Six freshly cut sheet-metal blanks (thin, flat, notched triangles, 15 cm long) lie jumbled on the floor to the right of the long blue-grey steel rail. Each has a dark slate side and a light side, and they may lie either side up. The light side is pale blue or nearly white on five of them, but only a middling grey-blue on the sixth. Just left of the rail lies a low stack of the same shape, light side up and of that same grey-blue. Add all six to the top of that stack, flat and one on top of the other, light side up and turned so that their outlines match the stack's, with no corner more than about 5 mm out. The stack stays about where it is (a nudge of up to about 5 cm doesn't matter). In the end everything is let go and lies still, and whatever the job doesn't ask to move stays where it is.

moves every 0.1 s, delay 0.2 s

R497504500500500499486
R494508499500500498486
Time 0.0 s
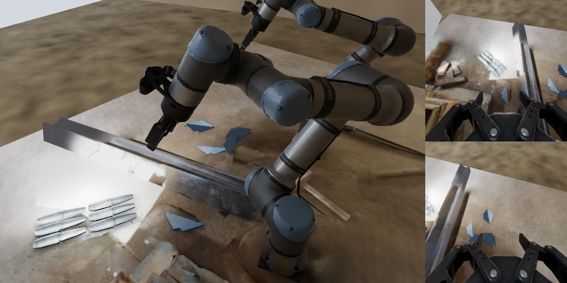C539 R536618562456588520539499592087 L464618393454587517541503591087

R486520498500499496486
R478531496499498494490
R466547494499497491493
R456560492498496489500
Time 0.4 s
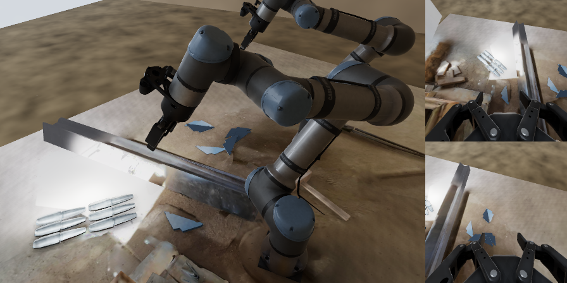C539 R535620562457588520539498592076 L464618393454587517541503591087

R447573491498495486500
R441581490497495485500
R438587489497494484500
R436590488497494483500
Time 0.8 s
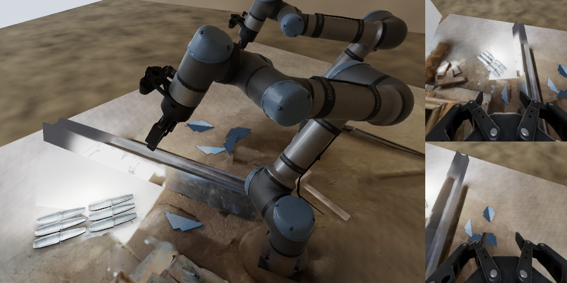C539 R523635560466592517536496593073 L464618393454587517541503591087

R435592488496494483500
R435593488496494483500
R434592488496494483500
R434592488496494483500
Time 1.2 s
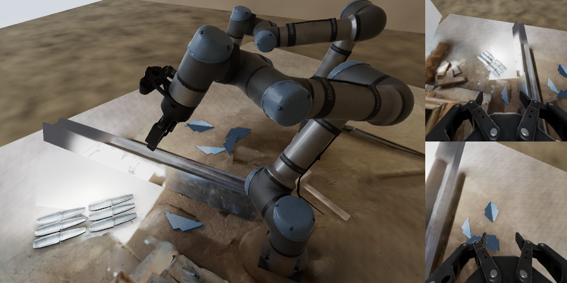C539 R508657558479597513531494595073 L464618393454587517541503591087

R435592488496494484500
R436593489496494485500
R441593489496495487500
R445593490497496490500
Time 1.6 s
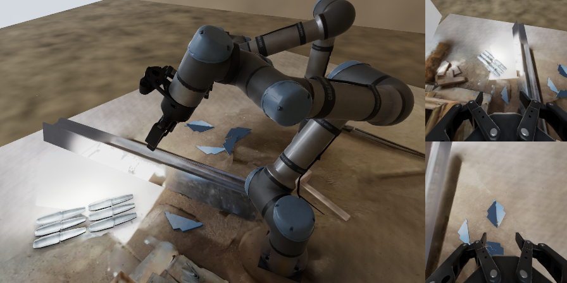C539 R492679556492599509525494597073 L464618393454587517541503591087

R457585492498497493500
R468577494498498496500
R480561496
R488546498
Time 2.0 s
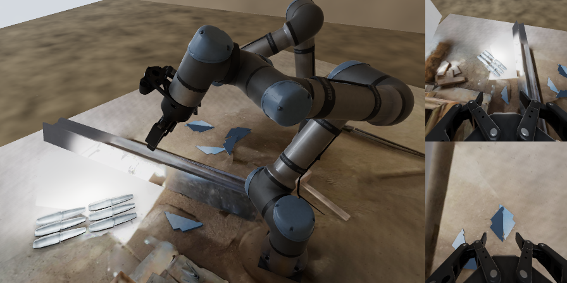C539 R480700554500600506522494597073 L464618393454587517541503591087

R494530499
R498519499
R499511500
R500506500
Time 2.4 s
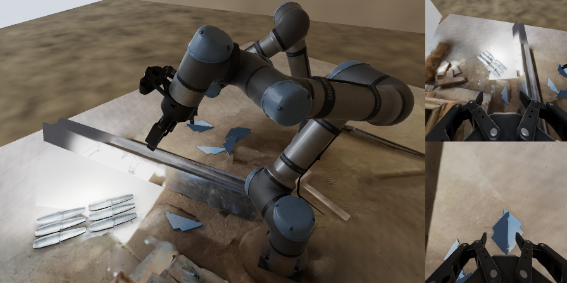C539 R477710553500600505521495598073 L464618393454587517541503591087

R500503500
R500502500
hold
hold
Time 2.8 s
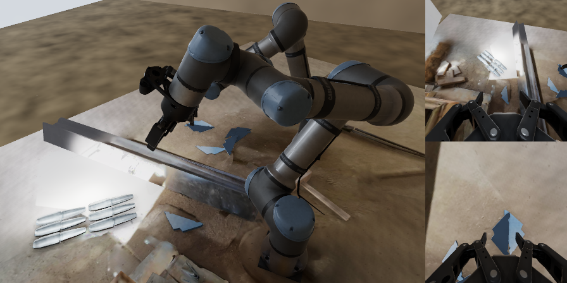C539 R477712553500600505521495598073 L464618393454587517541503591087

hold
R501504500500500500487
R501506500501501500487
R501513501501501500487
R501519502
R501524502501501500494
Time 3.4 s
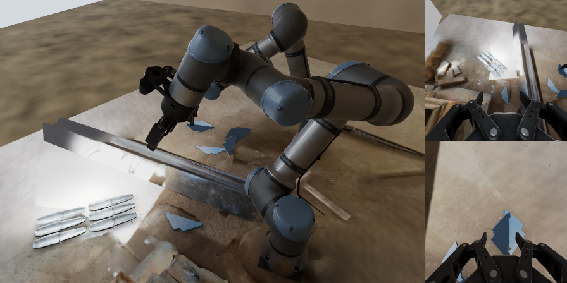C539 R477713553500600505521495598066 L464618393454587517541503591087

R501527502
R501524502
R500520502
R500514501
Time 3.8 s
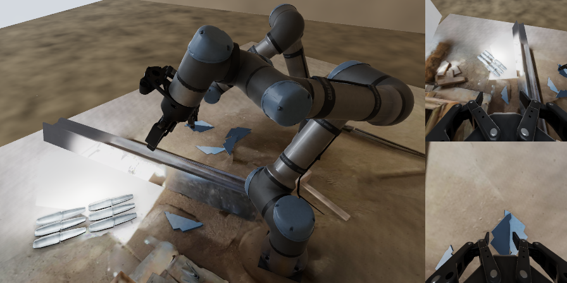C539 R477718554500600506522494597060 L464618393454587517541503591087

R500509501
R501506501
R501504501
R501503501
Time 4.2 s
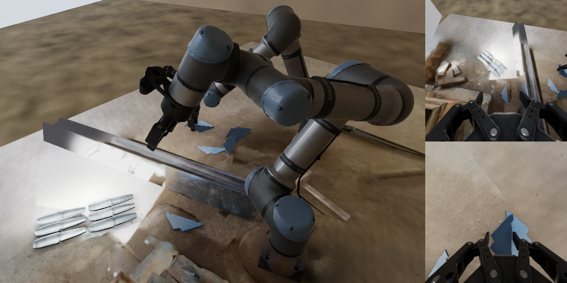C539 R477721554500600506522494597060 L464618393454587517541503591087

R500502501
hold
hold
hold
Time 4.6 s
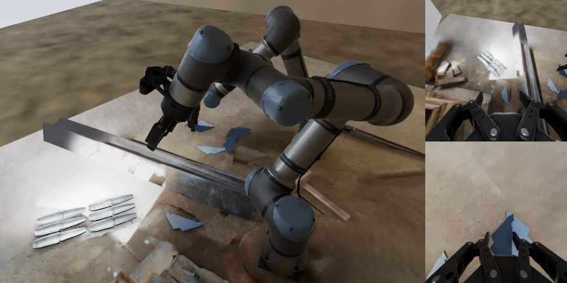C539 R477722554500600506522494597060 L464618393454587517541503591087

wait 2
R500499500500500501486
R500499500500500501486
R500499500500500501486
hold
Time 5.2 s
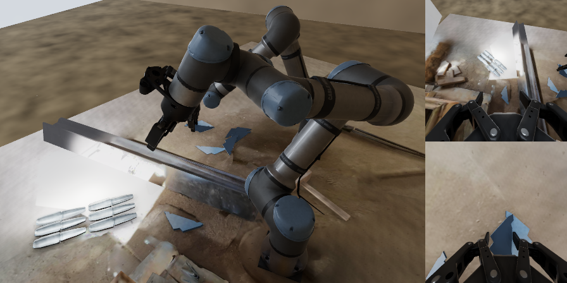C539 R477722554500600506522494597060 L464618393454587517541503591087

R501499500500500500492
R501499500500500500492
R500499500500500500492
hold
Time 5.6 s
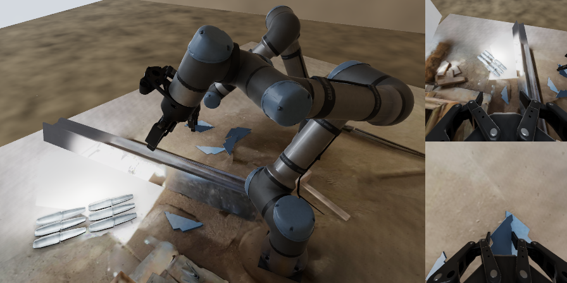C539 R477722554500600506522494597055 L464618393454587517541503591087

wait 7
R500494500 L499502503501500498486
R500489500 L498504506503500496486
R500474500 L496509515507499490486
R500461500 L494514523511499484490
R501443496500499501490 L491521536516498475495
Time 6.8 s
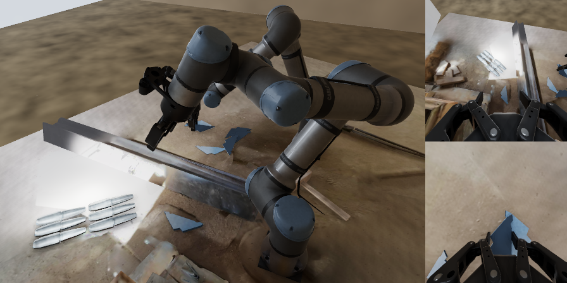C539 R477721554500600506522494597055 L463618394456588518541501591079

R501428491499497503490 L488527546520498467500
R503421480495491510490 L486533556522497460500
R504417468492485517490 L485537562523496454500
R506423458489479526490 L484539566522496450500
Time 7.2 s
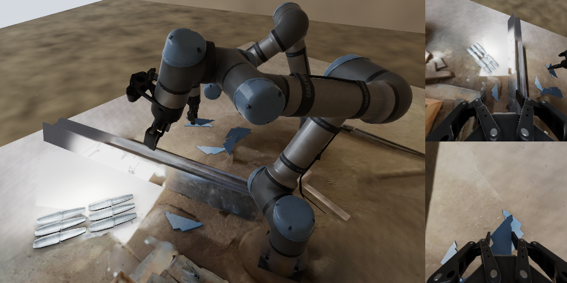C539 R477706553498600506521495598055 L461624402476592531537480591073

R507431451487474533490 L483540568521496447500
R508440444488470539490 L483540569518497445500
R509446439489468544490 L482540570516498444500
R510452434491468547490 L482539570513500443500
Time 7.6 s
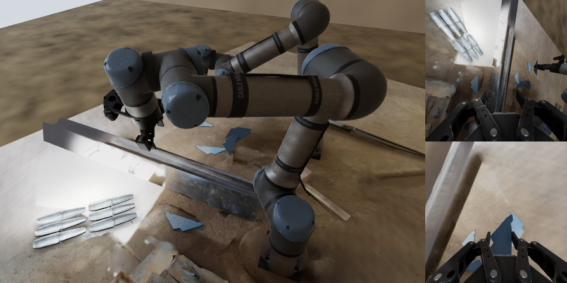C539 R478688543476597494503507600055 L457633418513587547520451585074

R512455431493469550490 L482539570511501443500
R513458429496470552490 L482539569509503443500
R514459428498472553490 L482539569507504442500
R515459427500475555490 L484539570505506442500
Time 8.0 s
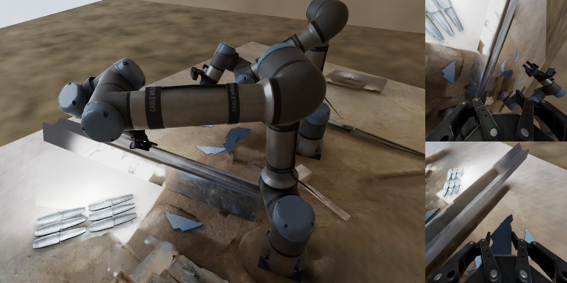C539 R478678530447582479477510597055 L454642433546570555496440580074

R515459427501477556490 L486539571504508442500
R514460425503480557490 L493538572502510447500
R513459423504483559490 L499537574501511451500
R507459417505487556490 L514533573500510461500
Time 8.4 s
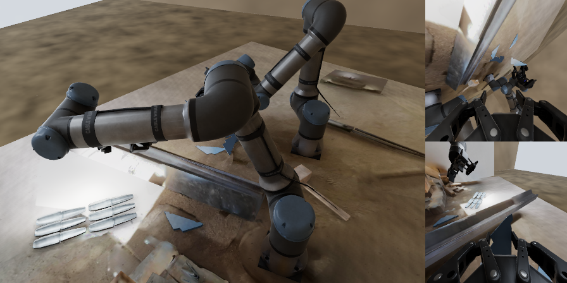C539 R480667511421549464455492589055 L450652452578532554469446578074

R501458411505490553490 L527530572500509469500
R489465418503493542490 L538522561500506480500
R479473428502495531490 L546514551500504488500
R476483448501497518490 L541508537500502493500
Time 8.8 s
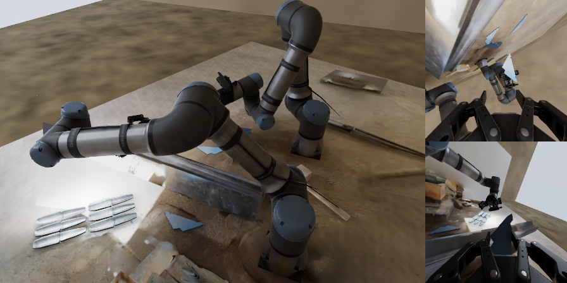C539 R480659495412519457453471583055 L453659467588508547460456581074

R476492465500499510490 L535505526500501496500
R483497479500499505490 L524501516
R489500488 L515500509
R494501493 L508500504
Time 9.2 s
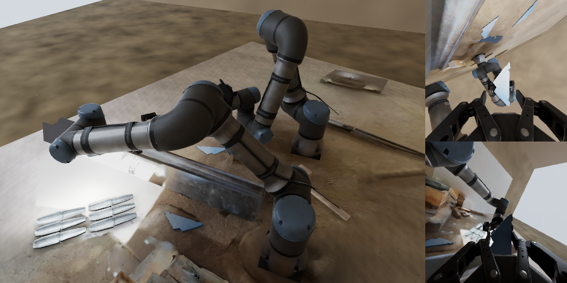C539 R474653480411501454458460582055 L463662477589500545459459582074

R497502496 L504500502
R499502498
R500502499
hold
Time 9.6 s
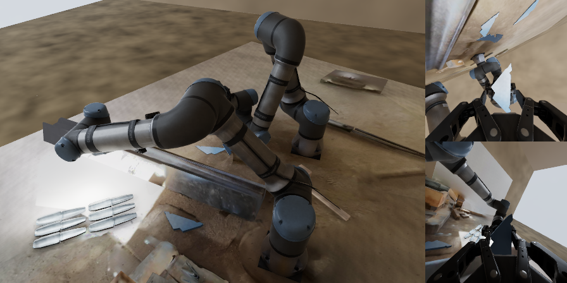C539 R472653479411500454458460582055 L466662478589500545459460582074

hold
hold
hold
hold
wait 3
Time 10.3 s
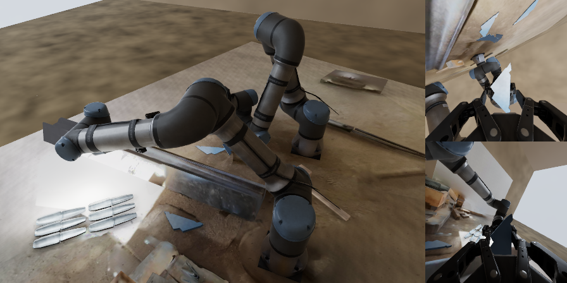C539 R472653479411500454458460581055 L465662478589500545459459582074

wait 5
L502501501500500500494
L503502502500500501494
L508504505501499501494
L512505508
L516503511502499502500
L519502512
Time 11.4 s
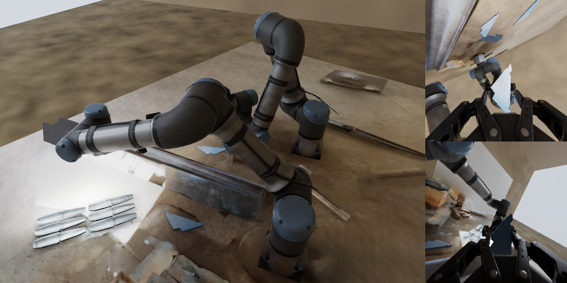C539 R472653479411500454458460581055 L466663479589500545459459582069

L517501510
L515500509
L510499506
L507499504
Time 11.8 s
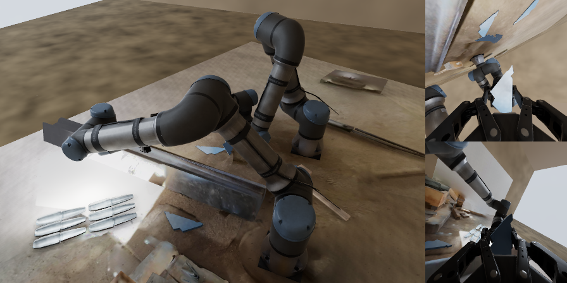C539 R472653479411500454458460581054 L470664481589500546459458581068

L504499502
L502499502
L501499501500500501483
L501498501500500501483
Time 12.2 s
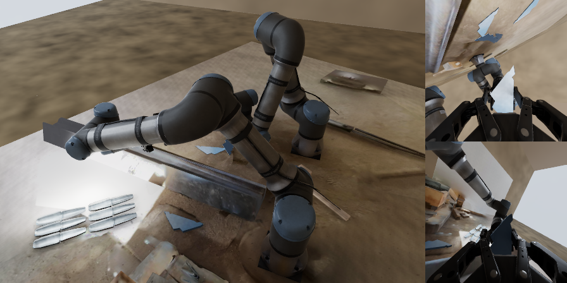C539 R472653479411500454458460581054 L472664482589500546459458581068

L501498501500500500483
L501498501
L501498500500500500492
L501499500500500500494
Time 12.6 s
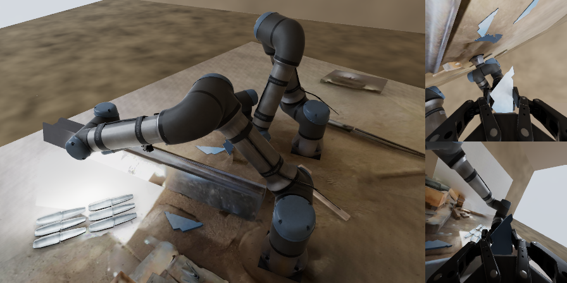C539 R472653478411500454458460581055 L472664482589501546459458581057

L501499500500500500494
hold
hold
hold
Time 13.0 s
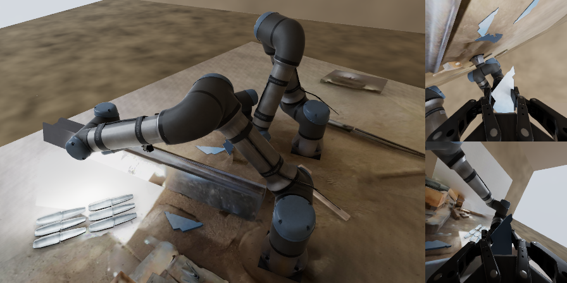C539 R472653479411500454458460582055 L472664482589501546459458581051

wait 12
L500499501500500501517
L500499501500500501517
L500499501500500500517
L500499501500500500517
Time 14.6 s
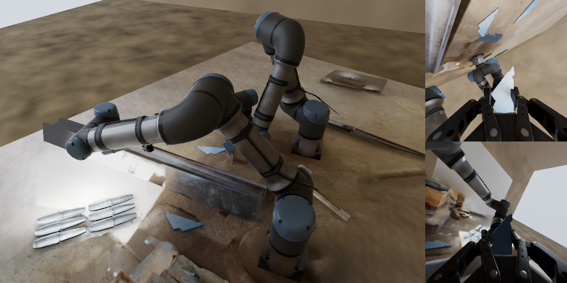C539 R472653479411500454458460582054 L472664482589501546459458581051

L500499500501500500508
hold
hold
hold
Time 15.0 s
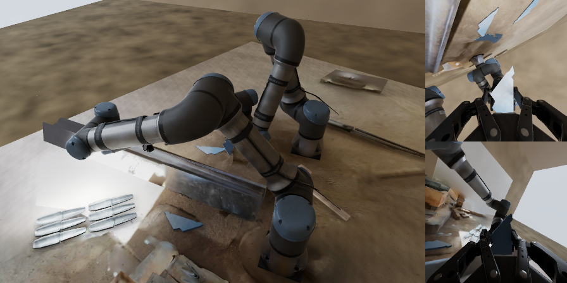C539 R472653479411500454458460581054 L472663482589501546459458581068

hold
hold
hold
hold
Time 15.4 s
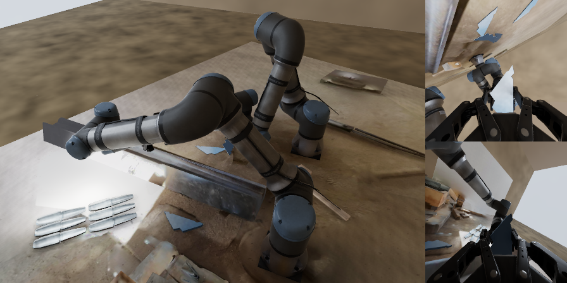C539 R472653479411500454458460581054 L472663482589500546459457580068

L502500501499501499500
L503499502498501498500
L503499502
L503499502
L502500501
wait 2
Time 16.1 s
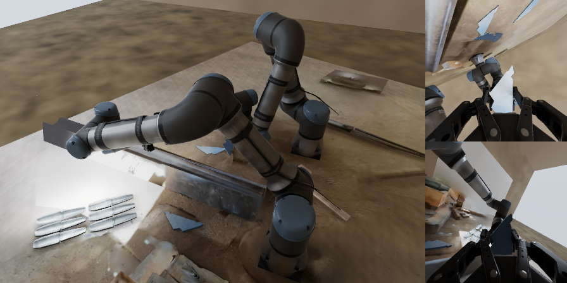C539 R472653479411500454458460581054 L473663483589500546458459581068

hold
hold
L500500499500500500483
L500500499500500500483
L500500500500500500483
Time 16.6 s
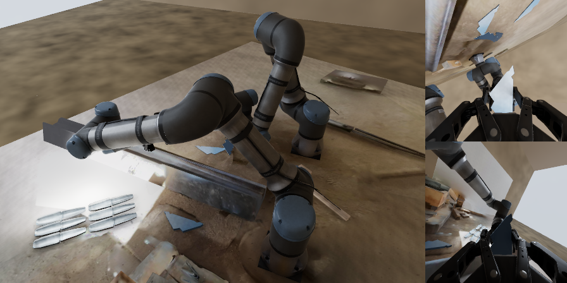C539 R472653479411500454458460581054 L473663483589500545458459581068

hold
L500500500500500500492
L500500500500500500493
L500500500500500500493
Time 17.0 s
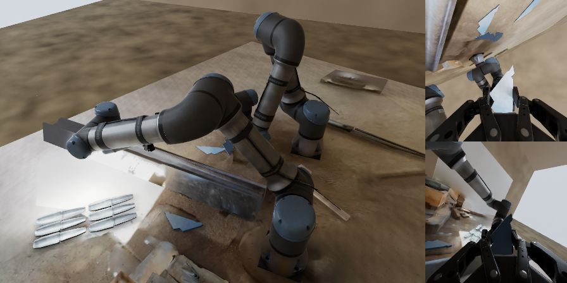C539 R472653479411500454458460581054 L473663483589500545459459581058

L500500500500500500493
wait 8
R500500500500500500519 L500500500500500500460
R500500500500500500519
R500500500500500500519
R500500500500500500519
R500500500500500500516
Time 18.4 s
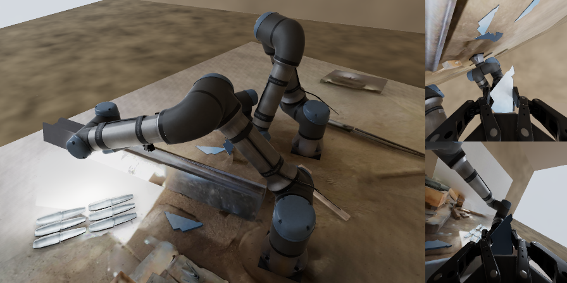C539 R472653479411500454458460581057 L473663483589500545459459581058

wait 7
R504500502 L496500497
R509500504 L492500495
R522500512 L479500488
R533499519 L467500481
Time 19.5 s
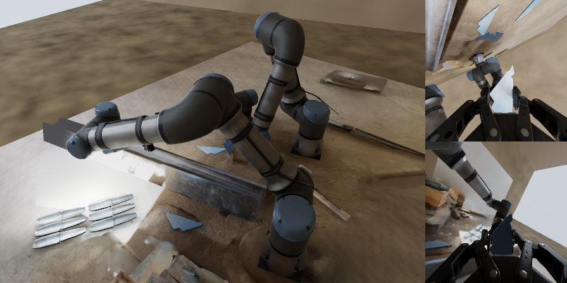C539 R473654479411500454458460581073 L473663483589500545459459581058

R547499535501501494500 L462502468499500505490
R557500549501501489500 L460503456498500509490
R559501561503501479500 L469507442496500520490
R559502567504502471500 L479510431494501529490
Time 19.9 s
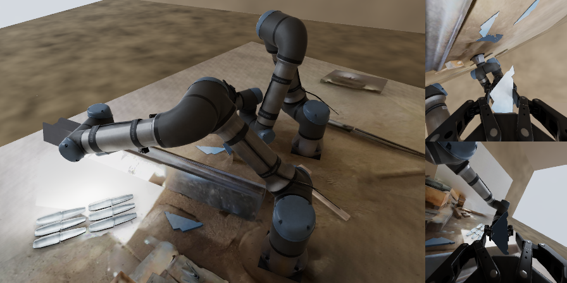C539 R481653484411502454457460581073 L465663477589501545459459581058

R554504568505503465500 L493512424491502539490
R550504568505504462500 L504514420489503546490
R546505566505505460500 L514515419487505551490
R544505566506506458500 L520516419486506554490
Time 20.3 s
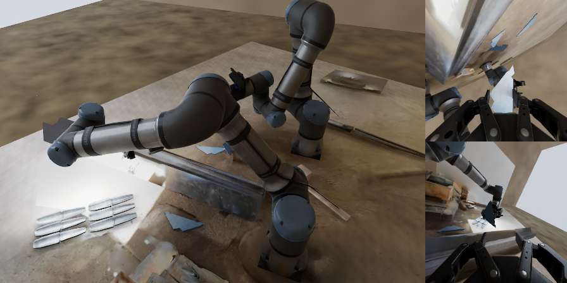C539 R494653500414525456450469581073 L461666461586526543472454584058

R543503569506508456500 L525516420485507555490
R545502573507509453500 L527517420484509556490
R549501582509512449500 L527520422483510555490
R554501590511514444500 L527523423482511554490
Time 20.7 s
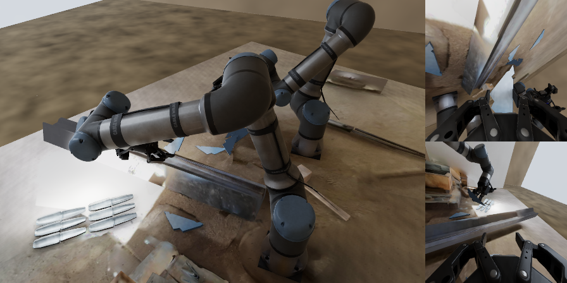C539 R502655513423551462446481582073 L466670441568565534498456590058

R560500597514517441500 L525528428482511551490
R564499603517520437500 L523532433481511548490
R569498610519522436500 L520541441482511542490
R573496615521523436500 L518549447483510538490
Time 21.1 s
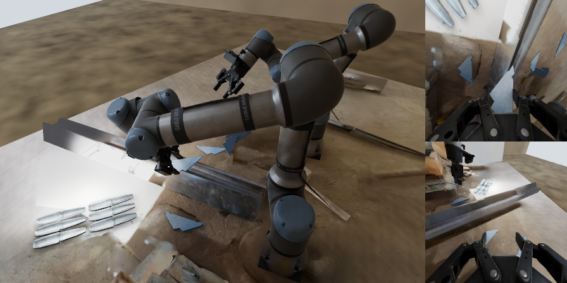C539 R510657530443578473450494586073 L472676423534592518523474594058

R574496616520520444500 L514559458487508529490
R572495614518517453500 L511568468490506522490
R563494600513512467500 L508569479493504514490
R551495584508507479500 L505567487496502508490
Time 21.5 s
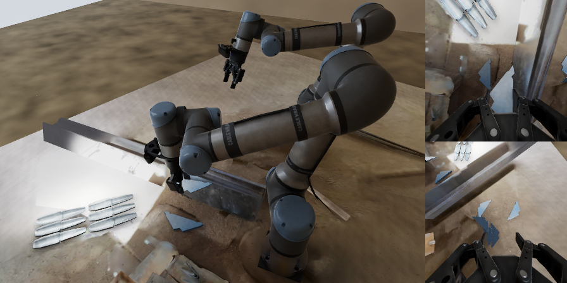C539 R525657555482598493464501593073 L476688411507600504535494594058

R537497562505504488500 L504555493498501504490
R526498546502502494500 L502543496
R516499529501501497500 L502528498
R509499517 L501517499
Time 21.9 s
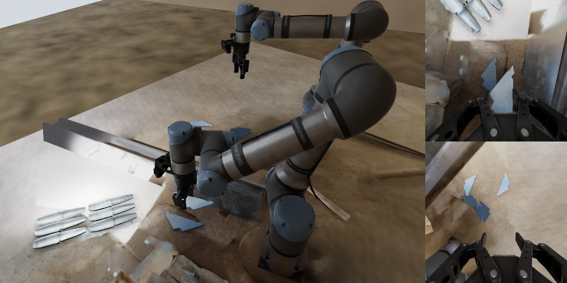C539 R536656573498600499470500595073 L477702408500600501537499593058

R504500509 L500509499
R502500505 L500504500
R501500503
hold
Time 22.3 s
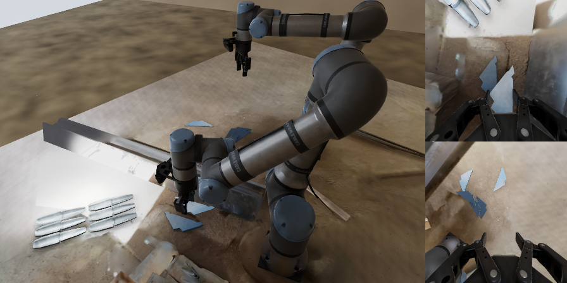C539 R539656578500600500471500596073 L477708408500600500537500593058

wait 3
L498501498
L496501497
L489503493
L482504489
L476507485
L472511483
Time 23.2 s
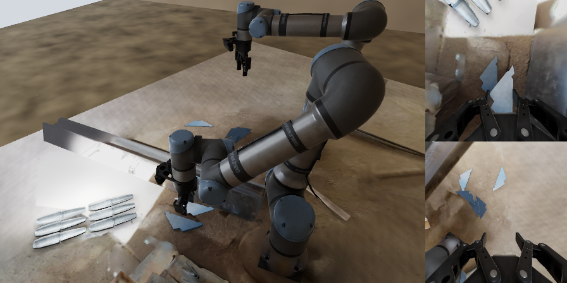C539 R539656579500600500471500596073 L476708407500600500537500593058

L473517484
L476522486
L482526489
L488529493
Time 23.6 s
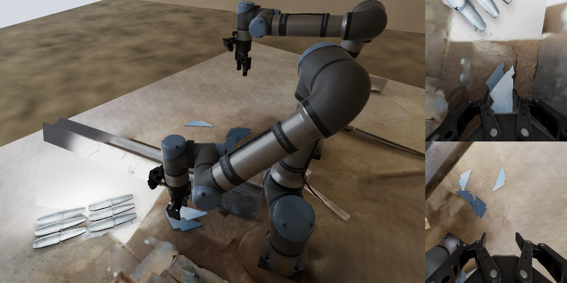C539 R539656579500600500471500596073 L470712404500600500537500593058

L492525495
L497522497
L498515498
L499509499
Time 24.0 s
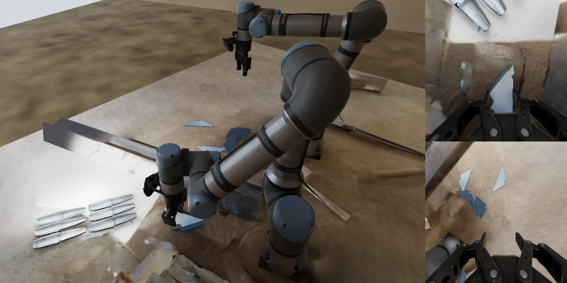C539 R539656579500600500471500596073 L467718402500600500537500593058

L500505500
L500502500
hold
hold
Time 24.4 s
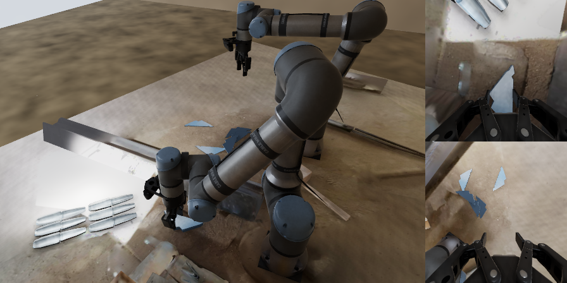C539 R539656579500600500471500596073 L466720402500600500537500593058

hold
L500500500500500500516
L500500500500500500516
L500500500500500500516
L500500500500500500516
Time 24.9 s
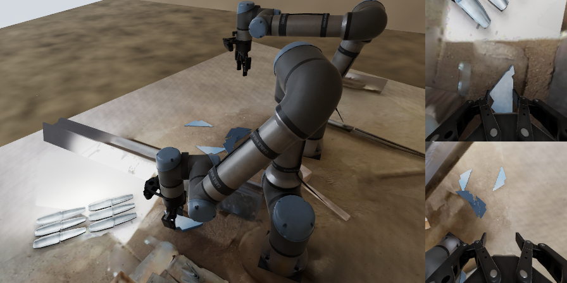C539 R539656579500600500471500596073 L466720402500600500537500593058

L500500500500500500516
hold
hold
hold
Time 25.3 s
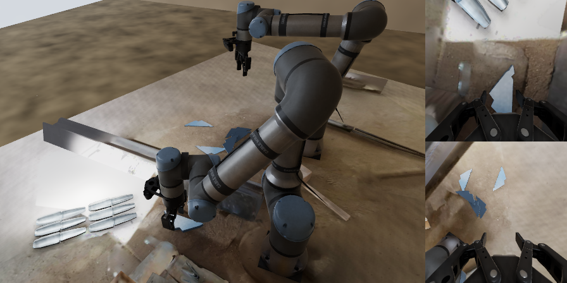C539 R539656579500600500471500596073 L466720402500600500537500593074

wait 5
L500495500
L500489500
L500473500
L499458500
L501438505
L503424510500499501500
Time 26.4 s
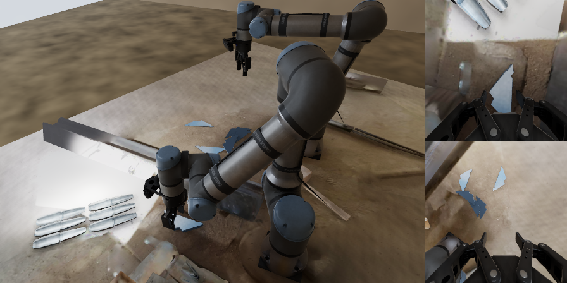C539 R539656579500600500471500596073 L467716402500600500537500593074

L508421525500498500500
L513423539500497500500
L520436559501495500500
L526447574501494500500
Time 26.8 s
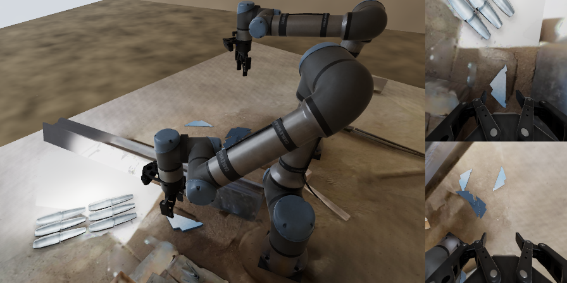C539 R539656579500600500471500596073 L468699406500600500536500593074

L531464589501493499500
L535476600501492499500
L537487607501492499500
L539495611501491498500
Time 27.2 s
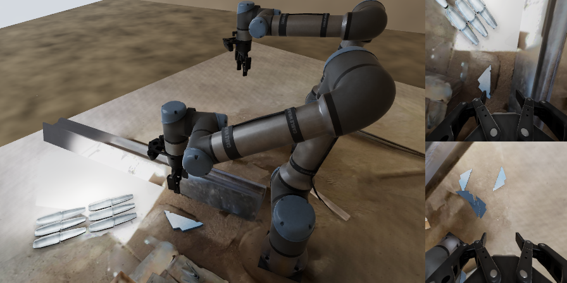C539 R539656579500600500471500596073 L474688424500600501531499595074

L539502613501491498500
L540506614501491498500
L539512614501491499500
L540516614501491499500
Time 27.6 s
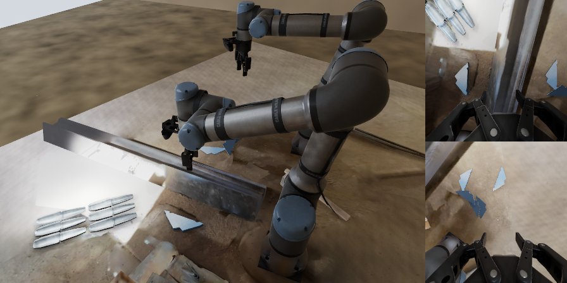C539 R539656579500600500471500596073 L483687450502600502524498597074

L539523613501492499500
L539528612501492499500
L537536606501494499500
L536543601501495499500
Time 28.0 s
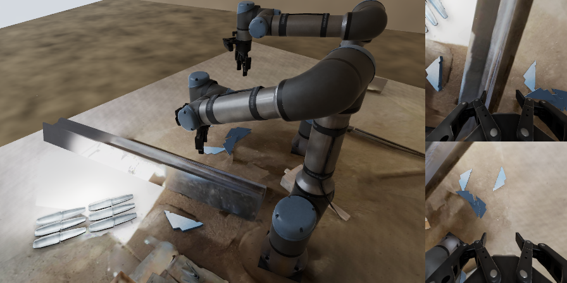C539 R539656579500600500471500596073 L492691477502600502517497599074

L529550581501497499500
L523555562
L515549540
L509542524
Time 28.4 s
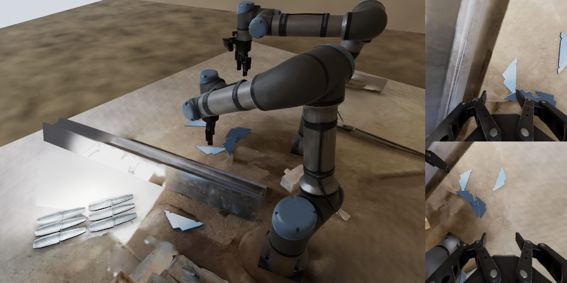C539 R539656579500600500471500596073 L500700497503600503513497599074

L504528513
L502517507
L501509503
L501505501
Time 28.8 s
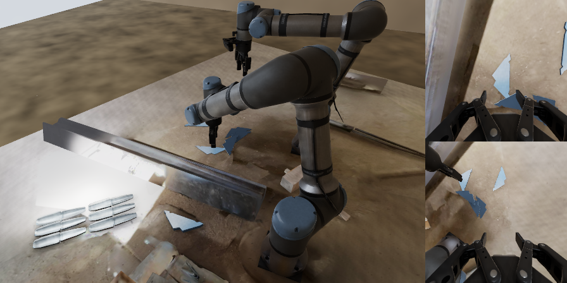C539 R539656579500600500471500596073 L502710505503600503513496599074

L501502500
hold
hold
hold
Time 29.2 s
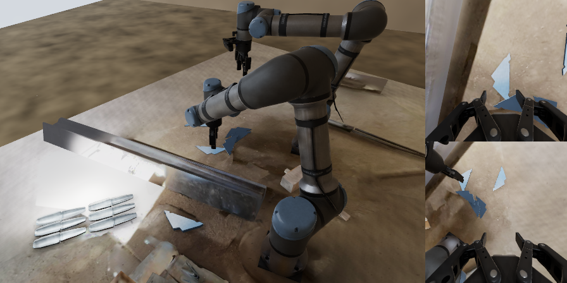C539 R539656579500600500471500596073 L503712505503600503513496599074

hold
L498501501500500500492
L496502501499500501492
L490506502498500501492
L484510504498501502490
L478516505497501503500
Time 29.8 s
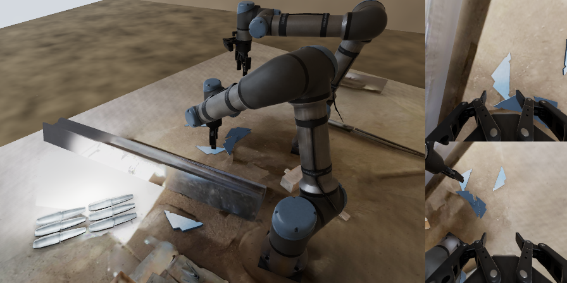C539 R539656579500600500471500596073 L503712505503600503513497599071

L474521505497501503500
L476525504497501503500
L480527503
L487523502
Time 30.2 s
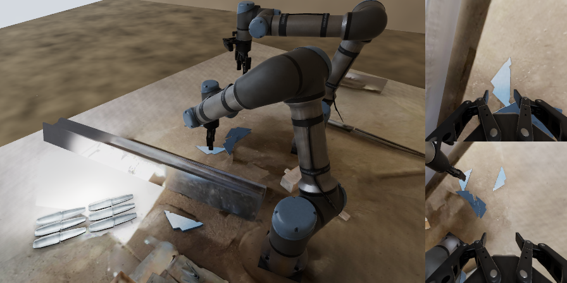C539 R539656579500600500471500596073 L498717506501600501513499599064

L491519501
L495513501
L496509501
L498506500
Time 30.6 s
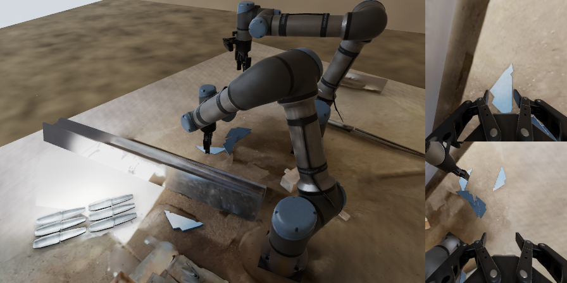C539 R539656579500600500471500596073 L495722507500600499514501599064

L498504500
L498503500
L499502499
L499502499
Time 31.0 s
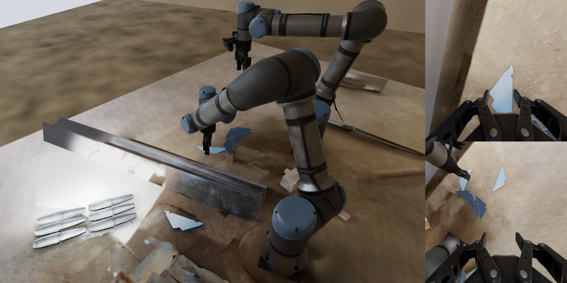C539 R539656579500600500471500596073 L495723507500600499514501599064

hold
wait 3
L499500500500500500488
L499500500500500500488
L499500500500500500488
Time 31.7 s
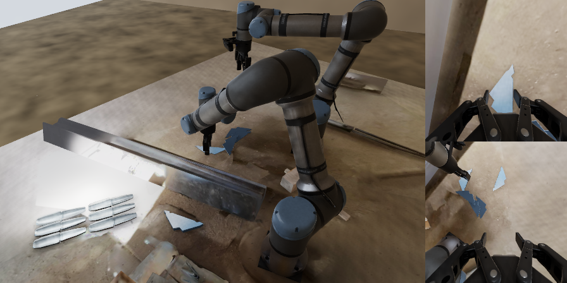C539 R539656579500600500471500596073 L494724507500600499514501599064

hold
L500499500500500500493
L500499500500500500493
L500499500500500500493
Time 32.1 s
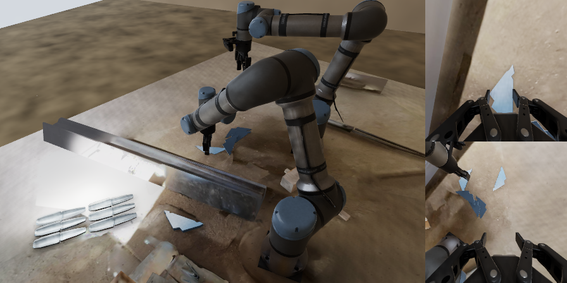C539 R539656579500600500471500596073 L494724507500600499514501599058

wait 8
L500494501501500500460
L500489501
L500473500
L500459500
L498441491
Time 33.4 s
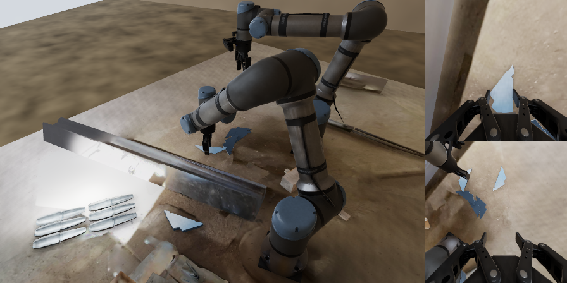C539 R539656579500600500471500596073 L494722507500600500514500599058

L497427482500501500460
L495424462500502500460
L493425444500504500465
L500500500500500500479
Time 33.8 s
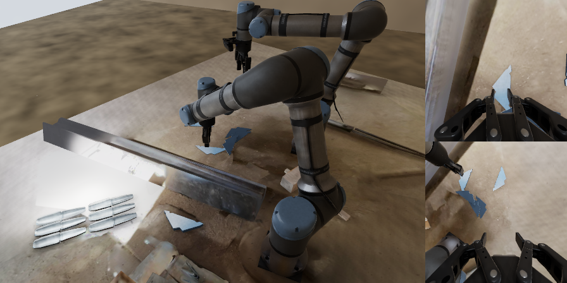C539 R539656579500600500471500596073 L494707504500600500514500599021

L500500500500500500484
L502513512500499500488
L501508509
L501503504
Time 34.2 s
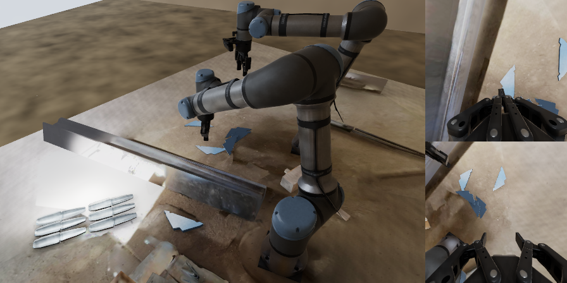C539 R539656579500600500471500596073 L493701500500600500515500599002

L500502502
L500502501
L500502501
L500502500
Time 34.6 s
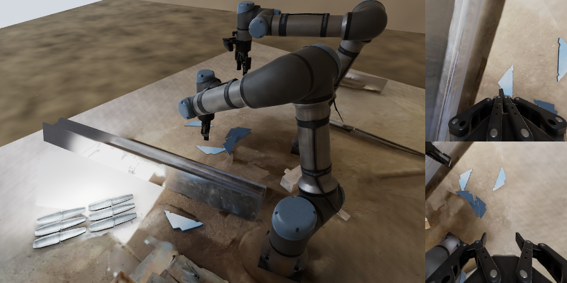C539 R539656579500600500471500596073 L493702501499600500515500599000

L505502502500500500540
L509502504500500500540
L517504508500500499540
L524506511501500498540
L526511511501500498540
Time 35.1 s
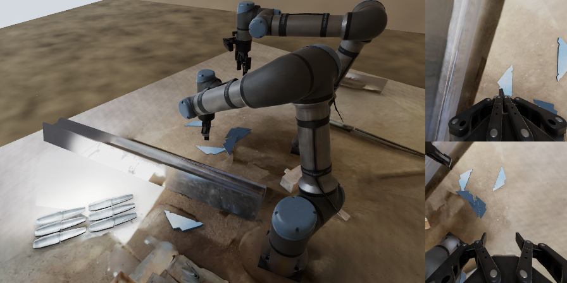C539 R539656579500600500471500596073 L494702502499600500515500599010

L526515511502500497540
L521523509502500497536
L517529507502500497534
L511530504501500497528
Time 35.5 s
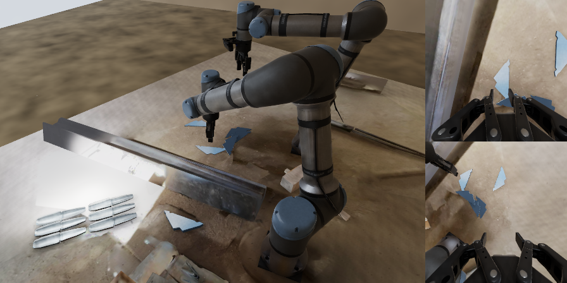C539 R539656579500600500471500596073 L500704505501600502515498599046

L507528502501500498516
L504521501
L503514500
L502509500
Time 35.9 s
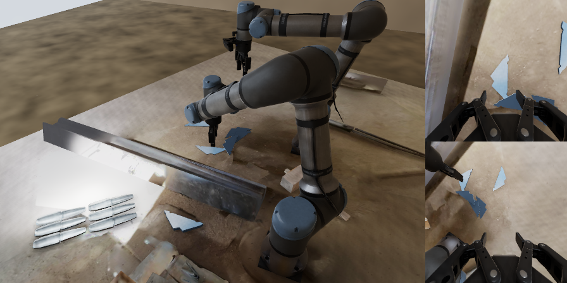C539 R539656579500600500471500596073 L502710506503600503515497599074

L502505499
L501504499
L501503499
L501502499
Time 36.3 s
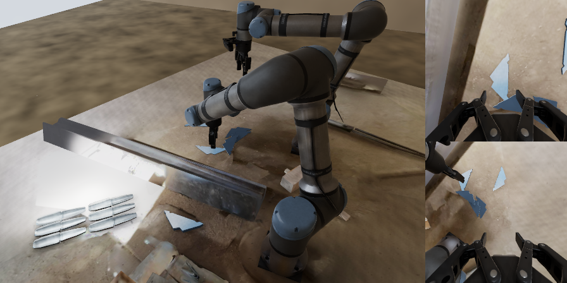C539 R539656579500600500471500596073 L502712506503600503515497599074

L501502499
L501502499
L501502499
L501502500
hold
L499503500499500500491
L496503500499500500491
L490507501499500501491
L484510502
L478516502499501502500
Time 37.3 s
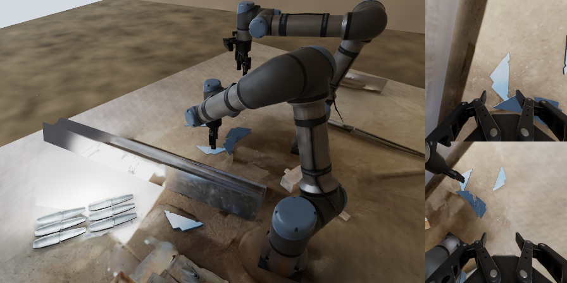C539 R539656579500600500471500596073 L502713506503600503515497599068

L475521503499501503500
L478525502499501503500
L482527502
L488523502
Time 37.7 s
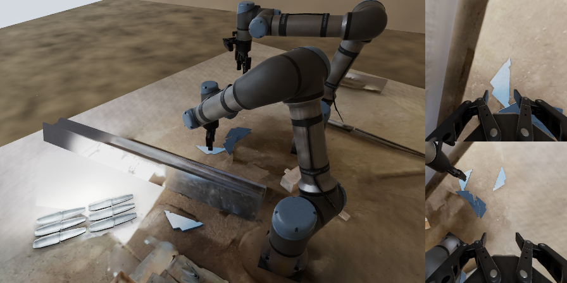C539 R539656579500600500471500596073 L497717506502600502515498599065

L492519501
L495513501
L497509500
L498506500
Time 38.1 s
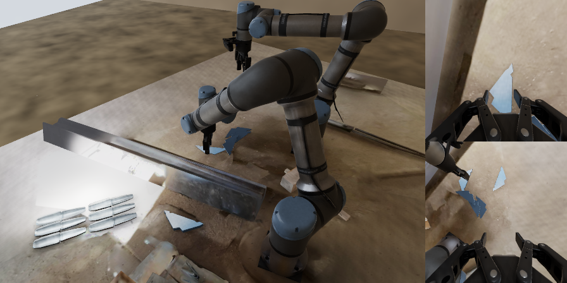C539 R539656579500600500471500596073 L495723507500600501516499599065

L499505499
L500503499
L500502499
hold
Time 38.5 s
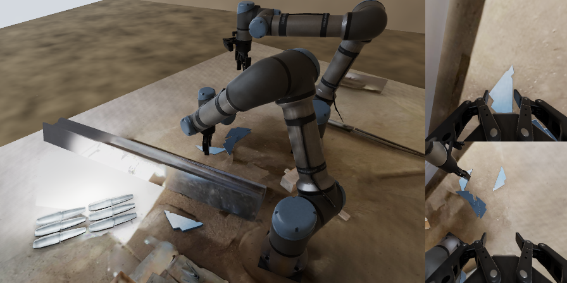C539 R539656579500600500471500596073 L494724507500600501516499599065

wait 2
L499501500
L499501500
L500502500
L500500500
hold
L500499500
L501498500
L501497500
L501496500
L501495500
L501495501
L501496501
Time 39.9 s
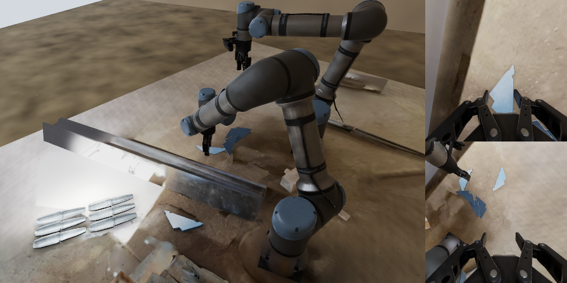C539 R539656579500600500471500596073 L495724507500600501516499599065

L500497501
L500497501
L500497501
L500497501500500500486
L500498501500500500486
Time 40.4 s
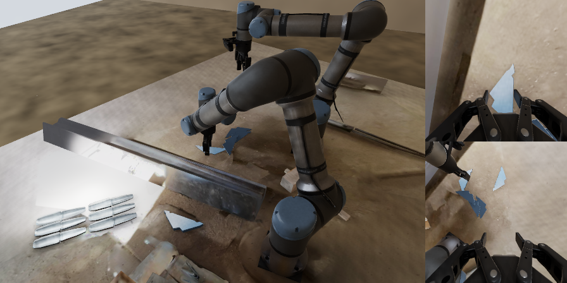C539 R539656579500600500471500596073 L495724507500600501516499599065

L500498501500500500486
hold
L500499501500500500493
L499499501500500500494
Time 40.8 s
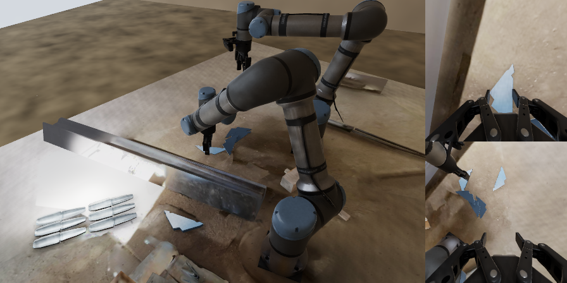C539 R539656579500600500471500596073 L495723507500600501516499599058

L499500501500500500494
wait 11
L500500500501500500514
hold
hold
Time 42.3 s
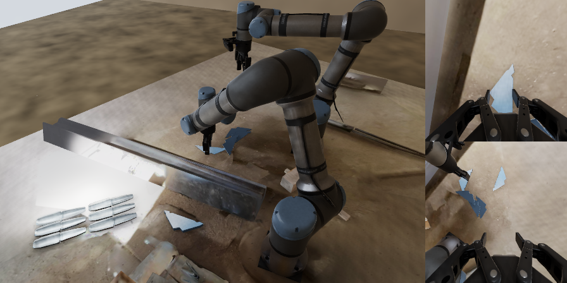C539 R539656579500600500471500596073 L495723507500600501516499599058

hold
hold
L501500500500500500490
L501499500500500500490
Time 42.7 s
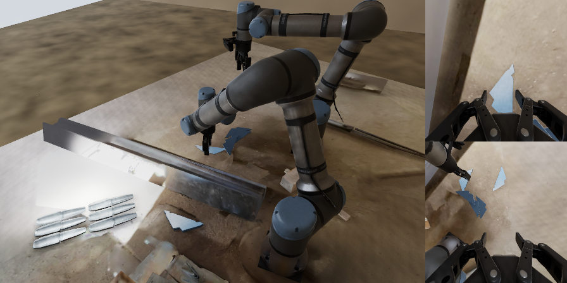C539 R539656579500600500471500596073 L495724507500600502516498599071

L500499500500500500490
hold
hold
hold
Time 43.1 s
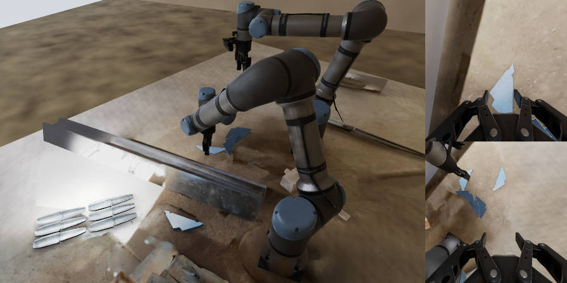C539 R539656579500600500471500596073 L495724507500600502516498599061

hold
L500500500
L500501500
L500501500499500500490
L500501500499500500490
L500501500500500500490
hold
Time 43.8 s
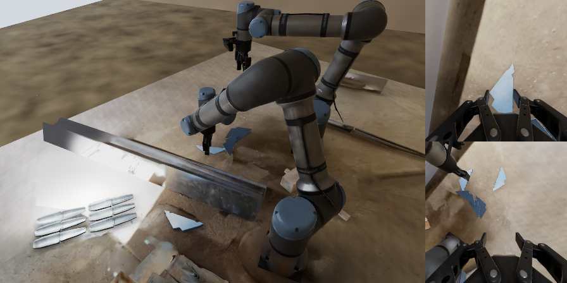C539 R539656579500600500471500596073 L495723507501600502516498599061

L501502500500500500495
L501501499
hold
hold
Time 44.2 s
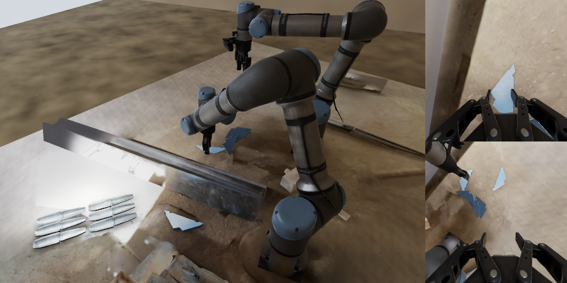C539 R539656579500600500471500596073 L494723507500600502516498599051

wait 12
L501501500500500500514
L501501500499500500514
L501501500500500500514
L501501499499500500514
L501501500500500500506
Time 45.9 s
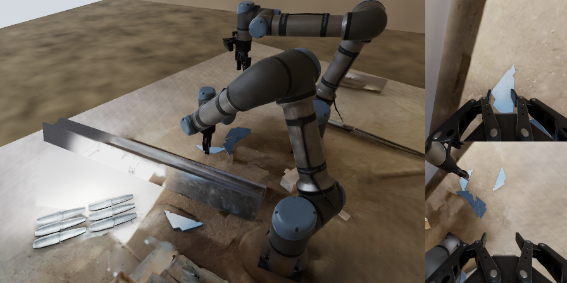C539 R539656579500600500471500596073 L495723507500600502516498599059

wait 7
L498500502499500500500
L496499504498501500500
L496500504
L496500503
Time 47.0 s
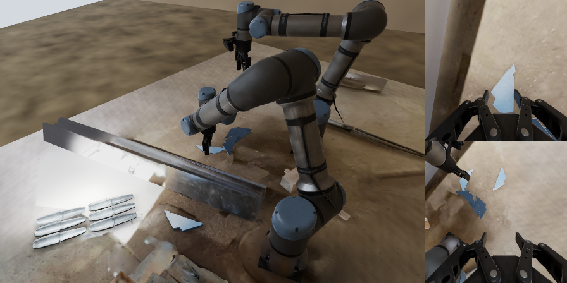C539 R539656579500600500471500596073 L495723507500600501516499599065

L498501501
L498501500
hold
hold
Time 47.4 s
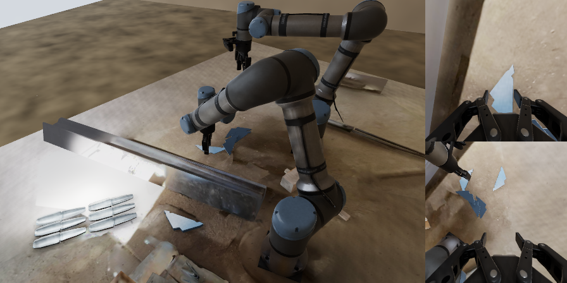C539 R539656579500600500471500596073 L494723508500600500517500599065

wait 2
L499500500500500500486
L500500500500500500486
L500500500500500500486
hold
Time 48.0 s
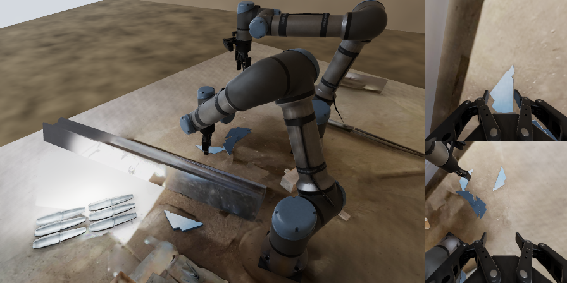C539 R539656579500600500471500596073 L494724508500600500517500599065

L500500500500500500493
L500499500500500500493
L500499500500500500493
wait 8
L500499501500500500460
L499499501
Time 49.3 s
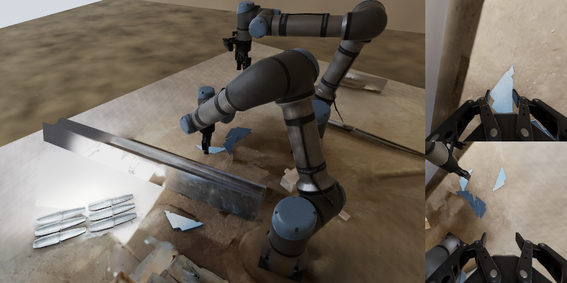C539 R539656579500600500471500596073 L494723508500600500517500599058

hold
L499498500
L499498500
L498497500
L498497500
L498497500
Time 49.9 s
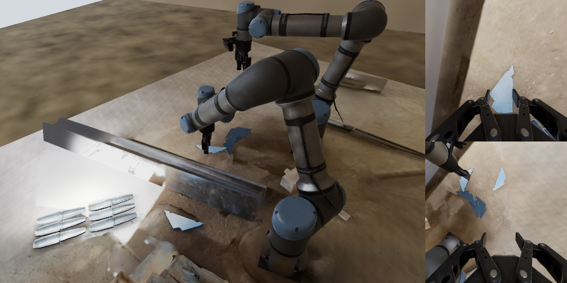C539 R539656579500600500471500596073 L494723508500600500517500599058

L498497500
L498497500
L498497501
L498496501
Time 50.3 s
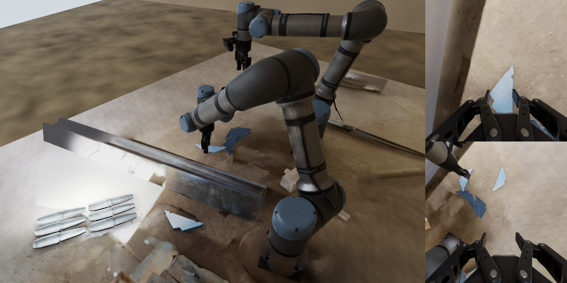C539 R539656579500600500471500596073 L493722508500600500517500599058

L498496501
L498496500
L498497500
L498498500
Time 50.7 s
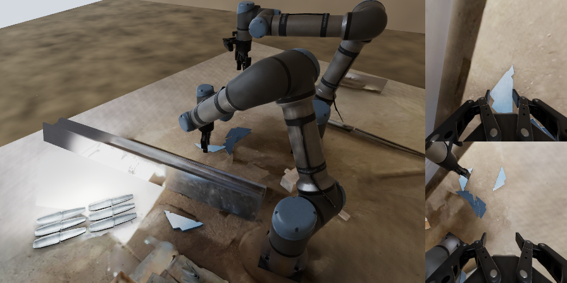C539 R539656579500600500471500596073 L493721508500600500517500599058

L498499500
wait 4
L500495500
L501489500
L501474499
L500459499
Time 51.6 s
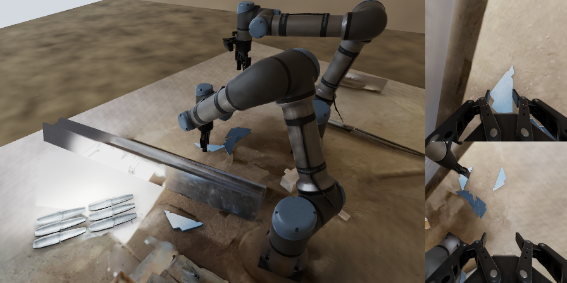C539 R539656579500600500471500596073 L492720508500600500517500599058

L499443488
L498431478
L496429456500502500490
L494431437500503500490
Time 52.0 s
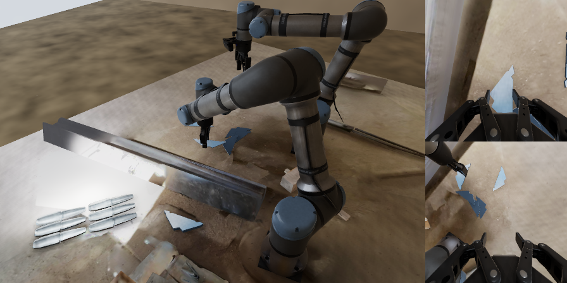C539 R539656579500600500471500596073 L492710507500600500517500599058

L493441417500505500490
L492451404500507500490
L491462395500508500490
L490470389500508500490
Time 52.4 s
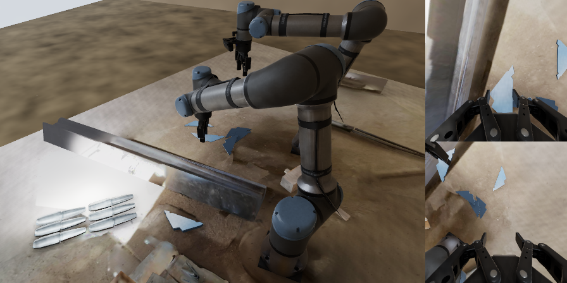C539 R539656579500600500471500596073 L490693491500600500520500598058

L490479386500508500490
L490485384500508500490
L491491383500509500490
L491496383500509500490
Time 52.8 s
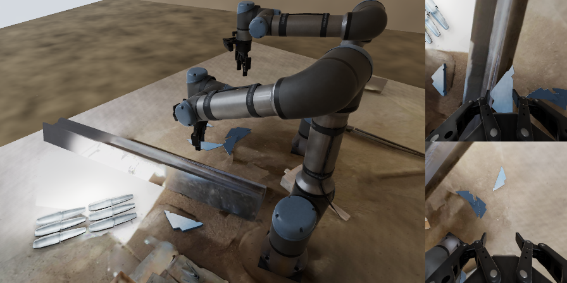C539 R539656579500600500471500596073 L486686464500600500526500596058

L491506385500508500490
L491514387500508500490
L492529398500506500490
L494542409500505500490
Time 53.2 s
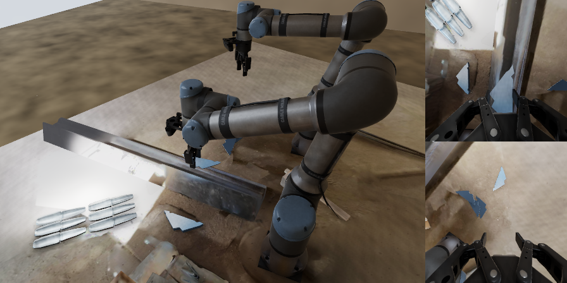C539 R539656579500600500471500596073 L483685436500600500533500594058

L495551431500503500490
L497557448
L499551466
L500543478
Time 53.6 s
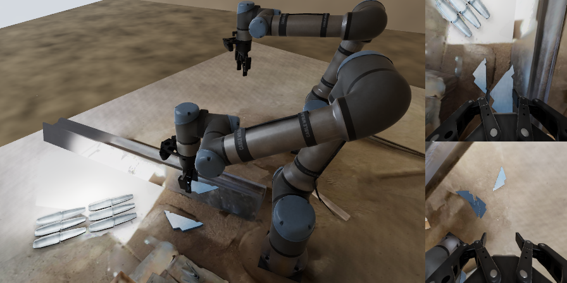C539 R539656579500600500471500596073 L480695416500600500537500593058

L501529488
L501518493
L501510497
L501505498
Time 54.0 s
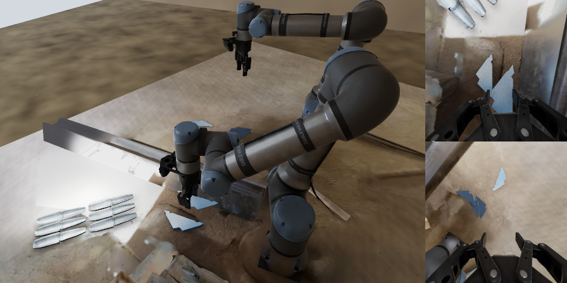C539 R539656579500600500471500596073 L480704411500600500537500593058

L501503499
L501502500
L501502500
hold
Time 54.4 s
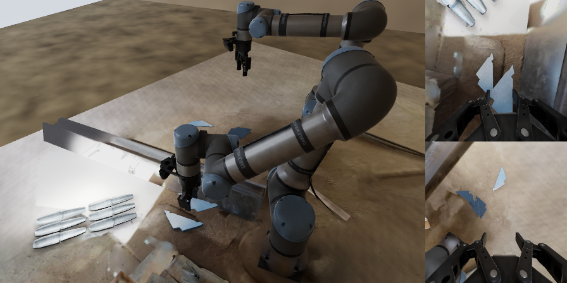C539 R539656579500600500471500596073 L480705410500600500537500593058

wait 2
L498502499
L496502497
L488504492
L480505487
L471509482
L465512478
L465518479
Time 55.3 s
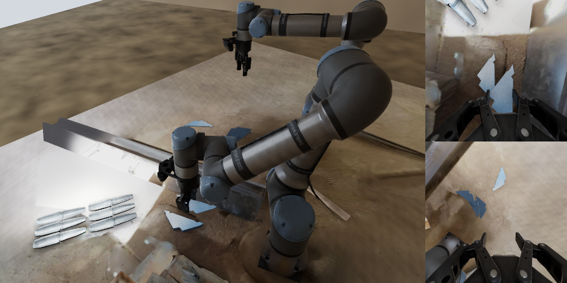C539 R539656579500600500471500596073 L477707408500600500537500593058

L467523480
L475528485
L482531489
L489527493
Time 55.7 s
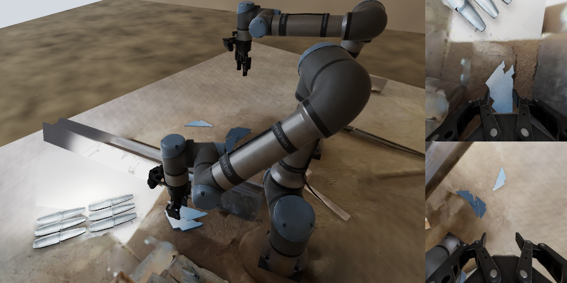C539 R539656579500600500471500596073 L469711404500600500537500593058

L495523496
L498516498
L499510499
L499505500
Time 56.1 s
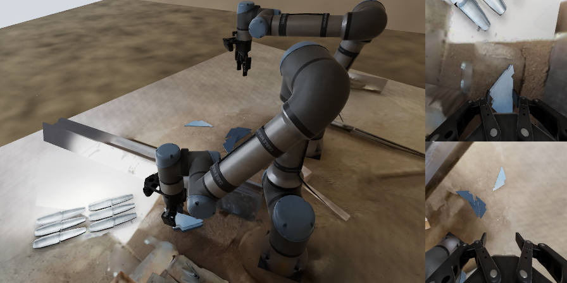C539 R539656579500600500471500596073 L467718402500600500537500593058

L500502500
hold
hold
hold
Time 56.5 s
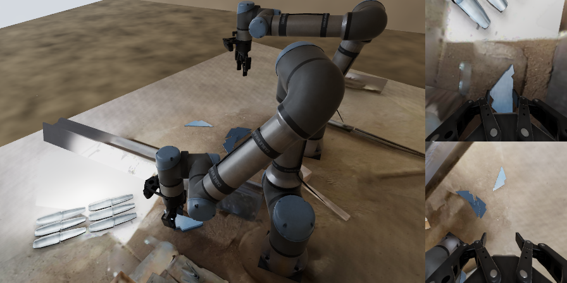C539 R539656579500600500471500596073 L467719402500600500537500593058

L500500500500501500516
L500500500500501500516
L499500500500501500516
L499500500500501500516
L499500500500500500516
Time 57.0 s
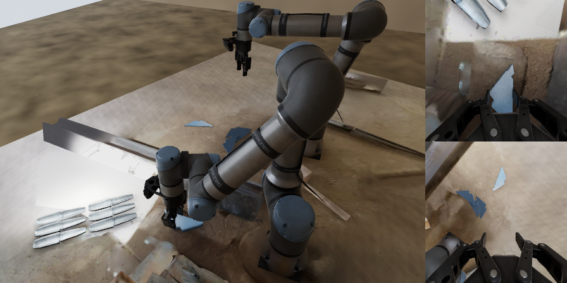C539 R539656579500600500471500596073 L467719402500600500538500593058

hold
hold
hold
hold
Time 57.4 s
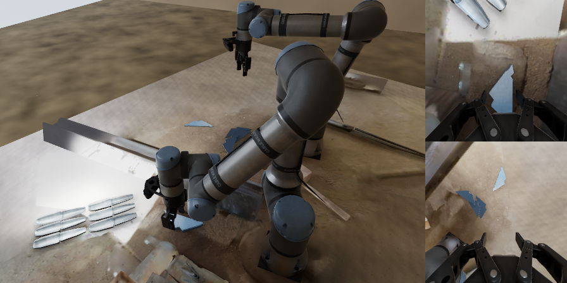C539 R539656579500600500471500596073 L466719402500600500538500593074

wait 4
L500495500
L501490500
L501474500
L501460500
L501441505
L502426511
L504422530
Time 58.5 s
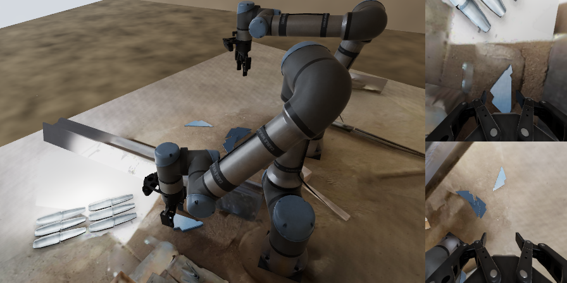C539 R539656579500600500471500596073 L466712402500600500538500593074

L506423546500499500500
L509436569500498500500
L511449586500496500500
L512466599500495500500
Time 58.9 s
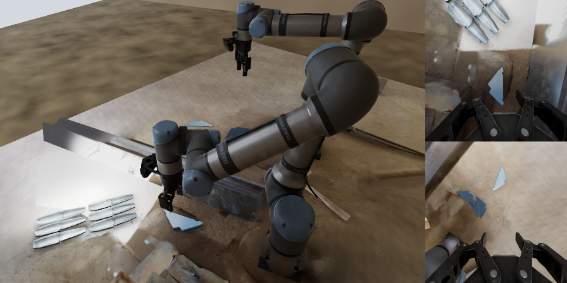C539 R539656579500600500471500596073 L467694410500600500537500593074

L513479608500494500500
L514489612500493500500
L514495615500493500500
L514498616500492500500
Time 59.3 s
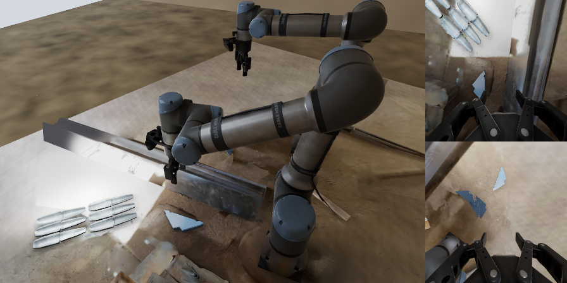C539 R539656579500600500471500596073 L469686434500600500533500594074

L514500616500492500500
L514501616500492500500
L514502616500492499500
L515504616500492499500
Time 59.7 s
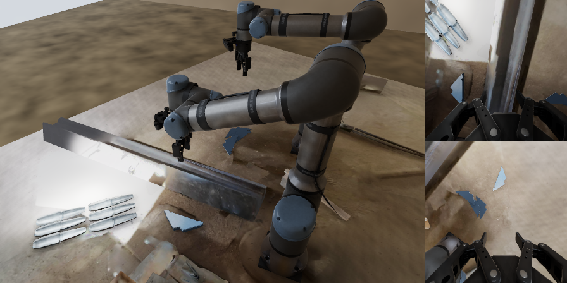C539 R539656579500600500471500596073 L473685461500600500527500596074

L515506617499492499500
L515509617500492500500
L515511616500492500500
L514515616500492500500
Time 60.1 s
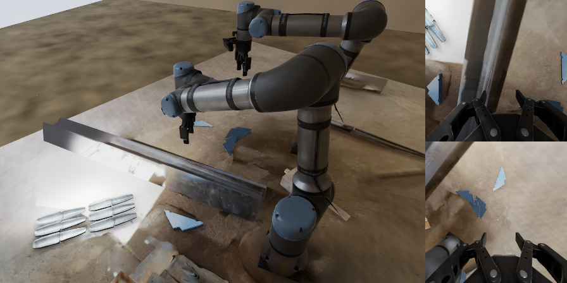C539 R539656579500600500471500596073 L476686489500600500520500598074

L514517615500492500500
L514520614499493500500
L514522614499493500500
L514525613499495500500
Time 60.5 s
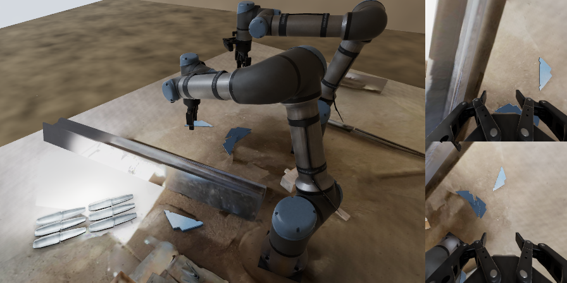C539 R539656579500600500471500596073 L479689517500600500513500599074

L514528612500495500500
L513534607500497500500
L513539601
L511544580
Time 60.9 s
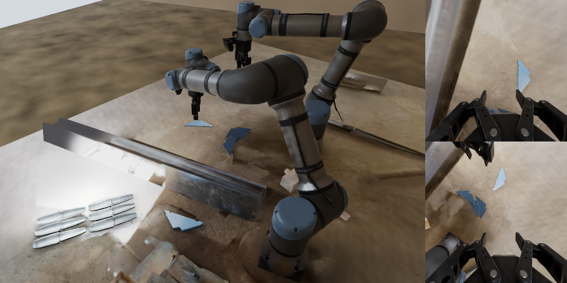C539 R539656579500600500471500596073 L482695544500600500509500600074

L509549560
L507544538
L504538522
L503526511
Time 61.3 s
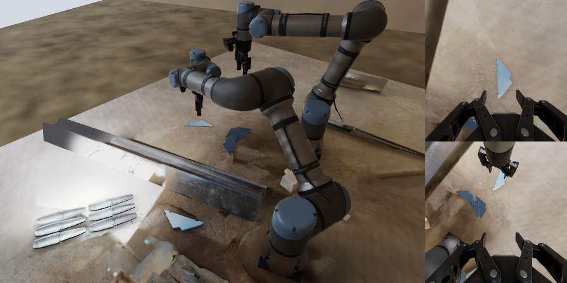C539 R539656579500600500471500596073 L484704562500600500508500600074

L502517505
L501509502
L501505501
L501503500
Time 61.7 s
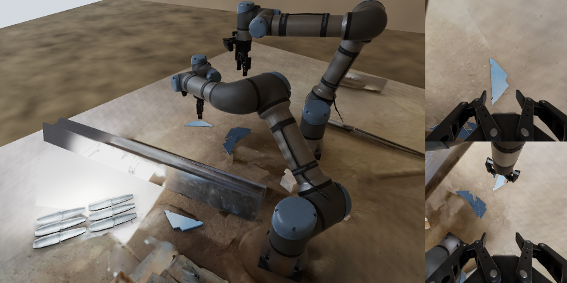C539 R539656579500600500471500596073 L485711566500600500508500600074

L501503500
L501502500
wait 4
L500503500500500500492
L500506500500500500492
L500514499500500500492
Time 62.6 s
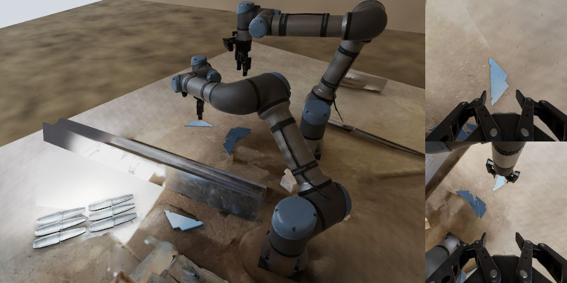C539 R539656579500600500471500596073 L485712566500600500508500600074

L499521499
L499526499
L499530499
L499526499
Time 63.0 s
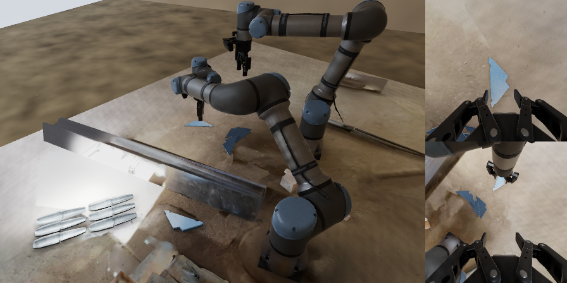C539 R539656579500600500471500596073 L485716566500600500508500600065

L499522500
L499515500
L499510500
L499507500
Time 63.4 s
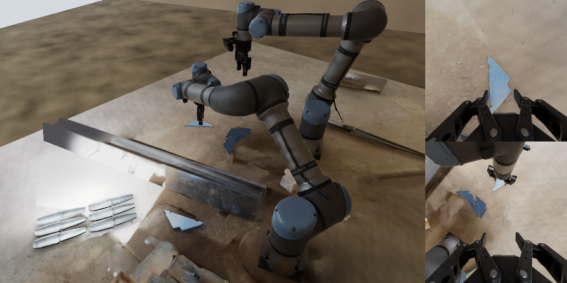C539 R539656579500600500471500596073 L485722566500600500508500600065

L499505499
L499503499
hold
hold
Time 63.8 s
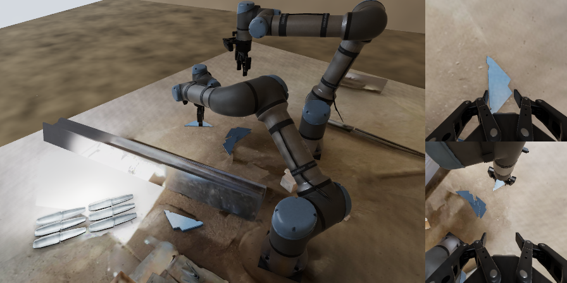C539 R539656579500600500471500596073 L485723566500600500508500600065

hold
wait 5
L500499501500500500486
L501499501500500500486
L501499501500500500486
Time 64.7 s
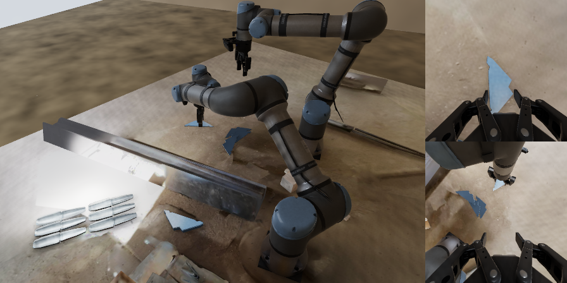C539 R539656579500600500471500596073 L485724565500600500508500600065

L501499501
L501500500500500500493
L500500500500500500493
L500500500500500500493
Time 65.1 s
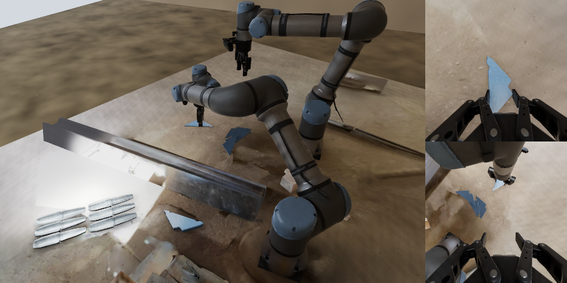C539 R539656579500600500471500596073 L485724565500600500508500600058

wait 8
L500494500500500500460
L500489500
L500472500
L500456500
L498438487500498500490
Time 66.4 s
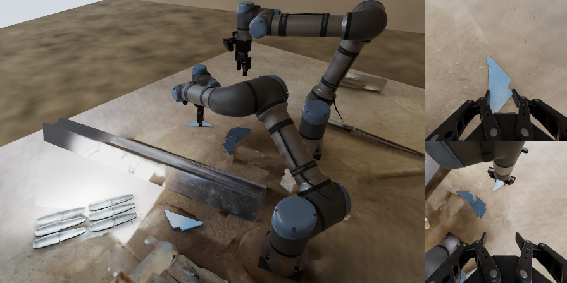C539 R539656579500600500471500596073 L485723565500600499508501600058

L497425474500496500490
L494424450500487500490
L492427429500479500490
L490440413500466500490
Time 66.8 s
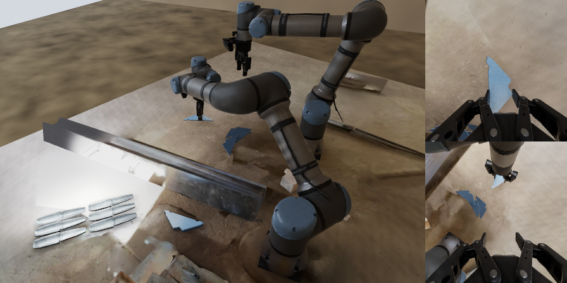C539 R539656579500600500471500596073 L484708562500600499506501600058

L489450403500456500490
L489462403501448500490
L490470405501443500490
L491477408501440500490
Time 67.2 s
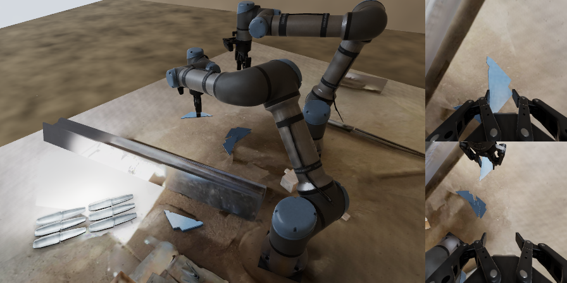C539 R539656579500600500471500596073 L481694541500600499477501597058

L491481410500439500490
L491484411500438500490
L491486411500438500490
R499503496500498500500 L491488411500437500490
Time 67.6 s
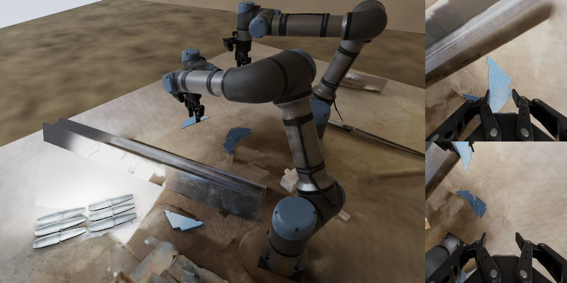C539 R539656579500600500471500596073 L479688519501600500433501574058

R498506492500496500500 L491490411500437500490
R495514482500491499500 L491492411500437500490
R492521473501486499500 L491494411500438500490
R487532458501478498500 L491496411500438500490
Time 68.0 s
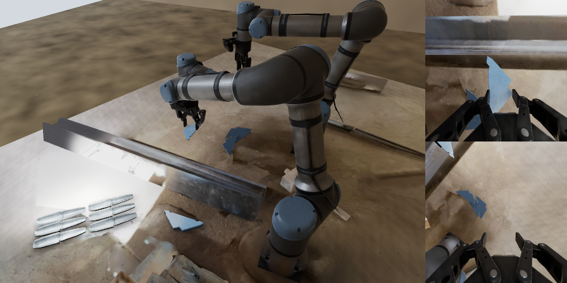C539 R539657578500600500469500595073 L476686498501600500405501530058

R484542446501471498500 L491497411500438500490
R481551434501465497500 L491498411500438500490
R479558426500461496500 L491499411500437500490
R478562421500458496500 L490500409500437500490
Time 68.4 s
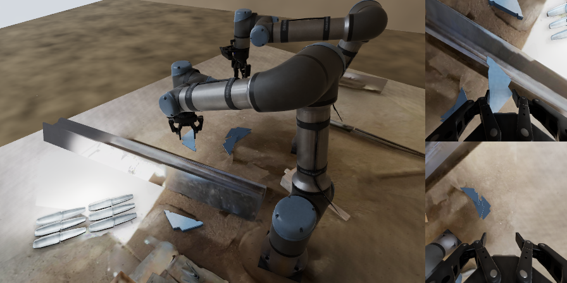C539 R535665567502600501451500587073 L473685476501600500402501479058

R477564418500457495500 L490501407500437500490
R477568418500456495500 L489507401500441500490
R477570418499456495500 L489512395500444500490
R479572424499462496500 L490526396500454500490
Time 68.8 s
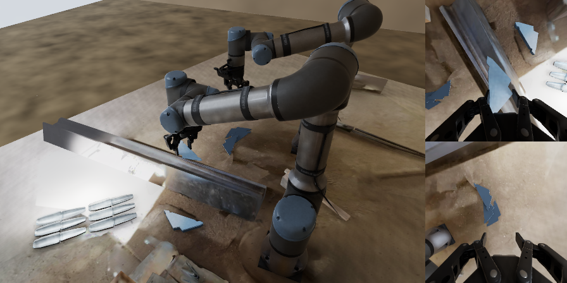C539 R529680548505600502424502565073 L470685454501600500426501433058

R481573430499468496500 L490539400500464500490
R486569446499477497500 L493549418500476500490
R491565460500485498500 L495555435500486500490
R495552475500492499500 L497548456500492500490
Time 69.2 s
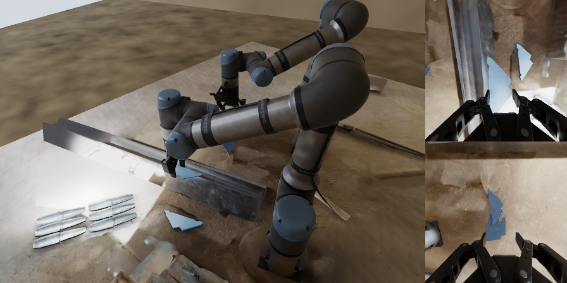C539 R523697531508600503408506539073 L467692430501600500455501411058

R498541486500496499500 L498540470500496500490
R500527493 L499527482
R500516497 L500517490
R501509498 L500509495
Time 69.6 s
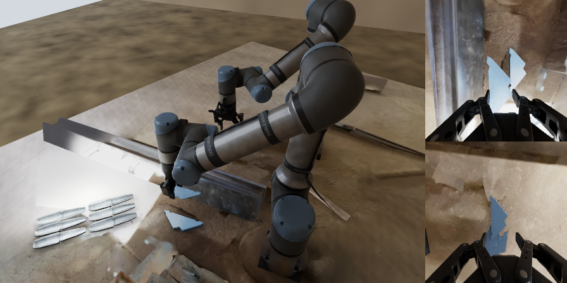C539 R522709525508600504406507533073 L466703419501600500461501408058

R501505499 L500505498
R501503499 L500502499
hold
hold
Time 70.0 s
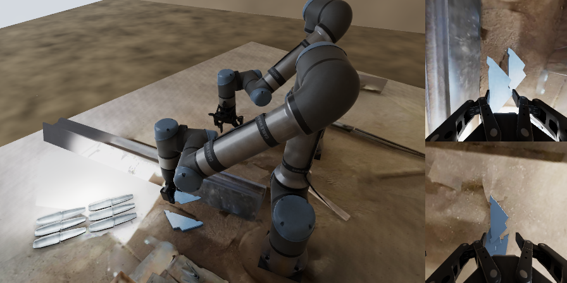C539 R522711524508600504406507533073 L466705418501600500462501408058

hold
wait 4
R500502500500500500487 L500501497
R501505500500500500487 L501502493
R502513500499500500487 L501503484
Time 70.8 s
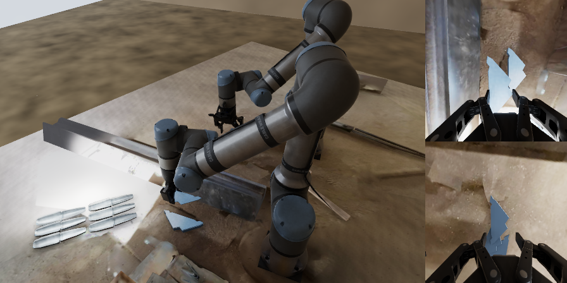C539 R522711524509600504406507533073 L466705418501600500462501408058

R503520500 L502505476
R504526500498500500494 L503508466
R504530501 L504512459
R504527501 L504518460
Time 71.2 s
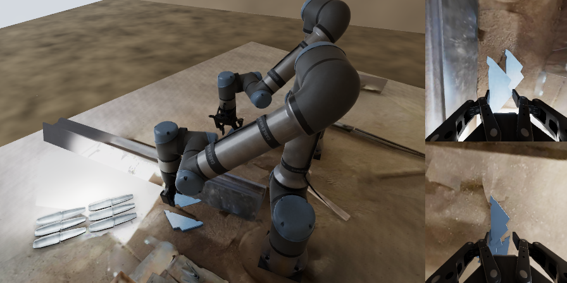C539 R522714524509600503406507533060 L466706414501600500462501408058

R503522501 L503523462
R502516501 L502527472
R501511501 L502531480
R501507501 L501528488
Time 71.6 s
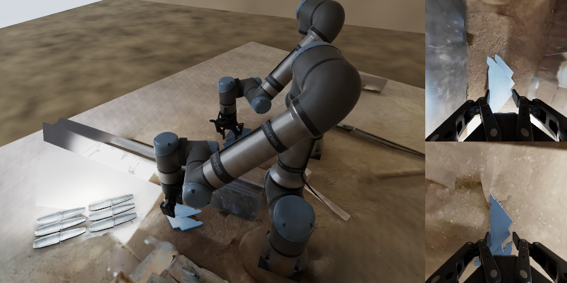C539 R523721524509600502406508533060 L467711404501600501462501408058

R500505501 L501524493
R500503501 L501516497
L500510498
L500505499
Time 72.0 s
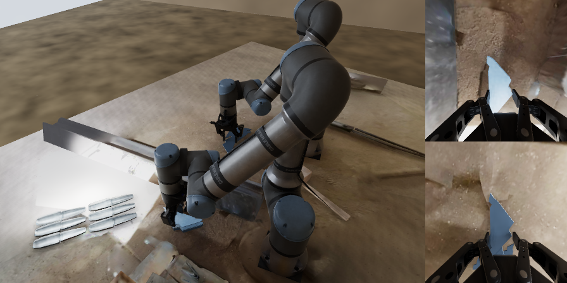C539 R523722524509600502406508533060 L467717402501600501462501408058

L500502500
hold
hold
hold
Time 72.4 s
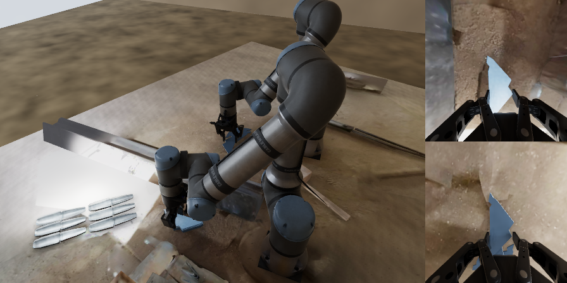C539 R523723524509600502406508533060 L467718401501600501462501408058

R500499500500500500486 L500500500499500500516
R500499500500500500486 L500500500499500500516
R500499500500500500486 L500500500500500500516
L500500500500500500516
R500499500500500501491 L499500500500500500516
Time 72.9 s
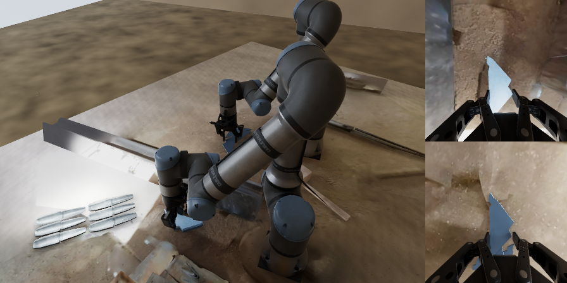C539 R524723524509600502406508533055 L467718401501600500462500408058

R500499500500500501491
R500500499500500501491
hold
hold
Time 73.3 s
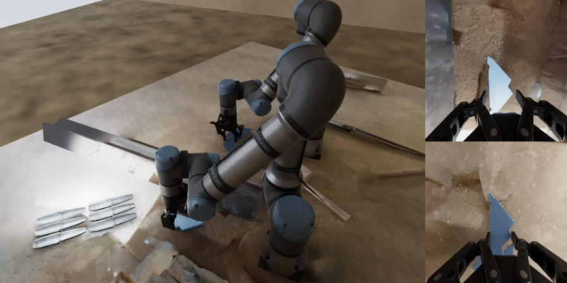C539 R524722524509600502406508533055 L467718401501600500462500408074

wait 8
R500494501 L501495500
R500489501 L501490500
R500473501 L501474500
R499459500 L500459500
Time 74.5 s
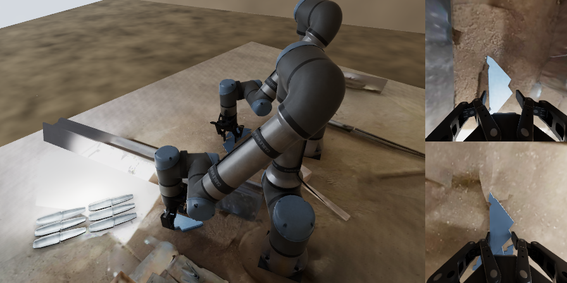C539 R524722524508600502406507533055 L467718401501600500462500408074

R495438497499505503490 L499438501
R492422493497510506490 L499421502
R487420487493520513490 L497410510503504495500
R483422483489529519490 L495404517506507490500
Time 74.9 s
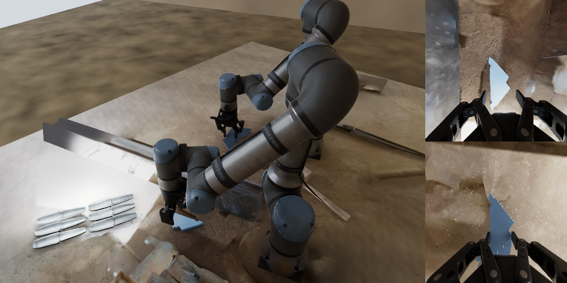C539 R523711524507600501406506534055 L467707402501600500462500408074

R481432479484536523490 L492409528512513482500
R479440477480542525490 L490416536517517475500
R477449476476544525490 L487428545522521470500
R476454475473545525490 L485438551526523467500
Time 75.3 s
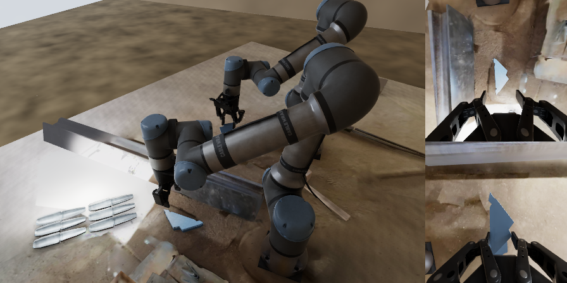C539 R519693519490599492417496556055 L465685406511599505456510411074

R474458474469545523490 L481448560531524466500
R473460472466544522490 L478455566534524465500
R472462471462542521490 L475462572538524464500
R472463469459540520490 L473467576541523464500
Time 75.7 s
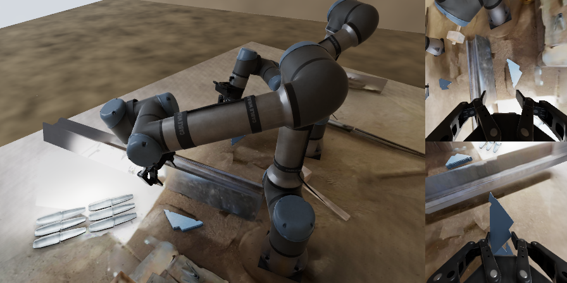C539 R513684514467593481441496581055 L462672417537591519447537424074

R471464468456538518490 L471470578544521465500
R471466467454536517490 L470472580546518466500
R471467467451532515490 L471474581548515467500
R471468467449530514490 L473474582549512467500
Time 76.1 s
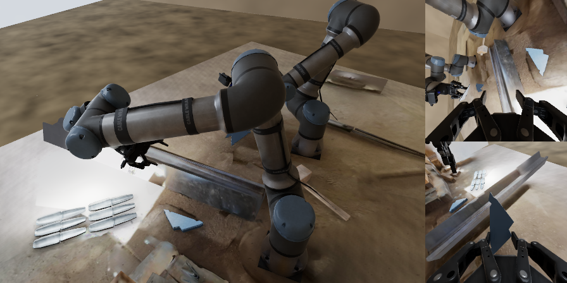C539 R505674506440573468475521595055 L455663437570561536454578457074

R471469467447526513490 L479475587547509470500
R470469467445524512490 L485475592545506472500
R469470467444520512490 L501479588535503478500
R468470467442517511490 L515482584527501483500
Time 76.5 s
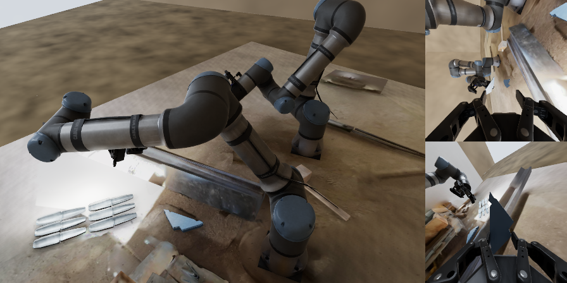C539 R498667499424552460491553585055 L450657455585528544473596492074

R462470463443513510490 L530488569517500489500
R455468459444509510490 L541493556510500494500
R450474459455506508490 L540496540505500497500
R448480461466503506490 L535498528
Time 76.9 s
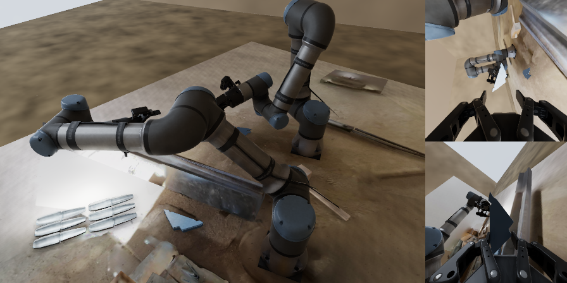C539 R488658489413519455495588548055 L454652476589501546489598518074

R455488469478501504490 L525498518
R463494476487501502490 L515499510
R475498484493500501490 L508499505
R484500491497500501490 L504499503
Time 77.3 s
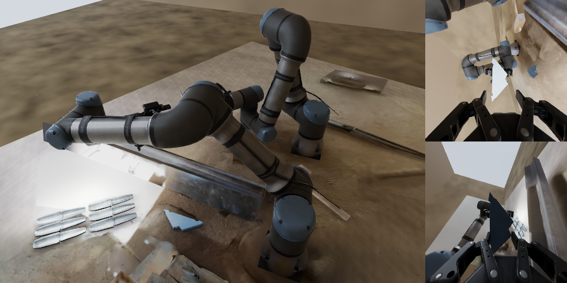C539 R476653481411502454491597522055 L462652483589499546491598520074

R491500495 L502499501
R495500498
R498501499
R499501499
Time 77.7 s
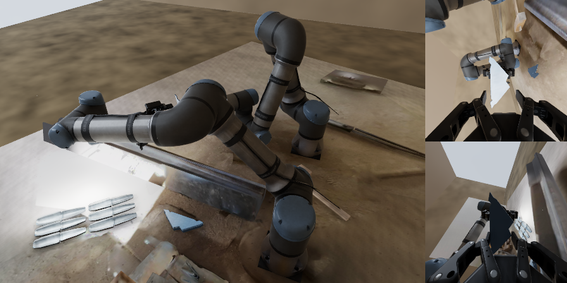C539 R473653479411500454490598520055 L463652483589499546490598520074

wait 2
L502500501500499500495
L504500501500499500495
L510501503500498500495
L515501505
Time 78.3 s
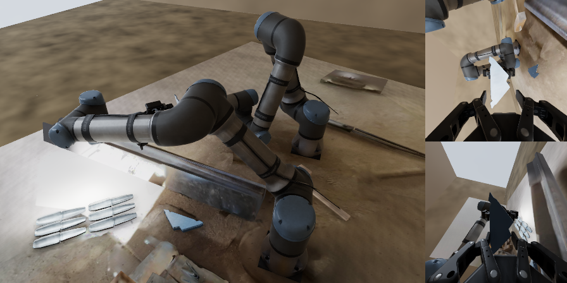C539 R473653478411500454490598520055 L463652483589499546490597520074

L519501507
L521501509501498500500
L518500509
L515500508
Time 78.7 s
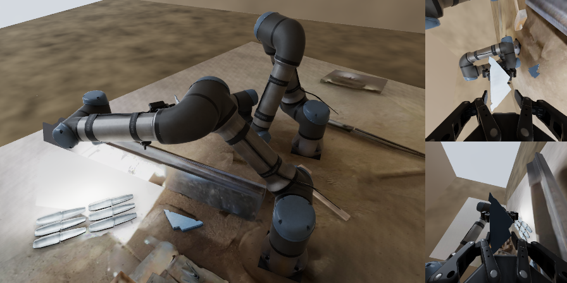C539 R472653478411500454490597520055 L467652485588499547490597520068

L510500506
L506500503
L503500502
hold
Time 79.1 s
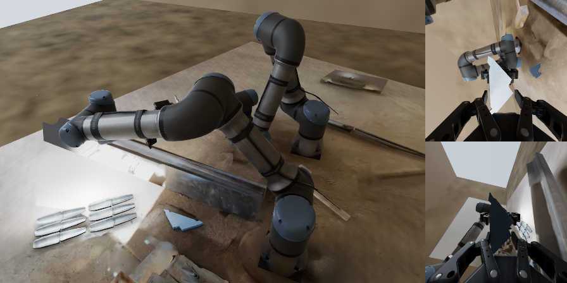C539 R472653478411500454490597520055 L470652486587499548490597521068

hold
hold
hold
L501500500500501500483
L500500500500501500483
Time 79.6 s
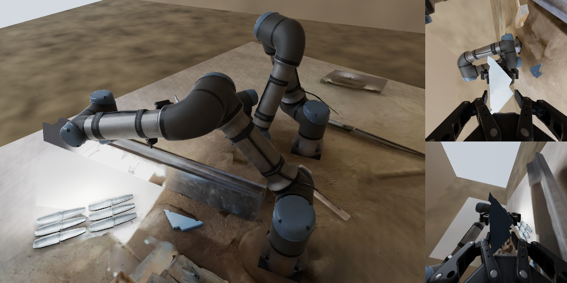C539 R472653478411500454490597520055 L471652486587499549490597521068

L500500500500500500483
hold
L500501499500500500491
L500500499500500500493
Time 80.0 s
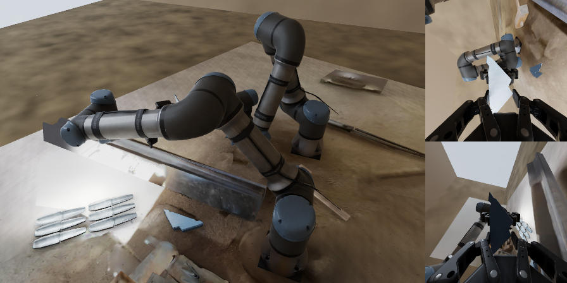C539 R472653478411499454489597520055 L471652487588499548489597521059

L500500499500500500493
L500500499500500500493
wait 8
R499501500500500499519 L500500500500500500460
R499501500500500499519
R499501500500500499519
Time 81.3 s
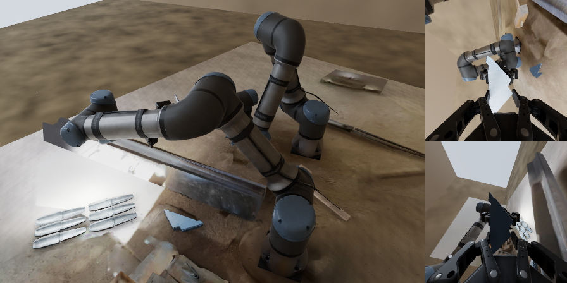C539 R472653478411500454489597520055 L471652487587499548489597521058

R499501500500500499519
R500500501500500500516
hold
hold
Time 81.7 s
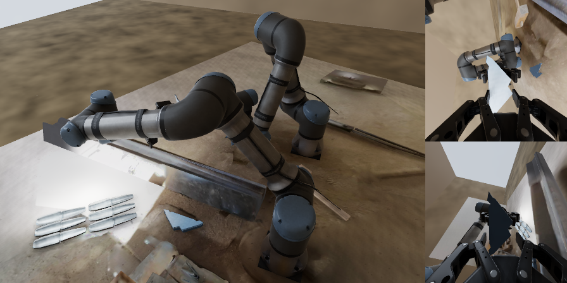C539 R472654478411501454490598520074 L471652487587499548489597521058

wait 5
R504500502 L496500497
R509500504 L491500495
R522501512 L478500487499500500490
R534501519 L466501480
R550509532498501491500 L459506465492500504490
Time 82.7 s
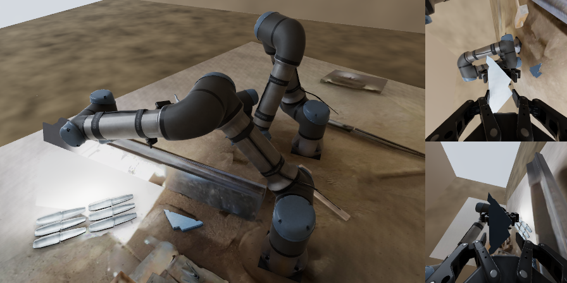C539 R474653479411500454490598520074 L470652486587499548489597521058

R562516543496502483500 L455510452486500507490
R565525549492504470500 L463516442477499513490
R564532551490507459500 L471520437470497518490
R559536550488510451500 L482522433462494523490
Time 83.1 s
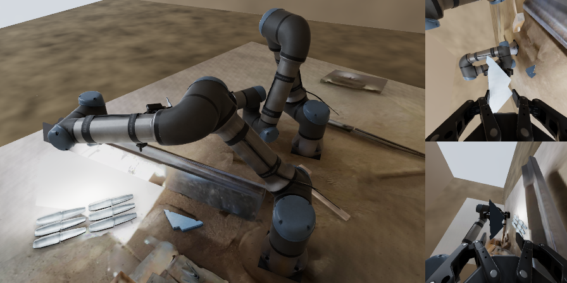C539 R486655487411507455498598518074 L460653477587506548486598514058

R555539549487514447500 L491525431457491527490
R551541548488518445500 L498527430454488529490
R550543547488521445500 L503528430453485531490
R549544548490525445500 L507529430454482533490
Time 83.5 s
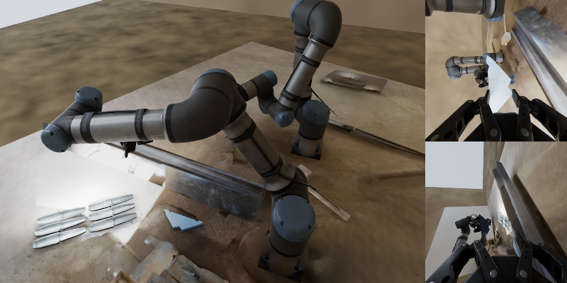C539 R499663498416537460538592507074 L456659461581538544466593483058

R549544549491528444500 L509529430455479534490
R550544550493532445500 L510531431457477535490
R551543551496535445500 L510533432459475536490
R551543551499539447500 L509535437463474536490
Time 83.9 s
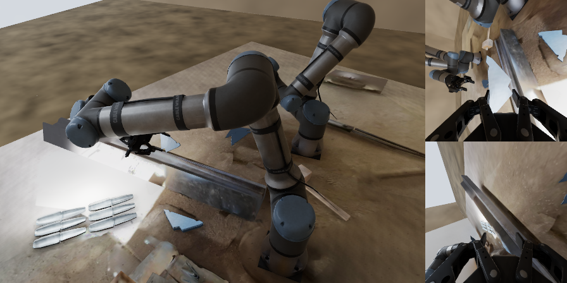C539 R507672507429563468568573492074 L458665447563569535450571450058

R550541550502540449500 L509536441466474536490
R549541550505541453500 L508543445471474535490
R549542550508541455500 L508550448474475535490
R549550552510538461500 L507560456480479529490
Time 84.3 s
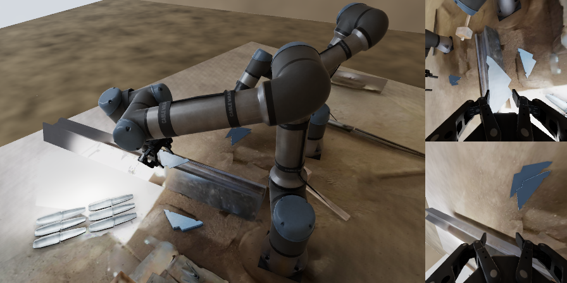C539 R520684520461591485587532463074 L460674430529594516448529420058

R550558553511535466500 L506568463484483524490
R542561545509526475500 L505570475490489516490
R533562536507517484500 L504569484494493510490
R523553523504510490500 L503557491497496505490
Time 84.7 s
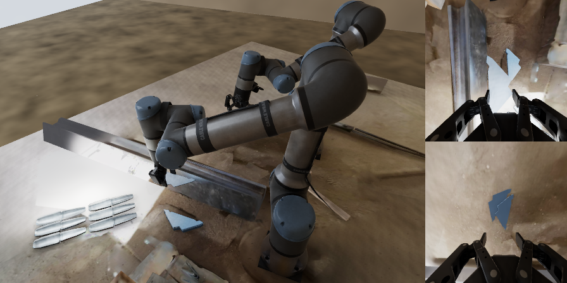C539 R532697533489599500578509438074 L462689419504600503459504409058

R514543514502505495500 L502545495499498502490
R508528507501502498500 L501530498
R504517504 L500518499
R503510502 L500510499
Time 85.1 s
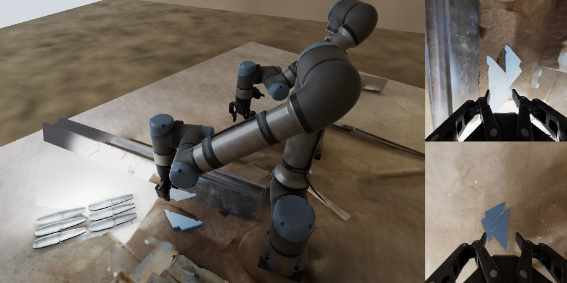C539 R537708538497600504573505432074 L462701417499600501461500408058

R502505501 L500505499
R501503501 L500503499
R501502500 L500502499
hold
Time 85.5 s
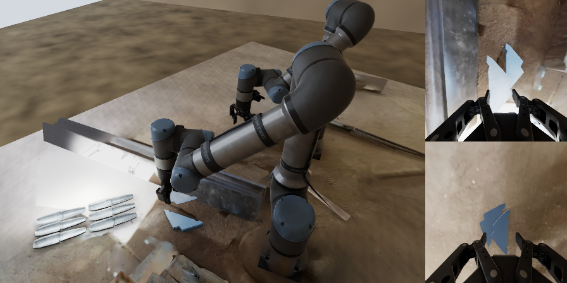C539 R537711538497600504573505432074 L462704417499600501462500408058

hold
hold
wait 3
R501503501500501499487 L501500498
R501505502500501499487 L502501495
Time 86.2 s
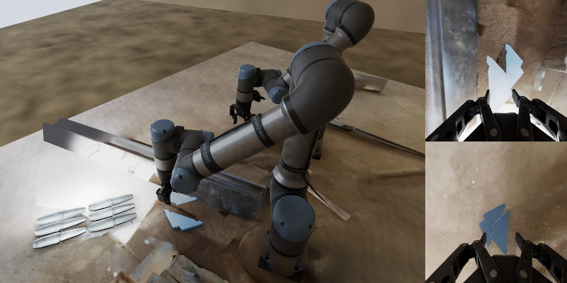C539 R537711538497600504573505432074 L462705417499600501462500408058

R501513503500502500487 L504502486
R502519505 L507503478
R502525505500502500493 L509507468
R502529505 L512511461
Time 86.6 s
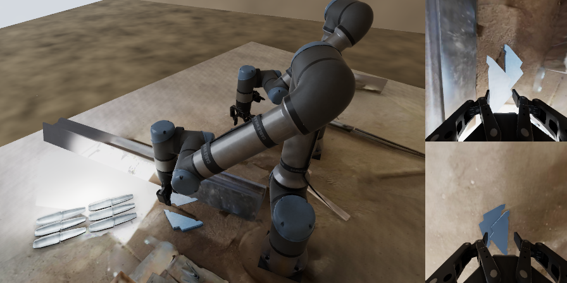C539 R538713539498600504573505431060 L463705415500600501462500408058

R501526504 L512517462
R500522503 L511522465
R500515502 L508526474
R500510502 L506530482
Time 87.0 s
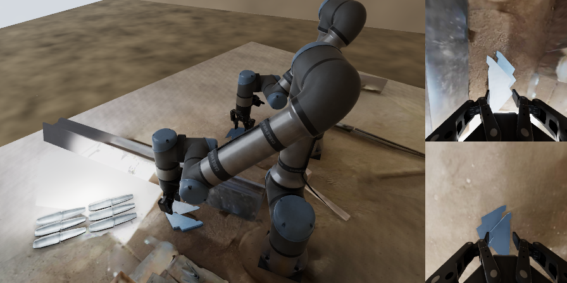C539 R538720540498600504572505430060 L465708406500600501462501408058

R500506501 L504527489
R500504501 L502523494
R500503501 L501516497
L501510498
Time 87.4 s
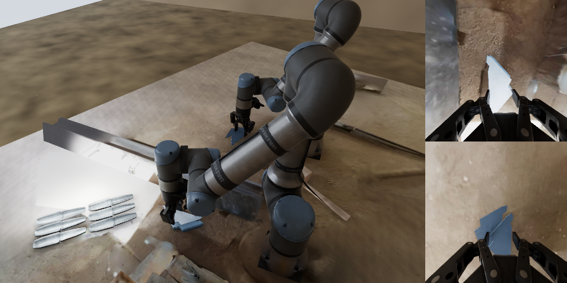C539 R538722540498600504572505430060 L467715402499600501462500408058

L500505499
L500502500
hold
hold
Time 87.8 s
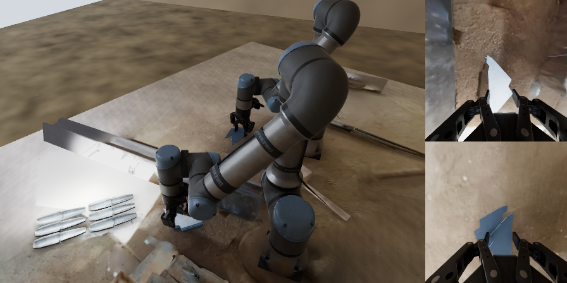C539 R538723540498600504572505430060 L467717402499600501462500408058

hold
R500499500500501500486 L500500500500500501516
R500499500500501500486 L500500500500500501516
R500499500500501500486 L500500500500500501516
L500500500500500500516
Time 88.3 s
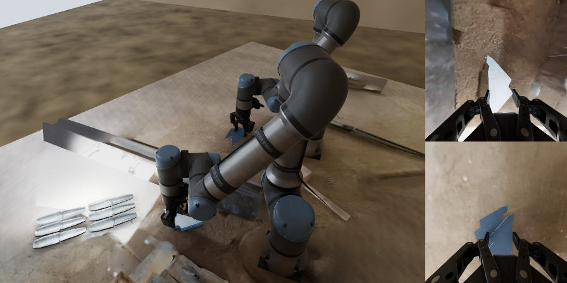C539 R538723540498600504572505430060 L467717402499600501462500408058

R499499500500500500493 L500500500500500500516
R499499500500500501493
R499500500500500501493
hold
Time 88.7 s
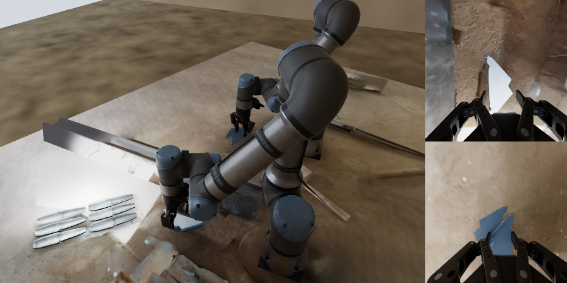C539 R538723540498600505571504430053 L467718402499600501462500408074

hold
hold
hold
hold
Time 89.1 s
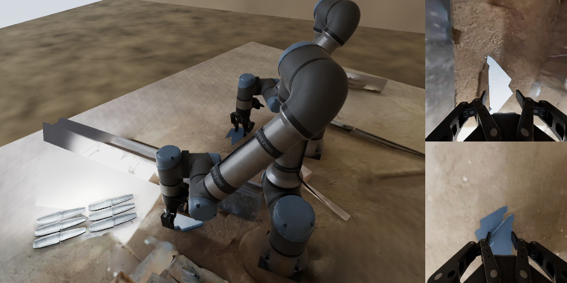C539 R538723540497600504571505430053 L467718402499600501462500408074

hold
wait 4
R500494499500500499460 L501494500
R500488499 L501489500
R500471499 L500473500
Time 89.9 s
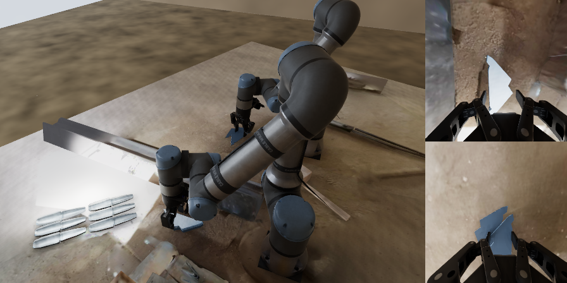C539 R538723540497600505571505430053 L467718402499600501462500408074

R499456499 L500459500
R495439496499501502490 L499437501
R492426493499502503490 L499420503
R485420484495508509490 L497409511503505494500
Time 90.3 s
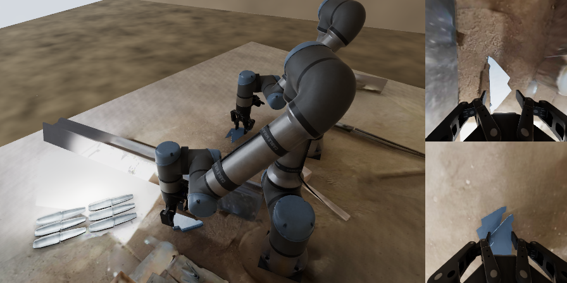C539 R538717540498600505571504430053 L467712402499600501462500408074

R478418477492514514490 L495404519507509489500
R473426470487521520490 L492409530513516480500
R469434466483526524490 L489416539518522474500
R467444464478529526490 L486428547523525470500
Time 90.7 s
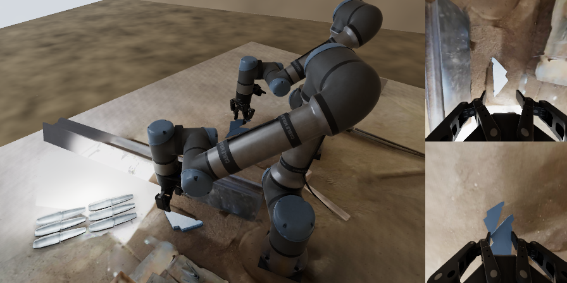C539 R534697536490600501565507424053 L465689404505600504458506410074

R465451463476530526490 L484439553527528467500
R466459462473529525490 L481449559531528467500
R465463461471529525490 L479457564535528466500
R464467460469528524490 L476464569539527467500
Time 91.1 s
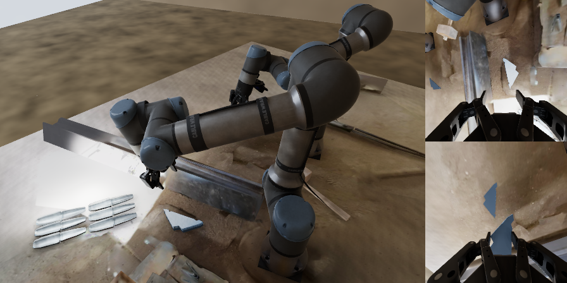C539 R526684528468594489543505410053 L462673416533593518445535424074

R464469459467527523490 L474468573542526467500
R464470459465525522490 L473471575545524468500
R464471459463524521490 L472473576547522468500
R464472459462522520490 L473474578549518469500
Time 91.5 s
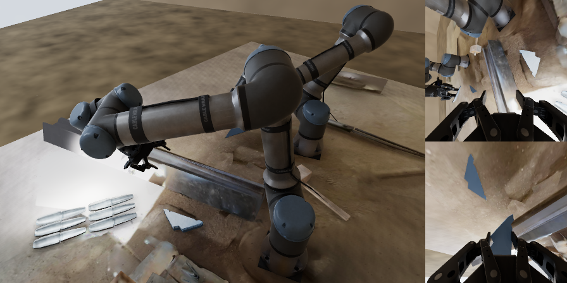C539 R516676518445581477521487403053 L457664433563570534446571455074

R464472459460520519490 L474474578551515470500
R465472459459518518490 L480474584550511472500
R465472459458516517490 L485474589548508473500
R465472459457514516490 L501478587539505479500
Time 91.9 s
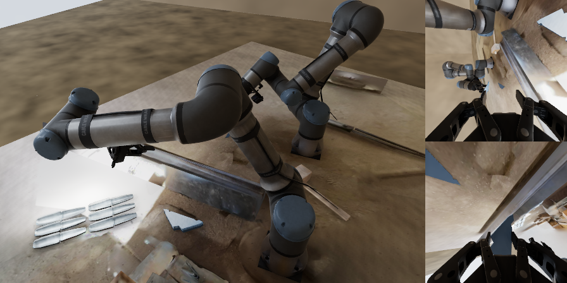C539 R507670509427560467508460409053 L451657451584534543464593497074

R465472460456512516490 L515481584530502484500
R463472459455510515490 L531487571519501490500
R461473458454508515490 L542492558511500494500
R454472454456505514490 L540496542505500497500
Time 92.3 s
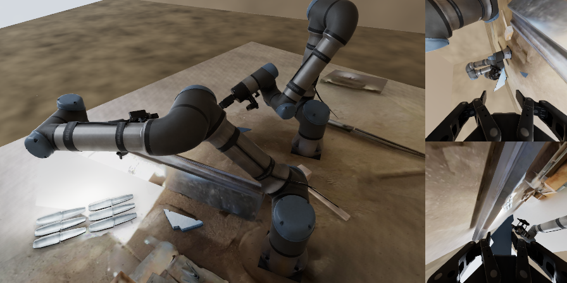C539 R498663499416536459506431428053 L452652472589504546481594528074

R448472450458503513490 L536498529502500498500
R444477451467501510490 L525498518
R443482454476501507490 L516499510
R451489464485500504490 L509499505
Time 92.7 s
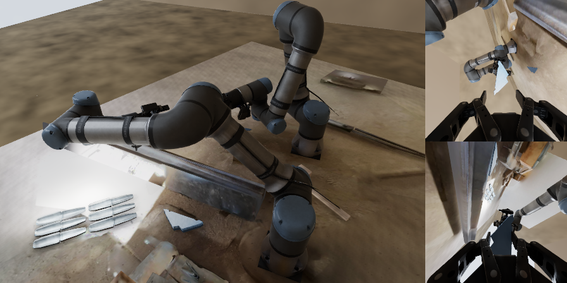C539 R486656488411509455513411456053 L461651482589500546484593532074

R460493472492500503490 L505499502
R473496482496500501490 L503499501
R484498489
R491499494
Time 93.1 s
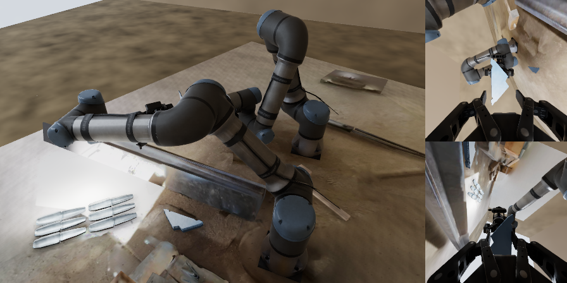C539 R475653480411501454516407467053 L463651483589499546484594532074

R496500497
R498500499
hold
hold
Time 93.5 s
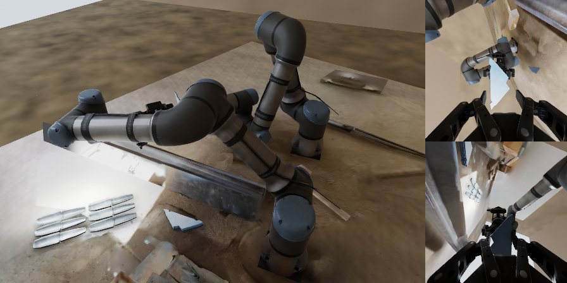C539 R473653479411500454516407467053 L463651483589499546484593532074

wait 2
L501500501501500500495
L503500502501500500495
L508500505501500500495
L513500508
L517500510
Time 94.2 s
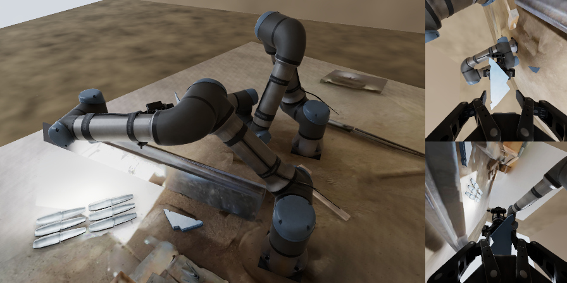C539 R472653478411500454516407467053 L464651483589499546484593532071

L519500512
L517500510
L515500508
L510500505
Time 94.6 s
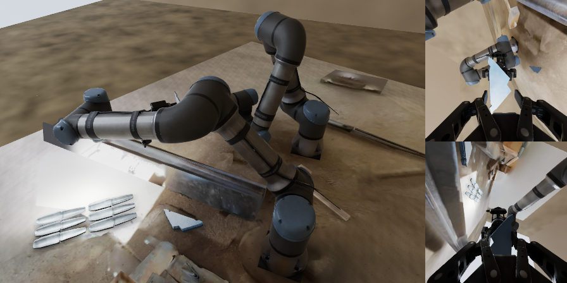C539 R472653479411500454516407467053 L468651486589499546484593533068

L506500503
L503500502
hold
hold
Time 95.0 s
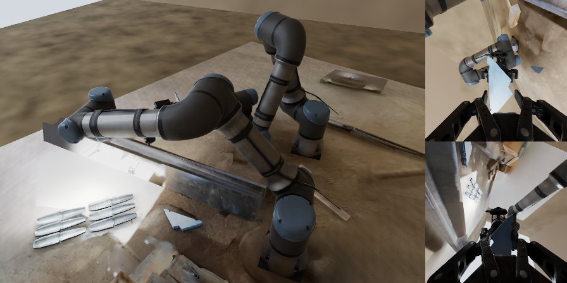C539 R472653479411500454516407467053 L470651487589499546484593533068

hold
hold
L500500500501500500483
L500500500501500500483
L500500500501500500483
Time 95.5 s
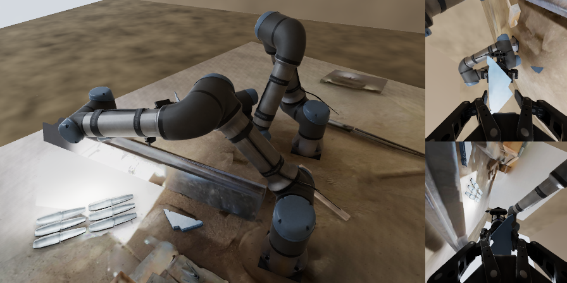C539 R472653479411500454516407467053 L470650487589499546484593533068

hold
L500500500500500500492
L500500499500500500493
L500501499500500500493
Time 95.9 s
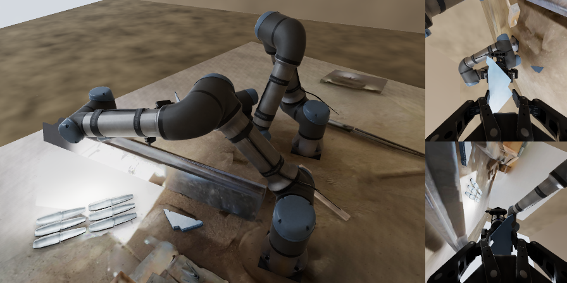C539 R472653479411500454516407467053 L470650487589499546484593534058

L500501499500500500493
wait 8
R499500500500500500520 L500500500500500500460
R499500500500500500520
R499500500500500500520
R499500500500500500520
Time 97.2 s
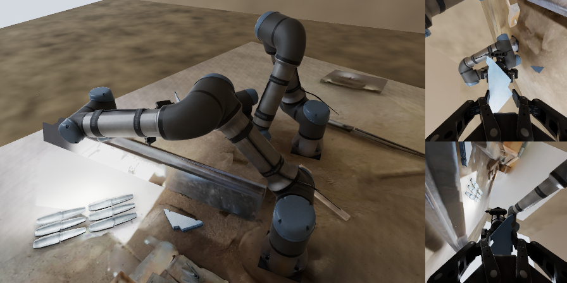C539 R472653479411500454516407467053 L470651487589499546484593534058

R499500500500500500520
R500500499500500500505
hold
hold
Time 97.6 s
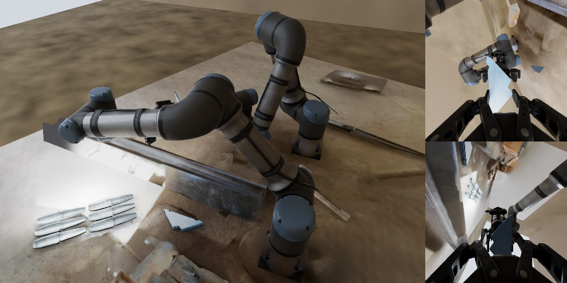C539 R472653479411500454516407467073 L470651487589499546484593534058

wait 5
R505500503 L495500497
R509500505 L490500494
R521500512 L477500486499500500490
R532500519 L464502479
R546507532506500498500 L458506464492500504490
R557514544511500495500 L456511452485500508490
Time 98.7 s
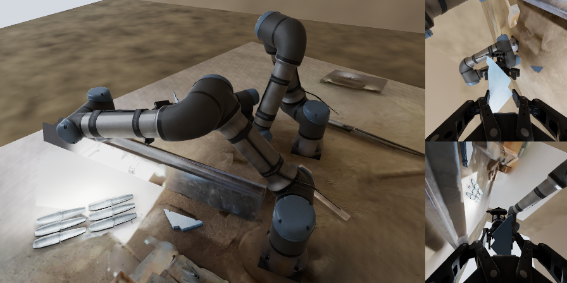C539 R475654480411501454516407467073 L467650485589499546484593533058

R560523553524498490500 L464516442475498513490
R560531559534496484500 L472521437467497517490
R555536559542493480500 L484522434460493522490
R551539558546491477500 L492525433455491525490
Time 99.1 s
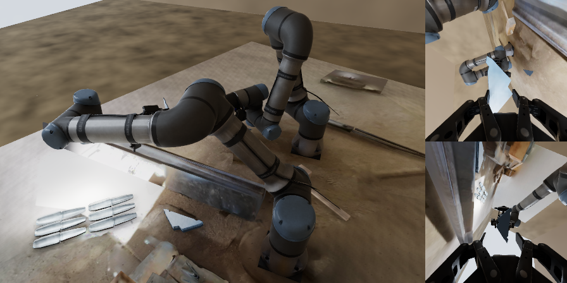C539 R488657490412512455511411456073 L457653474588512545477595520058

R547541557548487476500 L499527432452486527490
R545542557548484474500 L503528432451483529490
R544543557548480473500 L507529432451479531490
R543543558547477471500 L509529432453477532490
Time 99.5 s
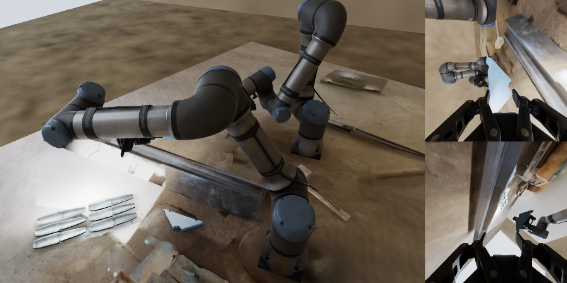C539 R499666503420544459500432426073 L456659458579546540457589483058

R544544560546474469500 L510531433455474533490
R545544561545471467500 L511532434457472534490
R546543562543468466500 L511535436461470536490
R546542561540466465500 L510538438463468537490
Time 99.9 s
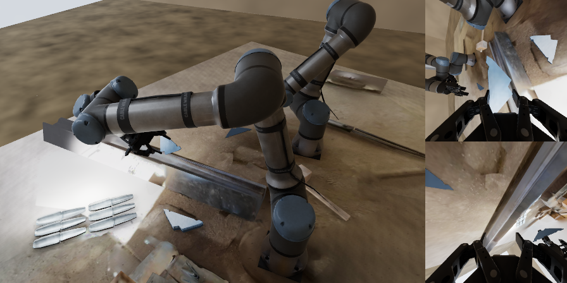C539 R506676514437570467502459409073 L458666443559575530444564448058

R545543561536465464500 L510545442468468537490
R544545561532465463500 L509550445472469536490
R543552561526469467500 L508559454479475530490
R542558561521473471500 L507566461484480525490
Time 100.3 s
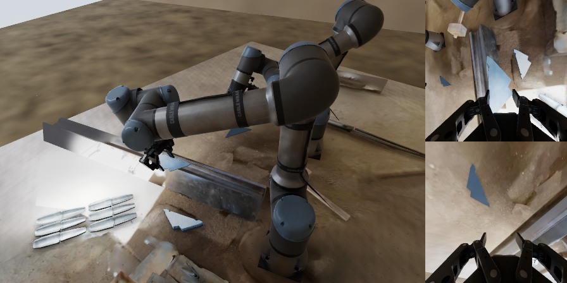C539 R518688530472595486523492403073 L461677427522597511449521417058

R534559550514481479500 L505568473490487517490
R526559539508488486500 L504569483494492510490
R517549525504493492500 L503557490497496505490
R510540515502497496500 L502546495499498502490
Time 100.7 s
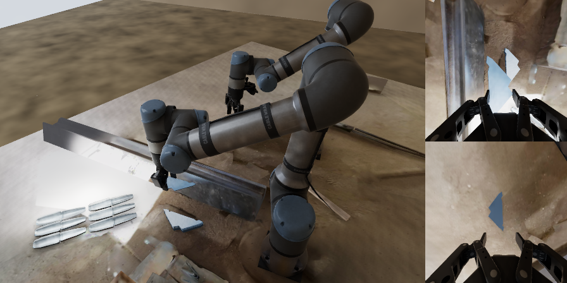C539 R528702543496600498542500409073 L462692418502600501460502408058

R506526508 L501531498
R503516504 L500519499
R502509502 L500510499
R501504501 L500505499
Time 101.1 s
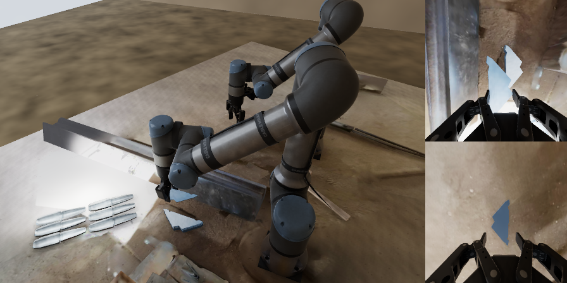C539 R530711547500600500544500410073 L462702417500600500462500408058

R501502501 L500503499
hold
hold
hold
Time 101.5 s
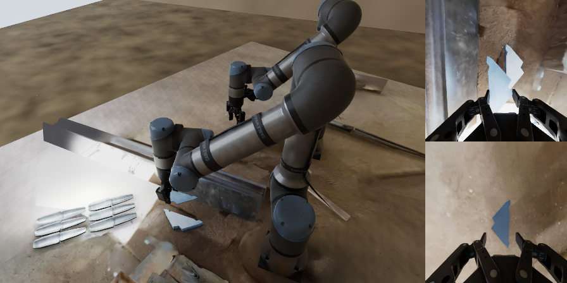C539 R530712547500600500544500410073 L462704417500600500462500407058

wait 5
R500503500500500500491 L501500498
R500505500500500500491 L502501495
R500513499500500500491 L505502486
R500520499 L507503478
R500525499 L510507468
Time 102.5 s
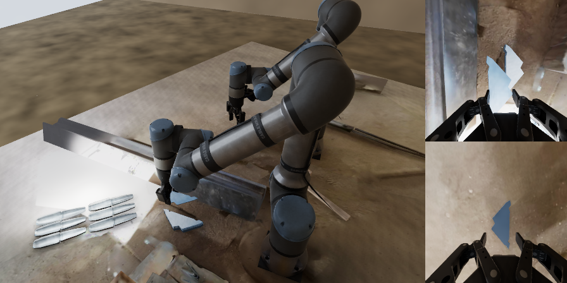C539 R530713547500600500544500410069 L463704416500600500462500407058

R500529499 L512511461
R500526499 L512517462
R500521499 L511521465
R500515499 L508526474
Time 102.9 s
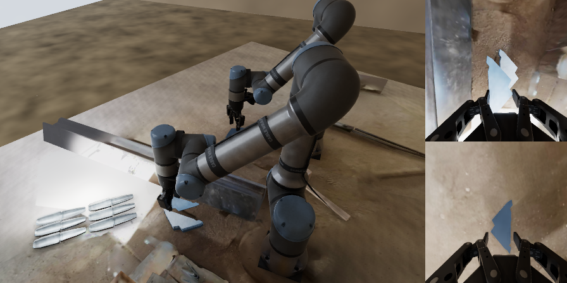C539 R530719547500600500544500410064 L465706408500600500462500407058

R500510499 L506530482
R500507500 L503527489
R500504500 L502523494
R500503500 L501516497
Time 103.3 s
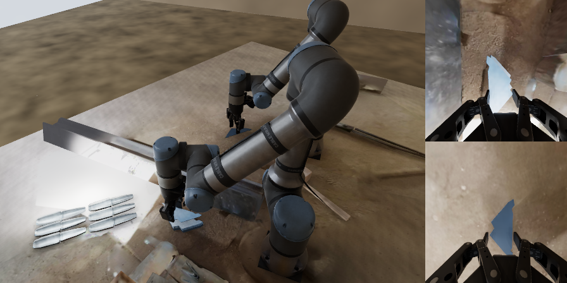C539 R531723547500600500544500410064 L467713402500600500462500407058

L501509499
L500505499
L500502500
hold
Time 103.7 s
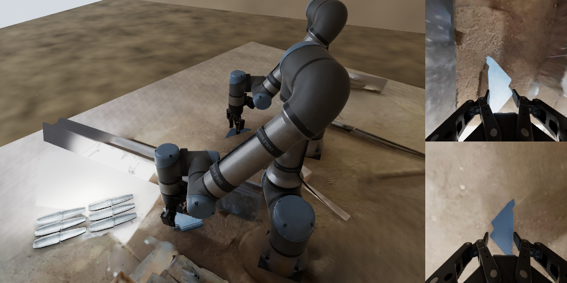C539 R530723547500600500544500410064 L467716401500600500462500407058

hold
hold
R500500499500500500486 L500500500500500501516
R500500499500500500486 L500500500500500501516
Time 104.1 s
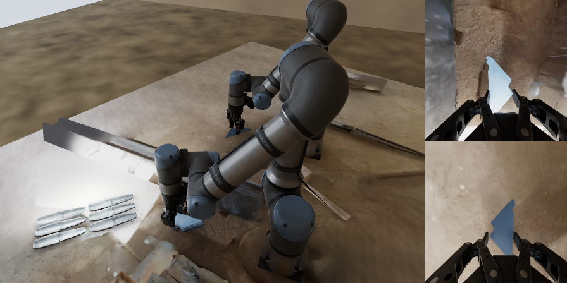C539 R531723547500600500544500410064 L467717401500600500462500407058

R500500499500500500486 L500500500500500501516
R500499500 L500500500500500500516
R499499500500500500493 L500499500500500500516
R499499500500500500493
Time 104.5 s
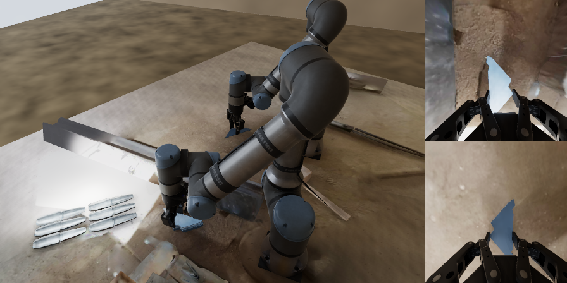C539 R531723547500600500544500410057 L467717401500600500462500407072

R499499500500500500493
R499499500
R499499500
hold
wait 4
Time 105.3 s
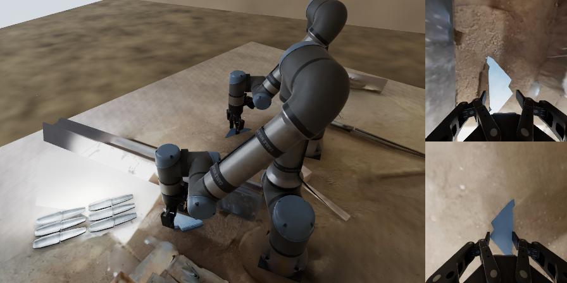C539 R530723547500600500544500410057 L467717401500600500462500407074

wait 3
R501495500500500500460 L500496500
R501490500 L500490500
R501476500 L500475500
R500464500 L500462500
R499451498 L500442501500501499500
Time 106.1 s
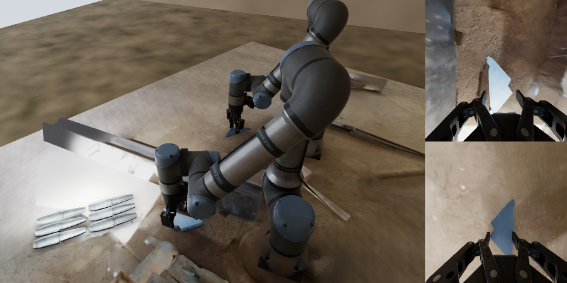C539 R530722547500600500544500410057 L467716401500600500462500407074

R498443496 L499427502501501499500
R495439492498502502490 L498417509505506492500
R492437488497504505490 L497411516509511485500
R487439481494509509490 L495418523515516478500
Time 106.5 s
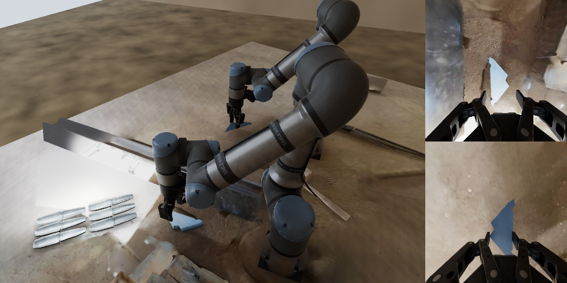C539 R530710546500600500544500410057 L466701402501600501461501408074

R484441476492513513490 L494426528519520473500
R481447471489516516490 L492436535524523469500
R479452469487519518490 L490442541528525466500
R477458468485520520490 L488450546531524466500
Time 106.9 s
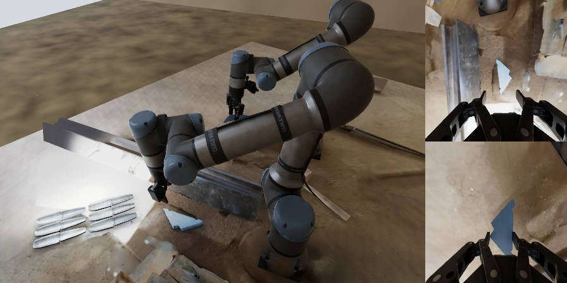C539 R527695542491600495537499407057 L465682408521597511451520415074

R477464468483521520490 L486456549533524467500
R478469467481521520490 L484463553535522468500
R478471467480521520490 L482468556537521468500
R477474466479520519490 L481472560540519469500
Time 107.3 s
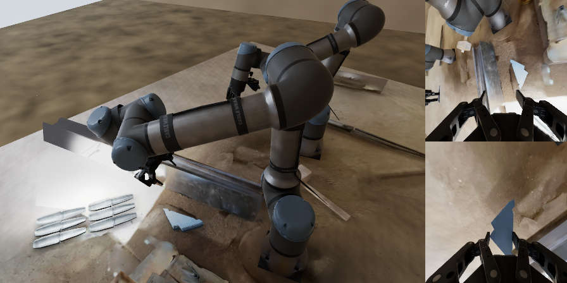C539 R521685534473595486521492403057 L462670419551582527446554436074

R477475465478519518490 L480474564543518468500
R477477465477519518490 L482476566546515469500
R476478464477518517490 L484477568547513469500
R476479464476518517490 L490478571546510471500
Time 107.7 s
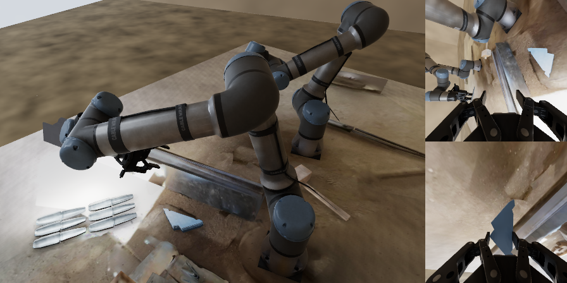C539 R515679526455586477507477403057 L458663433575553539457584468074

R476479464475517516490 L495479573544507473500
R477480464474516516490 L509482572536504478500
R477480464473515516490 L521485570528502482500
R477480464472514515490 L533490560519501488500
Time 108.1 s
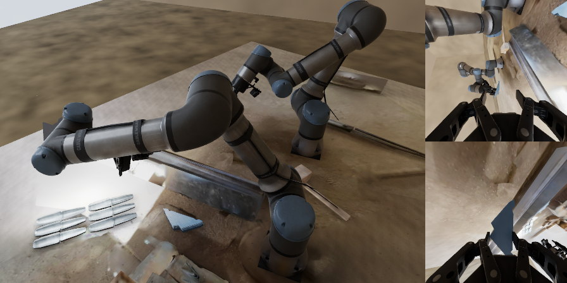C539 R509674519440574470499461408057 L456658448587521545475597502074

R477480465471513515490 L542494550511500493500
R478479465471512514490 L540497536506500496500
R478479465470511514490 L535498526503500498500
R477480465470510514490 L524498516
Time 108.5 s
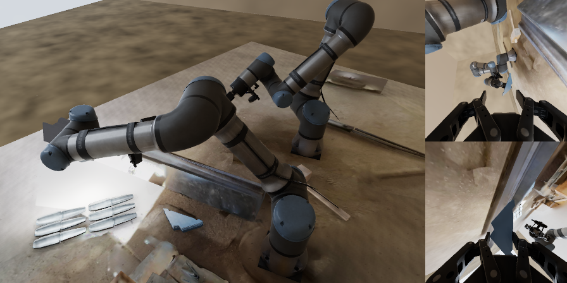C539 R502668509426555462495438421057 L464655464589501546488597521074

R477480465469509513490 L515499509
R476481465469508513490 L508500505
R475481464468507513490 L505500502
R472480462468505513490 L503500501
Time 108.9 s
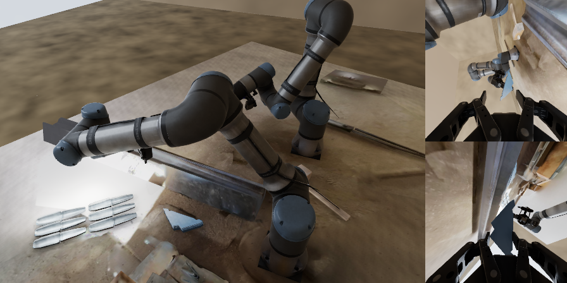C539 R496663501417535457497420440057 L470655468589500546488597522074

R468478459468504513490
R464479457472503511490
R460480456475502510490
R457485459481501507490
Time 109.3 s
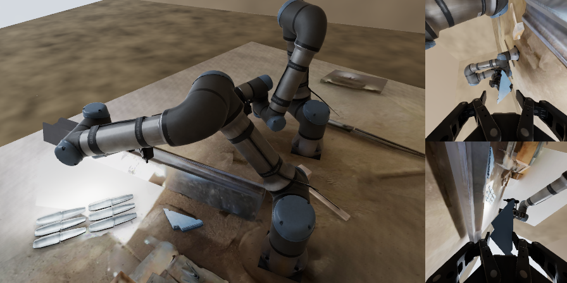C539 R489657492412514455505408462057 L471655468589500546488597522074

R454489461487500505490
R460494469492500503490
R466497476495500502490
R477499485
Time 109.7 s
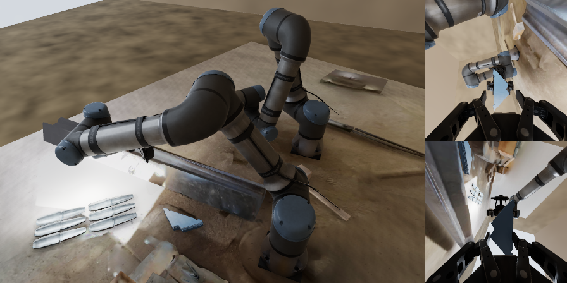C539 R478653482411501454511403476057 L471655468589500546488597522074

R485501491
R492501496
R496502498
R498502499
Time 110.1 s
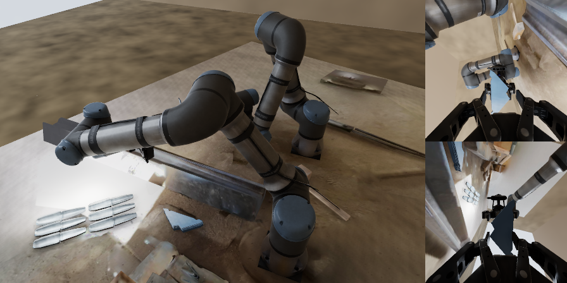C539 R473653479411499454512403479057 L471655468589500546488597522074

R499502499
R499502500
hold
hold
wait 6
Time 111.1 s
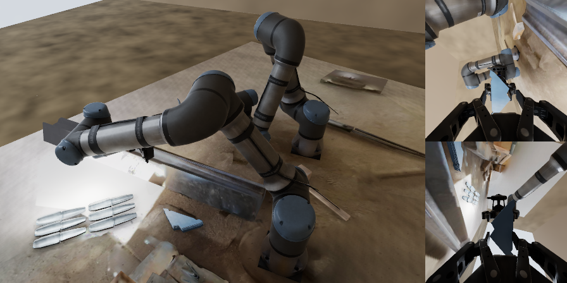C539 R472653478411499454512403479057 L471655468589500546488597522074

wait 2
L501500501500500500490
L503501502500500500490
L508501505500500500490
L513501508
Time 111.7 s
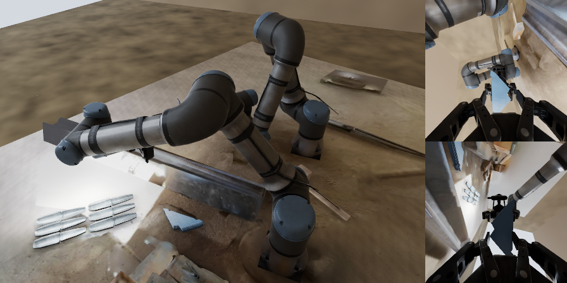C539 R472653479411500454511403479057 L471655468589500546488597522074

L517501510
L519500511
L517500510
L514500508
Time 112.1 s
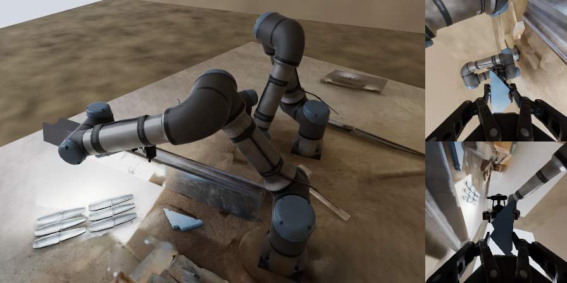C539 R472653479411500454511403479057 L474655470589500546488597522064

L510500505
L506500503
L504500502
L502500501
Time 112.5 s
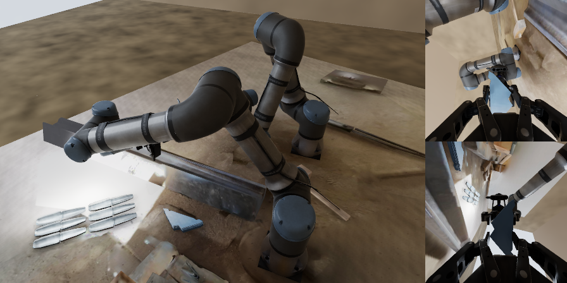C539 R472653479411500454511403479057 L477655471589500546488597522064

hold
hold
hold
L501500500500500501483
L501500500500500501483
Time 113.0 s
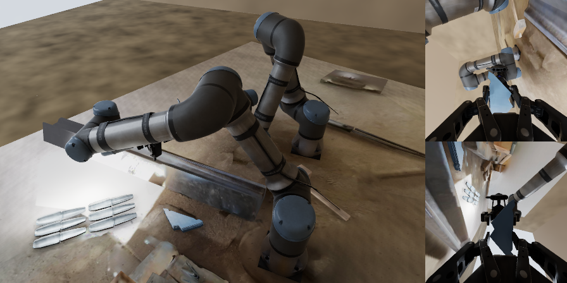C539 R472653479411500454511403479057 L477655471589500546488597522064

L501500500500500501483
hold
L500500500500500500492
L500500500500500500493
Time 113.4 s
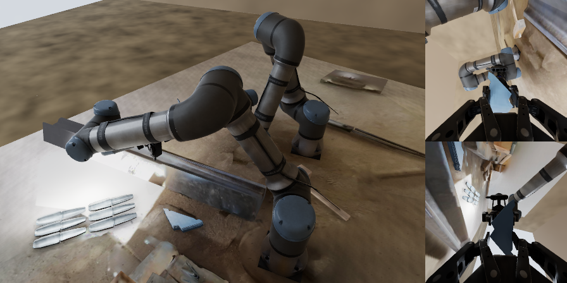C539 R472653479411499454512403479057 L477655471589501546488597522054

L500500500500500500493
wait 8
R500500500501500500516 L500500500500500499460
R500500499501500500516
R500500499501500500516
R500500500500500500516
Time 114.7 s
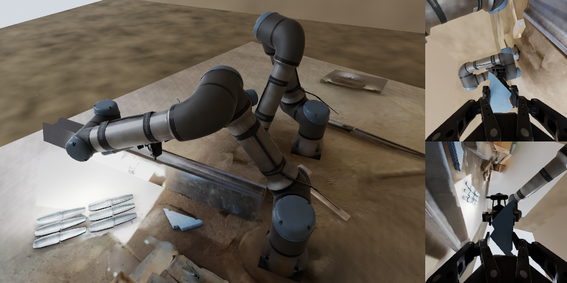C539 R472653479411500454512403479057 L477655472589501546487597522054

R500501500500500500516
hold
hold
hold
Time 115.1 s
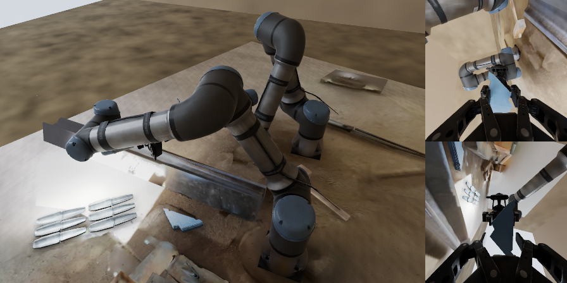C539 R472653478411499454512403478073 L478655471589500546488597522054

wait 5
R503499502 L495500498
R507499503 L491500495
R517499508 L478500487499500501490
R526499513 L466501480498500502490
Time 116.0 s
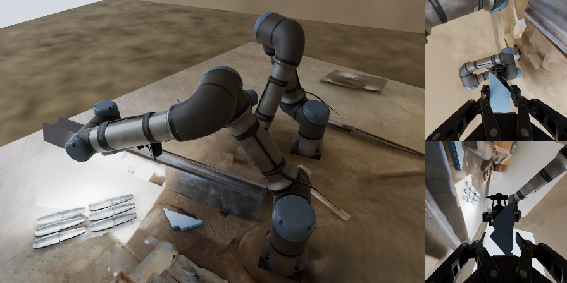C539 R472653479411500454511403478073 L477655471589500546488597522054

R533498517 L460504469491500505490
R537498520 L458507460485499509490
R533498518 L466511454477498513490
R528498515 L473514451472497517490
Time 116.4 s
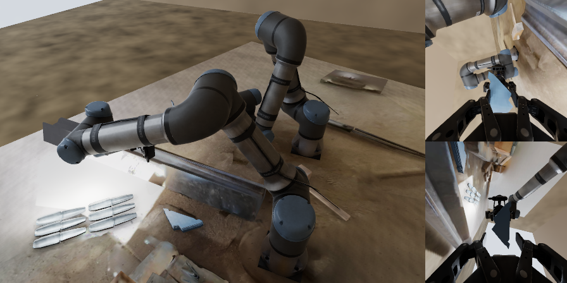C539 R479654482411500454511403478073 L469656466589504546486597519054

R519498510 L484516449466495521490
R512498506 L491518448462493523490
R507498503 L498520446458489526490
R503498502 L503522444456486529490
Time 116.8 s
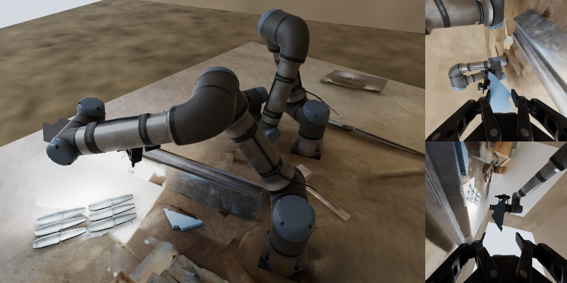C539 R485653485411500454511403478073 L463659455585528544471596495054

R502499501 L508524442455482531490
L511525442456479533490
L513526443458477534490
L513527445460475534490
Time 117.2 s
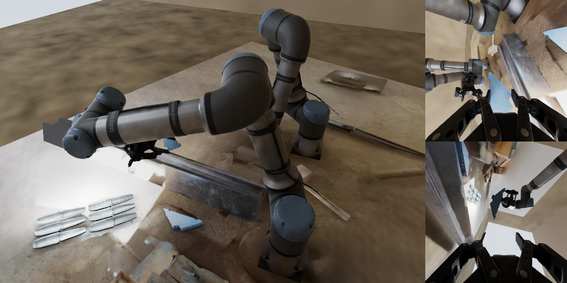C539 R486653485411500454511403478073 L464665441569562536452577459054

L513530447463474535490
L513533449465472536490
L512537453469473536490
L511541457473473535490
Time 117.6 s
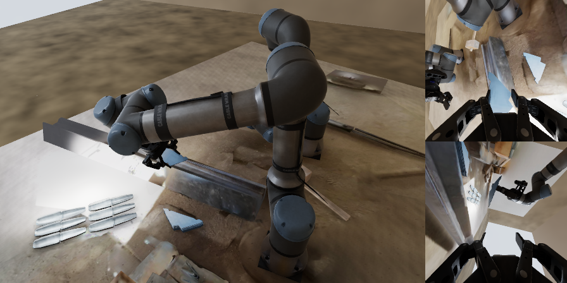C539 R486653485411500454512403478073 L467672428541589522446543428054

L510551463478476531490
L508560467482479528490
L506565477488485520490
L505566485493491513490
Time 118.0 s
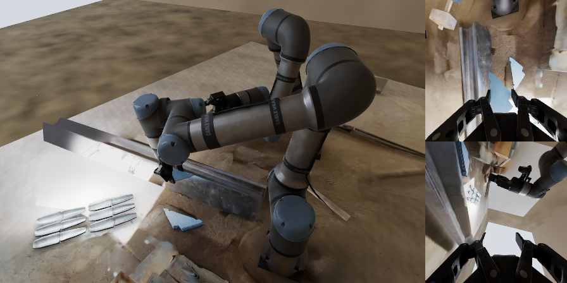C539 R486653485411500454512403478073 L469681419514599508454514413054

L504555491496495507490
L503544495498497503490
L502530498
L502518499
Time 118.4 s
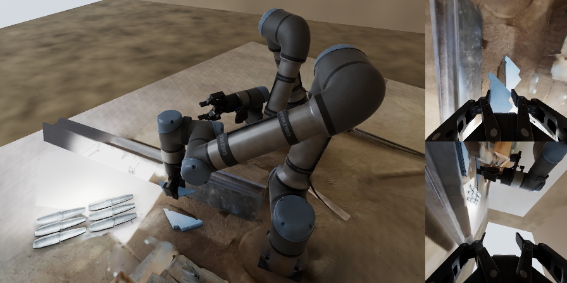C539 R486653485411500454512403478073 L470698414500600501461501408054

L501510499
L501505500
L501503500
hold
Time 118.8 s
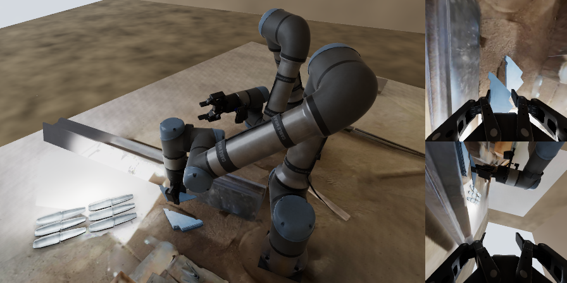C539 R486653485411500454512403478073 L470702414500600500462500407054

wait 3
L501501496
L502501494
L505503485
L507504477
L510508468
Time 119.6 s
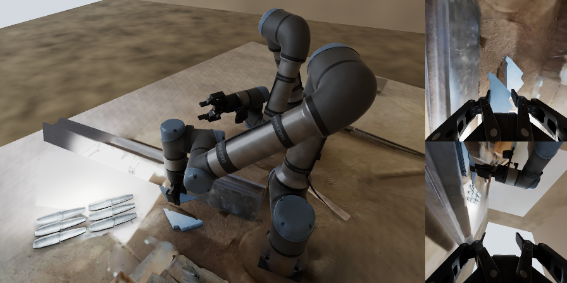C539 R486653485411499454512403478073 L471703413500600500462500407054

L512512461
L512518462
L511523464
L509527473
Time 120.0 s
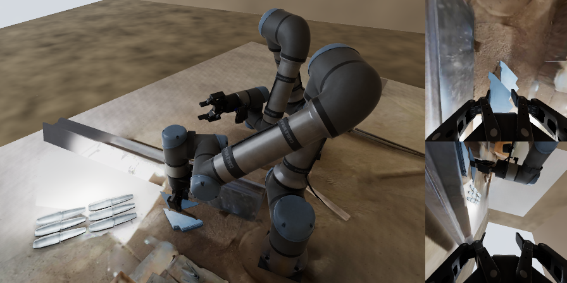C539 R486653485411500454512403478073 L473705406500600500462500407054

L506530481
L504527488
L502523493
L501516496
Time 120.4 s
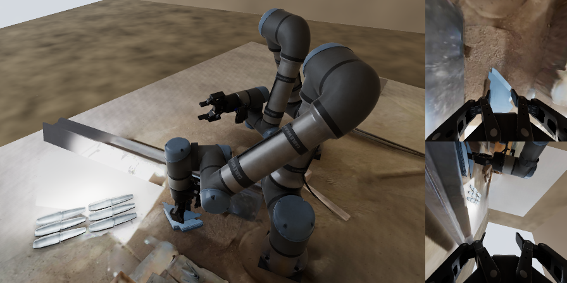C539 R486653485411500454512403478073 L475711399500600500462500407054

L500510498
L500505499
L500502500
hold
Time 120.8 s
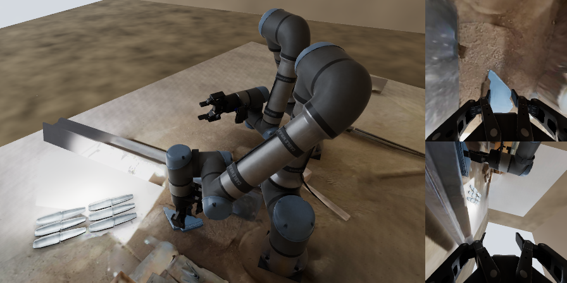C539 R486653485411500454512403478073 L475715399500600500462500407054

hold
hold
L500500500500500500520
L500500500500500500520
L500500500500500500520
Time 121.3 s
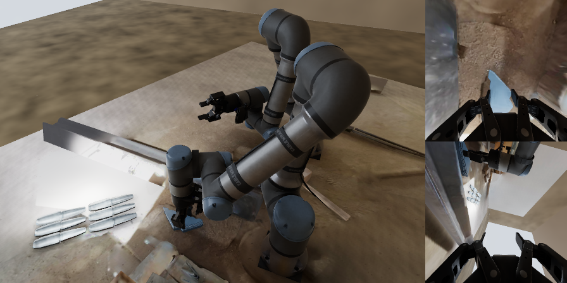C539 R486653485411500454512403478073 L475715399500600500462500407054

L500500500500500500520
L500500500500500500520
L500500500500500500505
hold
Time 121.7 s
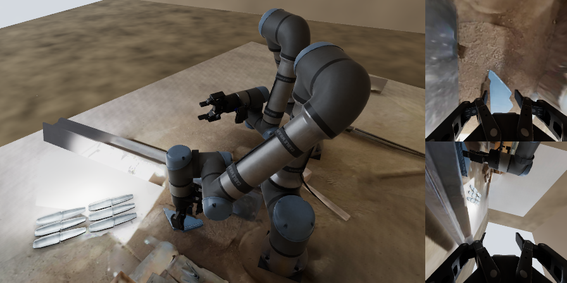C539 R486653485411500454512403478073 L475715399500600500462500407071

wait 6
L500495500
L500489500
L500472500
L499456500
L499444500
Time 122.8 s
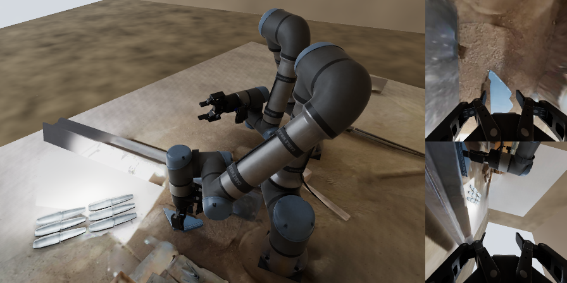C539 R486653485411500454512403478073 L476714399500600500462500407074

L499436500
L500443500
L500453500
L500468500
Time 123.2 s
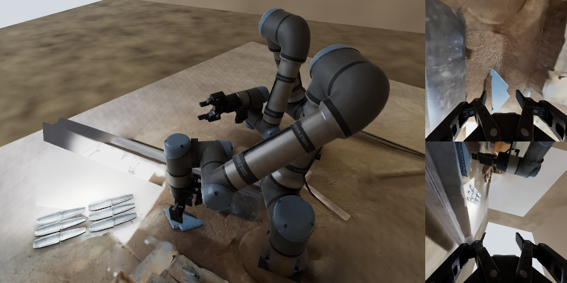C539 R486653485411500454512403478073 L475701399500600500462500407074

L500480500
L500489500
L500494500
L499497500
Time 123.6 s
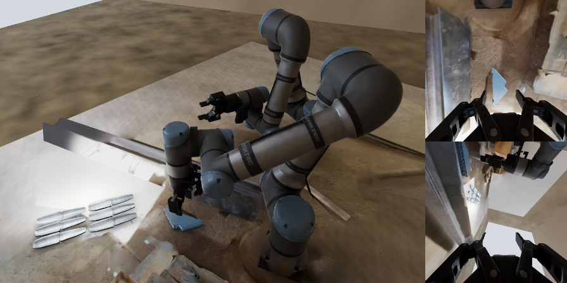C539 R486653485411500454512403478073 L476694399500600500462500407074

hold
hold
hold
L500502500
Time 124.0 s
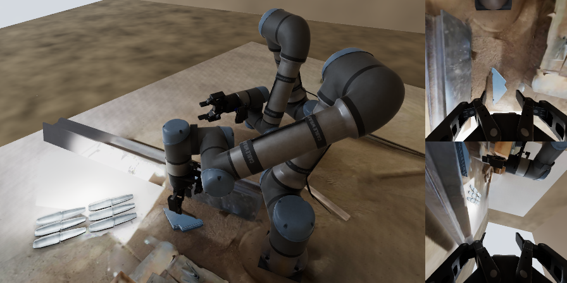C539 R486653485411500454512403478073 L475692399500600500462500407074

L500502500
L500502500
L500502500
L501502500
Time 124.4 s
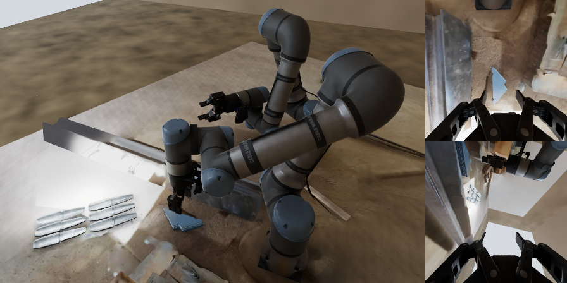C539 R486653485411500454512403478073 L475692399500600500462500407074

L501502500
L501502500
hold
hold
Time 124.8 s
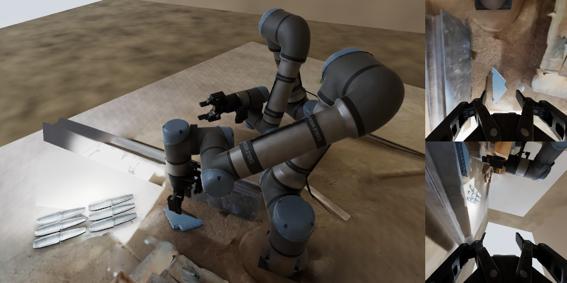C539 R486653485411500454512403478073 L475693399500600500462500407074

hold
hold
hold
hold
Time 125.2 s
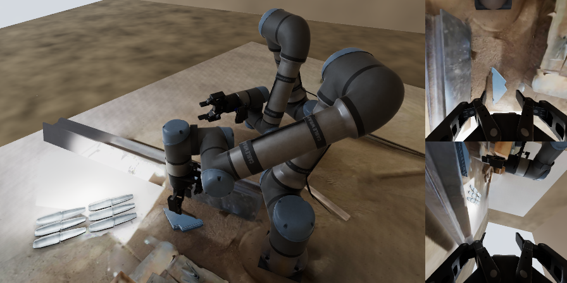C539 R486653485411500454512403478073 L475693399500600500462500407074

done
